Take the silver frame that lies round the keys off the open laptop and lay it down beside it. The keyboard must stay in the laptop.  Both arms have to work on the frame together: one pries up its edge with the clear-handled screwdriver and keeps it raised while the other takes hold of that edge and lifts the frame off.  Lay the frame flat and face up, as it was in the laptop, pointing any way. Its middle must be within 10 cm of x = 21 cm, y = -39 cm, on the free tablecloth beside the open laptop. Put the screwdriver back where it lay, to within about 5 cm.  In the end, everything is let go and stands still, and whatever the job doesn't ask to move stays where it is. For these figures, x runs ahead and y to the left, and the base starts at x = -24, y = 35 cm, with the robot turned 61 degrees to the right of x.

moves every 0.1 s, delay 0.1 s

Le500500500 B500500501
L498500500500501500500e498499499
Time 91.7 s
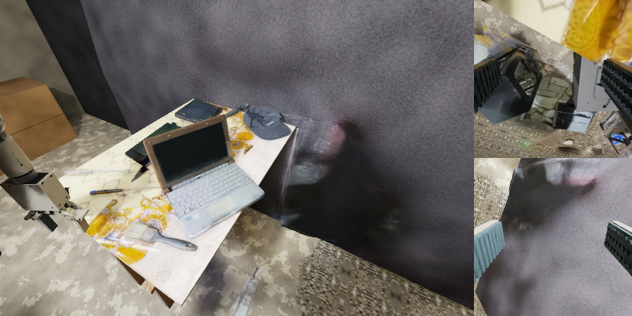C541 R630556277502567574500426567076e673544198 L390631321502600493600498498077e356594293 E500541

L496500501499503499500e497498499
L494499501499504499500e496497498
L492499501499505499500e494496498
L491499502499507499500e493495497
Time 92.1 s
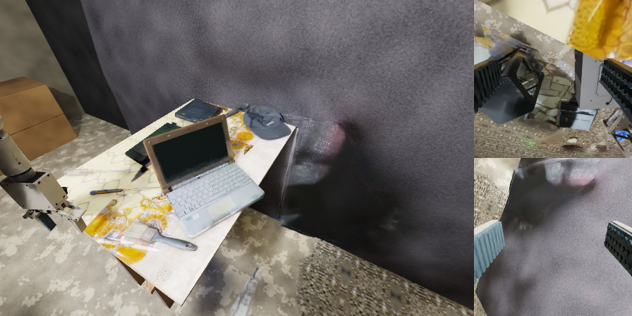C541 R630556277502567574500426567076e673544198 L388631322503600492600497492077e355593292 E500541

L489498502499507498500e492494497
L488498502498508498500e491493496
L487497503498509497500e490492496
L485497503499510497500e489492495
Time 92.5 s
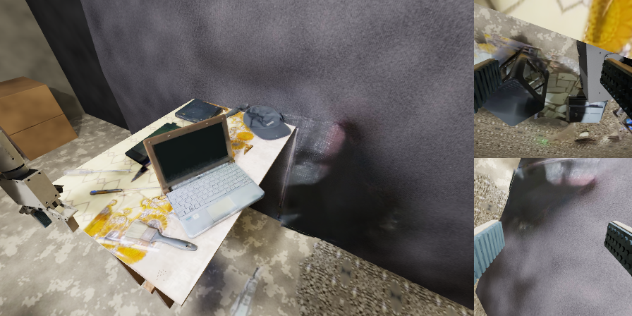C541 R630556277502567574500426567076e673544198 L384630323505599489598493480077e351590291 E500541

L484497503499510496500e489492494
L483496503499510495500e488491494
L483495503500511495500e488490493
L482494503501512495500e488490493
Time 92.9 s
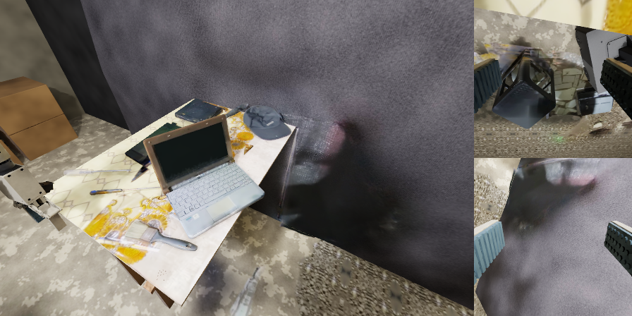C541 R630556277502567574500426567076e673544198 L377629324509599486592486464077e346586289 E500541

L481493503501511495500e488489492
L481493503502511494500e487489491
L480493504503512493500e487489490
L480492504503512493500e488488491
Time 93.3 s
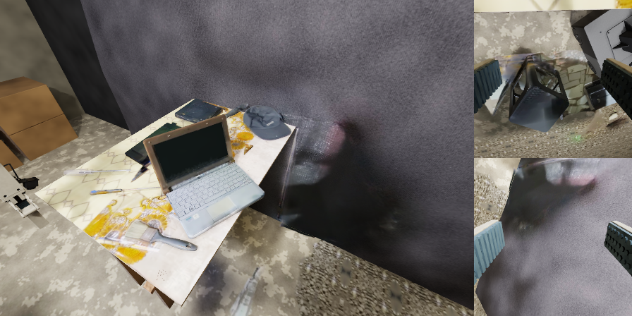C541 R630556277502567574500426567076e673544198 L369626325515598487582480446077e341582285 E500541

L480491503504511494500e489489491
L480491503505511494500e488489489
L480490503506511493500e489489489
L480489503507511494500e489489489
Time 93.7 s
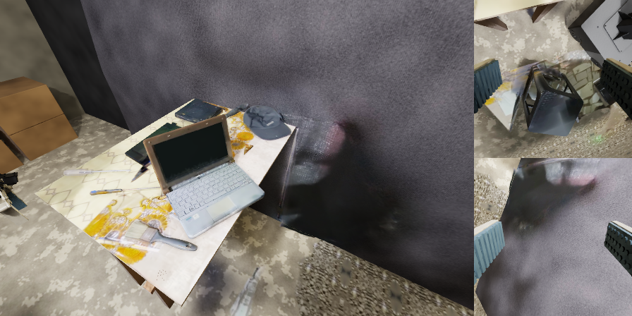C541 R630556277502567574500426567076e673544198 L360622327523597489568476431077e336577281 E500541

L480490504507511494500e490489489
L480490503508510494500e491489489
L481489502508509495500e491490489
L482489502508509496500e492490490
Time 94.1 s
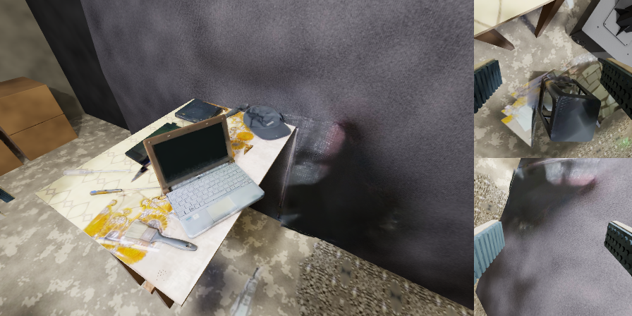C541 R630556277502567574500426567076e673544198 L352618328531595496553479418077e332572276 E500541

L483489503509508496500e493491490
L483489502508507496500e493492490
L484490501508507497500e494492491
L486491501508507498500e494493491
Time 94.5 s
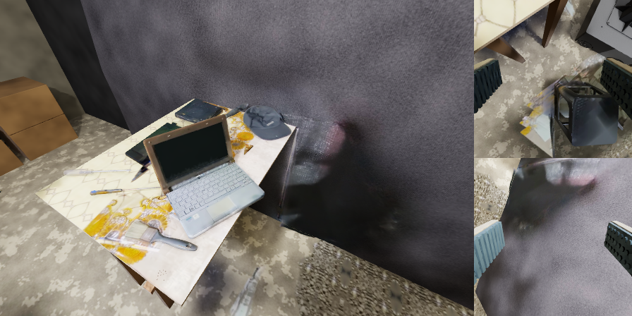C541 R630556277502567574500426567076e673544198 L345613329536593504541488409077e329569272 E500541

L487492501507506498500e496493492
L488492501506504498500e496494494
L490493501505503499500e497496494
L493495501505503499500e497497495
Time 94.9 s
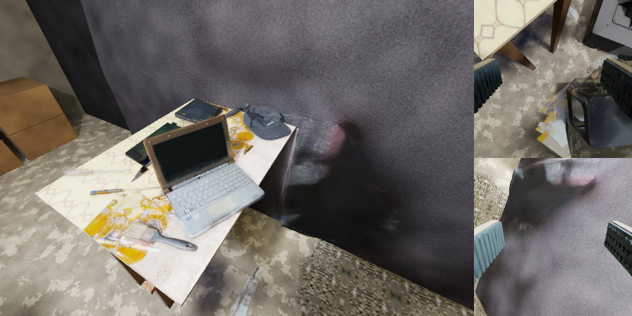C541 R630556277502567574500426567076e673544198 L339610330540591510533496406077e327566269 E500541

L495496500503502500500e498498496
L497498499501501500500e499498499
Le500500499
hold
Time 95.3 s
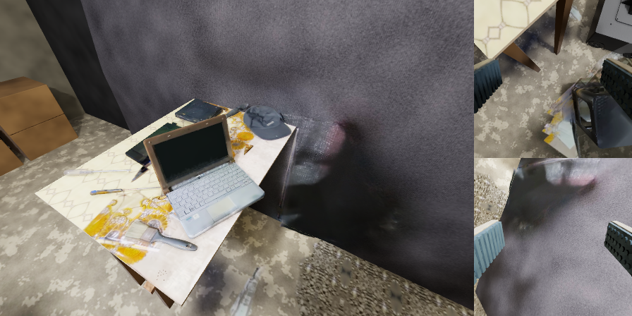C541 R630556277502567574500426567076e673544198 L338609330540591512530499405077e326565268 E500541

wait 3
B501502495
B503503489
B504505484
B505506481
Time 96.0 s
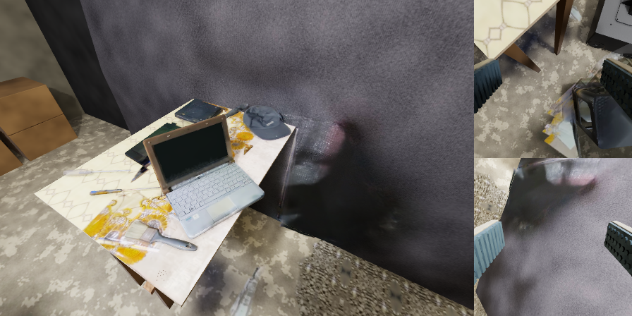C541 R630556277502567574500426567076e673544197 L338609330541591512530500404077e326565269 E500541

B506506480
B506506479
B506507479
B506507479
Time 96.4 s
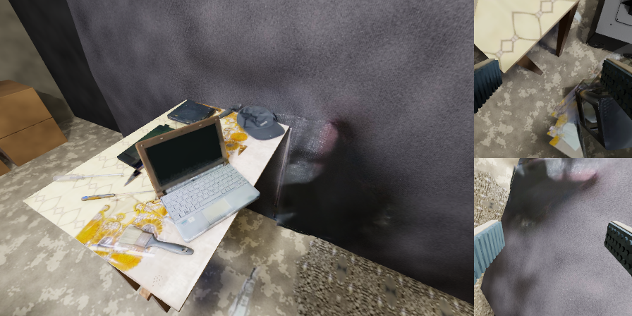C541 R630556277502567574500426567076e673544197 L338609331541591512529500404077e326565269 E500541

B505507479
B505507479
B505507479
B506507479
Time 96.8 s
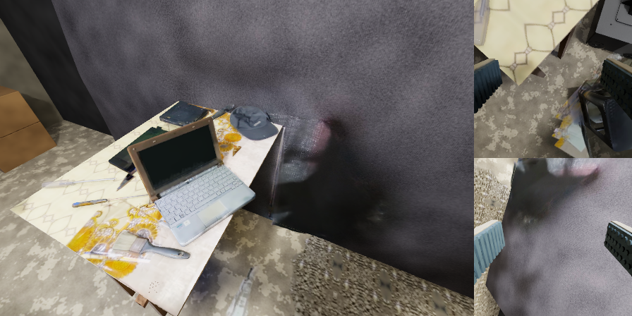C540 R631550277502567574500426567076e674537198 L339603331541591512530500404077e327559269 E500541

B506507479
B506507479
B506507479
B505507479
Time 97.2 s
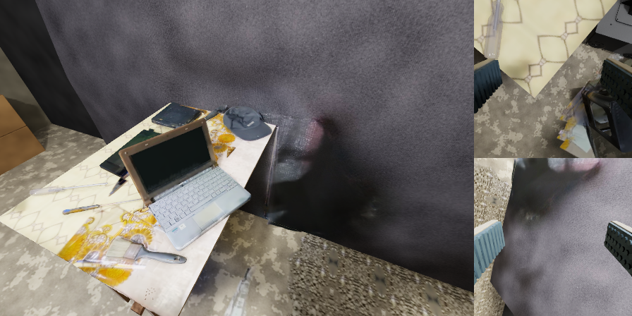C541 R631547278501567574499426567076e675535199 L338600329540591513531500405077e327556266 E500541

B505507479
B505507479
B506507479
B506507479
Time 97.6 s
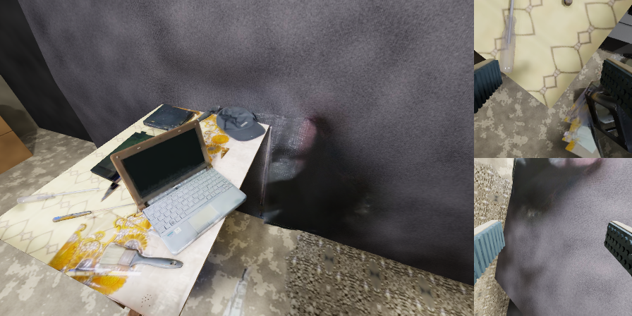C541 R632553274502567574500426567076e675540195 L339606328541591512530500404077e328562266 E500541

B506507479
B506507479
B505507479
B505506479
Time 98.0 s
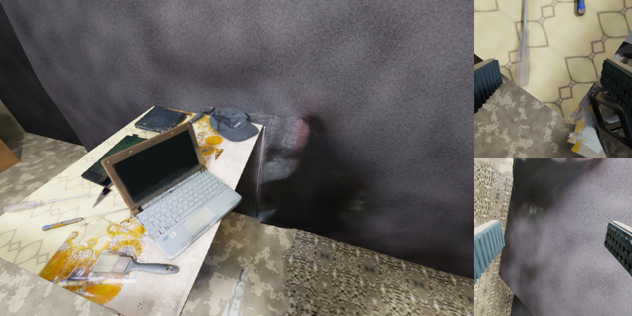C540 R635549277502567574499426567076e679536198 L342602328540591513530500405077e331558266 E500541

B505506479
B505507479
B506507479
B506507478
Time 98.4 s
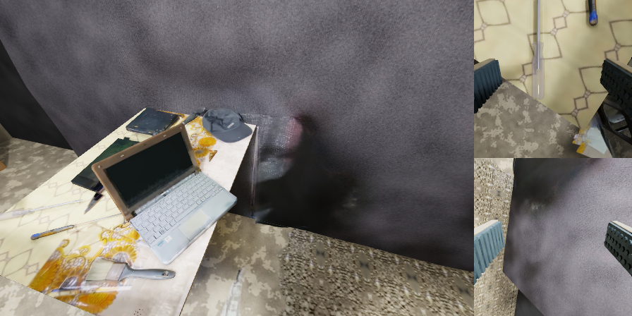C540 R626554275502567574500426567076e669541195 L334607328541591512530500404077e322563266 E500541

B504505484
B503504490
B501503494
hold
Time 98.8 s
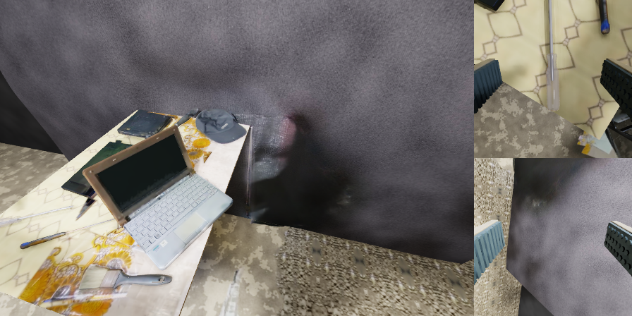C540 R626554275502567574500426567076e669541196 L333607328540591512530500405077e322563266 E500541

hold
hold
hold
L499506499500500500462
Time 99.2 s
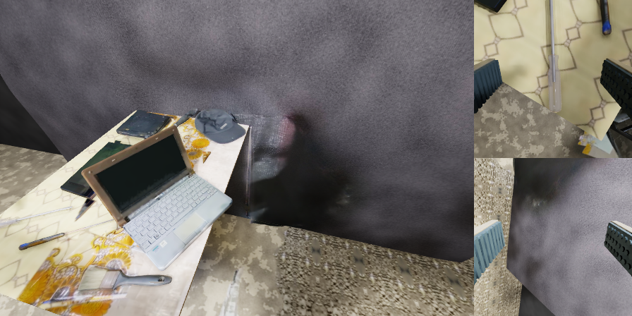C540 R626554275502567574500426567076e669541196 L333607327540591512530500405077e322563265 E500541

L498512498500499500462
L498513497500499500469
L499513497500499500488
L499514497
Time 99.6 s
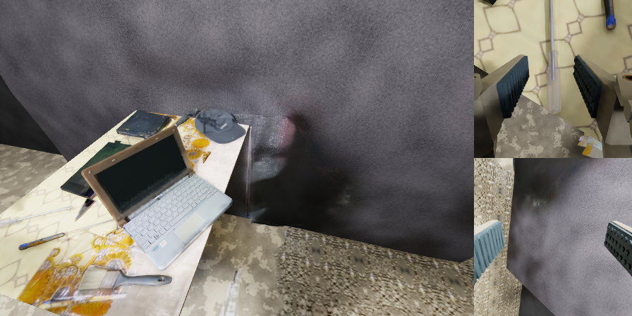C540 R626554275502567574500426567076e669541196 L333611327540591513531500405038e321566263 E500541

L499510498
L499509499
L499512499
L500513499500499500500
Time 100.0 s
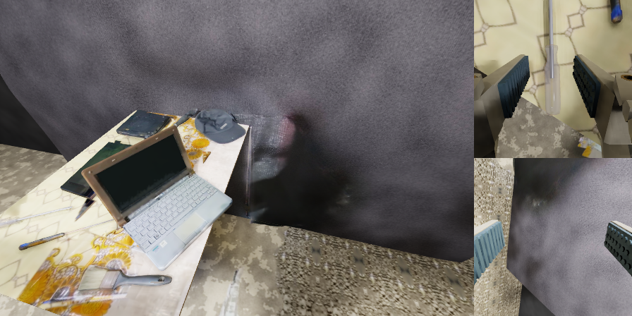C540 R626554275502567574500426567076e669541196 L332616326540591513531500405038e320569261 E500541

L500511499
L499510498
L500509499
L500507500
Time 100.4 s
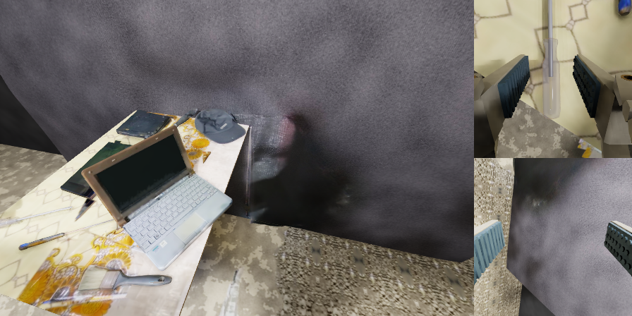C540 R626554275502567574500426567076e669541196 L332621326540591514532500405038e320571259 E500541

L500507500
L500507500
L500506499
L500505500
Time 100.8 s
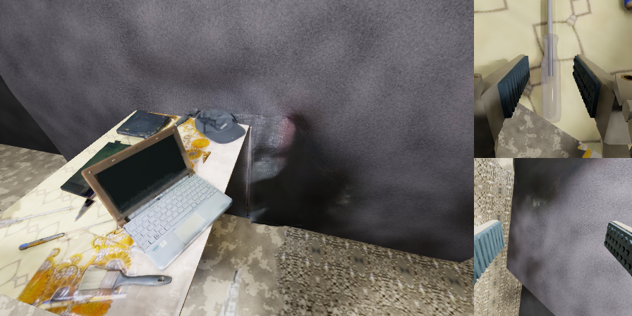C540 R626554275502567574500426567076e669541196 L332624326540591514532500405038e320573259 E500541

L500505500
L500505500
L500504500
L500504500
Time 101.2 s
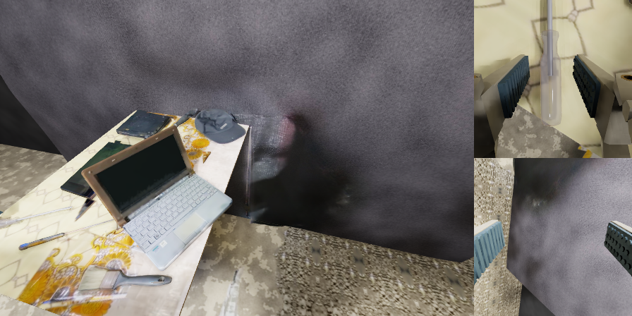C540 R626554275502567574500426567076e669541196 L332626326540591513532500405038e320574258 E500541

L500503500
L500503500
L500503500
L500502500
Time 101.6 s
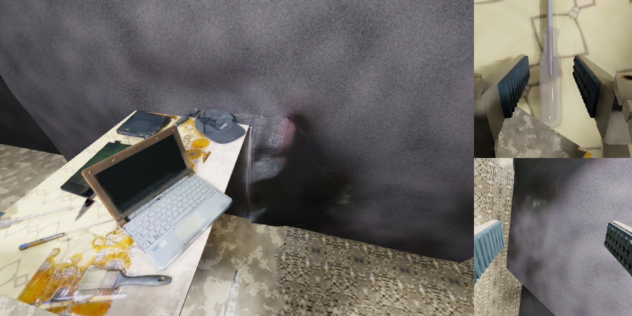C540 R626554275502567574500426567076e669541196 L332628326540591513532500405038e320575258 E500541

L500502500
L500502500
L500502500
L500502500
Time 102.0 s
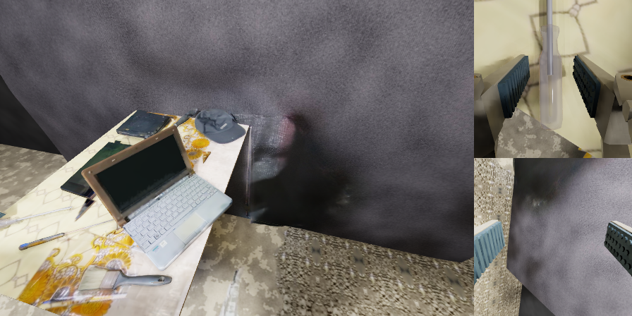C540 R626554275502567574500426567076e669541196 L332629326540591513532500405038e320575258 E500541

L500502500
L500502500
L500502500
L500502500
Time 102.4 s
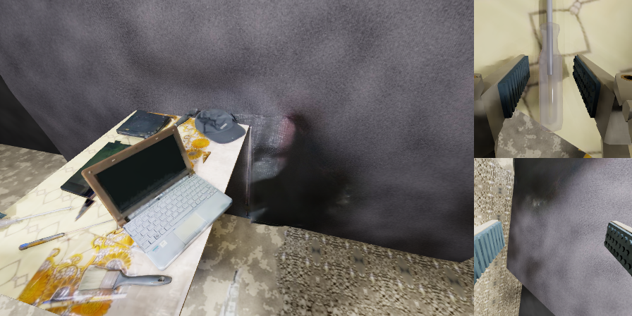C540 R626554275502567574500426567076e669541196 L332630326540591513532500405038e320576258 E500541

L500502500
hold
hold
hold
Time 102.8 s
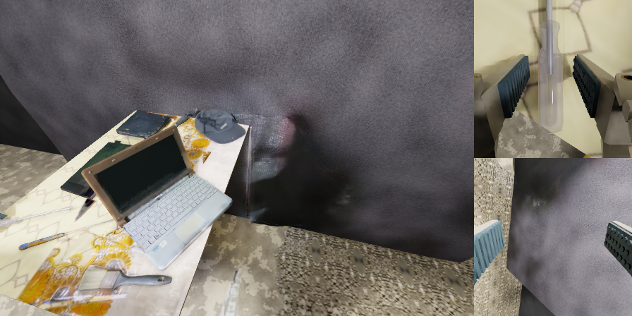C540 R626554275502567574500426567076e669541196 L332630326540591513532500405038e320576258 E500541

hold
L500501500
hold
L500501500
L500501500
L500501500
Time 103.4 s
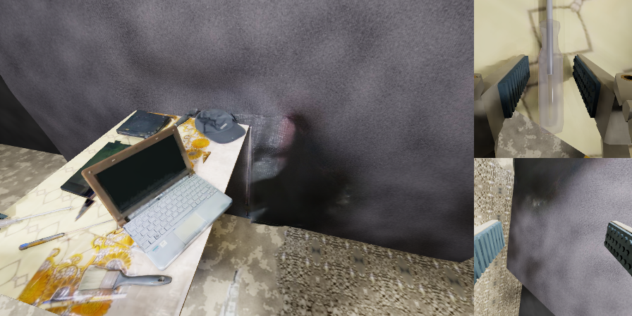C540 R626554275502567574500426567076e669541196 L332631326540591513532500405038e320576258 E500541

L500501500
L500501500
L500501500
L500501500
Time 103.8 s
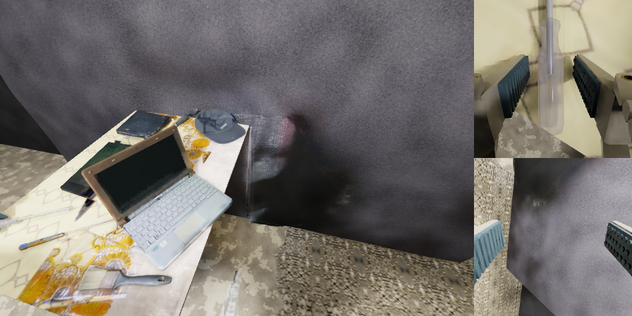C540 R626554275502567574500426567076e669541196 L332631326540591513532500405038e320576258 E500541

L500501500
L500502500
hold
L500501499
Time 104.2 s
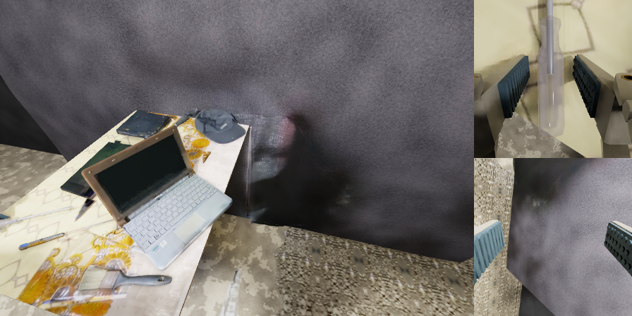C540 R626554275502567574500426567076e669541196 L332632326540591514532500405038e320577258 E500541

L500501500
L500501500
L500500500
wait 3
L500499500500499500462
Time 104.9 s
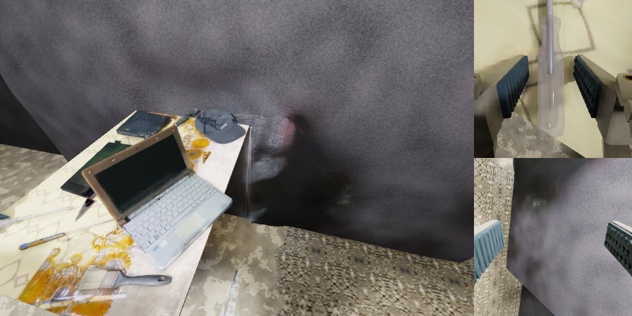C540 R626554275502567574500426567076e669542196 L332632326540591514532500405039e320577257 E500541

L500498500500499500462
L500498500500499500471
L500498500500499500482
L500498500500500500482
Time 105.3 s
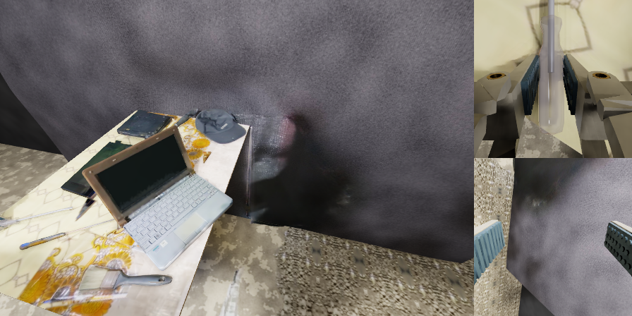C540 R626554275502567574500426567076e669542196 L332631326540591514533500406019e320577257 E500541

L500500500500500500482
hold
L500489499
L500479498
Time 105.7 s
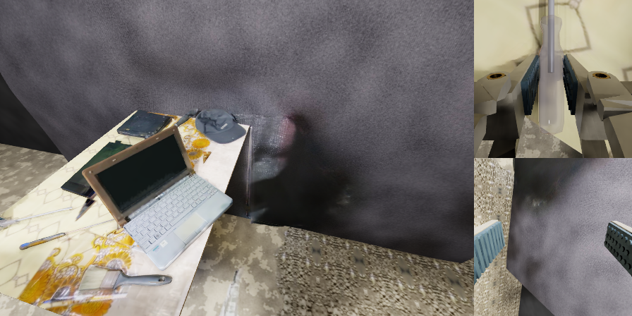C540 R626554275502567574500426567076e669542196 L332630325540591514533500406019e319576257 E500541

L500476500
L500476501
L500475501
L500475501
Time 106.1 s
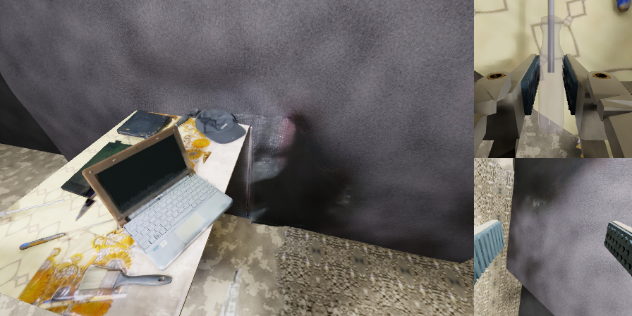C540 R626554275502567574500426567076e669542196 L332620325540591514533500406019e319571258 E500541

L501486501
L501497501
hold
hold
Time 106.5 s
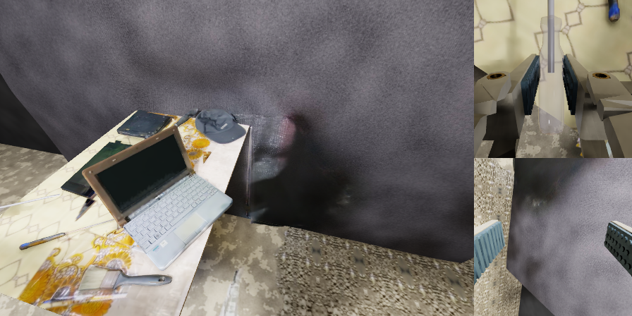C540 R626554275502567574500426567076e669541196 L332616325540591514533500406019e319569259 E500541

hold
R498500500499500501500e500498500
R491501502497500504500e499493502
R483503504493500509500e498487505
R475504505489500514500e496482508
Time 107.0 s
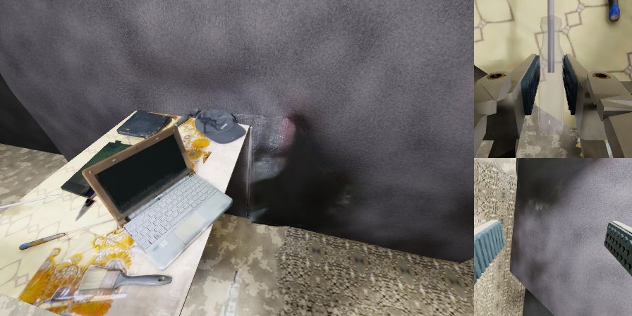C540 R623555276498570572503428570076e669539197 L332616325540591514533500406019e319569259 E500541

R469503507486501517500e495477512
R463501510483502520500e494472517
R459500515481505524500e492470522
R457497521479509526500e491469528
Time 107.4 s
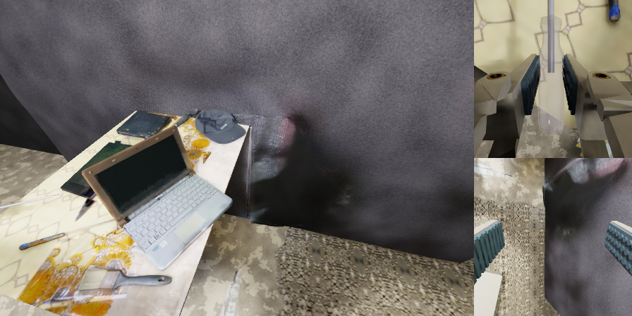C540 R608555280477580555523450583076e666528204 L332616325540591514533500406019e319569259 E500541

R457495527477512527500e490469534
R457494537476515529500e489471541
R462496547475518528500e488476546
R466499558474522527500e487479552
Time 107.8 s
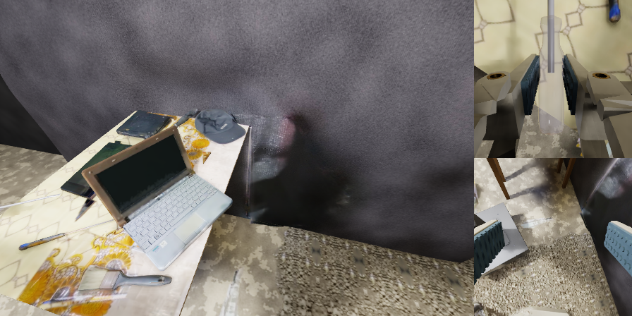C540 R588552294450580534553497584076e662516219 L332615325540591514533500406019e319569259 E500541

R472505567473525525500e486485556
R479514573474526524500e485491558
R486524578475528521500e485499557
R494533578475529518500e485505557
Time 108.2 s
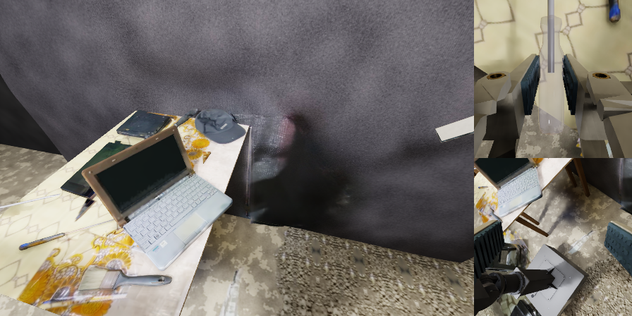C540 R577555324433568529571550549076e656510242 L332615325540591514533500406019e319569259 E500541

R501541573477528515500e486510552
R507548569479527513500e486515548
R510552561482525511500e487518543
R512552551484523508500e489519537
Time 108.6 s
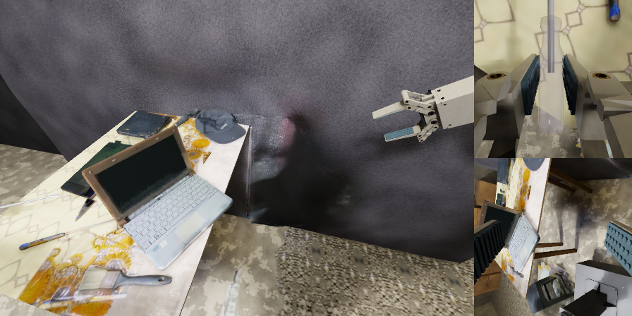C540 R578572356431563537566575497076e650515264 L332615325540591514533500406019e319569259 E500541

R513548540486519506500e490519530
R511540531490515505500e492517524
R509531521493512503500e494512516
R506518511496507501500e497507509
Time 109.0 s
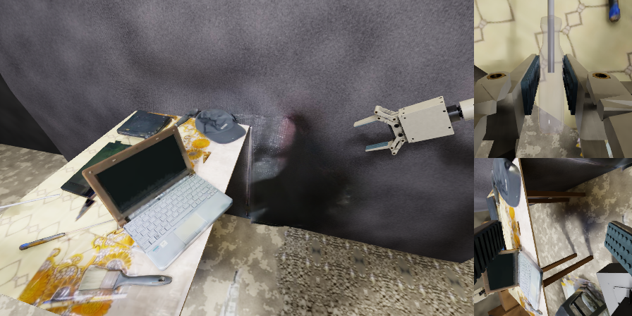C540 R583591373436564544554577467076e646522276 L332615325540591514533500406019e319569259 E500541

R502507503e499503504
hold
hold
hold
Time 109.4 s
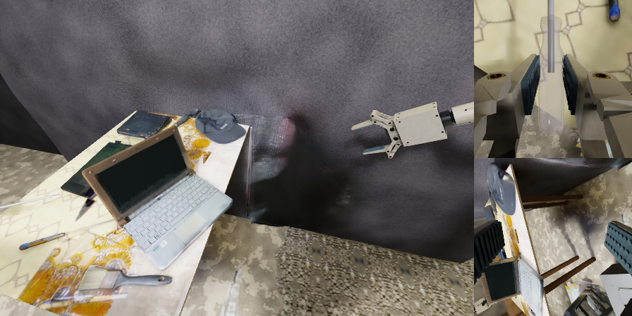C540 R584594374438564545553577463076e645523278 L332615325540591514533500406019e319569259 E500541

hold
B499500506
B498500511
B496500517
B495499519
B495499521
B494499522
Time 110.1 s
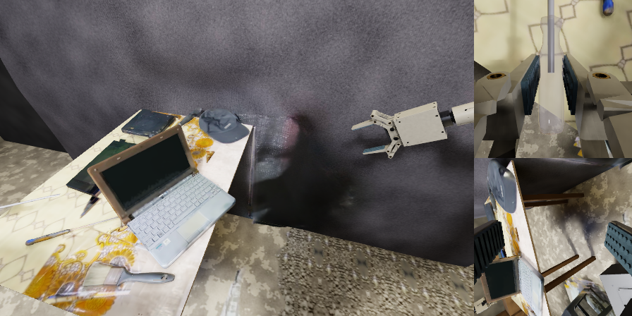C540 R584594375438564544553577463076e645523279 L332615324540591514534500406019e319569258 E500541

B495499522
B494499522
B494499522
B494499521
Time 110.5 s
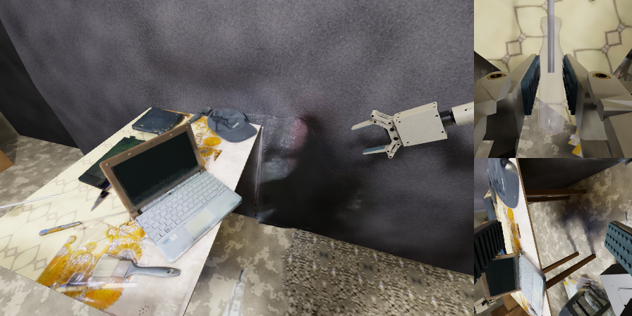C540 R592589377437564544553577464076e654518281 L340610323540591515535500406019e328563257 E500541

B495499521
B495499522
B495498522
B495498522
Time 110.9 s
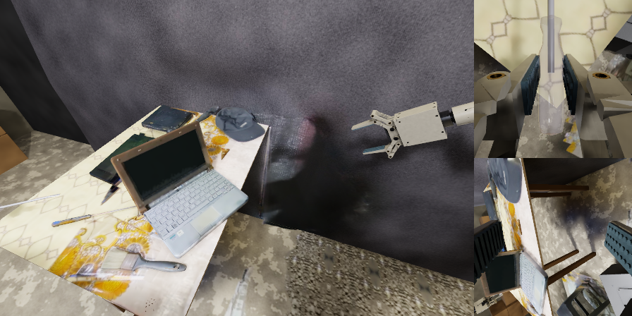C541 R590589375437564544553577463076e651518279 L338610324540591514534500406019e325563258 E500541

B494498522
B494498521
B494498521
B495498521
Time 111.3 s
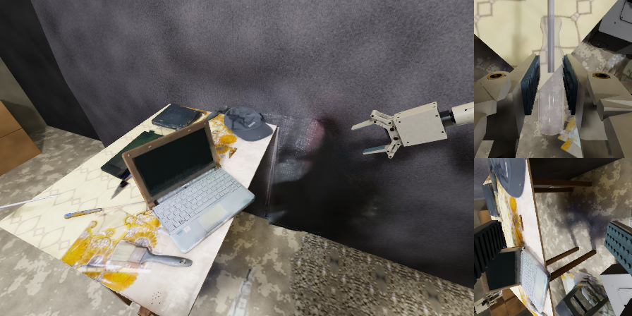C541 R587591381438564544553577463076e649521285 L335613330540591514534500406019e323566264 E500541

B495498522
B495497522
B495497522
B495497522
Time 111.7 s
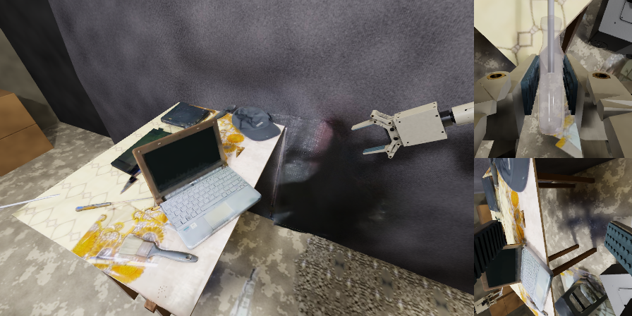C540 R588591379437564544553577464076e650520283 L336612327540591515534500406019e324565261 E500541

B495497522
B495497521
B494497521
B494497521
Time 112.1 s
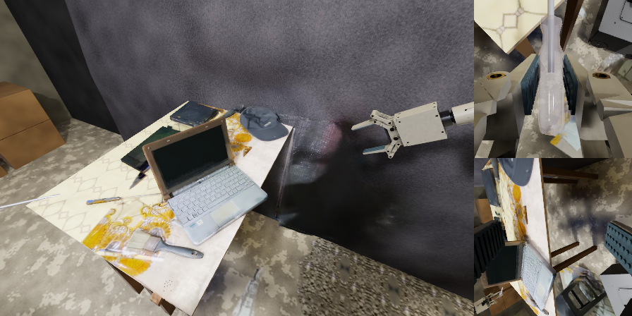C540 R588591379437564544553577464076e650520283 L336612327540591515534500406019e324565261 E500541

B494498522
B495498522
B495498522
B495497522
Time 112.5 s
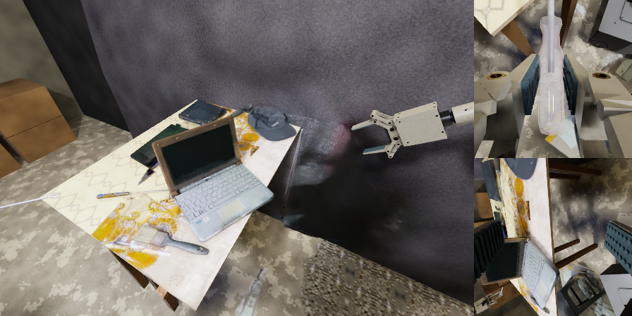C540 R587592376437564544553577464076e648521280 L335614324540591515534500406019e323567258 E500541

B495497522
B494497521
B494497521
B494497521
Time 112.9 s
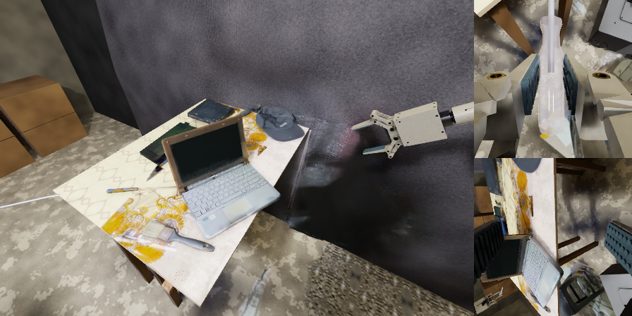C540 R589590377437564544553577464076e651519282 L337611325540591515534500406019e325565259 E500541

B494497522
B495498522
B495498522
B495498522
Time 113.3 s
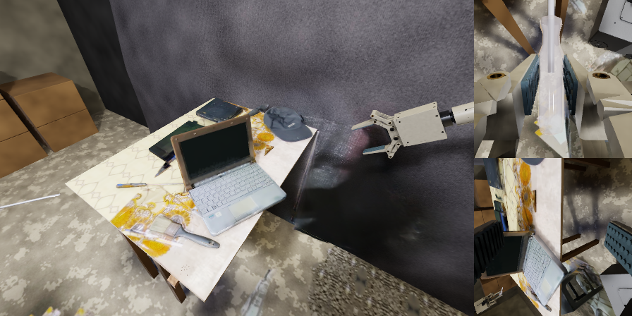C540 R589590377437564544553577464076e651519282 L337611325540591515534500406019e325565259 E500541

B495497521
B494497521
B494497521
B494497522
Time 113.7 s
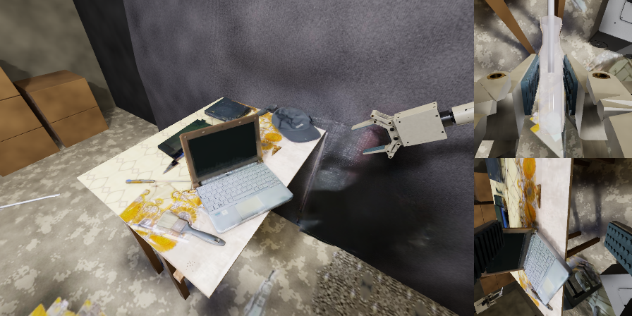C541 R587588374438564545553577463076e648517278 L335610325540591514533500406019e322563259 E500541

B494498522
B495498522
B495498522
B495497522
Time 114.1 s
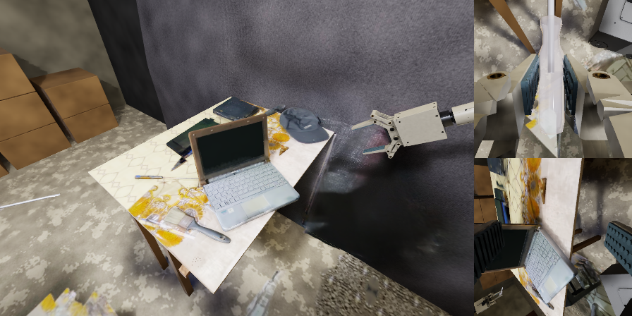C540 R587590377438564545553577463076e648520281 L335612329540591514533500406019e322565263 E500541

B494497521
B494497521
B494497521
B494498522
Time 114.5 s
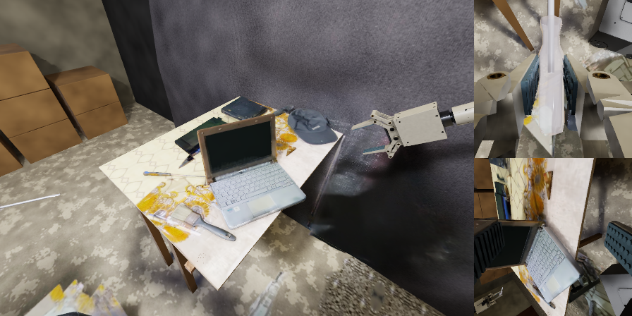C540 R587590377438564545553577463076e648520281 L335612329540591514533500406019e322565263 E500541

B494498522
B494498522
B494498522
B495497522
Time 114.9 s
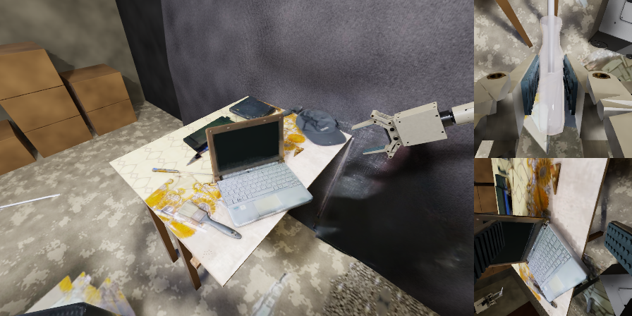C541 R588593377437564544553577464076e650522282 L336614326540591514534500406019e324567260 E500541

B495497521
B495497522
B494498521
B494498522
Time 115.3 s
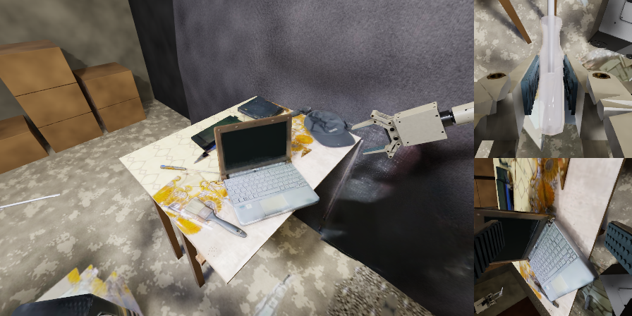C541 R588593377437564544553577464076e650522281 L336614326540591514534500406019e324567260 E500541

B495498516
B497498510
B498499506
hold
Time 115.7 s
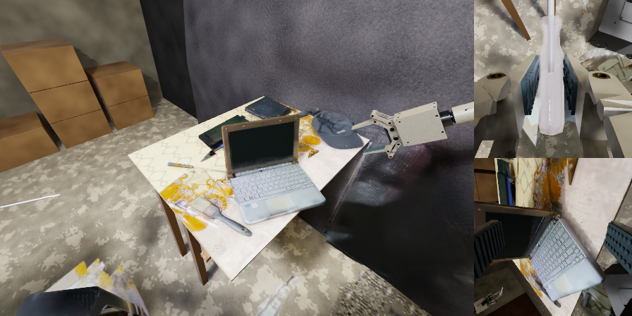C540 R590588377438564544553577463076e651517281 L337610327540591514534500406019e325563261 E500541

hold
hold
hold
R498501500500499500460 L506499499
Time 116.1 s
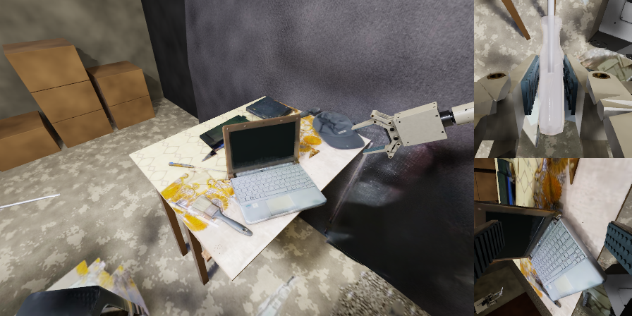C540 R590588377438564544553577463076e651517281 L338610327540591514534500406019e325563261 E500541

R497502499500499500460 L511498499
R497503499499500500460 L513498499500500501490
R497502498499500501478 L513498499
R497503498500499500492 L513499499499501501490
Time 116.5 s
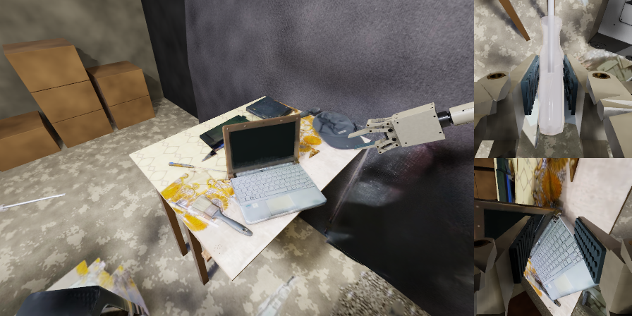C540 R589589376437564544553576463030e650518281 L342609326539591514534500406019e325564260 E500541

R497503499 L513498499
R496503499 L514498499
R497502499 L509499499
R498502499 L508499499
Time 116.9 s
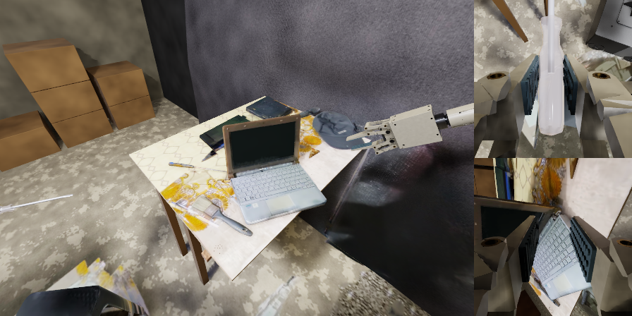C540 R587590376437565543553576464026e650518281 L348608326539591513533500406019e325564260 E500541

R497502498 L512499500500500501490
R496502498500499501500 L514499500
R497502499 L514499499
R497503499 L514498499500501501490
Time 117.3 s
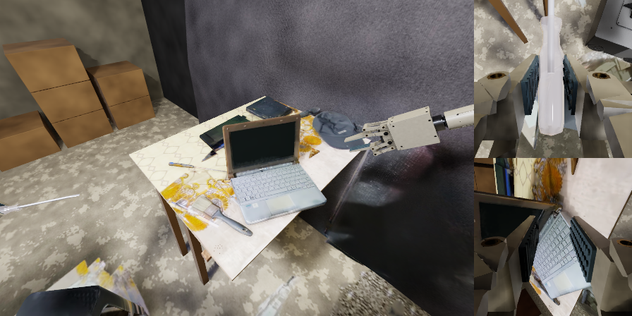C540 R586591375436564543553577464026e651518282 L353608326538592513533500406019e325565260 E500541

R497503498 L513498499
R497503498 L513499499
R498502499500499500500 L509500499
R497502499 L510499500499500501490
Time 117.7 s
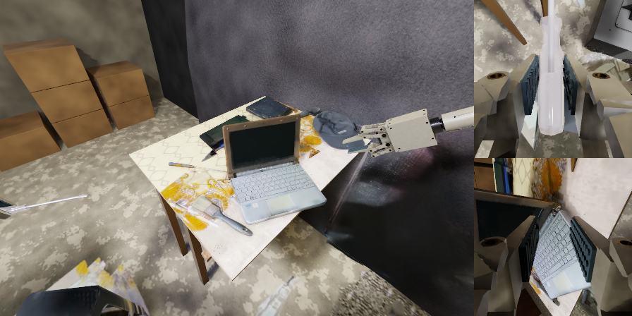C540 R585592375436564542553577464026e651519282 L358607325537592513532500405019e325565261 E500541

R497503499 L513499500
R497503499 L513499500
R496503499500499500500 L513499500
R496503498 L514499500500501501490
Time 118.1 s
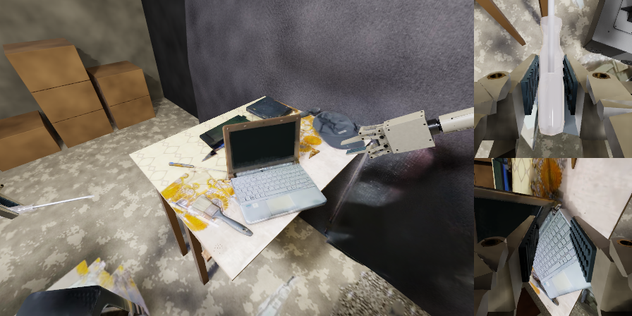C540 R583593374436564542554577465026e651519282 L364606325536592512533500405019e326566262 E500541

R497503498 L514499499
R497502498 L514499499
R498502499 L509499500
R498502499500499500500 L509499500
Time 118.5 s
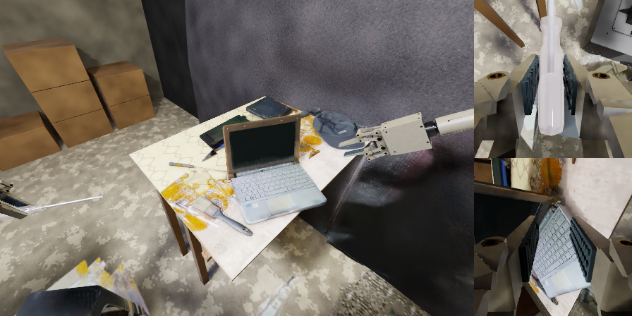C540 R582594374435564542554577465026e651519282 L369606325536593512532500405019e327566264 E500541

R497502499 L513499500499500501490
R496503499 L514499500
R496503498 L514499501
R497503498500499500500 L514499501500501501490
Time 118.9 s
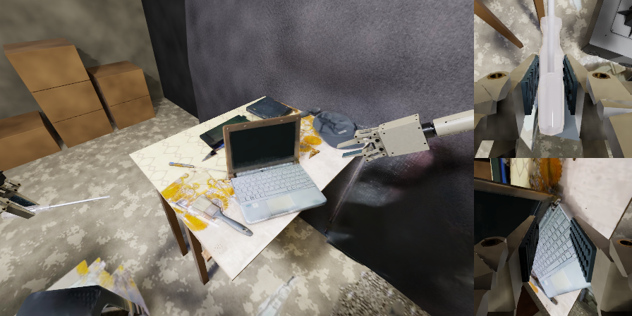C540 R581595373435564541554577466026e650520283 L375606325535593511532500405019e328566267 E500541

R497503499 L514499500
R497503499 L513499500
R497502499 L509500500
R497502499 L509500500
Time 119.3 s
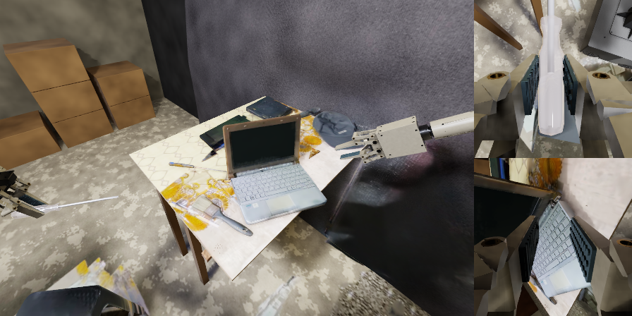C540 R579596373435564541554577466026e650520283 L380605325534593511531500405019e330567270 E500541

R497502498500499500500 L512500500500500501490
R497502498 L514499501
R497503499 L514499501500501501490
R496503499500499500500 L514499500
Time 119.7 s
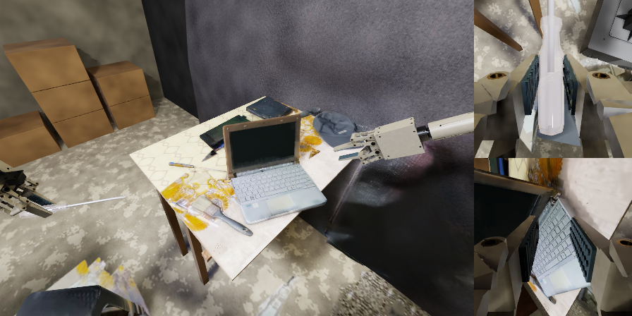C540 R578597372435564540555577467026e650520284 L385605325533594511531500405019e331567273 E500541

R496503498 L514499500
R497503498 L514500500499500501490
R498502499 L509500500
R498502499 L509499501
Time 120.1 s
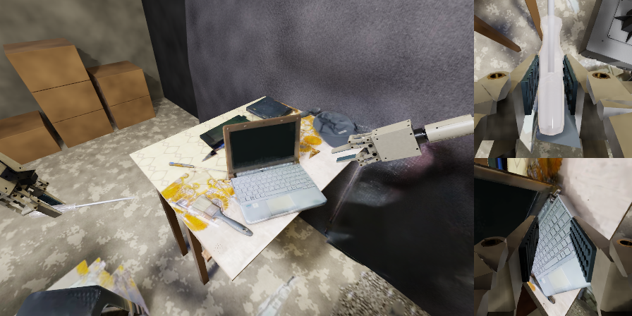C540 R577598371434564540555577467026e650521284 L391605325532594510531500405019e334567277 E500541

R497502499499499500500 L512500501
R497503499 L514500501500501501490
R497503499 L514499500
R496503498 L514499500
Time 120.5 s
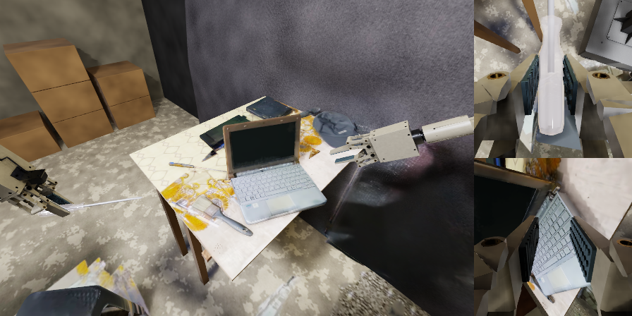C540 R576599371434564539555576467026e649521285 L396605326531594510530500405019e337567281 E500541

R496503498500499500500 L514500501
R497503498 L514500501500500501490
R498502499 L509500500e511505510
R497501499 L509500500e511506510
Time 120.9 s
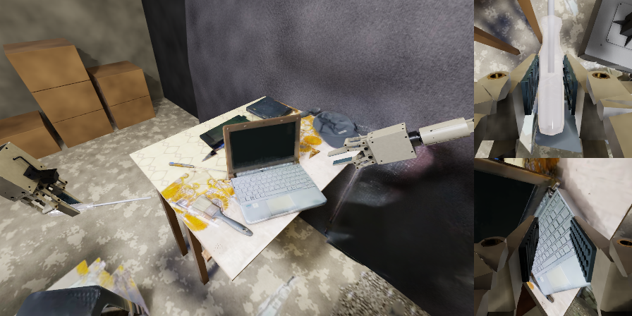C540 R574600370434564538556576467026e649522285 L401605326530595510530500405019e340567284 E500541

R497502499500499500500 L514500501500501500490
R497503498 L514499501
R497503498 L514499501499500501490
R496503499 L514500501
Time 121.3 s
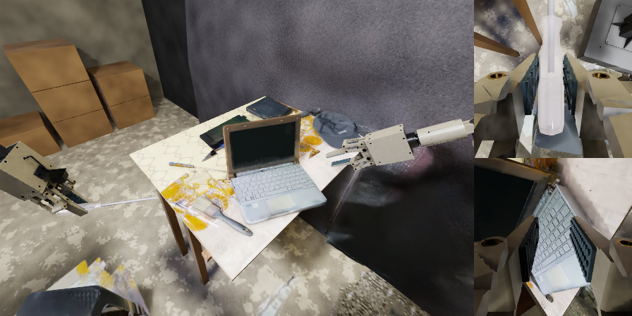C540 R573601370433565537556576468026e649522286 L407604326530595509530500404019e345569288 E500541

R496503499500499500500 L514500501
R497503498 L514500501500501501490e516506512
R498502499 L509500501e514507510
R498502499 L510500501
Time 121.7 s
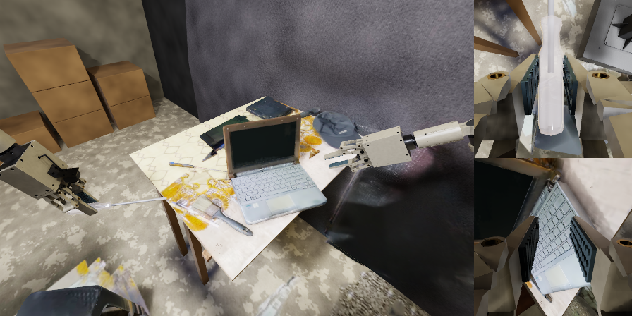C540 R571602369433565537556576468026e649523286 L412604327528595509529500404019e350570293 E500541

R497502499 L512500501
R496502498500499500500 L514500501
R496503498 L514500501500500501490e518504511
R497503499 L514500501e520505511
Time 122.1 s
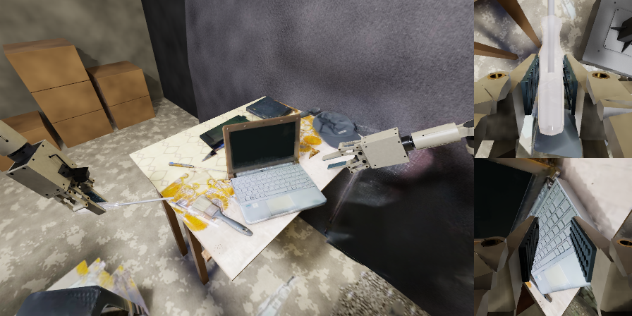C540 R570603369433565536556576469026e649523287 L417604327528596509529500404019e355570296 E500541

R497503498 L515499501499501501490
R496503498500499500500 L514500501
R497502499 L510500501
R498502499 L509500501
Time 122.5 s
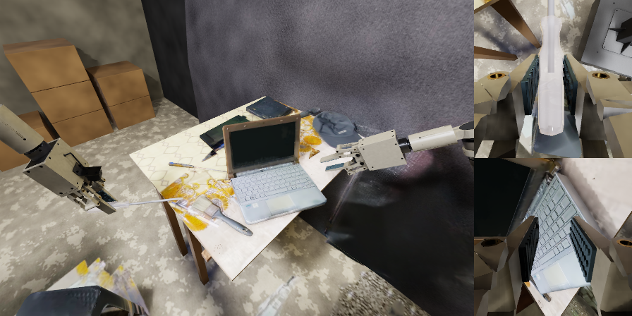C540 R569604368433565536557576469026e648524287 L423604328527596508528500404019e362571300 E500541

R497502499 L512500501e519507507
R497502499 L514500501e522508508
R497503498500499500500 L516500501500500501490
R496503498 L514500501
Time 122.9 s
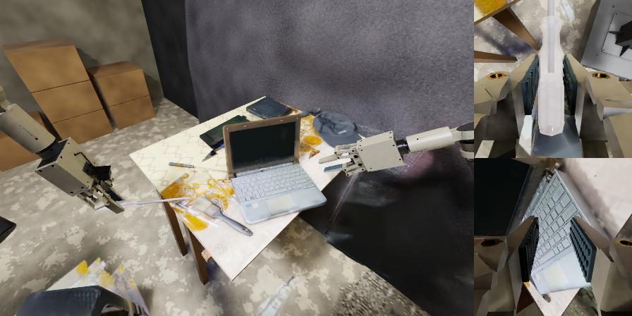C540 R567605367432565536557576469026e648524288 L428604328526596508529500404019e368573302 E500541

R496503499 L514500501
R497503498500499500500 L514500501
R498502499 L509500501499501501490e515504504
R497502499 L509500501e517504504
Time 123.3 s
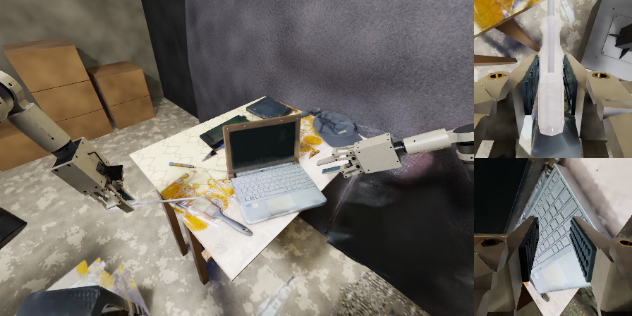C540 R566606367432565535557576470026e648525288 L434604329525597507528500404019e373572304 E500541

R497502498 L513501501
R497502498 L514502502500500502490
R497503499500499501500 L514501502
R496503499 L513501501499500501490
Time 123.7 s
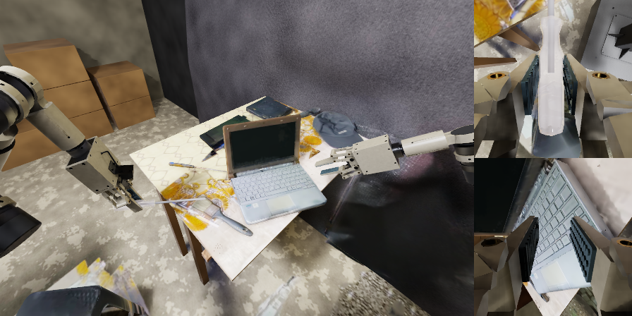C540 R565607366432564535557577470026e648526289 L439605329523597507528500404019e380573306 E500541

R497503499 L513501502
R497502498 L513501502500500502490e520503503
R497502499 L509501501e518504502
R498502499500499500500 L509501500
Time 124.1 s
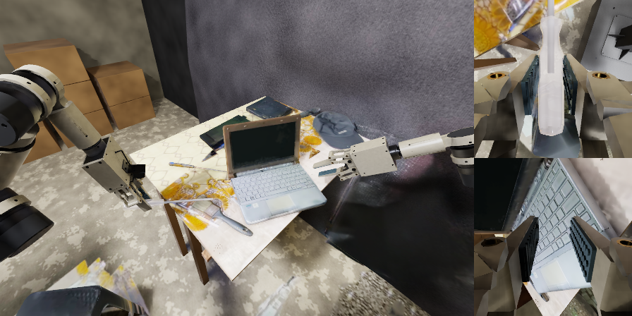C540 R563608366431564534557577471026e648527289 L444605330521598506528500404019e387572307 E500541

R498501499 L509502501499500501490
R498501499 L509502501
R498502499 L508501501
R498502499 L507501501
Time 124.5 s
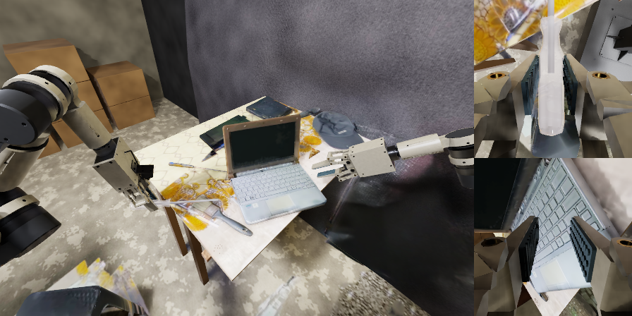C540 R563609365431564534557577471026e648527290 L448606330520598505528499404019e391572308 E500541

R498501499 L506501501500500501490e513503500
R498501499 L505501501e514504500
R499501500500499500500 L506501501
R499501500 L505501501500500501490
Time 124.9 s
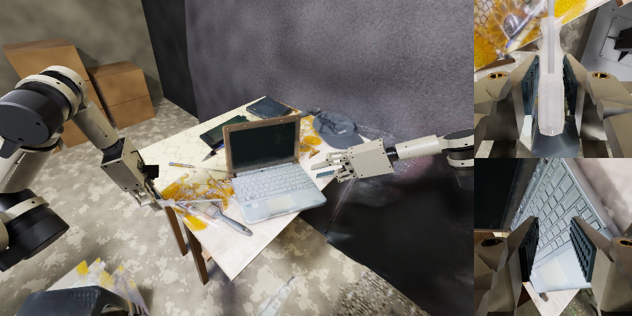C540 R562609365431564533557577471026e648527290 L450606331519598505528500404019e395573308 E500541

R499501499 L504501500
L504501501
R499501500 L503501501
L503501500
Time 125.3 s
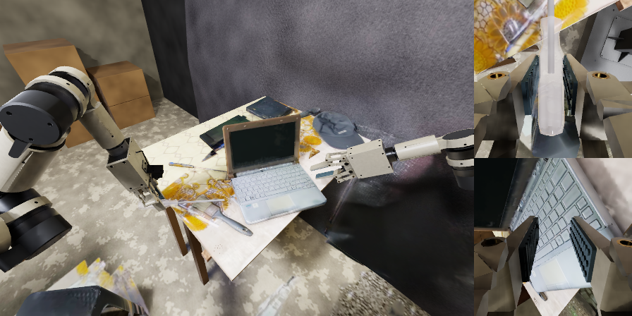C540 R561610365431564533557577472026e647528290 L452607331518598505528500404019e397573308 E500541

L503501500500501501490
R500501500 L502500501e508502499
R499501499 L502500501e508503499
L503501500
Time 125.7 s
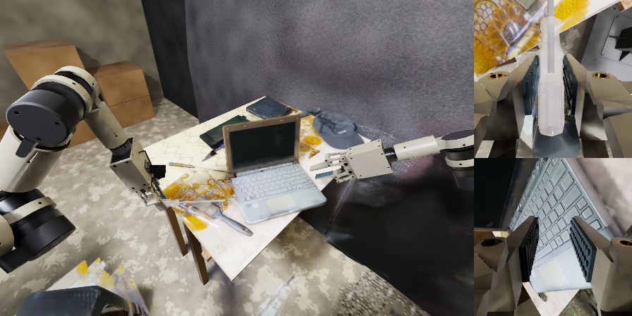C540 R561610365431564533557577472026e647528290 L453607332517598505528500404019e399573308 E500541

L502501500
L503500500
R499500500 L503500500
L502501500499500501490
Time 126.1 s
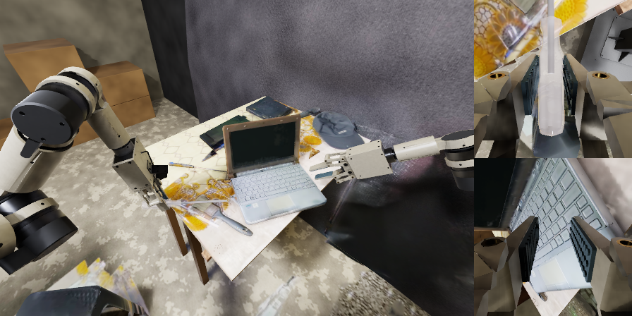C540 R561610364431564533557577472026e647528290 L454607332518598505528500404019e400573308 E500541

R499501500 L502501501
L502500501
L502500500
hold
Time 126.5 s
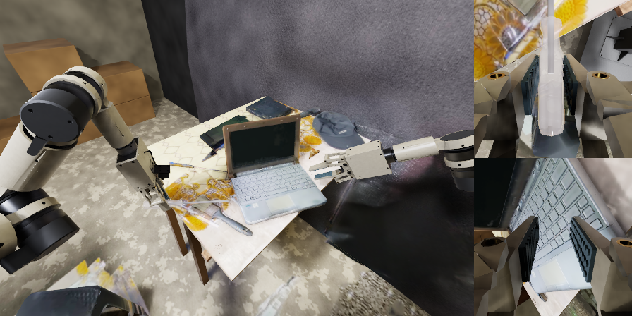C540 R561610365431564533557577472026e647528291 L455607332517598504528499404019e401573308 E500541

hold
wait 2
R500503500 L502502501
R499505501 L503504501
R499505502 L503505501
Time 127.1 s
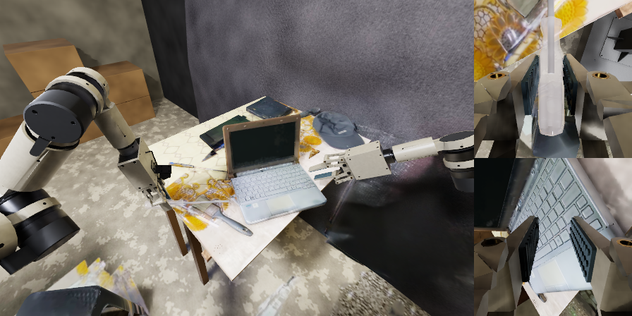C540 R560611365431564533557577472026e647529291 L456608332517598504528500404019e401573308 E500541

R499504502 L503504501
R499504501 L503504501
R500503501 L503504501
R500503501 L502503500e507506498
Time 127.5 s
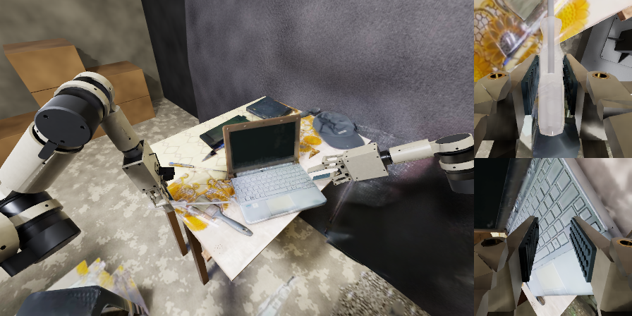C540 R560613365431564533557577472026e647530292 L457610333517598504528500404019e402574307 E500541

R500503501 L502502500e507507498
R500503501 L503502500
R499503501 L501502501
R500502501 L501502501
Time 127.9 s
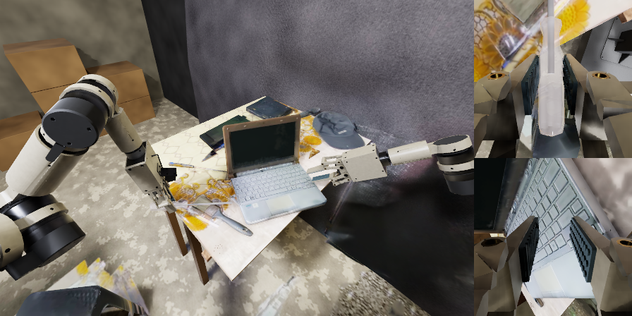C540 R560614366431564533557577472026e647531292 L458611333517598504528500404019e404575307 E500541

R500501501 L501502500
R500501501 L501502500
R500502501 L502502500
R500502501 L502502500
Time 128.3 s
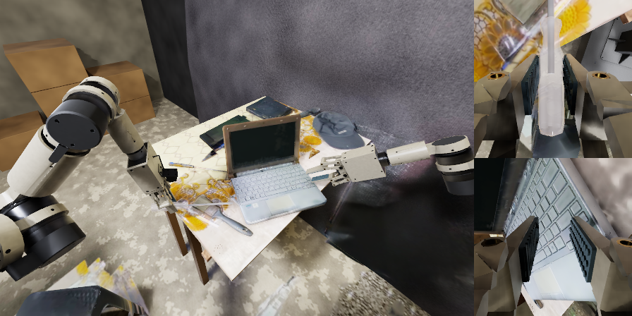C540 R560615366431564533557577472026e647532293 L458612333517598504528500404019e404576307 E500541

R499502501 L501502501
R499502501 L501502501
R500502501 L501502500
R500502501 L501502500
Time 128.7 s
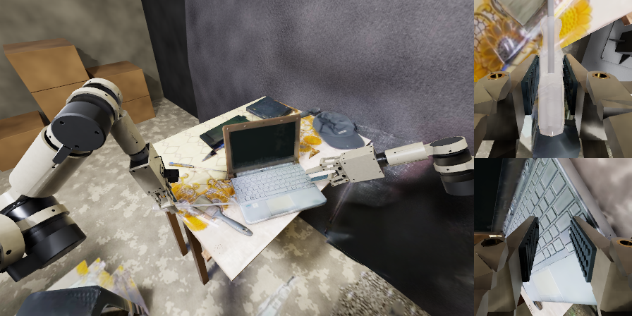C540 R559616366431564533557577472026e646532293 L459612333517598504528500404019e404576307 E500541

R500502501 L502502501
hold
hold
hold
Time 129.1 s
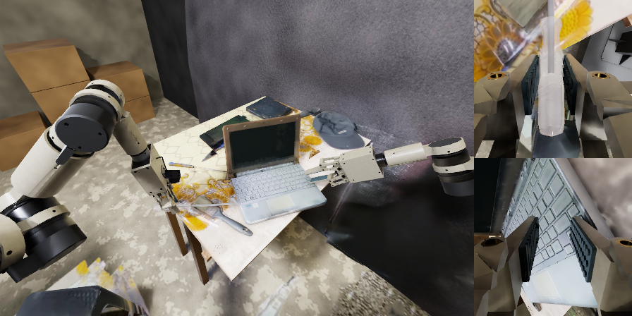C540 R559616367431564533557577472026e646533294 L460613334517598504528500404019e405576307 E500541

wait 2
R500501500
R500502500
R500502500
R500502500
R500502500
hold
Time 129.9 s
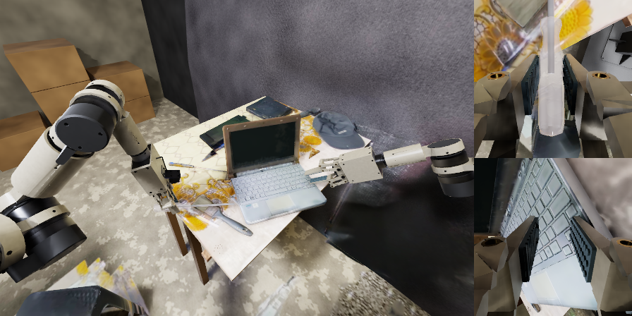C540 R559617367431564533557577472026e646534294 L460613334517598504528500404019e405576307 E500541

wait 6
R499500500
R498500500
R498500499
R498500499
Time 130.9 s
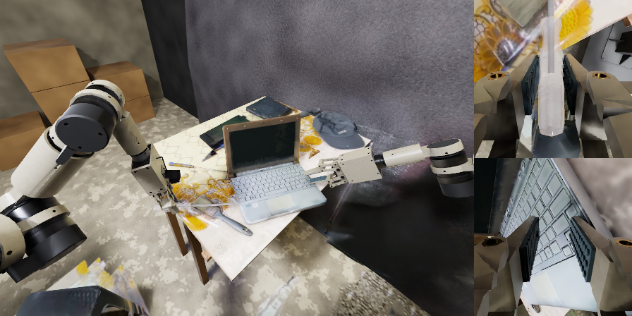C540 R559617367431564533557577472026e646534294 L460613334517598504528500404019e405576307 E500541

R498500499
R498500499
hold
hold
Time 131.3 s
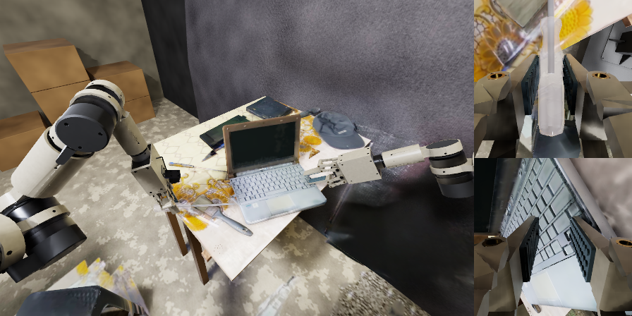C540 R558617367431564533557577472026e646534294 L460613334517598504528500404019e405576307 E500541

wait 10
L501500500
L502500500
hold
L501500501
L502500501
L502500500
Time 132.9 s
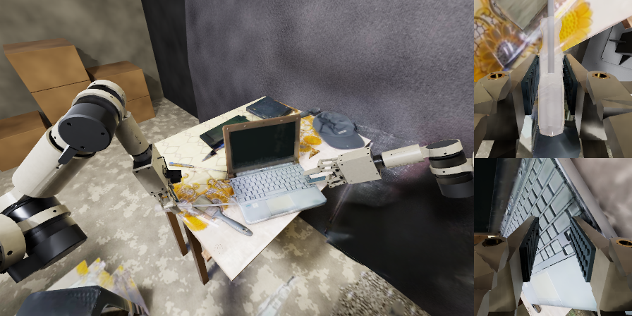C540 R558617366431564533557577472026e646534294 L460613334517598504528499404019e405576307 E500541

L502500500
hold
L501500501
L502500501
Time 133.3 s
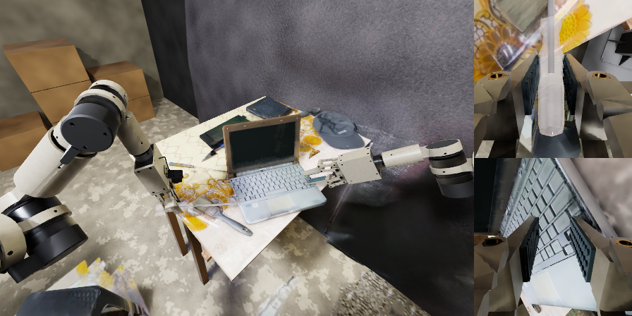C540 R558617366431564533557577472026e646534294 L461613334517598504528499404019e406576307 E500541

Le505503499
L501499500e505503499
L502500500
L502500501
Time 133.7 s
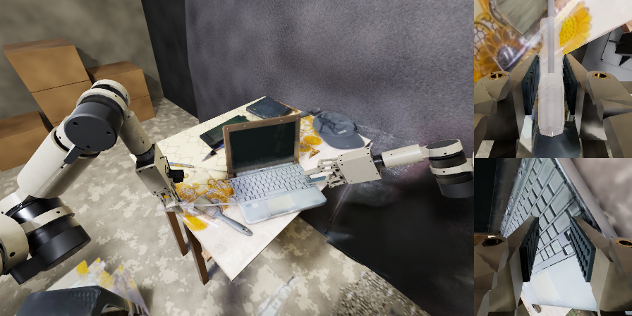C540 R558617366431564533557577472026e646534294 L462613334517598504528500404019e407576306 E500541

L503500501
hold
L501500500
L502500501
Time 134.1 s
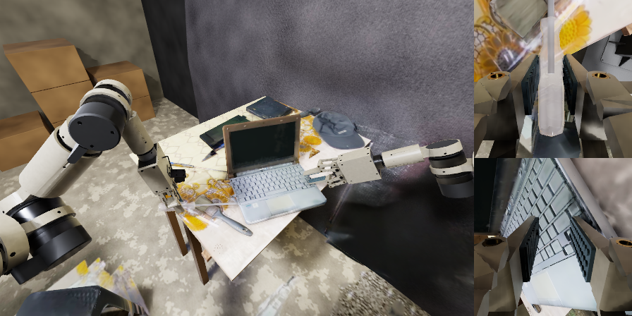C540 R558617366431564533557577472026e646534294 L462613334517598504528499404019e408576306 E500541

L501499501
L500500500
hold
L499499500
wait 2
L500499500
L499498500
L499496500
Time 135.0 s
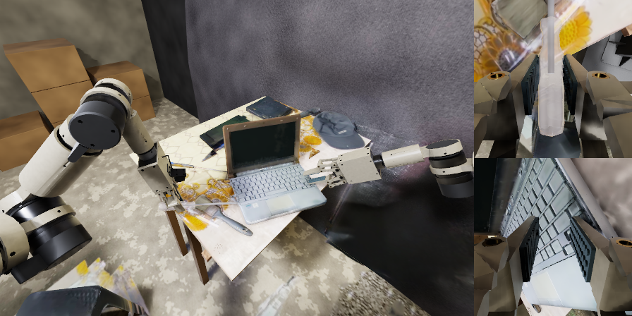C540 R558617366431564533557577472026e646534294 L463613334517599504527500404019e408576306 E500541

L500494500
L500492500
L500492500
L501495500
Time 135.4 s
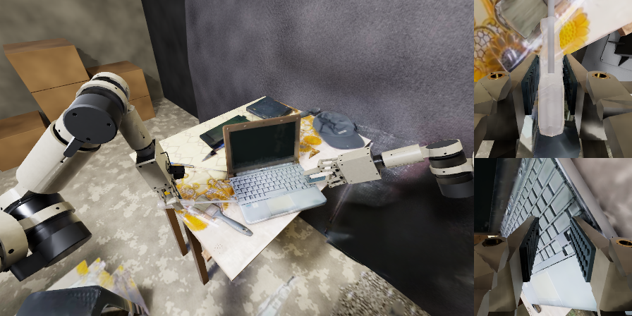C540 R558617366431564533557577472026e646534294 L462610334517599504527500404019e408574307 E500541

hold
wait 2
L500499500
L500497500
L500496500
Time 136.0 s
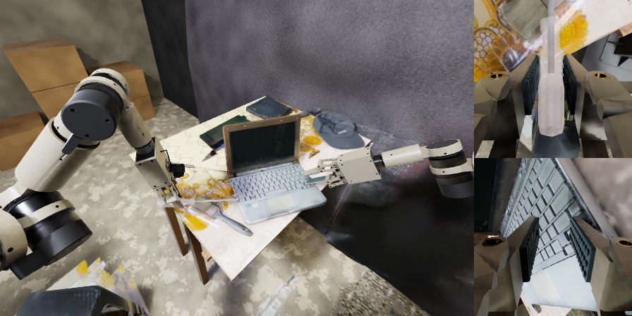C540 R558617366431564533557577472026e646534294 L463609334517598504528500404019e409573307 E500541

L500496500
L500497500
hold
hold
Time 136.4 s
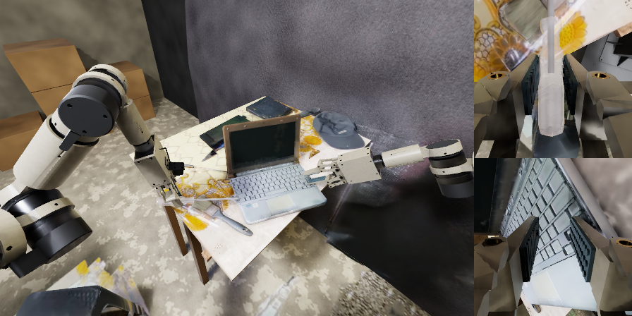C540 R558617366431564533557577472026e646534294 L463607334517598504528500404019e409572307 E500541

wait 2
R499500500
R498500500
R498500499
hold
R499500500
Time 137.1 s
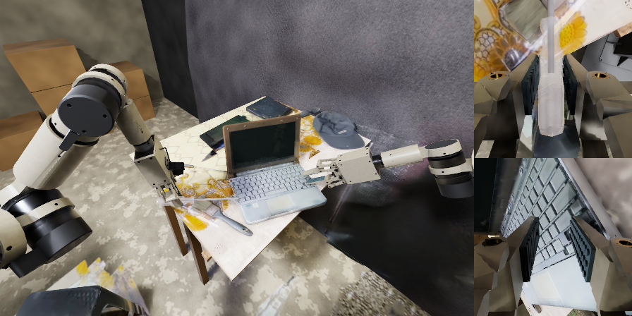C540 R558617366431564533557577472026e646534294 L463607334517598504528500404019e409572307 E500541

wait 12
L497501499
L494502498
L494502498
L495501498
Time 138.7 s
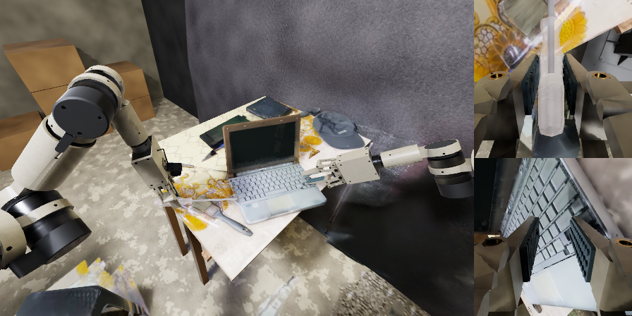C540 R557617366431564533557577472026e646534294 L461608334517598504528500404019e408573307 E500541

L496502499
L497504500
L498504499
L498503499
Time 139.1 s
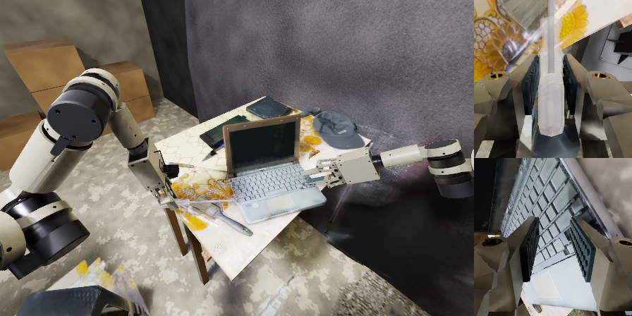C540 R557617366431564533557577472026e646534294 L459609333517598504528499404019e407574307 E500541

L498503500
L498503500
L499502500
L499502500
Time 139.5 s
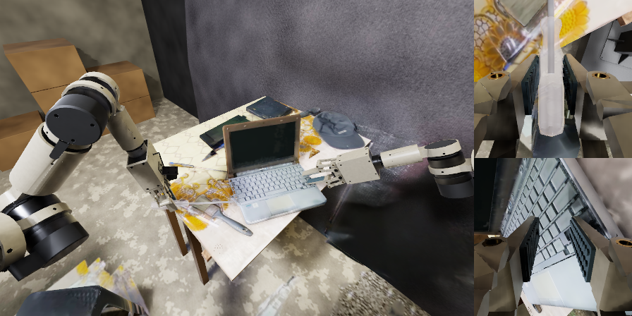C540 R557617366431564533557577472026e646534294 L459610333517598504528499404019e406575307 E500541

L500503500
L500503500
L500502500
L500502500
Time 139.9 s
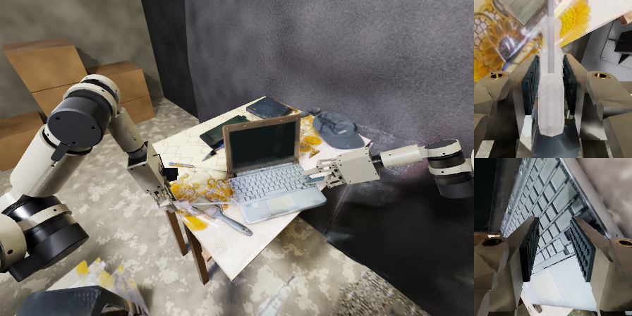C540 R557617366431564533557577472026e646534294 L459611333517598504528499404019e406576307 E500541

L499503500
L499503500
L500502500
L500502500
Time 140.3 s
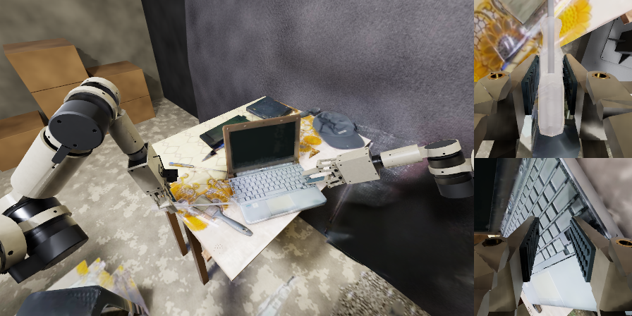C540 R557617366431564533557577472026e646534294 L458612333517598504528499404019e405577306 E500541

L500503500
L500503500
hold
hold
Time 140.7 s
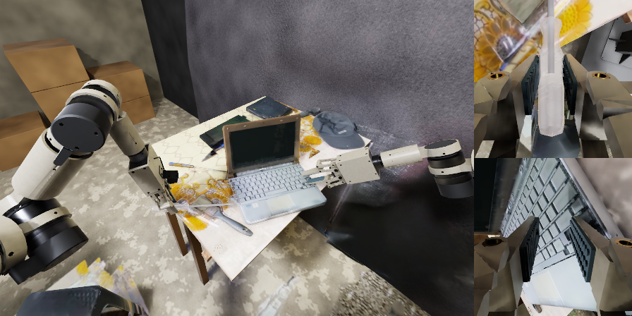C540 R557617366431564533557577472026e646534294 L458613333517598504528499404019e405578306 E500541

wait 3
L501500500
hold
L502500501
L502500501
L502500500
L502500500
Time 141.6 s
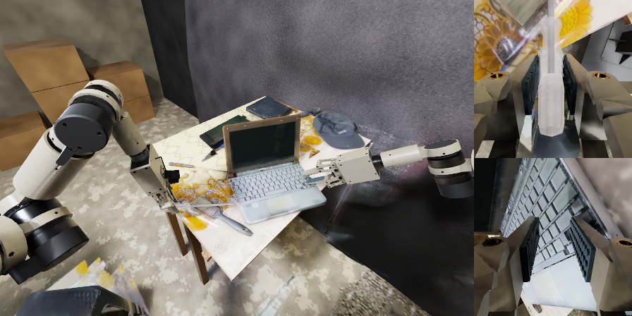C540 R557617366431564533557577472026e646534294 L459613333517598504528499404019e406577306 E500541

L502500501
L502500501
L502500501
L503500501
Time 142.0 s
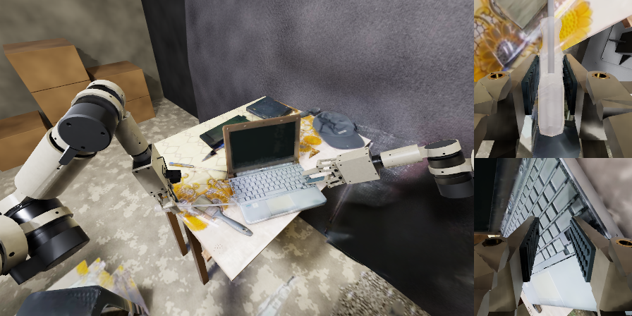C540 R557617366431564533557577472026e646534294 L460613334517598504528499404019e406577306 E500541

L502500500
L502500500
L502500501
L502499501
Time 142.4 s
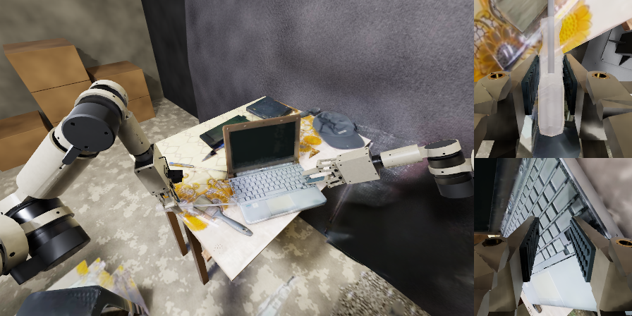C540 R557617366431564533557577472026e646534294 L461613334517598504528499404019e407577306 E500541

L502499500
L502500500
L502500501
L502500501
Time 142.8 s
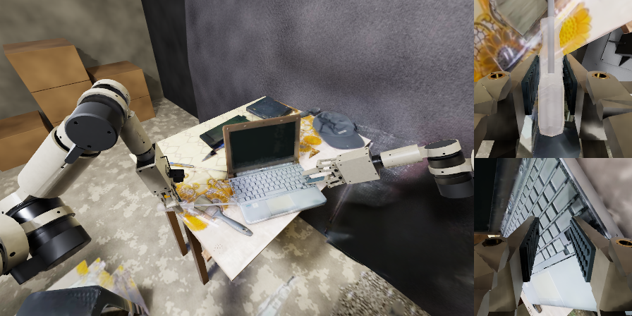C540 R557617366431564533557577472026e646534294 L462613334517598504528499404019e408576306 E500541

L502500501
L502500501
L502500500
L502500500
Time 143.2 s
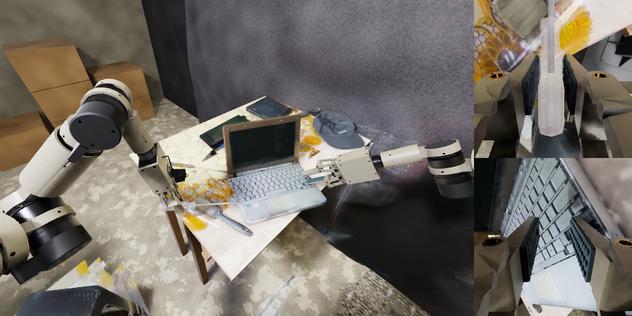C540 R557617366431564533557577472026e646534294 L463613334517598504528500404019e408576306 E500541

L500500500
hold
hold
hold
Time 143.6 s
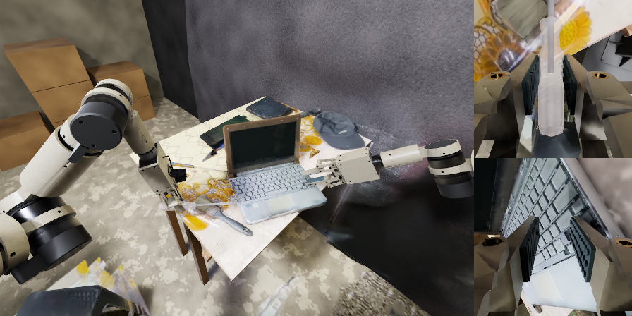C540 R557617366431564533557577472026e646534294 L463613334517598504528500404018e408576306 E500541

L500499500
L500498500
L500496500
L500494500
L500492500
L501491500
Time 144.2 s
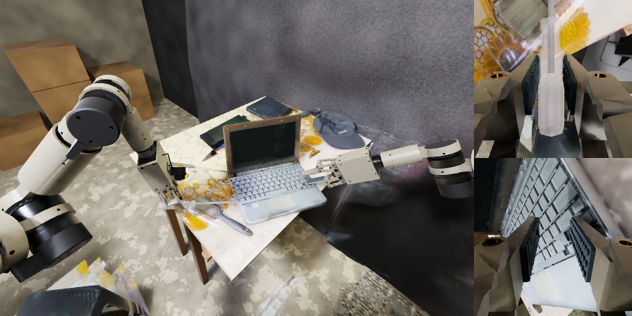C540 R557617366431564533557577472026e646534294 L463611334517599504528500404018e409575307 E500541

L501494500
hold
hold
hold
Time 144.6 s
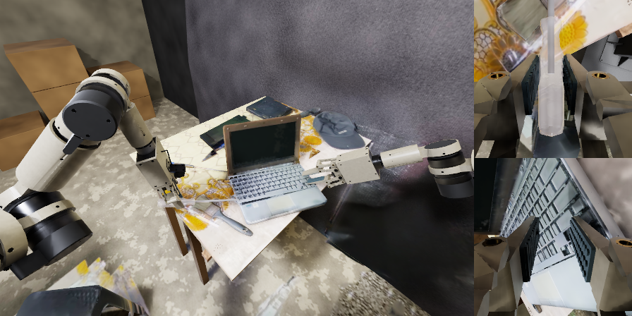C540 R557617366431564533557577472026e646534294 L463609334517598504528500404018e409573307 E500541

L501500501501499499490
L503500501
L502502501501500496490
L501504500501500494490
L500505500501500495490
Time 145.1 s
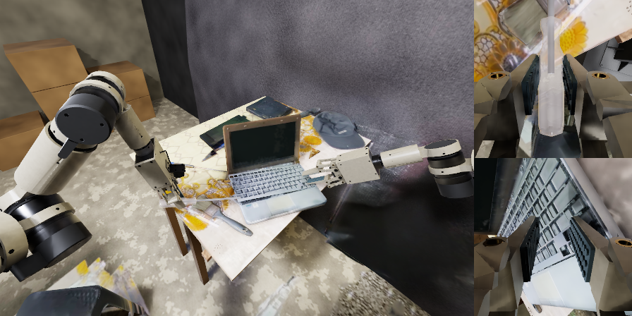C540 R557617366431564533557577472025e646534294 L464609335521598506528500404018e408575307 E500541

L500503500502500496490
L500502500501500497490
L500503500501500497490
L500503500501500496490
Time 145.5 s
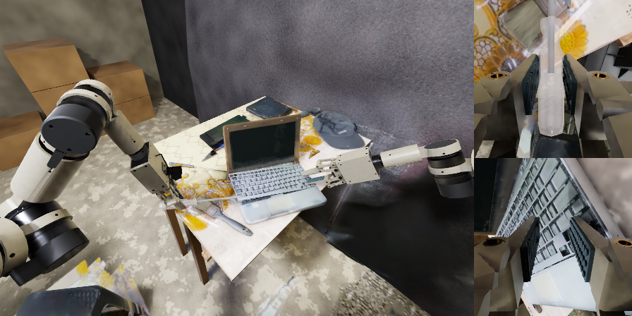C540 R557617366431564533557577472025e646534294 L464611335527596508528500404018e405580306 E500541

L500502500501500496490
L500502500501500496490
L500503500501500496490
L500503500501500496490e499513495
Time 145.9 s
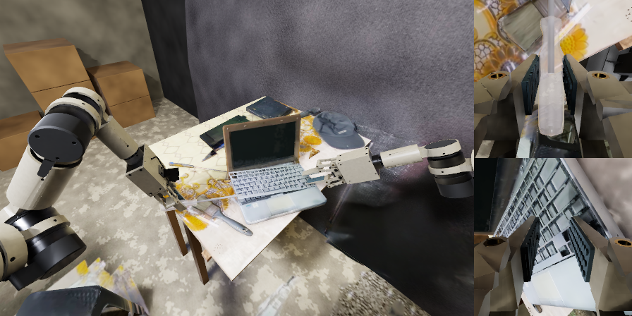C540 R557617366431564533557577472025e646534294 L464612335533594509528500404018e402584305 E500541

L500502500501500497490e501511496
L500502500501500496490
L500502501502500495490
L500502500502500495490
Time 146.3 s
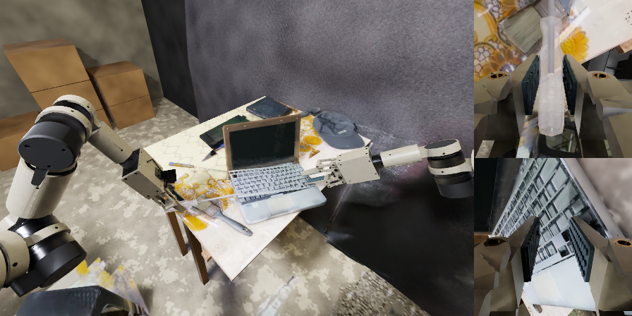C540 R557617366431564533557577472025e646534294 L464612335538592511528500404018e401589303 E500541

L500502500501501495490
L501502500501500495490
hold
hold
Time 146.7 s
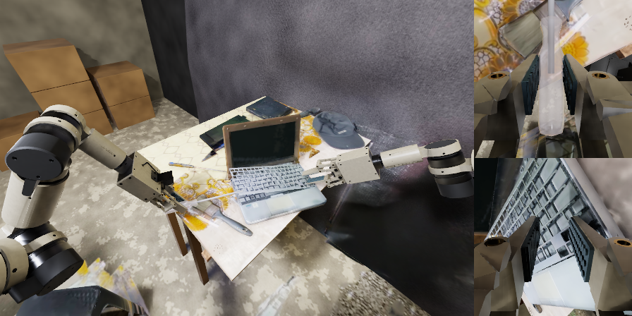C540 R557617366431564533557577472024e646534294 L464613335545589513528500404018e398593301 E500541

hold
hold
L500501501
L501501501
L502500500
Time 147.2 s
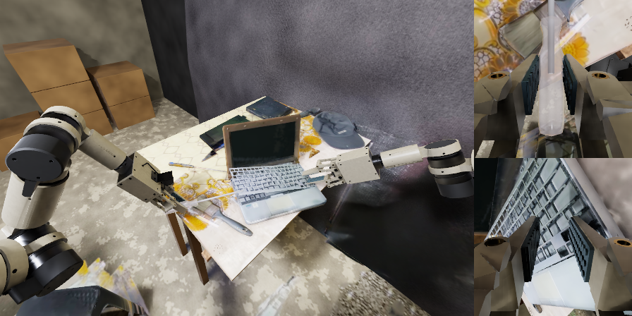C540 R557617366431564533557577472024e646534294 L464613335545588513529500404018e398593301 E500541

L502500500
L502501501
L503501501
L503500500
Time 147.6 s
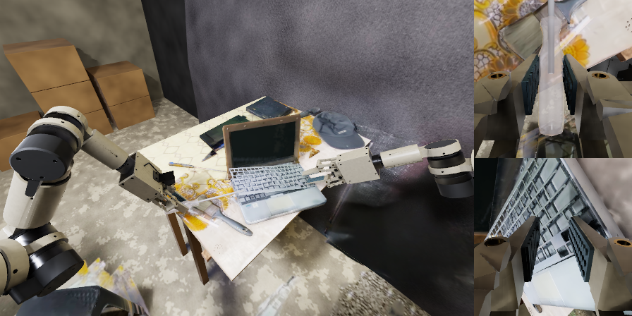C540 R557617366431564533557577472024e646534294 L465614335545588513529500404018e398593301 E500541

L502500500
L502501501
L502501501
L502500500
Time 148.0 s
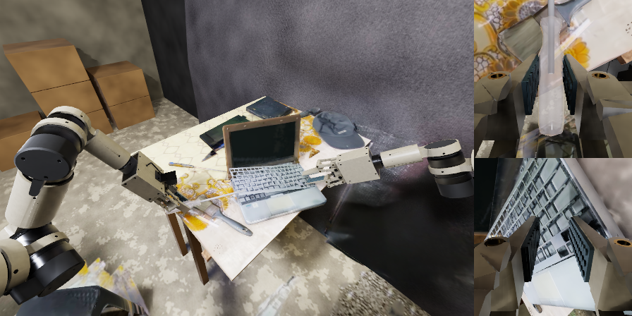C540 R557617366431564533557577472024e646534294 L466614336545588513529500404018e399593301 E500541

L502500500
L502500501
L502500501
L502501500
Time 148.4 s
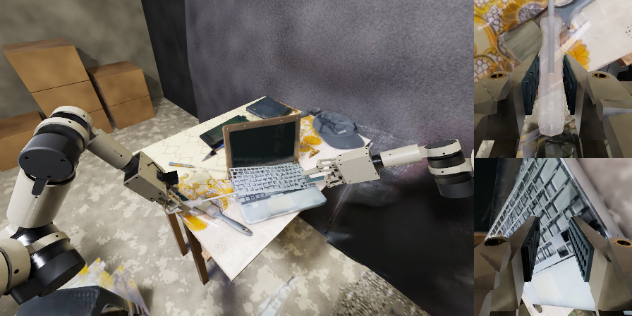C540 R557617366431564533557577472024e646534294 L467614336545588513529500404018e400593301 E500541

L503501500
L503501501
L502500501
L502500500
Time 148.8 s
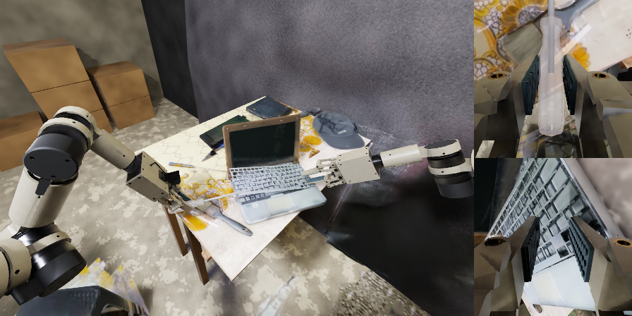C540 R557617366431564533557577472024e646534294 L468614336545588513529500404018e400593301 E500541

hold
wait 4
R500500500 L506502502
L511503504
L510502504
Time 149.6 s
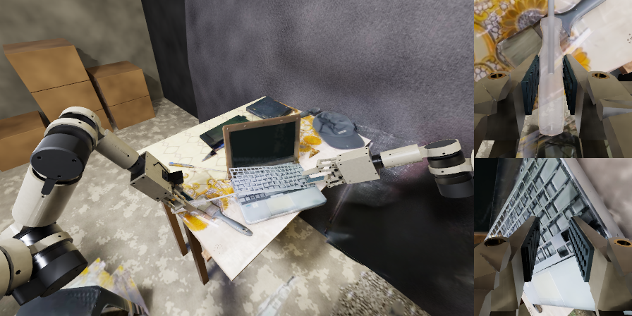C540 R557617366431564533557577472024e646534294 L471615337545588513529500404019e402592301 E500541

L510502504
L512503504
L511503504
R500498500 L505501502
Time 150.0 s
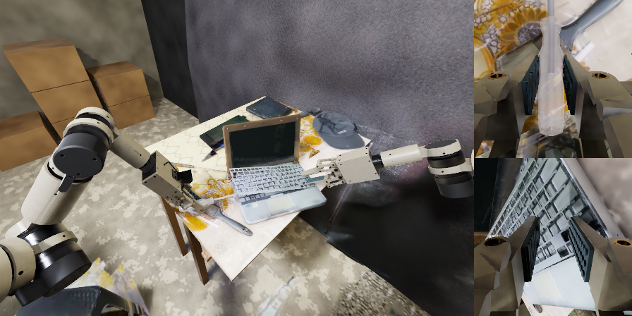C540 R557617366431564533557577472024e646534294 L475616339545588513529500404019e404591301 E500541

R500495500
R504493499
R509492497 L500499501
R506495498
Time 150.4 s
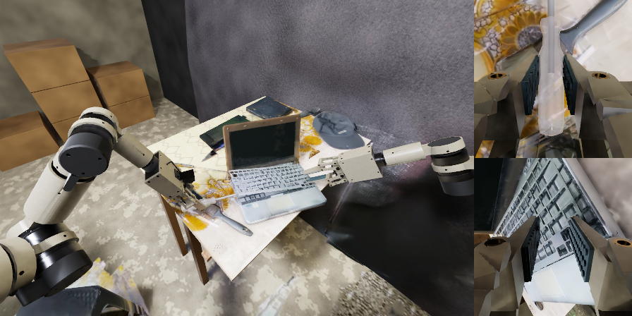C540 R559615366431564533557577472024e646532293 L476616339545588513529500404019e405591301 E500541

R506496499501500503500
R508494498503500505500
R508494498503500505500
R506496499501500504500
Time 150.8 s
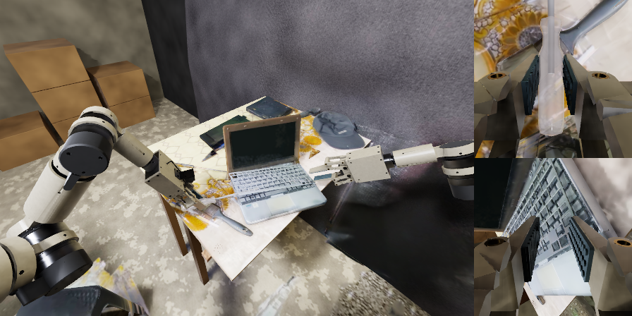C540 R562613365428560535554580474024e651534291 L476616339545588513528500404019e405591302 E500541

R506498499501500504500 L500500500500500501490
R506498498502500506500
R506498497502500506500
R506498497502501505500
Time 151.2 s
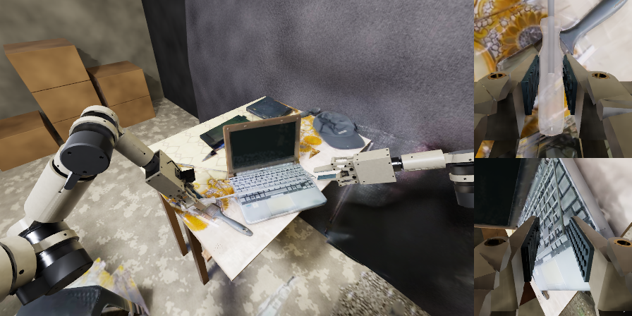C540 R564611364423553536548585476024e657539288 L476615339544589513528500404019e405590302 E500541

R504499498501501503500
R503500497500501506500 Le496497502
R502499497499501509500 Le496496502
R503501497498501509500 L499500501
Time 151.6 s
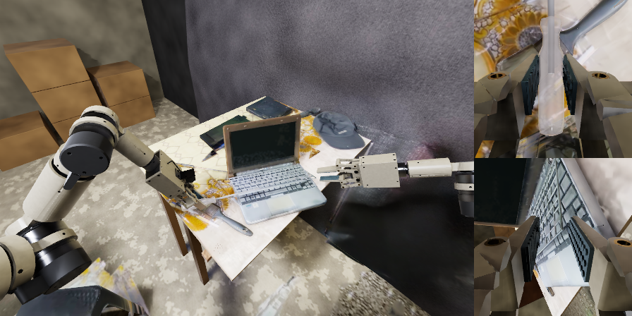C540 R566611363419546537540589477024e661544285 L476615339544589513528500404019e405590302 E500541

R503501497499501506500
R502501497500501506500e501503499
R501501498500501507500e499502501
R501502498499501506500
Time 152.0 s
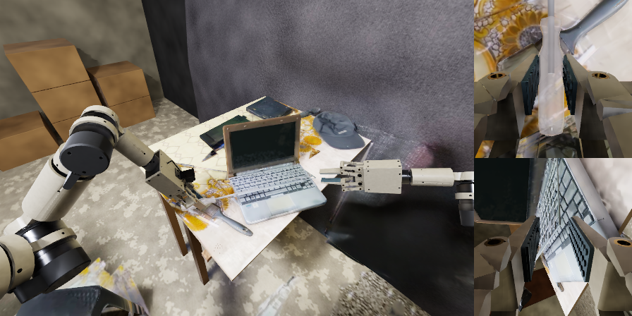C540 R566611362415537538529592475024e663548284 L476615339544589513529500404019e404590302 E500541

R501501497499501506500
R502501498499501505500 L500499500500501501490
R501501499500501503500
R500501499500501503500e496498503
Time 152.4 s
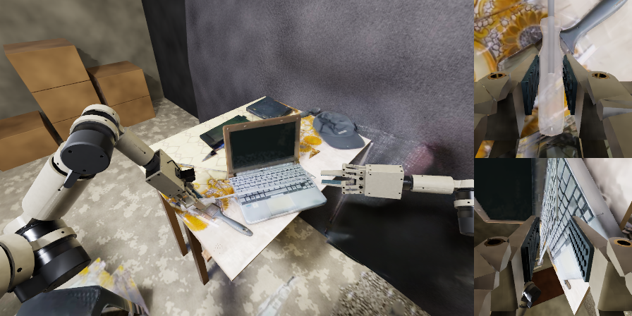C540 R567611361413531539521594474024e664550284 L476615339544589513528500404019e404589303 E500541

R500502499499500504500e495497505
R500502499500500503500
R500502499500501503500
R500502498499500504500
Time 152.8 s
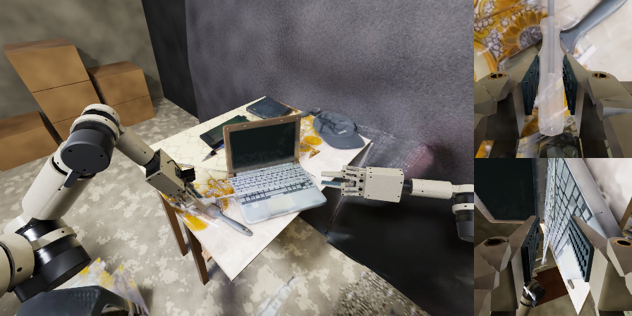C540 R567612361412526540516595473024e663551285 L476615339543589513528500404019e405589303 E500541

R500502498499500504500
R500502499500501503500
R500502499500501503500e496500504
R500502499499501503500e495500505
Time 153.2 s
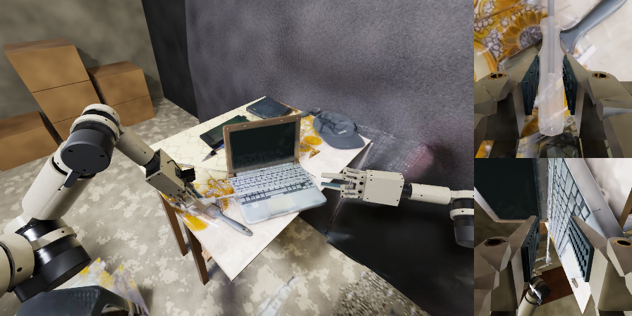C540 R567613360411522540511595472024e663554285 L476615339543589513528500404019e405589303 E500541

hold
hold
hold
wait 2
R496499502499500499490
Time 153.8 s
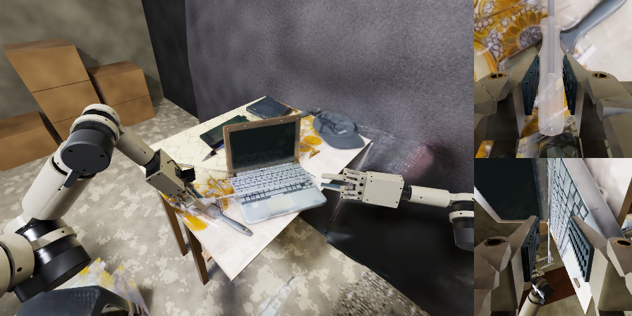C540 R567613360411520541509595472025e662553286 L476615339543589513528500404019e405589303 E500541

R492499504498500498490
R492498503498500498493
R493499503498500498500
R494499503
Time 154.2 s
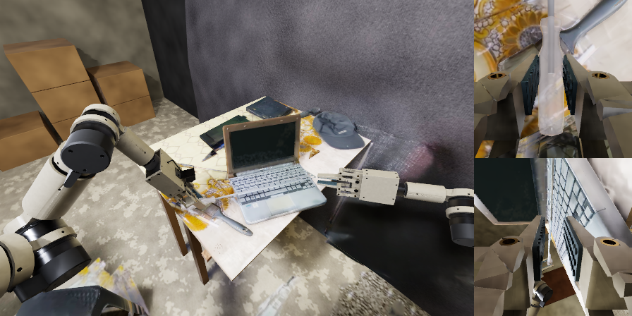C540 R564613361412524540511594469015e661552287 L476615339543589513528500404019e405589303 E500541

R494499503499499499500
R495500503
R496501502
R496501502
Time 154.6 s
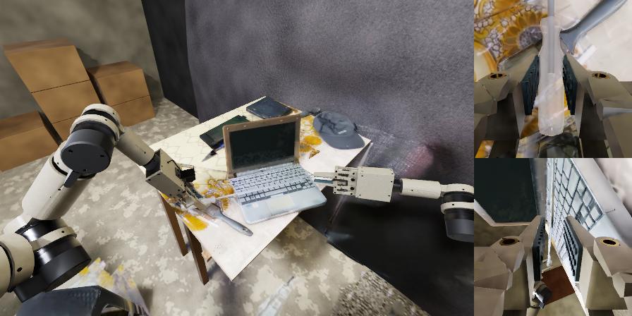C540 R562613362411525539513594468015e659551289 L476615339543589513528500404019e405589303 E500541

R496501502
R496501502
R497501502
R497501502
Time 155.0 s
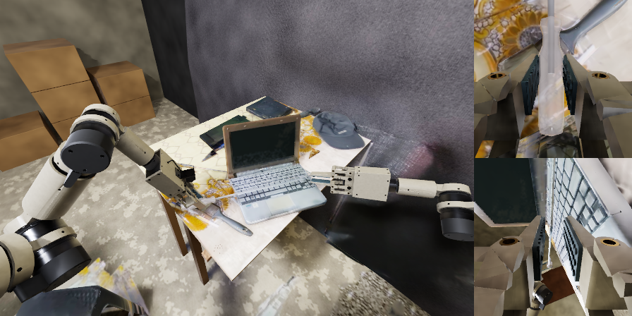C540 R560613363411525539513594468015e658552290 L476615339543589513528500404019e405589303 E500541

R498501501
R498500501
R498501501e496496503
R498501501e496496503
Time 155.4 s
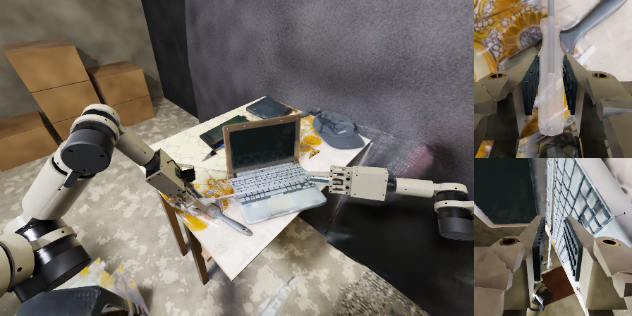C540 R559614363411525539513594468015e657552291 L476615339543589513528500404019e405589303 E500541

R498501501
R498501501
R498501501
R498501501
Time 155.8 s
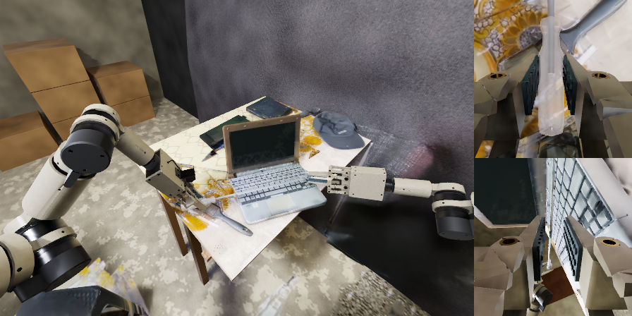C540 R558614364411525539513594468015e656552292 L476615339543589513528500404019e405589303 E500541

R498501501
R498501501
R498501501
R498501501
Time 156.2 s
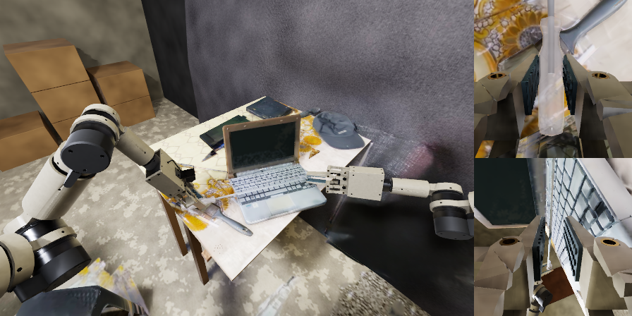C540 R557614364411525539513594468015e655552292 L476615339543589513528500404019e405589303 E500541

hold
hold
hold
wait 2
R500500500500501500484
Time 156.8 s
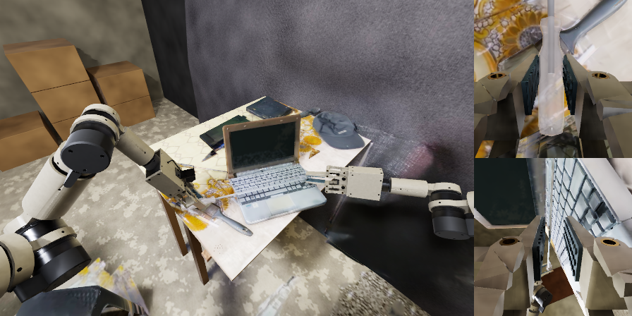C540 R557614364411525539513594468015e655552292 L476615339543589513528500404019e405589303 E500541

R500500500499501500484 L500499500
R500500500499500500494 L500498500
L500498500
L500498500
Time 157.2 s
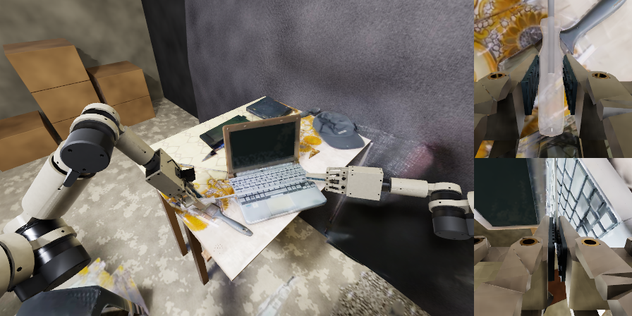C540 R557614365412526539512594467002e655552292 L476615339543589513527500404019e405589303 E500541

hold
hold
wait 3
R500497499
R500494499
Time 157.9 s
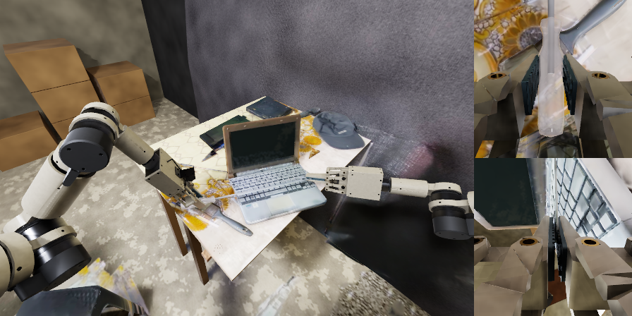C540 R557614364412526539513594467002e655552292 L476614339543589513528500404018e405588303 E500541

R500490499
R500487499
R500490499
R501490500
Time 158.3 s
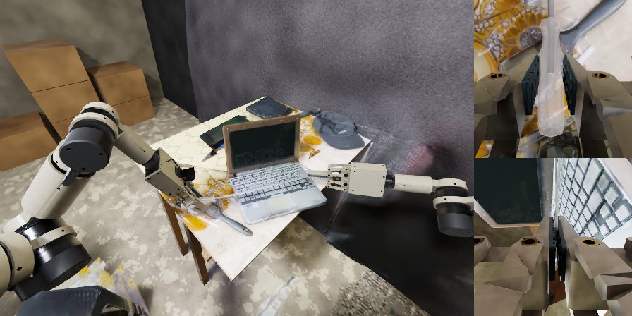C540 R557610364412526539513594467002e656549291 L476614339543589513528500404018e405588303 E500541

R501487501
R500485501
R500485501499500500498
R501486502
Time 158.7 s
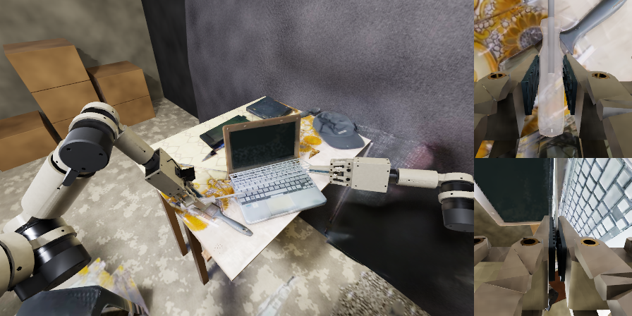C540 R557605364412526539513593467002e657546290 L476614339543589513528500404019e405588303 E500541

R501489501
R500489501499500500498
R499487501
R499485502499500500498
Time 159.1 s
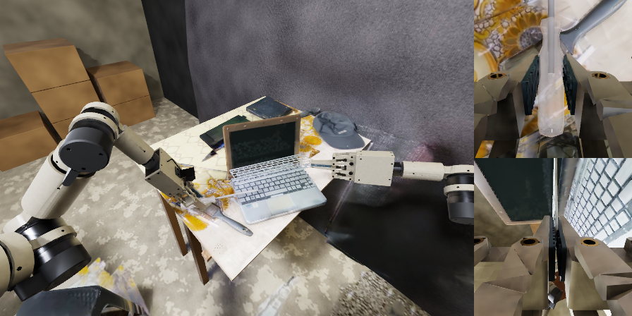C540 R558600365412527539513593466002e657542289 L476614339543589513528500404019e405588303 E500541

R499485501
R500486501499500500498
R500489501
R498478503498500500498 L483485494498500507490
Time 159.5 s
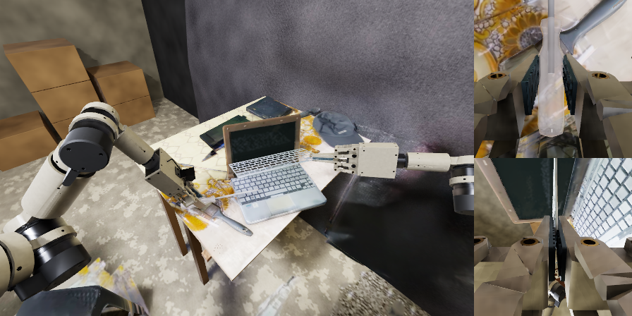C540 R557594365412528538513592464002e656537288 L476614339543589513528500404019e405587303 E500541

R497466504 L465470487496500514490
R497474503499500500498 L474476492498499509490
R498486502 L486490496499499503490
R498490501 L487496496499500502490
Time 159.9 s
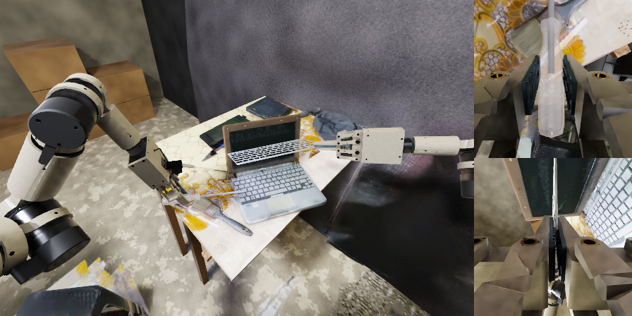C540 R556584366412529538513591462002e655531286 L466606335531595509528500404019e405579306 E500541

R498490501 L487496496
R498490501499500500498 L488496496499500502490
R497490501 L488496496
R497490501 L488495496500500502490
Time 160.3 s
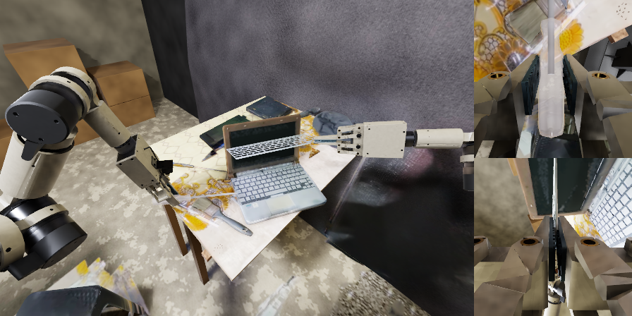C540 R556580367412529538514591461002e654528286 L460605334529595508528500404019e403577306 E500541

R498491501 L488496496500500503490
R497491502499500500498 L487498497
R496491502 L487499499
R496491502 L486500499
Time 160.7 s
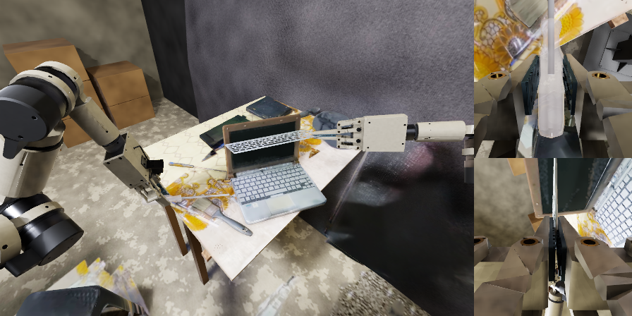C540 R554576368412529537514591461002e652526286 L455603332526596508528500404019e400577307 E500541

R497491502499500500498 L486500499e483497501
R496491501 L487500499e481496501
R496491501 L485500500
R496491502499500500498 L486500500499499501490
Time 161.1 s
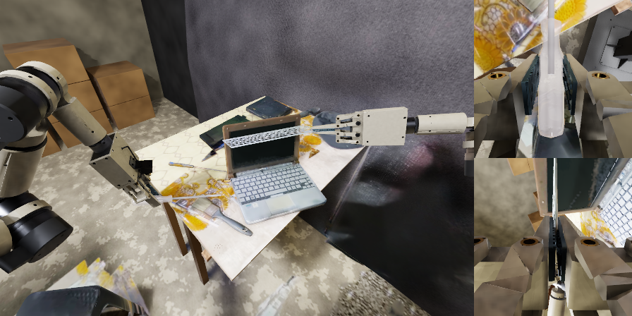C540 R553572368412530537514591460002e651524286 L449603332526596508528500404019e394576307 E500541

R496491502 L487500499
R495492502 L487500500
R495493503499500501498 L486501502e480497499
R495492503 L486501502e478496499
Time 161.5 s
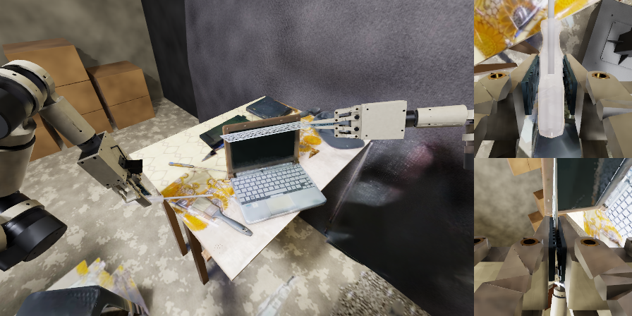C540 R551569369412530537514590459002e649522286 L443603332525596507528500404019e390576306 E500541

R494492502 L485501502
R494492502499500500498 L486501502
R494492503 L486500502
R494493503 L486500502500500499490
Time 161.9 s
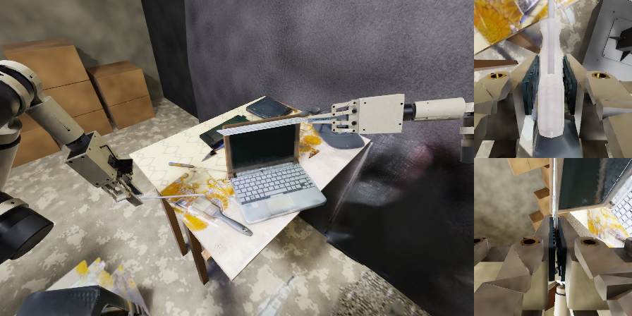C540 R549566370412530537513590458002e646520287 L437603333525596507528500404018e383575306 E500541

R494493503499500500498 L487501502e483498497
R494494503 L487501501e482497496
R493496504 L485501500
R492496505499499500498 L486501500
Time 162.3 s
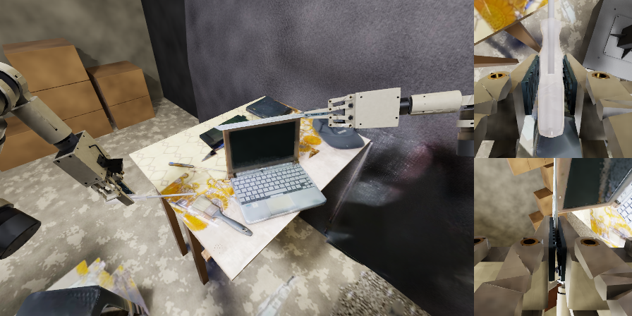C540 R546563372412531536514589457002e643519288 L431604333526596507528500404019e377575304 E500541

R492496505 L486501500500501499490
R492497505 L486500499
R492496504499500500498 L486500499
R492496504 L486501500e483498494
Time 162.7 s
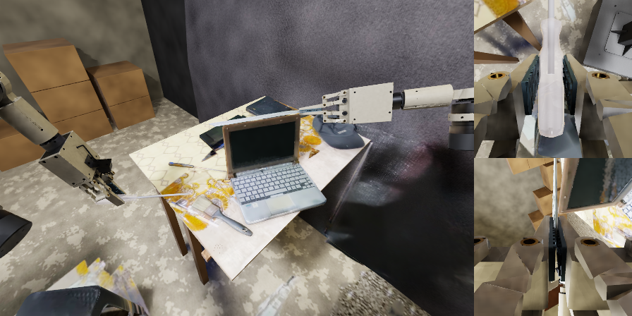C540 R543562374412531535514589456002e640519290 L425604333527596507527500404019e372576303 E500541

R492496504 L487501500e482498494
R492497505 L486501499501500500490
R492498505499500500498 L486501499
R492499505 L486501499500500499490
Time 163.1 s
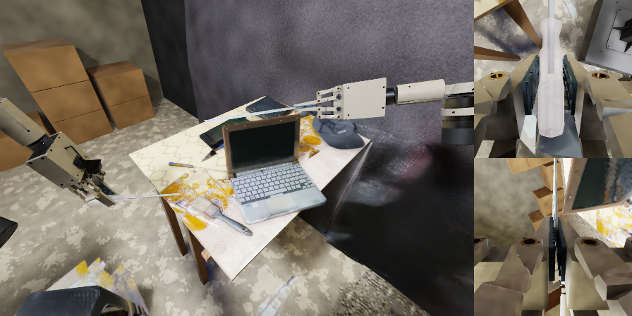C540 R540560376412532535514589456002e636518291 L420604333527596508527500404019e366575300 E500541

R492499505 L486501499
R492499505499500500498 L486501498500501499490
R492499505 L486501498
R492499505 L486501499e485497492
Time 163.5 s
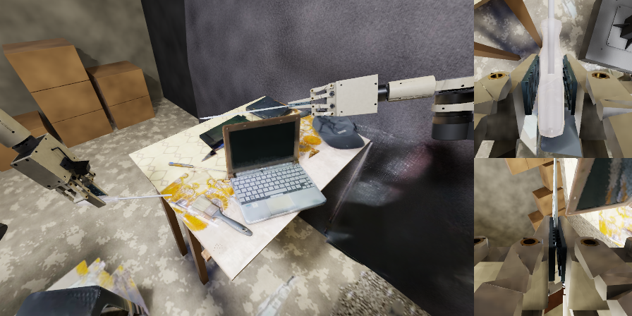C540 R536560379412532535514588455002e632519293 L414604332529595508526500403019e361576298 E500541

R492499505 L487501499e485496492
R495499503 L486501499
L486500498500501499490
L486501498
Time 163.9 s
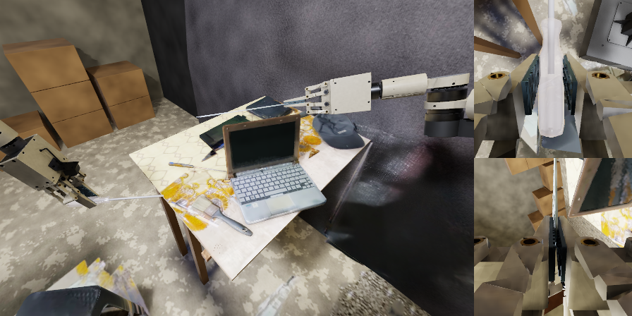C540 R534560380412532535515588455002e630519295 L408605332529595508525500403019e356576295 E500541

L486501498
L486501498
L486501499500500499490
L487501498
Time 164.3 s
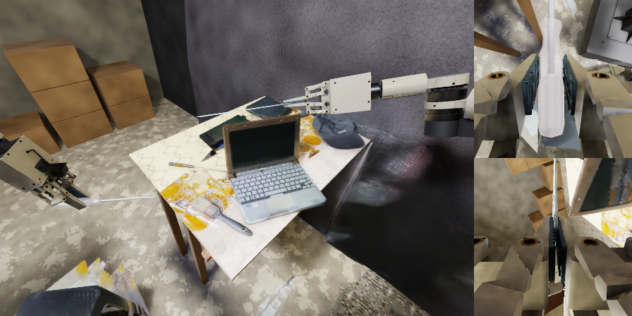C540 R534560380412532535514588455002e630519295 L402605331530595508525500403019e351576292 E500541

L487501498500501499490e487497491
L487501498e487496490
L485501498
L486501498
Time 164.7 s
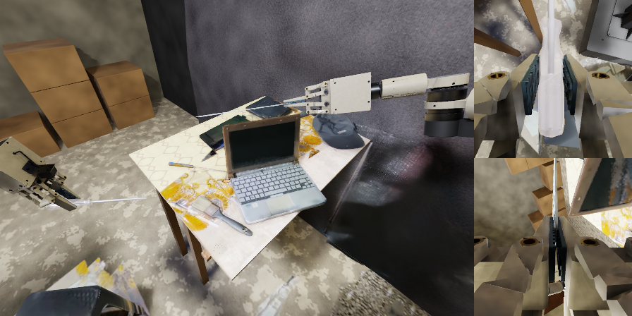C540 R534560380412532535514588455002e630519295 L396605330531595507524500403019e347575288 E500541

L486501498500500499490
L487501498
L487501497
L486501497500501499490
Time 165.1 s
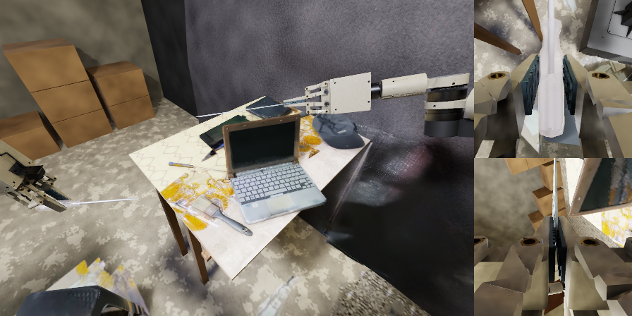C540 R534560380412532535514588455002e630519295 L390605329532594507523500403019e343576285 E500541

L486501498
L487501498
L487501497
L486501497500501499490e489496489
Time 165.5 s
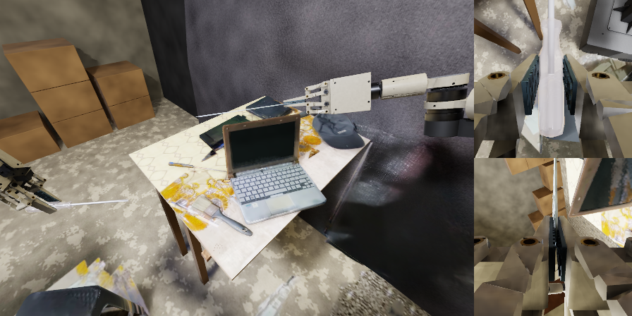C540 R534560380412532535514588455002e630519295 L384606328533594507522500403019e340575282 E500541

L486501497e489496489
L486502497
L487501497
L486501497
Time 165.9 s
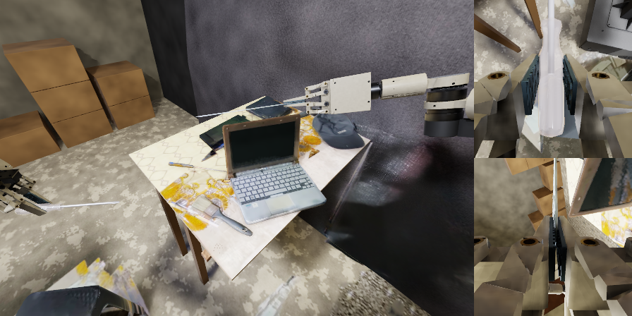C540 R534560380412532535514588455002e630519295 L379606327534594507521500402019e337575278 E500541

L487501497500500499490
L487501497
L486501497500501499490
L487501496
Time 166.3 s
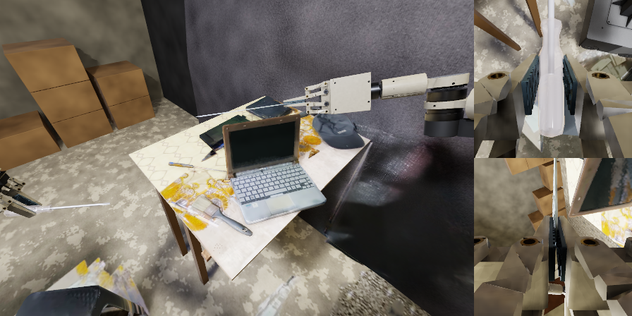C540 R534560380412532535514588455002e630519295 L373606326535593507521500402019e335574275 E500541

L487502496
L486502496
L487501496500500499490
L487501497e493495490
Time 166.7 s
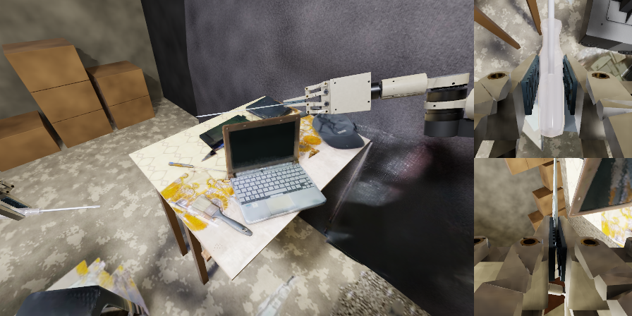C540 R534560380412532535514588455002e630519295 L367607324536593507520500402019e333574271 E500541

L487501497e493494491
L486501496500501500490
L487501496
L487501495
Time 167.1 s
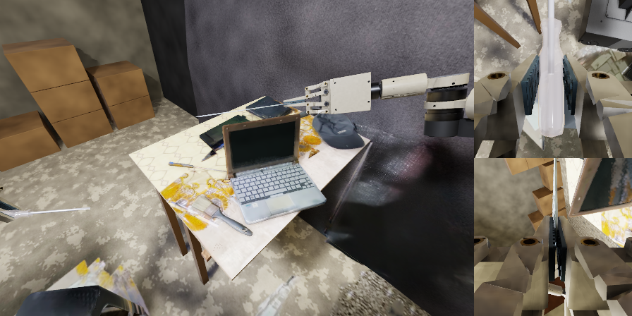C540 R534560380412532535514588455002e630519295 L361607323537593507519500402019e330573268 E500541

L487501495500500499490
L487501496
L487502496
L487502496500501499490
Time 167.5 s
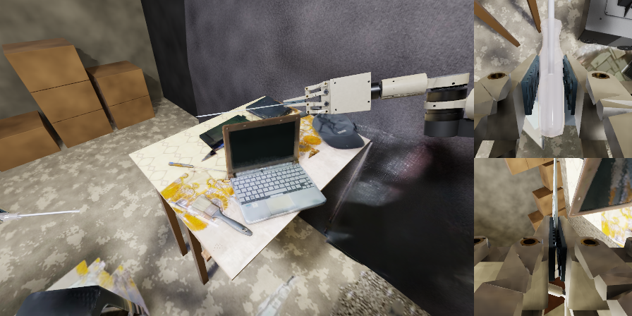C540 R534560380412532535514588455002e630519295 L356608321538592507519500402019e329572265 E500541

L487501496
L487501495
L487501495
L487501495500500499490
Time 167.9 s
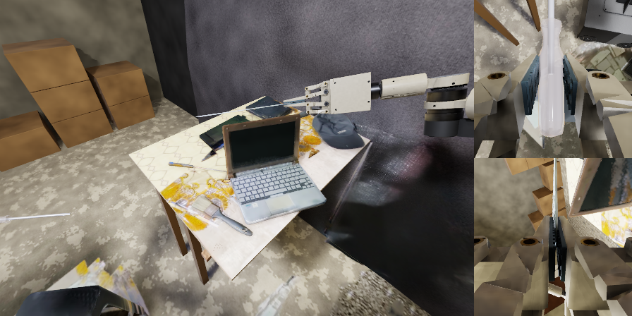C540 R534560380412532535514588455002e630519295 L350608319538592507517500402019e328571263 E500541

L487501495e495493491
L487501495e495493492
L487502494500501500490
L488501495
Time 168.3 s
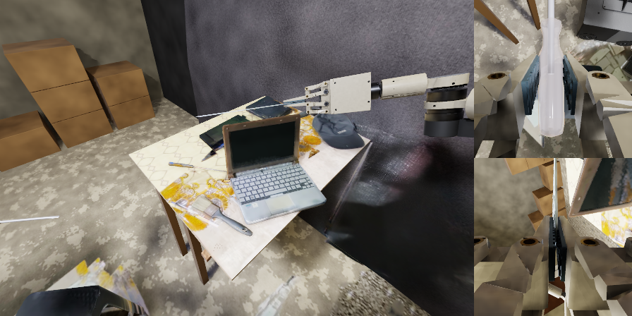C540 R534560380412532535514588455002e630519295 L344609317539592507517500401019e326569260 E500541

L488501496
L493501497
L494501497500500499490
L492501496
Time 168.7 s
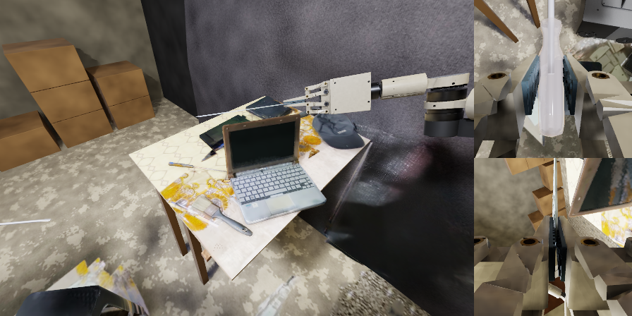C540 R534560380412532535514588455002e630519295 L340609316540592507516500401018e325569259 E500541

L491500496
L492500497
L493501497
L494501497500501499490e497493496
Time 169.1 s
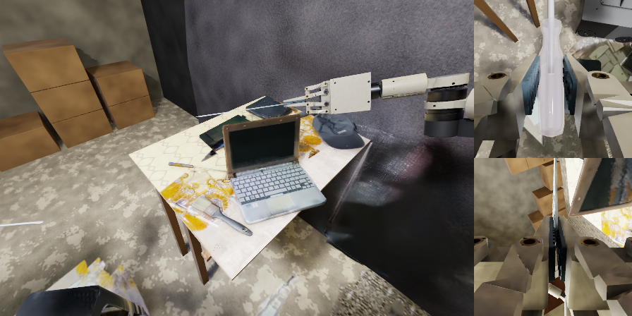C540 R534560380412532535514588455002e630519295 L337609314540591507516500401018e325568258 E500541

L494501497e497493496
L494501497
L495500498
L496500498
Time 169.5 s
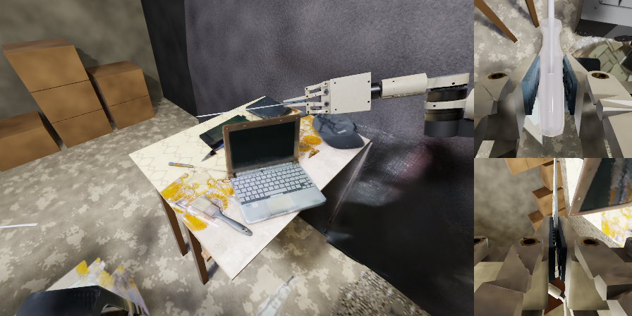C540 R534560380412532535514588455002e630519295 L334610313541591506515500401018e324566257 E500541

L497500498
L497500498
L497501498
L497501499
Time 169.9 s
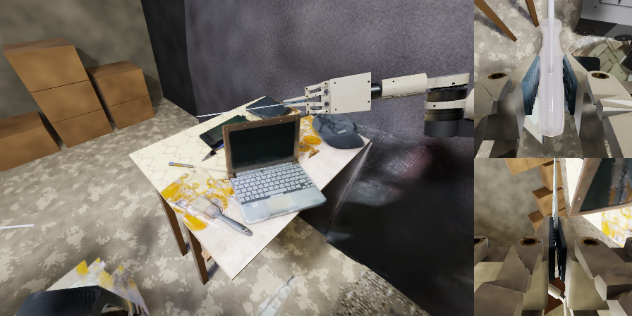C540 R534560380412532535514588455002e630519295 L333610312541591506515500401018e324566256 E500541

L497500499
L497500499
L498500499
L498500499
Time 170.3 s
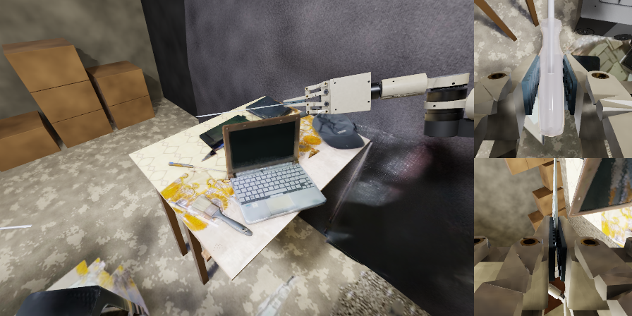C540 R534560380412532535514588455002e630519295 L332610312541591506515500401018e324565256 E500541

L498500498
L498500498
L498501499
L498501499
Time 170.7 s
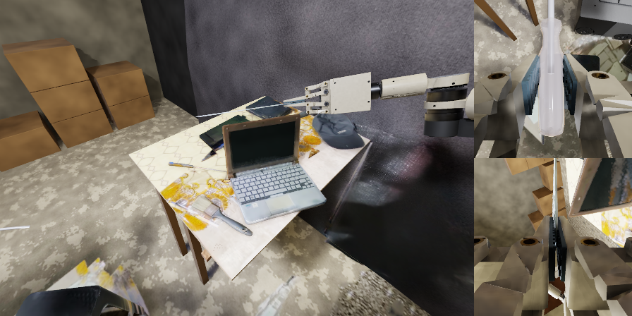C540 R534560380412532535514588455002e630519295 L331610311541591506515500401018e324565256 E500541

L498500499
L498500499
L498500499
hold
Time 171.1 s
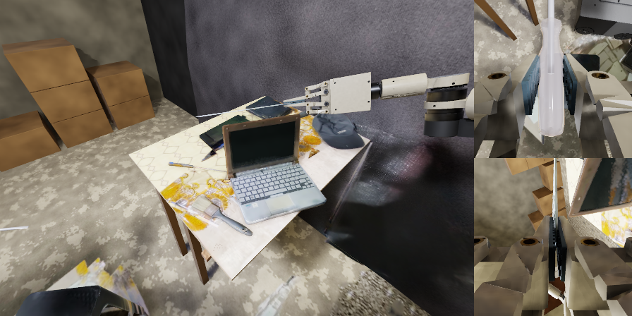C540 R534560380412532535514588455002e630519295 L330610311541591507515500401018e324565256 E500541

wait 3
B503496500
B507492500
B510489500
B513486501
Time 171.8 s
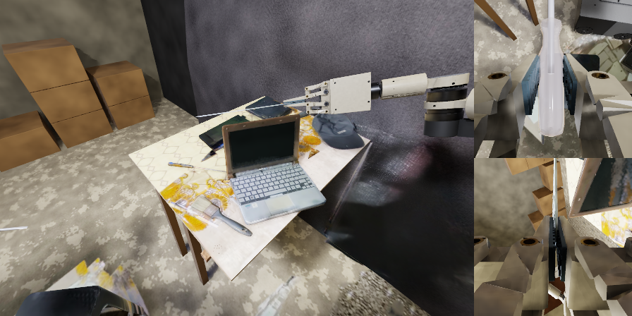C540 R534560381412532535514588455002e630519295 L330610311541591506515500401018e324565256 E500541

B514485501
B514485500
B514485501
B514486501
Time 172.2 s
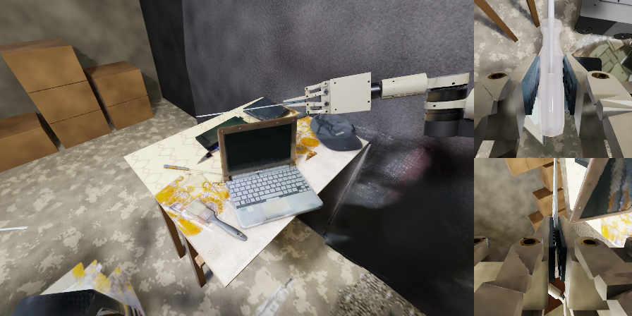C540 R532562382412532536514588455002e627521295 L328612315541591506514500401018e321567259 E500541

B514486501
B514486501
B514485501
B513485501
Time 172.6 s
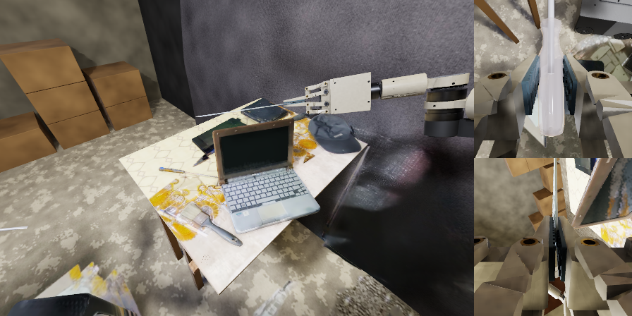C540 R534561381412532534515588455002e630521296 L330612311541591507516500401018e324567255 E500541

B513485501
B513485501
B514486501
B514486501
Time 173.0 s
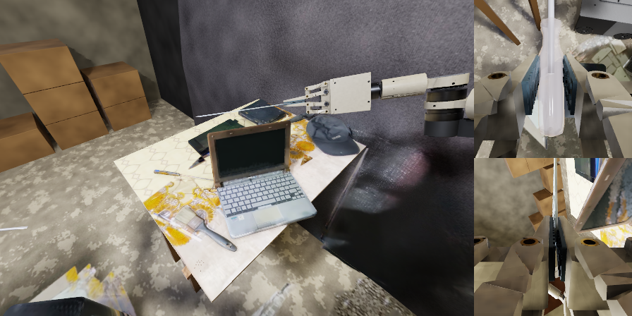C540 R533562382412532534515588455002e629521297 L330612312541591507516500401018e323567257 E500541

B514486501
B514485500
B514485500
B514485501
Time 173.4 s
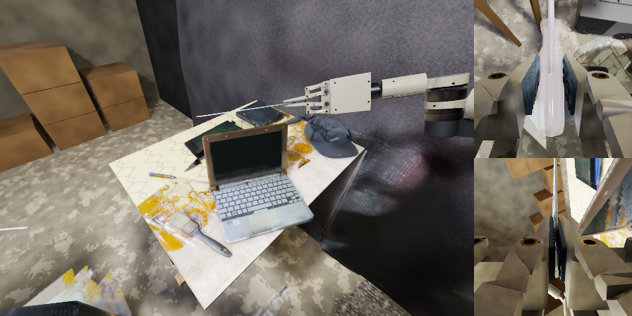C541 R535560379412532535514588455002e631520293 L331611309541591506515500401018e325566254 E500541

B514485501
B514485501
B514486501
B514486501
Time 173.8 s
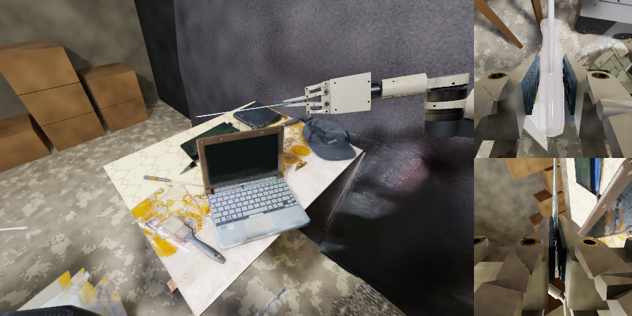C541 R533568380413532537513588454002e626528293 L327619316541591505513500401018e320574261 E500541

B514486501
B513485501
B513485501
B513485501
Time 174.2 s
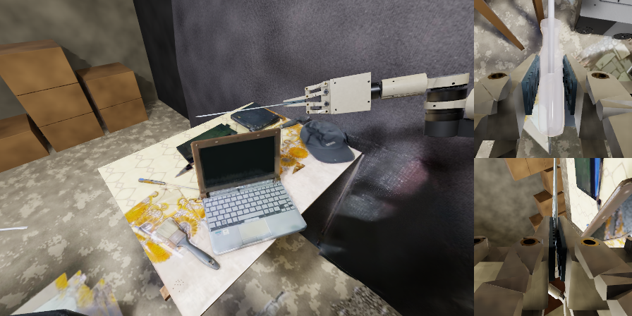C541 R533562381412532534515588455002e630521297 L330612311541591507516500401018e324567255 E500541

B514485501
B514486501
B514486501
B514486501
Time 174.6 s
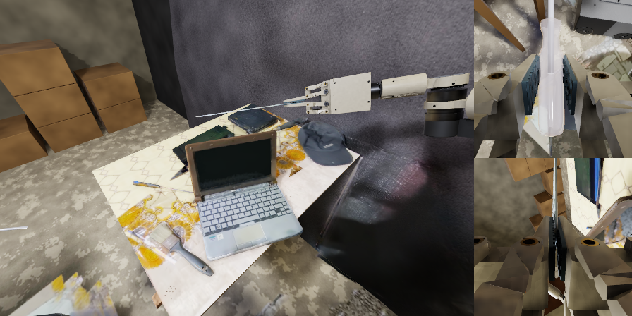C541 R533563379412532535514588455002e629522294 L329613311541591506515500401018e323568256 E500541

B514485500
B514485501
B514485501
B514485501
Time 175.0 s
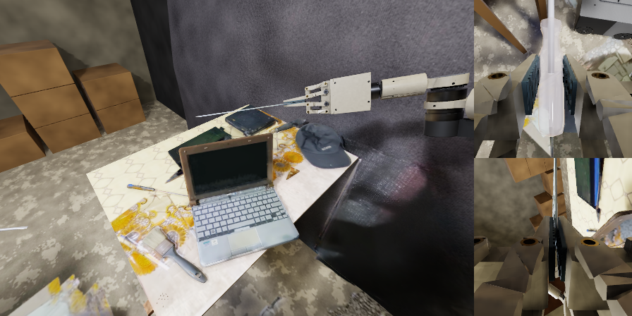C541 R536567378412532535514588455002e632526292 L332617308541591506515500401018e326572253 E500541

B514486501
B514486501
B513486501
B513485501
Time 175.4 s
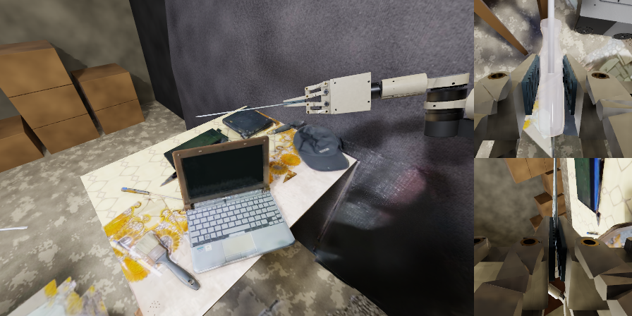C541 R535566381412532535514588455002e630526295 L331617312541591506515500401018e324572257 E500541

B513485500
B514485501
B514485501
B514485501
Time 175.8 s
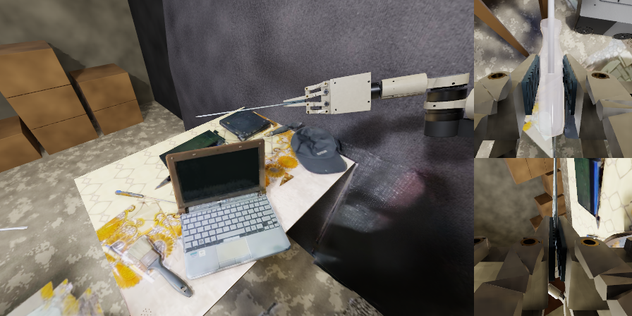C540 R537562381412532536514588455002e631521295 L332612314541591506514500401018e325567259 E500541

B514486501
B514486501
B514486501
B514485501
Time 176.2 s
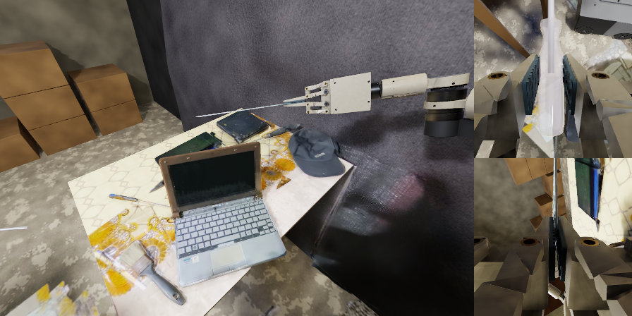C541 R534562381412532534515588455002e630521296 L330612311541591507516500401018e324567256 E500541

B514485501
B514485501
B514485500
B514485500
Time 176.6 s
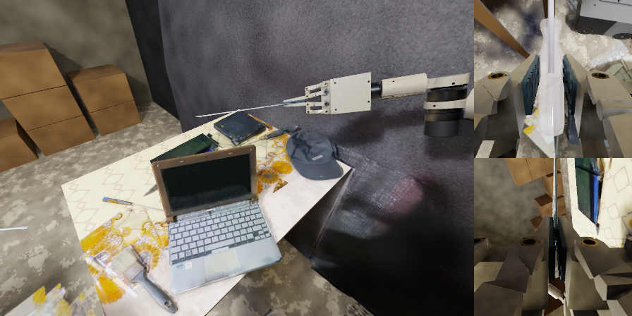C540 R532561378412532535514588455002e628521293 L329612309541591507515500401018e322567253 E500541

B513486501
B513486501
B513486501
B510489501
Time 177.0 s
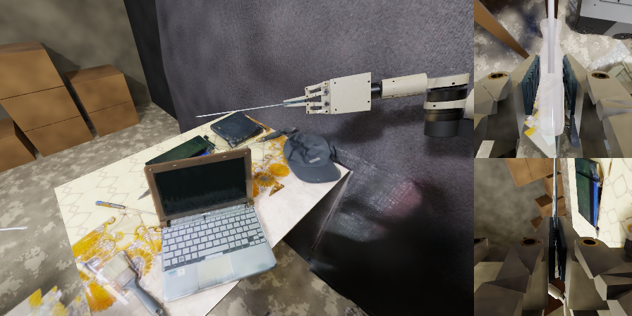C541 R535561382412532535514588455002e630521296 L330611314541591506515500401018e324566258 E500541

B507492500
B504495500
hold
hold
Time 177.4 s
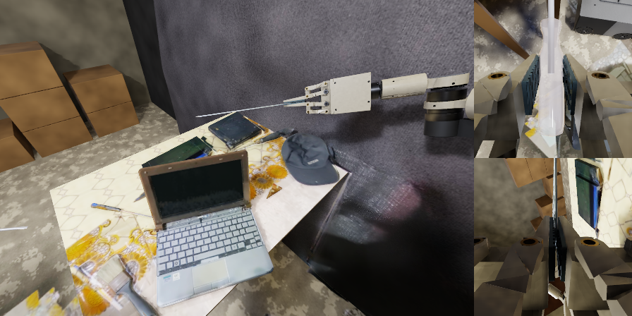C541 R531562382412532536514588455002e626522296 L326613315541591506514500401018e319568259 E500541

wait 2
R500506501
R499512502499500500498
R498514502
R498513502
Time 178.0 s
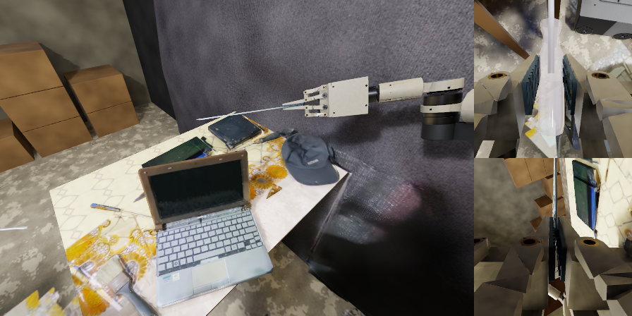C541 R530566383412532535514588454002e625524297 L326613315541591506514500401018e319568259 E500541

R498513503
R499513503
R499511502500499501498
R499511501
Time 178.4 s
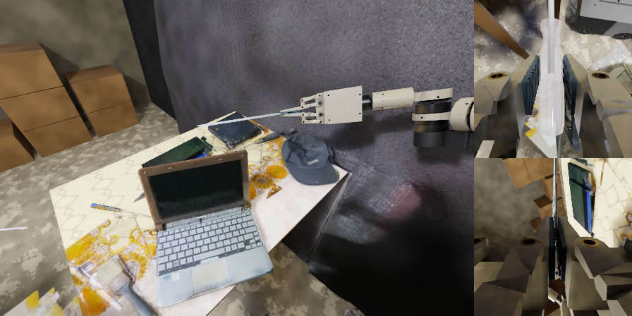C541 R530571384412532535514588454002e625527299 L326613315541591506514500401018e319568259 E500541

R499514501
R499514501
R500514500
R500514500
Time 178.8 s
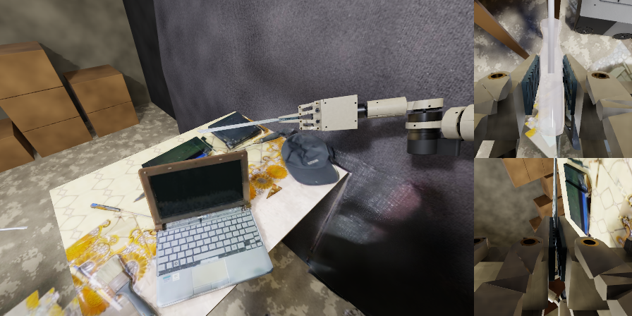C541 R532576383411532534514588454002e629531301 L329613312541591507515500401018e323567256 E500541

R499514501
R499511501
R500511500
R500513500
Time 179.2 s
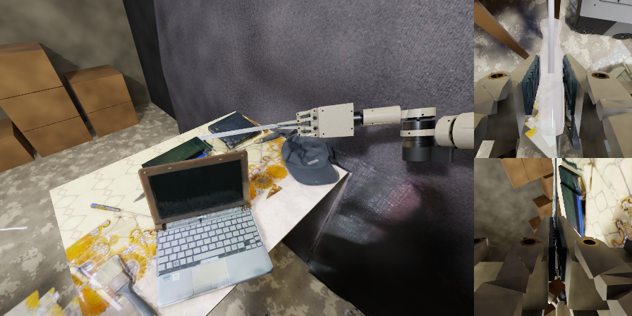C541 R532582384411532534514588454002e629534302 L329613312541591507515500401018e323567256 E500541

R500514500
R500514500
R500514500
R500514499
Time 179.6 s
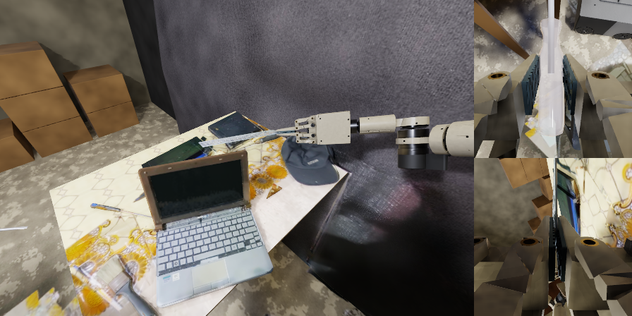C541 R532588384411532534514588454002e629538304 L329613312541591507515500401018e323567256 E500541

R500511499
R500511500
R499513500
R499514500
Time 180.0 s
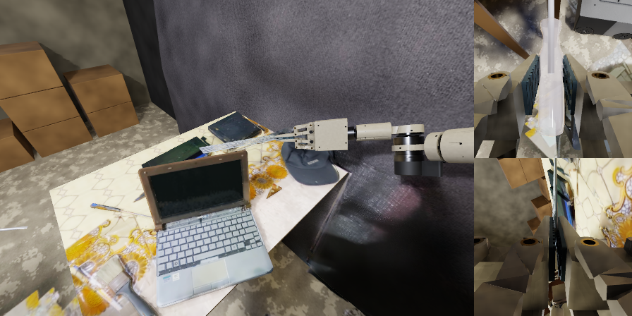C541 R532593384411532534514588454002e630541305 L329613312541591507515500401018e323567256 E500541

R500514500
R500514500
R500514500
R500511500
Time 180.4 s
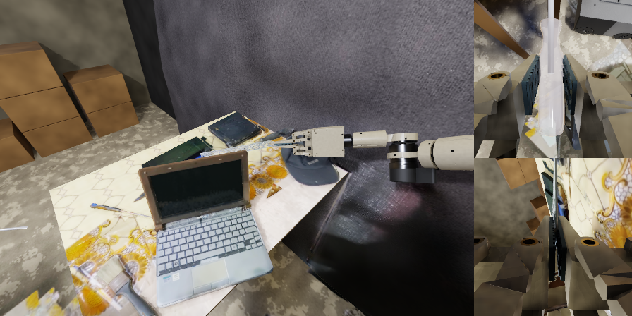C541 R532599384411532534514588454002e629545306 L329613312541591507515500401018e323567256 E500541

R500511500
R500513500
R500513500
R500513500
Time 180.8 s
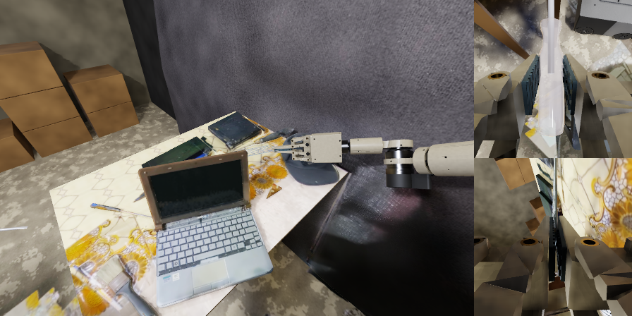C541 R532604384411532534514588454002e629548306 L329613312541591507515500401018e323567256 E500541

R499512500
R499511500
R500509499
R500508499
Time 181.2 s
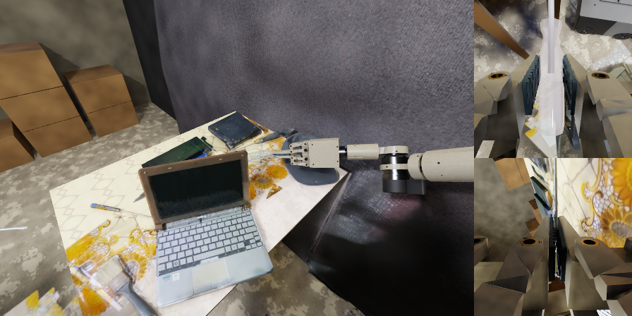C541 R532609384411532534514588454002e629552307 L329613312541591507515500401018e323567256 E500541

R500505500
R500505500
R500506500
R500506500
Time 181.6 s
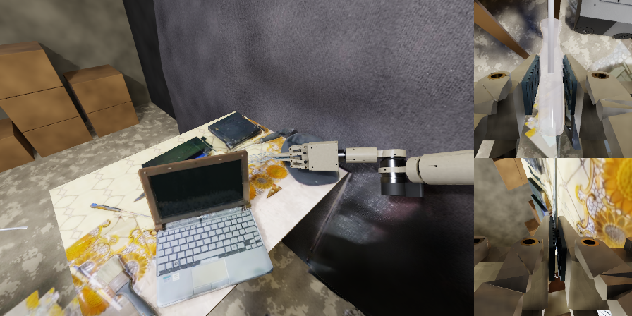C541 R532612383411532534514588454002e629554307 L329613312541591507515500401018e323567256 E500541

R500505500
R499505500
R499504500
R500504500
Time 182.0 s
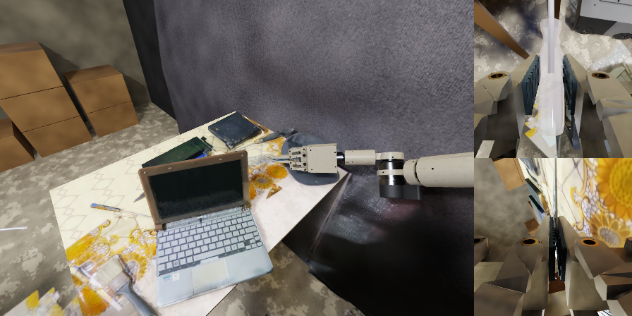C541 R532614383411532534514588454002e628555308 L329613312541591507515500401018e323567256 E500541

R500504500
R500503500
R500502500
R500503500
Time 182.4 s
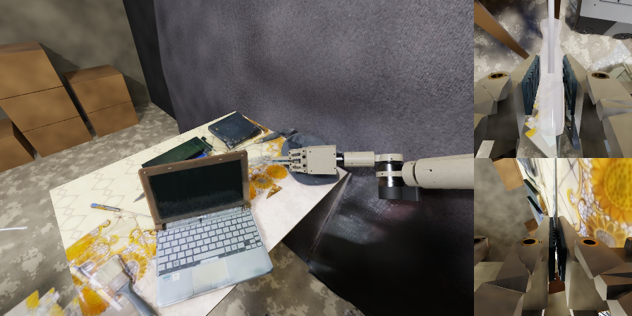C541 R532615383411532534514588454002e628556308 L329613312541591507515500401018e323567256 E500541

R500503500
R500502500
R500502500
R500502500
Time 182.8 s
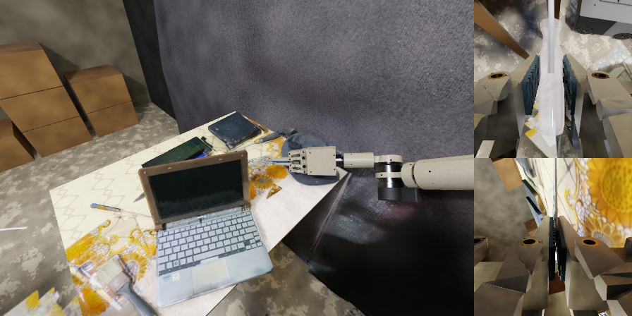C541 R532617383411532534514588454002e628557308 L329613312541591507515500401018e323567256 E500541

R500502500
R499502500
R499502500
R500502500
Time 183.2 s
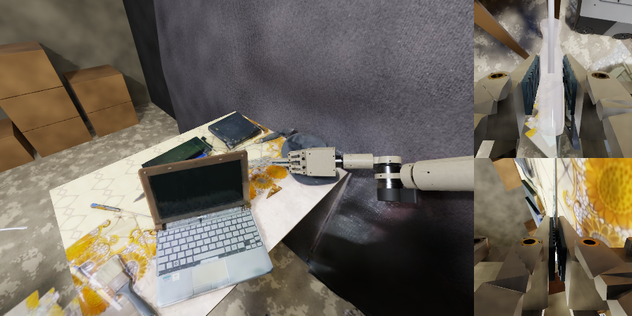C541 R532617383411532534514588454002e628558308 L329613312541591507515500401018e323567256 E500541

R500503500
R500503500
hold
hold
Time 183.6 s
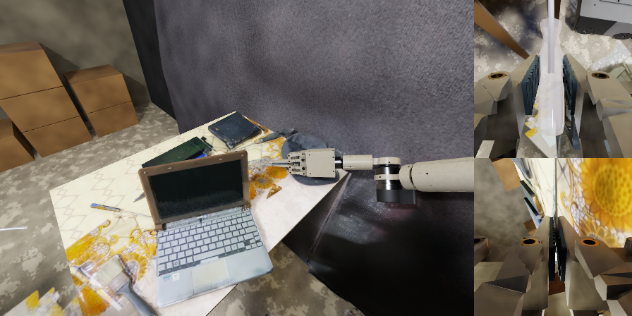C541 R532618383411532534514588454002e627558308 L329613312541591507515500401018e323567256 E500541

hold
hold
R500505500502498493525
R500510500504497486525
R499509499505498484518
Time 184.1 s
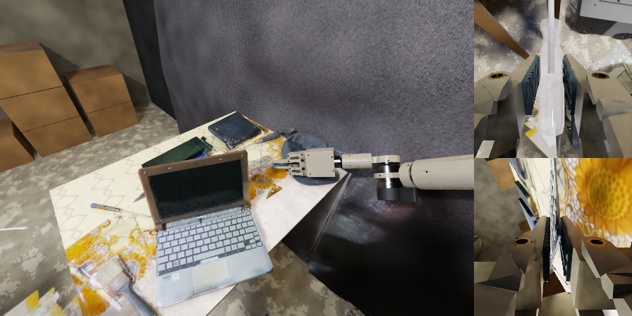C541 R532620383413538533522587456015e626556308 L329613312541591507515500401018e323567256 E500541

R499508498505498484500
R500505498505498485500
R501504499505498485500
R501503498505498485500
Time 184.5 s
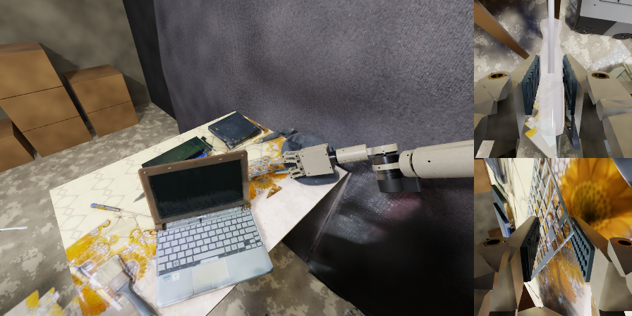C541 R532624383424555534544582464025e622547308 L329613312541591507515500401018e323567256 E500541

R502502497505498486500
R505500494503499492500
R507499491
R506499493
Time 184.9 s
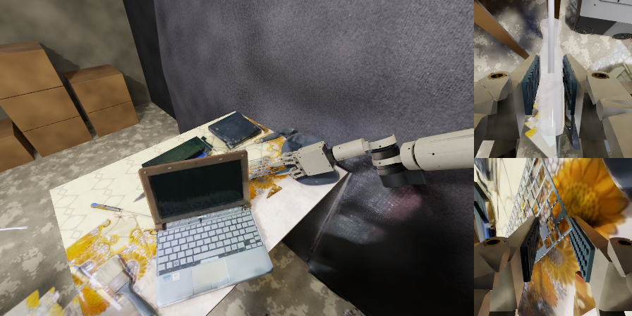C541 R534625381433565536557576469025e619539306 L329613312541591506515500401018e323567256 E500541

R506499494
R508498491
R506498493
R508487492
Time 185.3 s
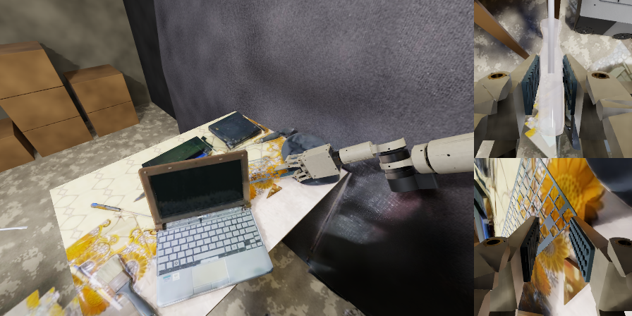C541 R537624377433565536557576469025e624537305 L329613312541591506515500401018e323567256 E500541

R512475488
R514465488
R513461488
R511458490
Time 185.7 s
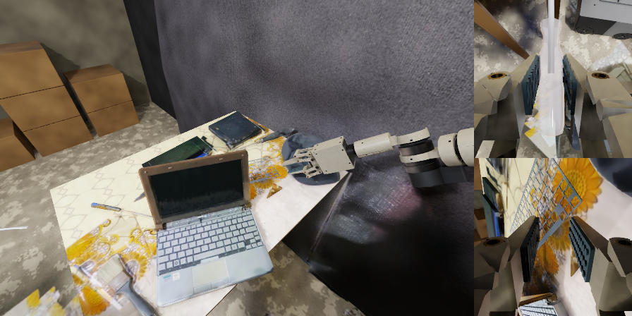C541 R541613372433565536557576469025e628528299 L329613312541591506515500401018e323567256 E500541

R509456492
R505474496
R501493500
hold
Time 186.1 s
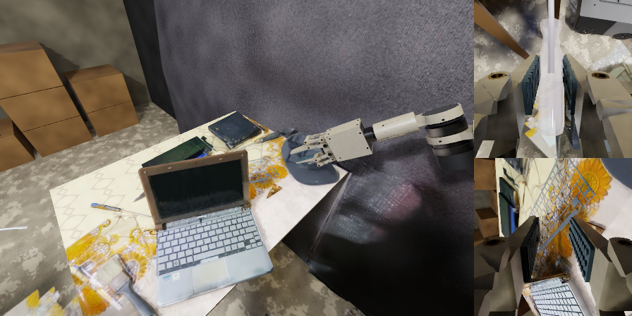C541 R544600370433564536557576469025e628517293 L329613312541591506515500401018e323567257 E500541

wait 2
B500499495
B500499489
B500500484
B500500481
B500500479
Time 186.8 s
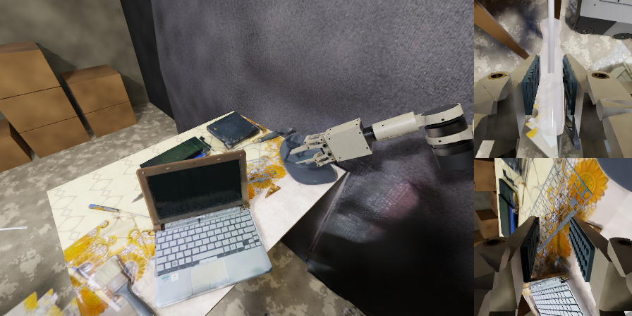C541 R545600369433565536557576469025e628517292 L330613312541591506515500401018e323567257 E500541

B500500478
B500500478
B501500479
B501500479
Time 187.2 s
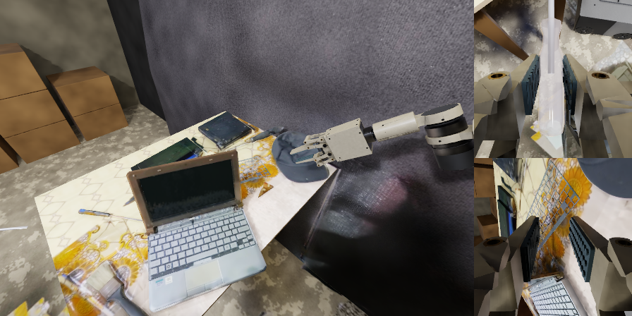C541 R545598368434565538556576468025e627515290 L329611315541591506513500401018e322566260 E500541

B501500479
B501500478
B501501478
B501501478
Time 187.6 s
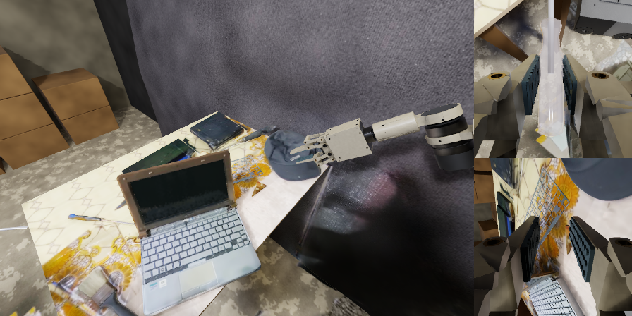C541 R545598368434565538556576468025e627515290 L329611315541591506513500401018e322566260 E500541

B501501478
B501501479
B501501479
B501501479
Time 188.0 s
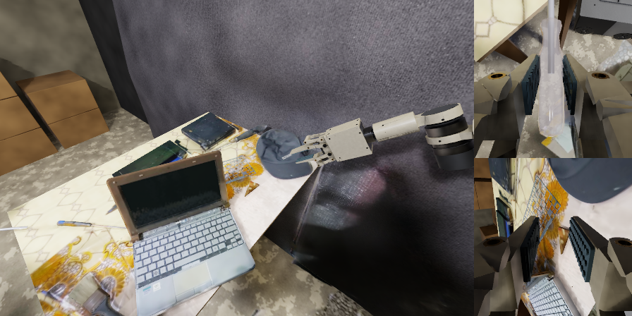C541 R545599367433565537556576469025e628516290 L330612312541591506514500401018e323567257 E500541

B501501479
B501501478
B501502478
B501502478
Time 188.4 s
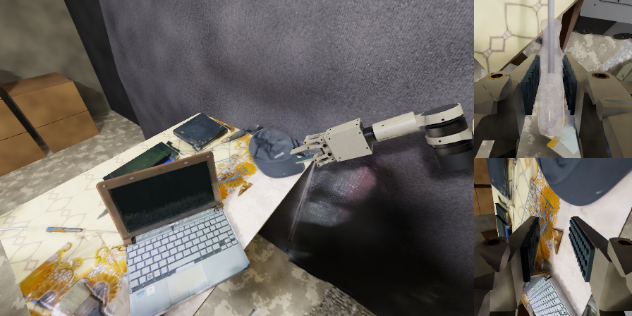C541 R545600369433565536557576469025e629517292 L330613312541591506515500401018e324567256 E500541

B502502478
B502501479
B501501479
B501501479
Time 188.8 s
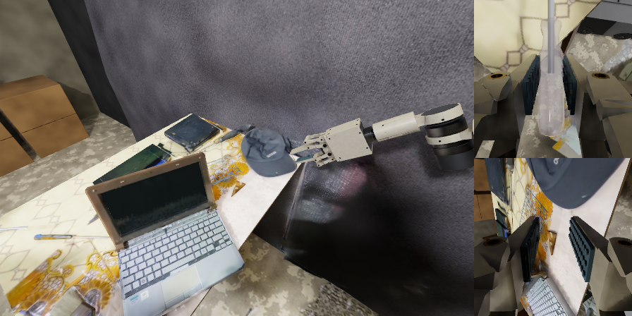C541 R545600369433565536557576469025e629517292 L330613312541591506515500401018e324567256 E500541

B501501479
B501502478
B501502478
B501502478
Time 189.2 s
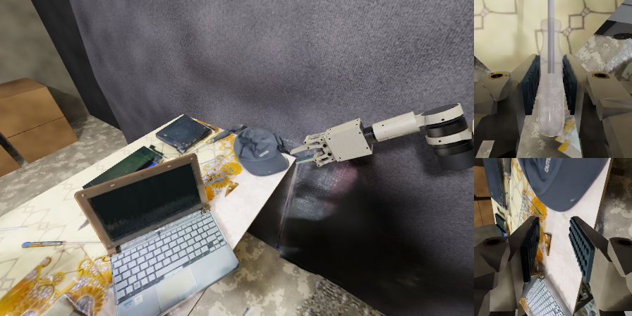C541 R546601367433565537556576469025e629518290 L331614311541591506515500401018e324569255 E500541

B501502478
B501501479
B501501479
B501501479
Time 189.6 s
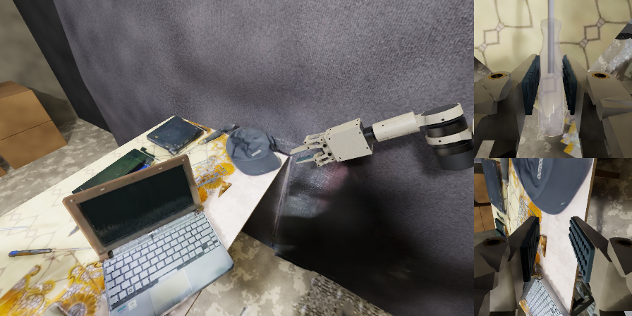C541 R542600369433565537556576469025e625517291 L327613312541591506515500401018e320568257 E500541

B501501478
B501502478
B501502478
B502502478
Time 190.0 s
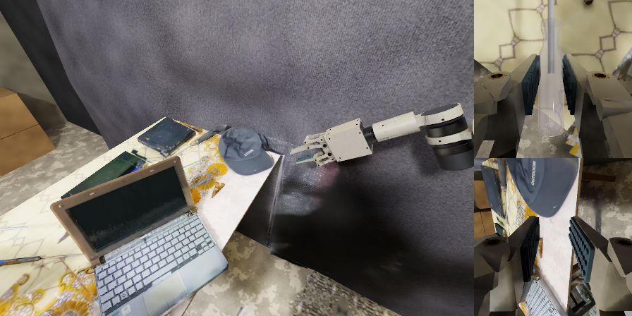C541 R542600369433565537556576469025e625517291 L327613312541591506515500401018e320568257 E500541

B502502479
B501502479
B501501479
B501501484
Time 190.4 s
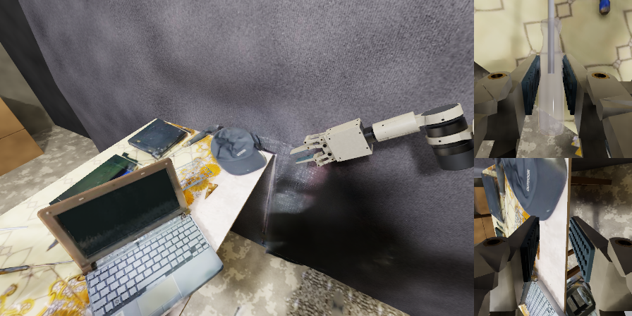C541 R542600369433565537556576469025e625517291 L327613312541591506515500401018e320568257 E500541

B501501490
B501501494
hold
hold
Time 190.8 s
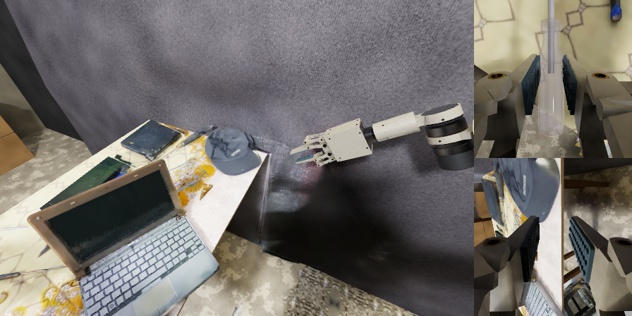C540 R545597369433565537556576469025e628514291 L330610312541591506515500401018e323565257 E500541

hold
hold
L500506500500501499490
L500511500
L500512500
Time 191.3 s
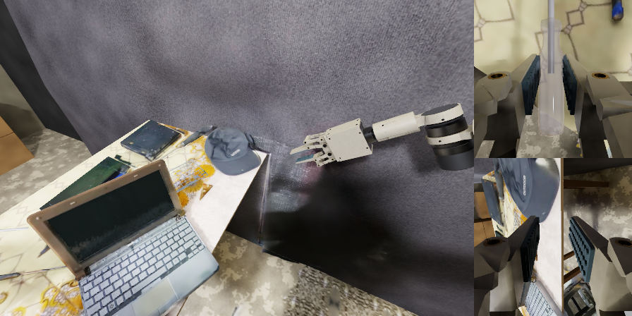C540 R545597369433565537556576469025e628514291 L330612312542591506514500401018e323566257 E500541

L500510500
L501509500
L501509500
L500508499
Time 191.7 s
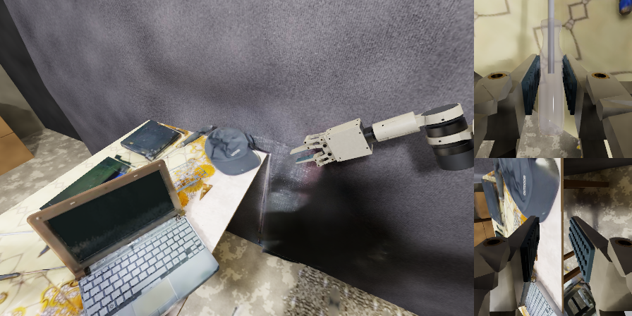C540 R545597369433565537556576469025e628514291 L330616312542591506514500401018e323569257 E500541

L500507499
L500507500
L500506500
L500504500
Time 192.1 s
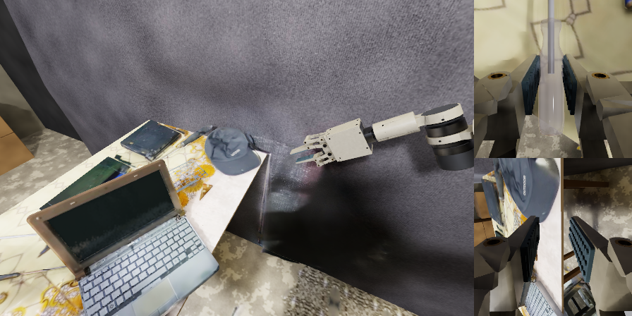C540 R545597369433565537556576469025e628514291 L330619312542591506514500401018e324571256 E500541

L500504500
L500504500
L500504500
L500504500
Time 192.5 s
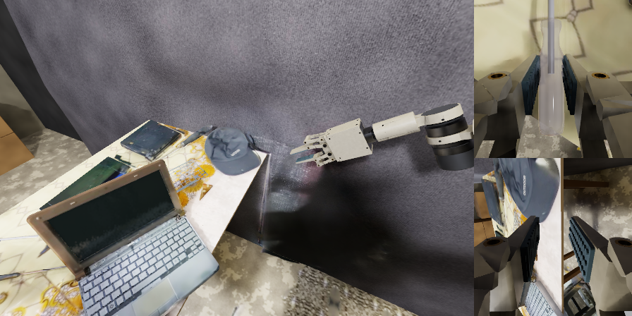C540 R545597369433565537556576469025e628514291 L330621312542591506514500401018e324572256 E500541

L500503500
L500503500
L500503500
L500502500
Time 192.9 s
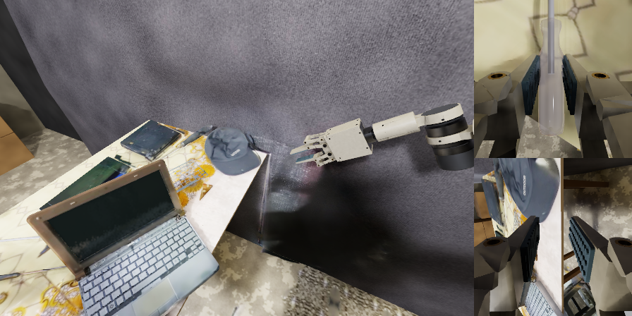C540 R545597369433565537556576469025e628514291 L330622312542591506514500401018e324573256 E500541

L500502500
L500503499
L500503499
L500502500
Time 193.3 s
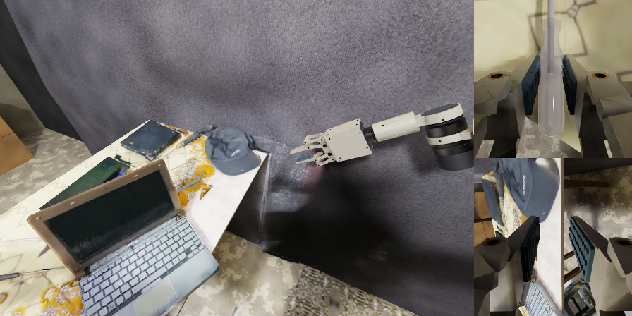C540 R545597369433565537556576469025e628514291 L330623312542591506514500401018e324574256 E500541

L500502500
L500502500
L499502500
L499503500
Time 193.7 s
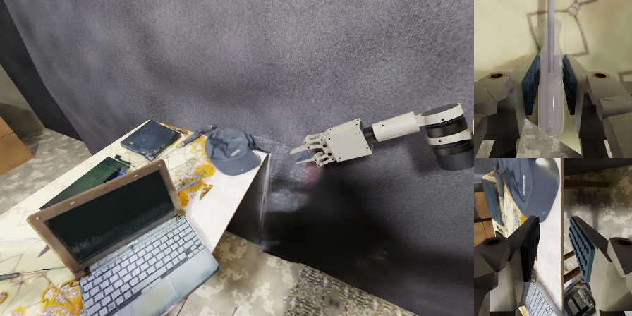C540 R545597369433565537556576469025e628514291 L330624312542591506514500401018e324574256 E500541

L500502500
hold
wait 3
L500500500500500499521
L500500500500500499521
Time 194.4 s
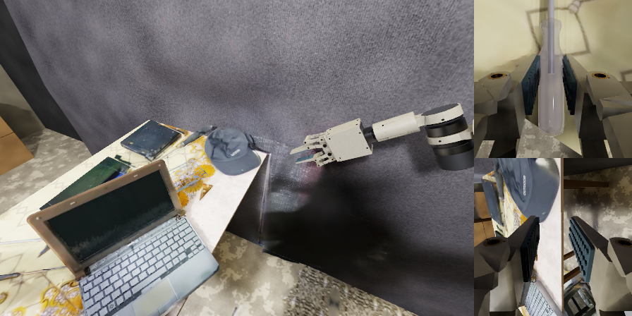C540 R545597369433565537556576469025e628514291 L330625312542590506514500401019e324574256 E500541

L500500500500501500518
hold
hold
hold
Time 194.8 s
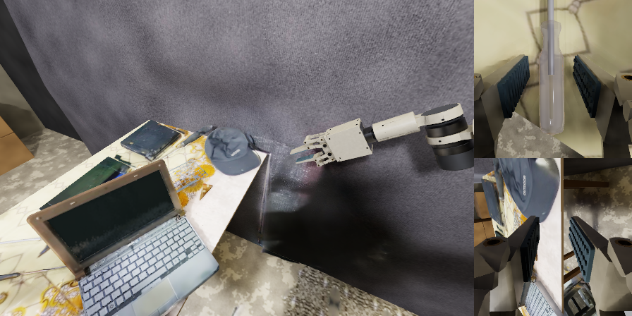C540 R545597369433565537556576469025e628514291 L330625312543590506513500401038e324573256 E500541

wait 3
L500485500
L500469500
L500464501
L500464501
L500463501
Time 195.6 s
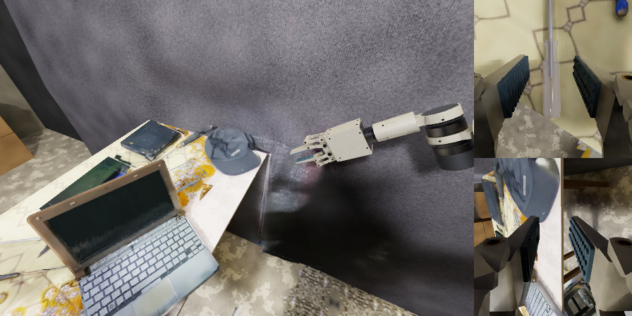C540 R545597369433565537556576469025e628514291 L330612312543590505513500401038e323566258 E500541

L501463501
L501479501
L500495501
hold
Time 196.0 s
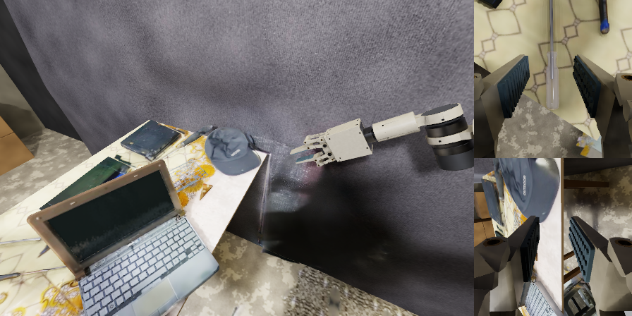C540 R545597369433565537556576469025e628514291 L330601312543590506513500401038e323559259 E500541

hold
hold
hold
hold
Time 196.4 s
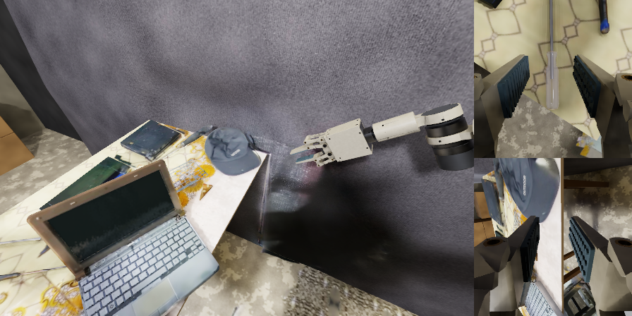C540 R545597369433565537556576469025e628514291 L330601312543590505513500401038e323559259 E500541

hold
hold
hold
hold
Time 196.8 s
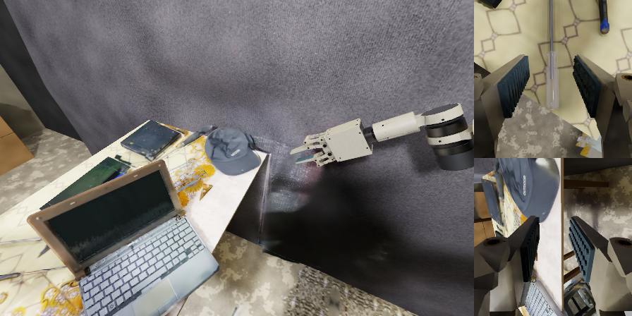C540 R545597369433565537556576469025e628514291 L330601312543590505513500401038e323559259 E500541

hold
hold
hold
hold
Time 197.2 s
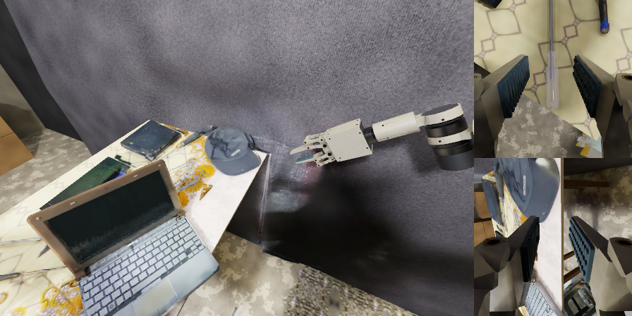C540 R545597369433565537556576469025e628514291 L330601312543590505513500401038e323559259 E500541

done
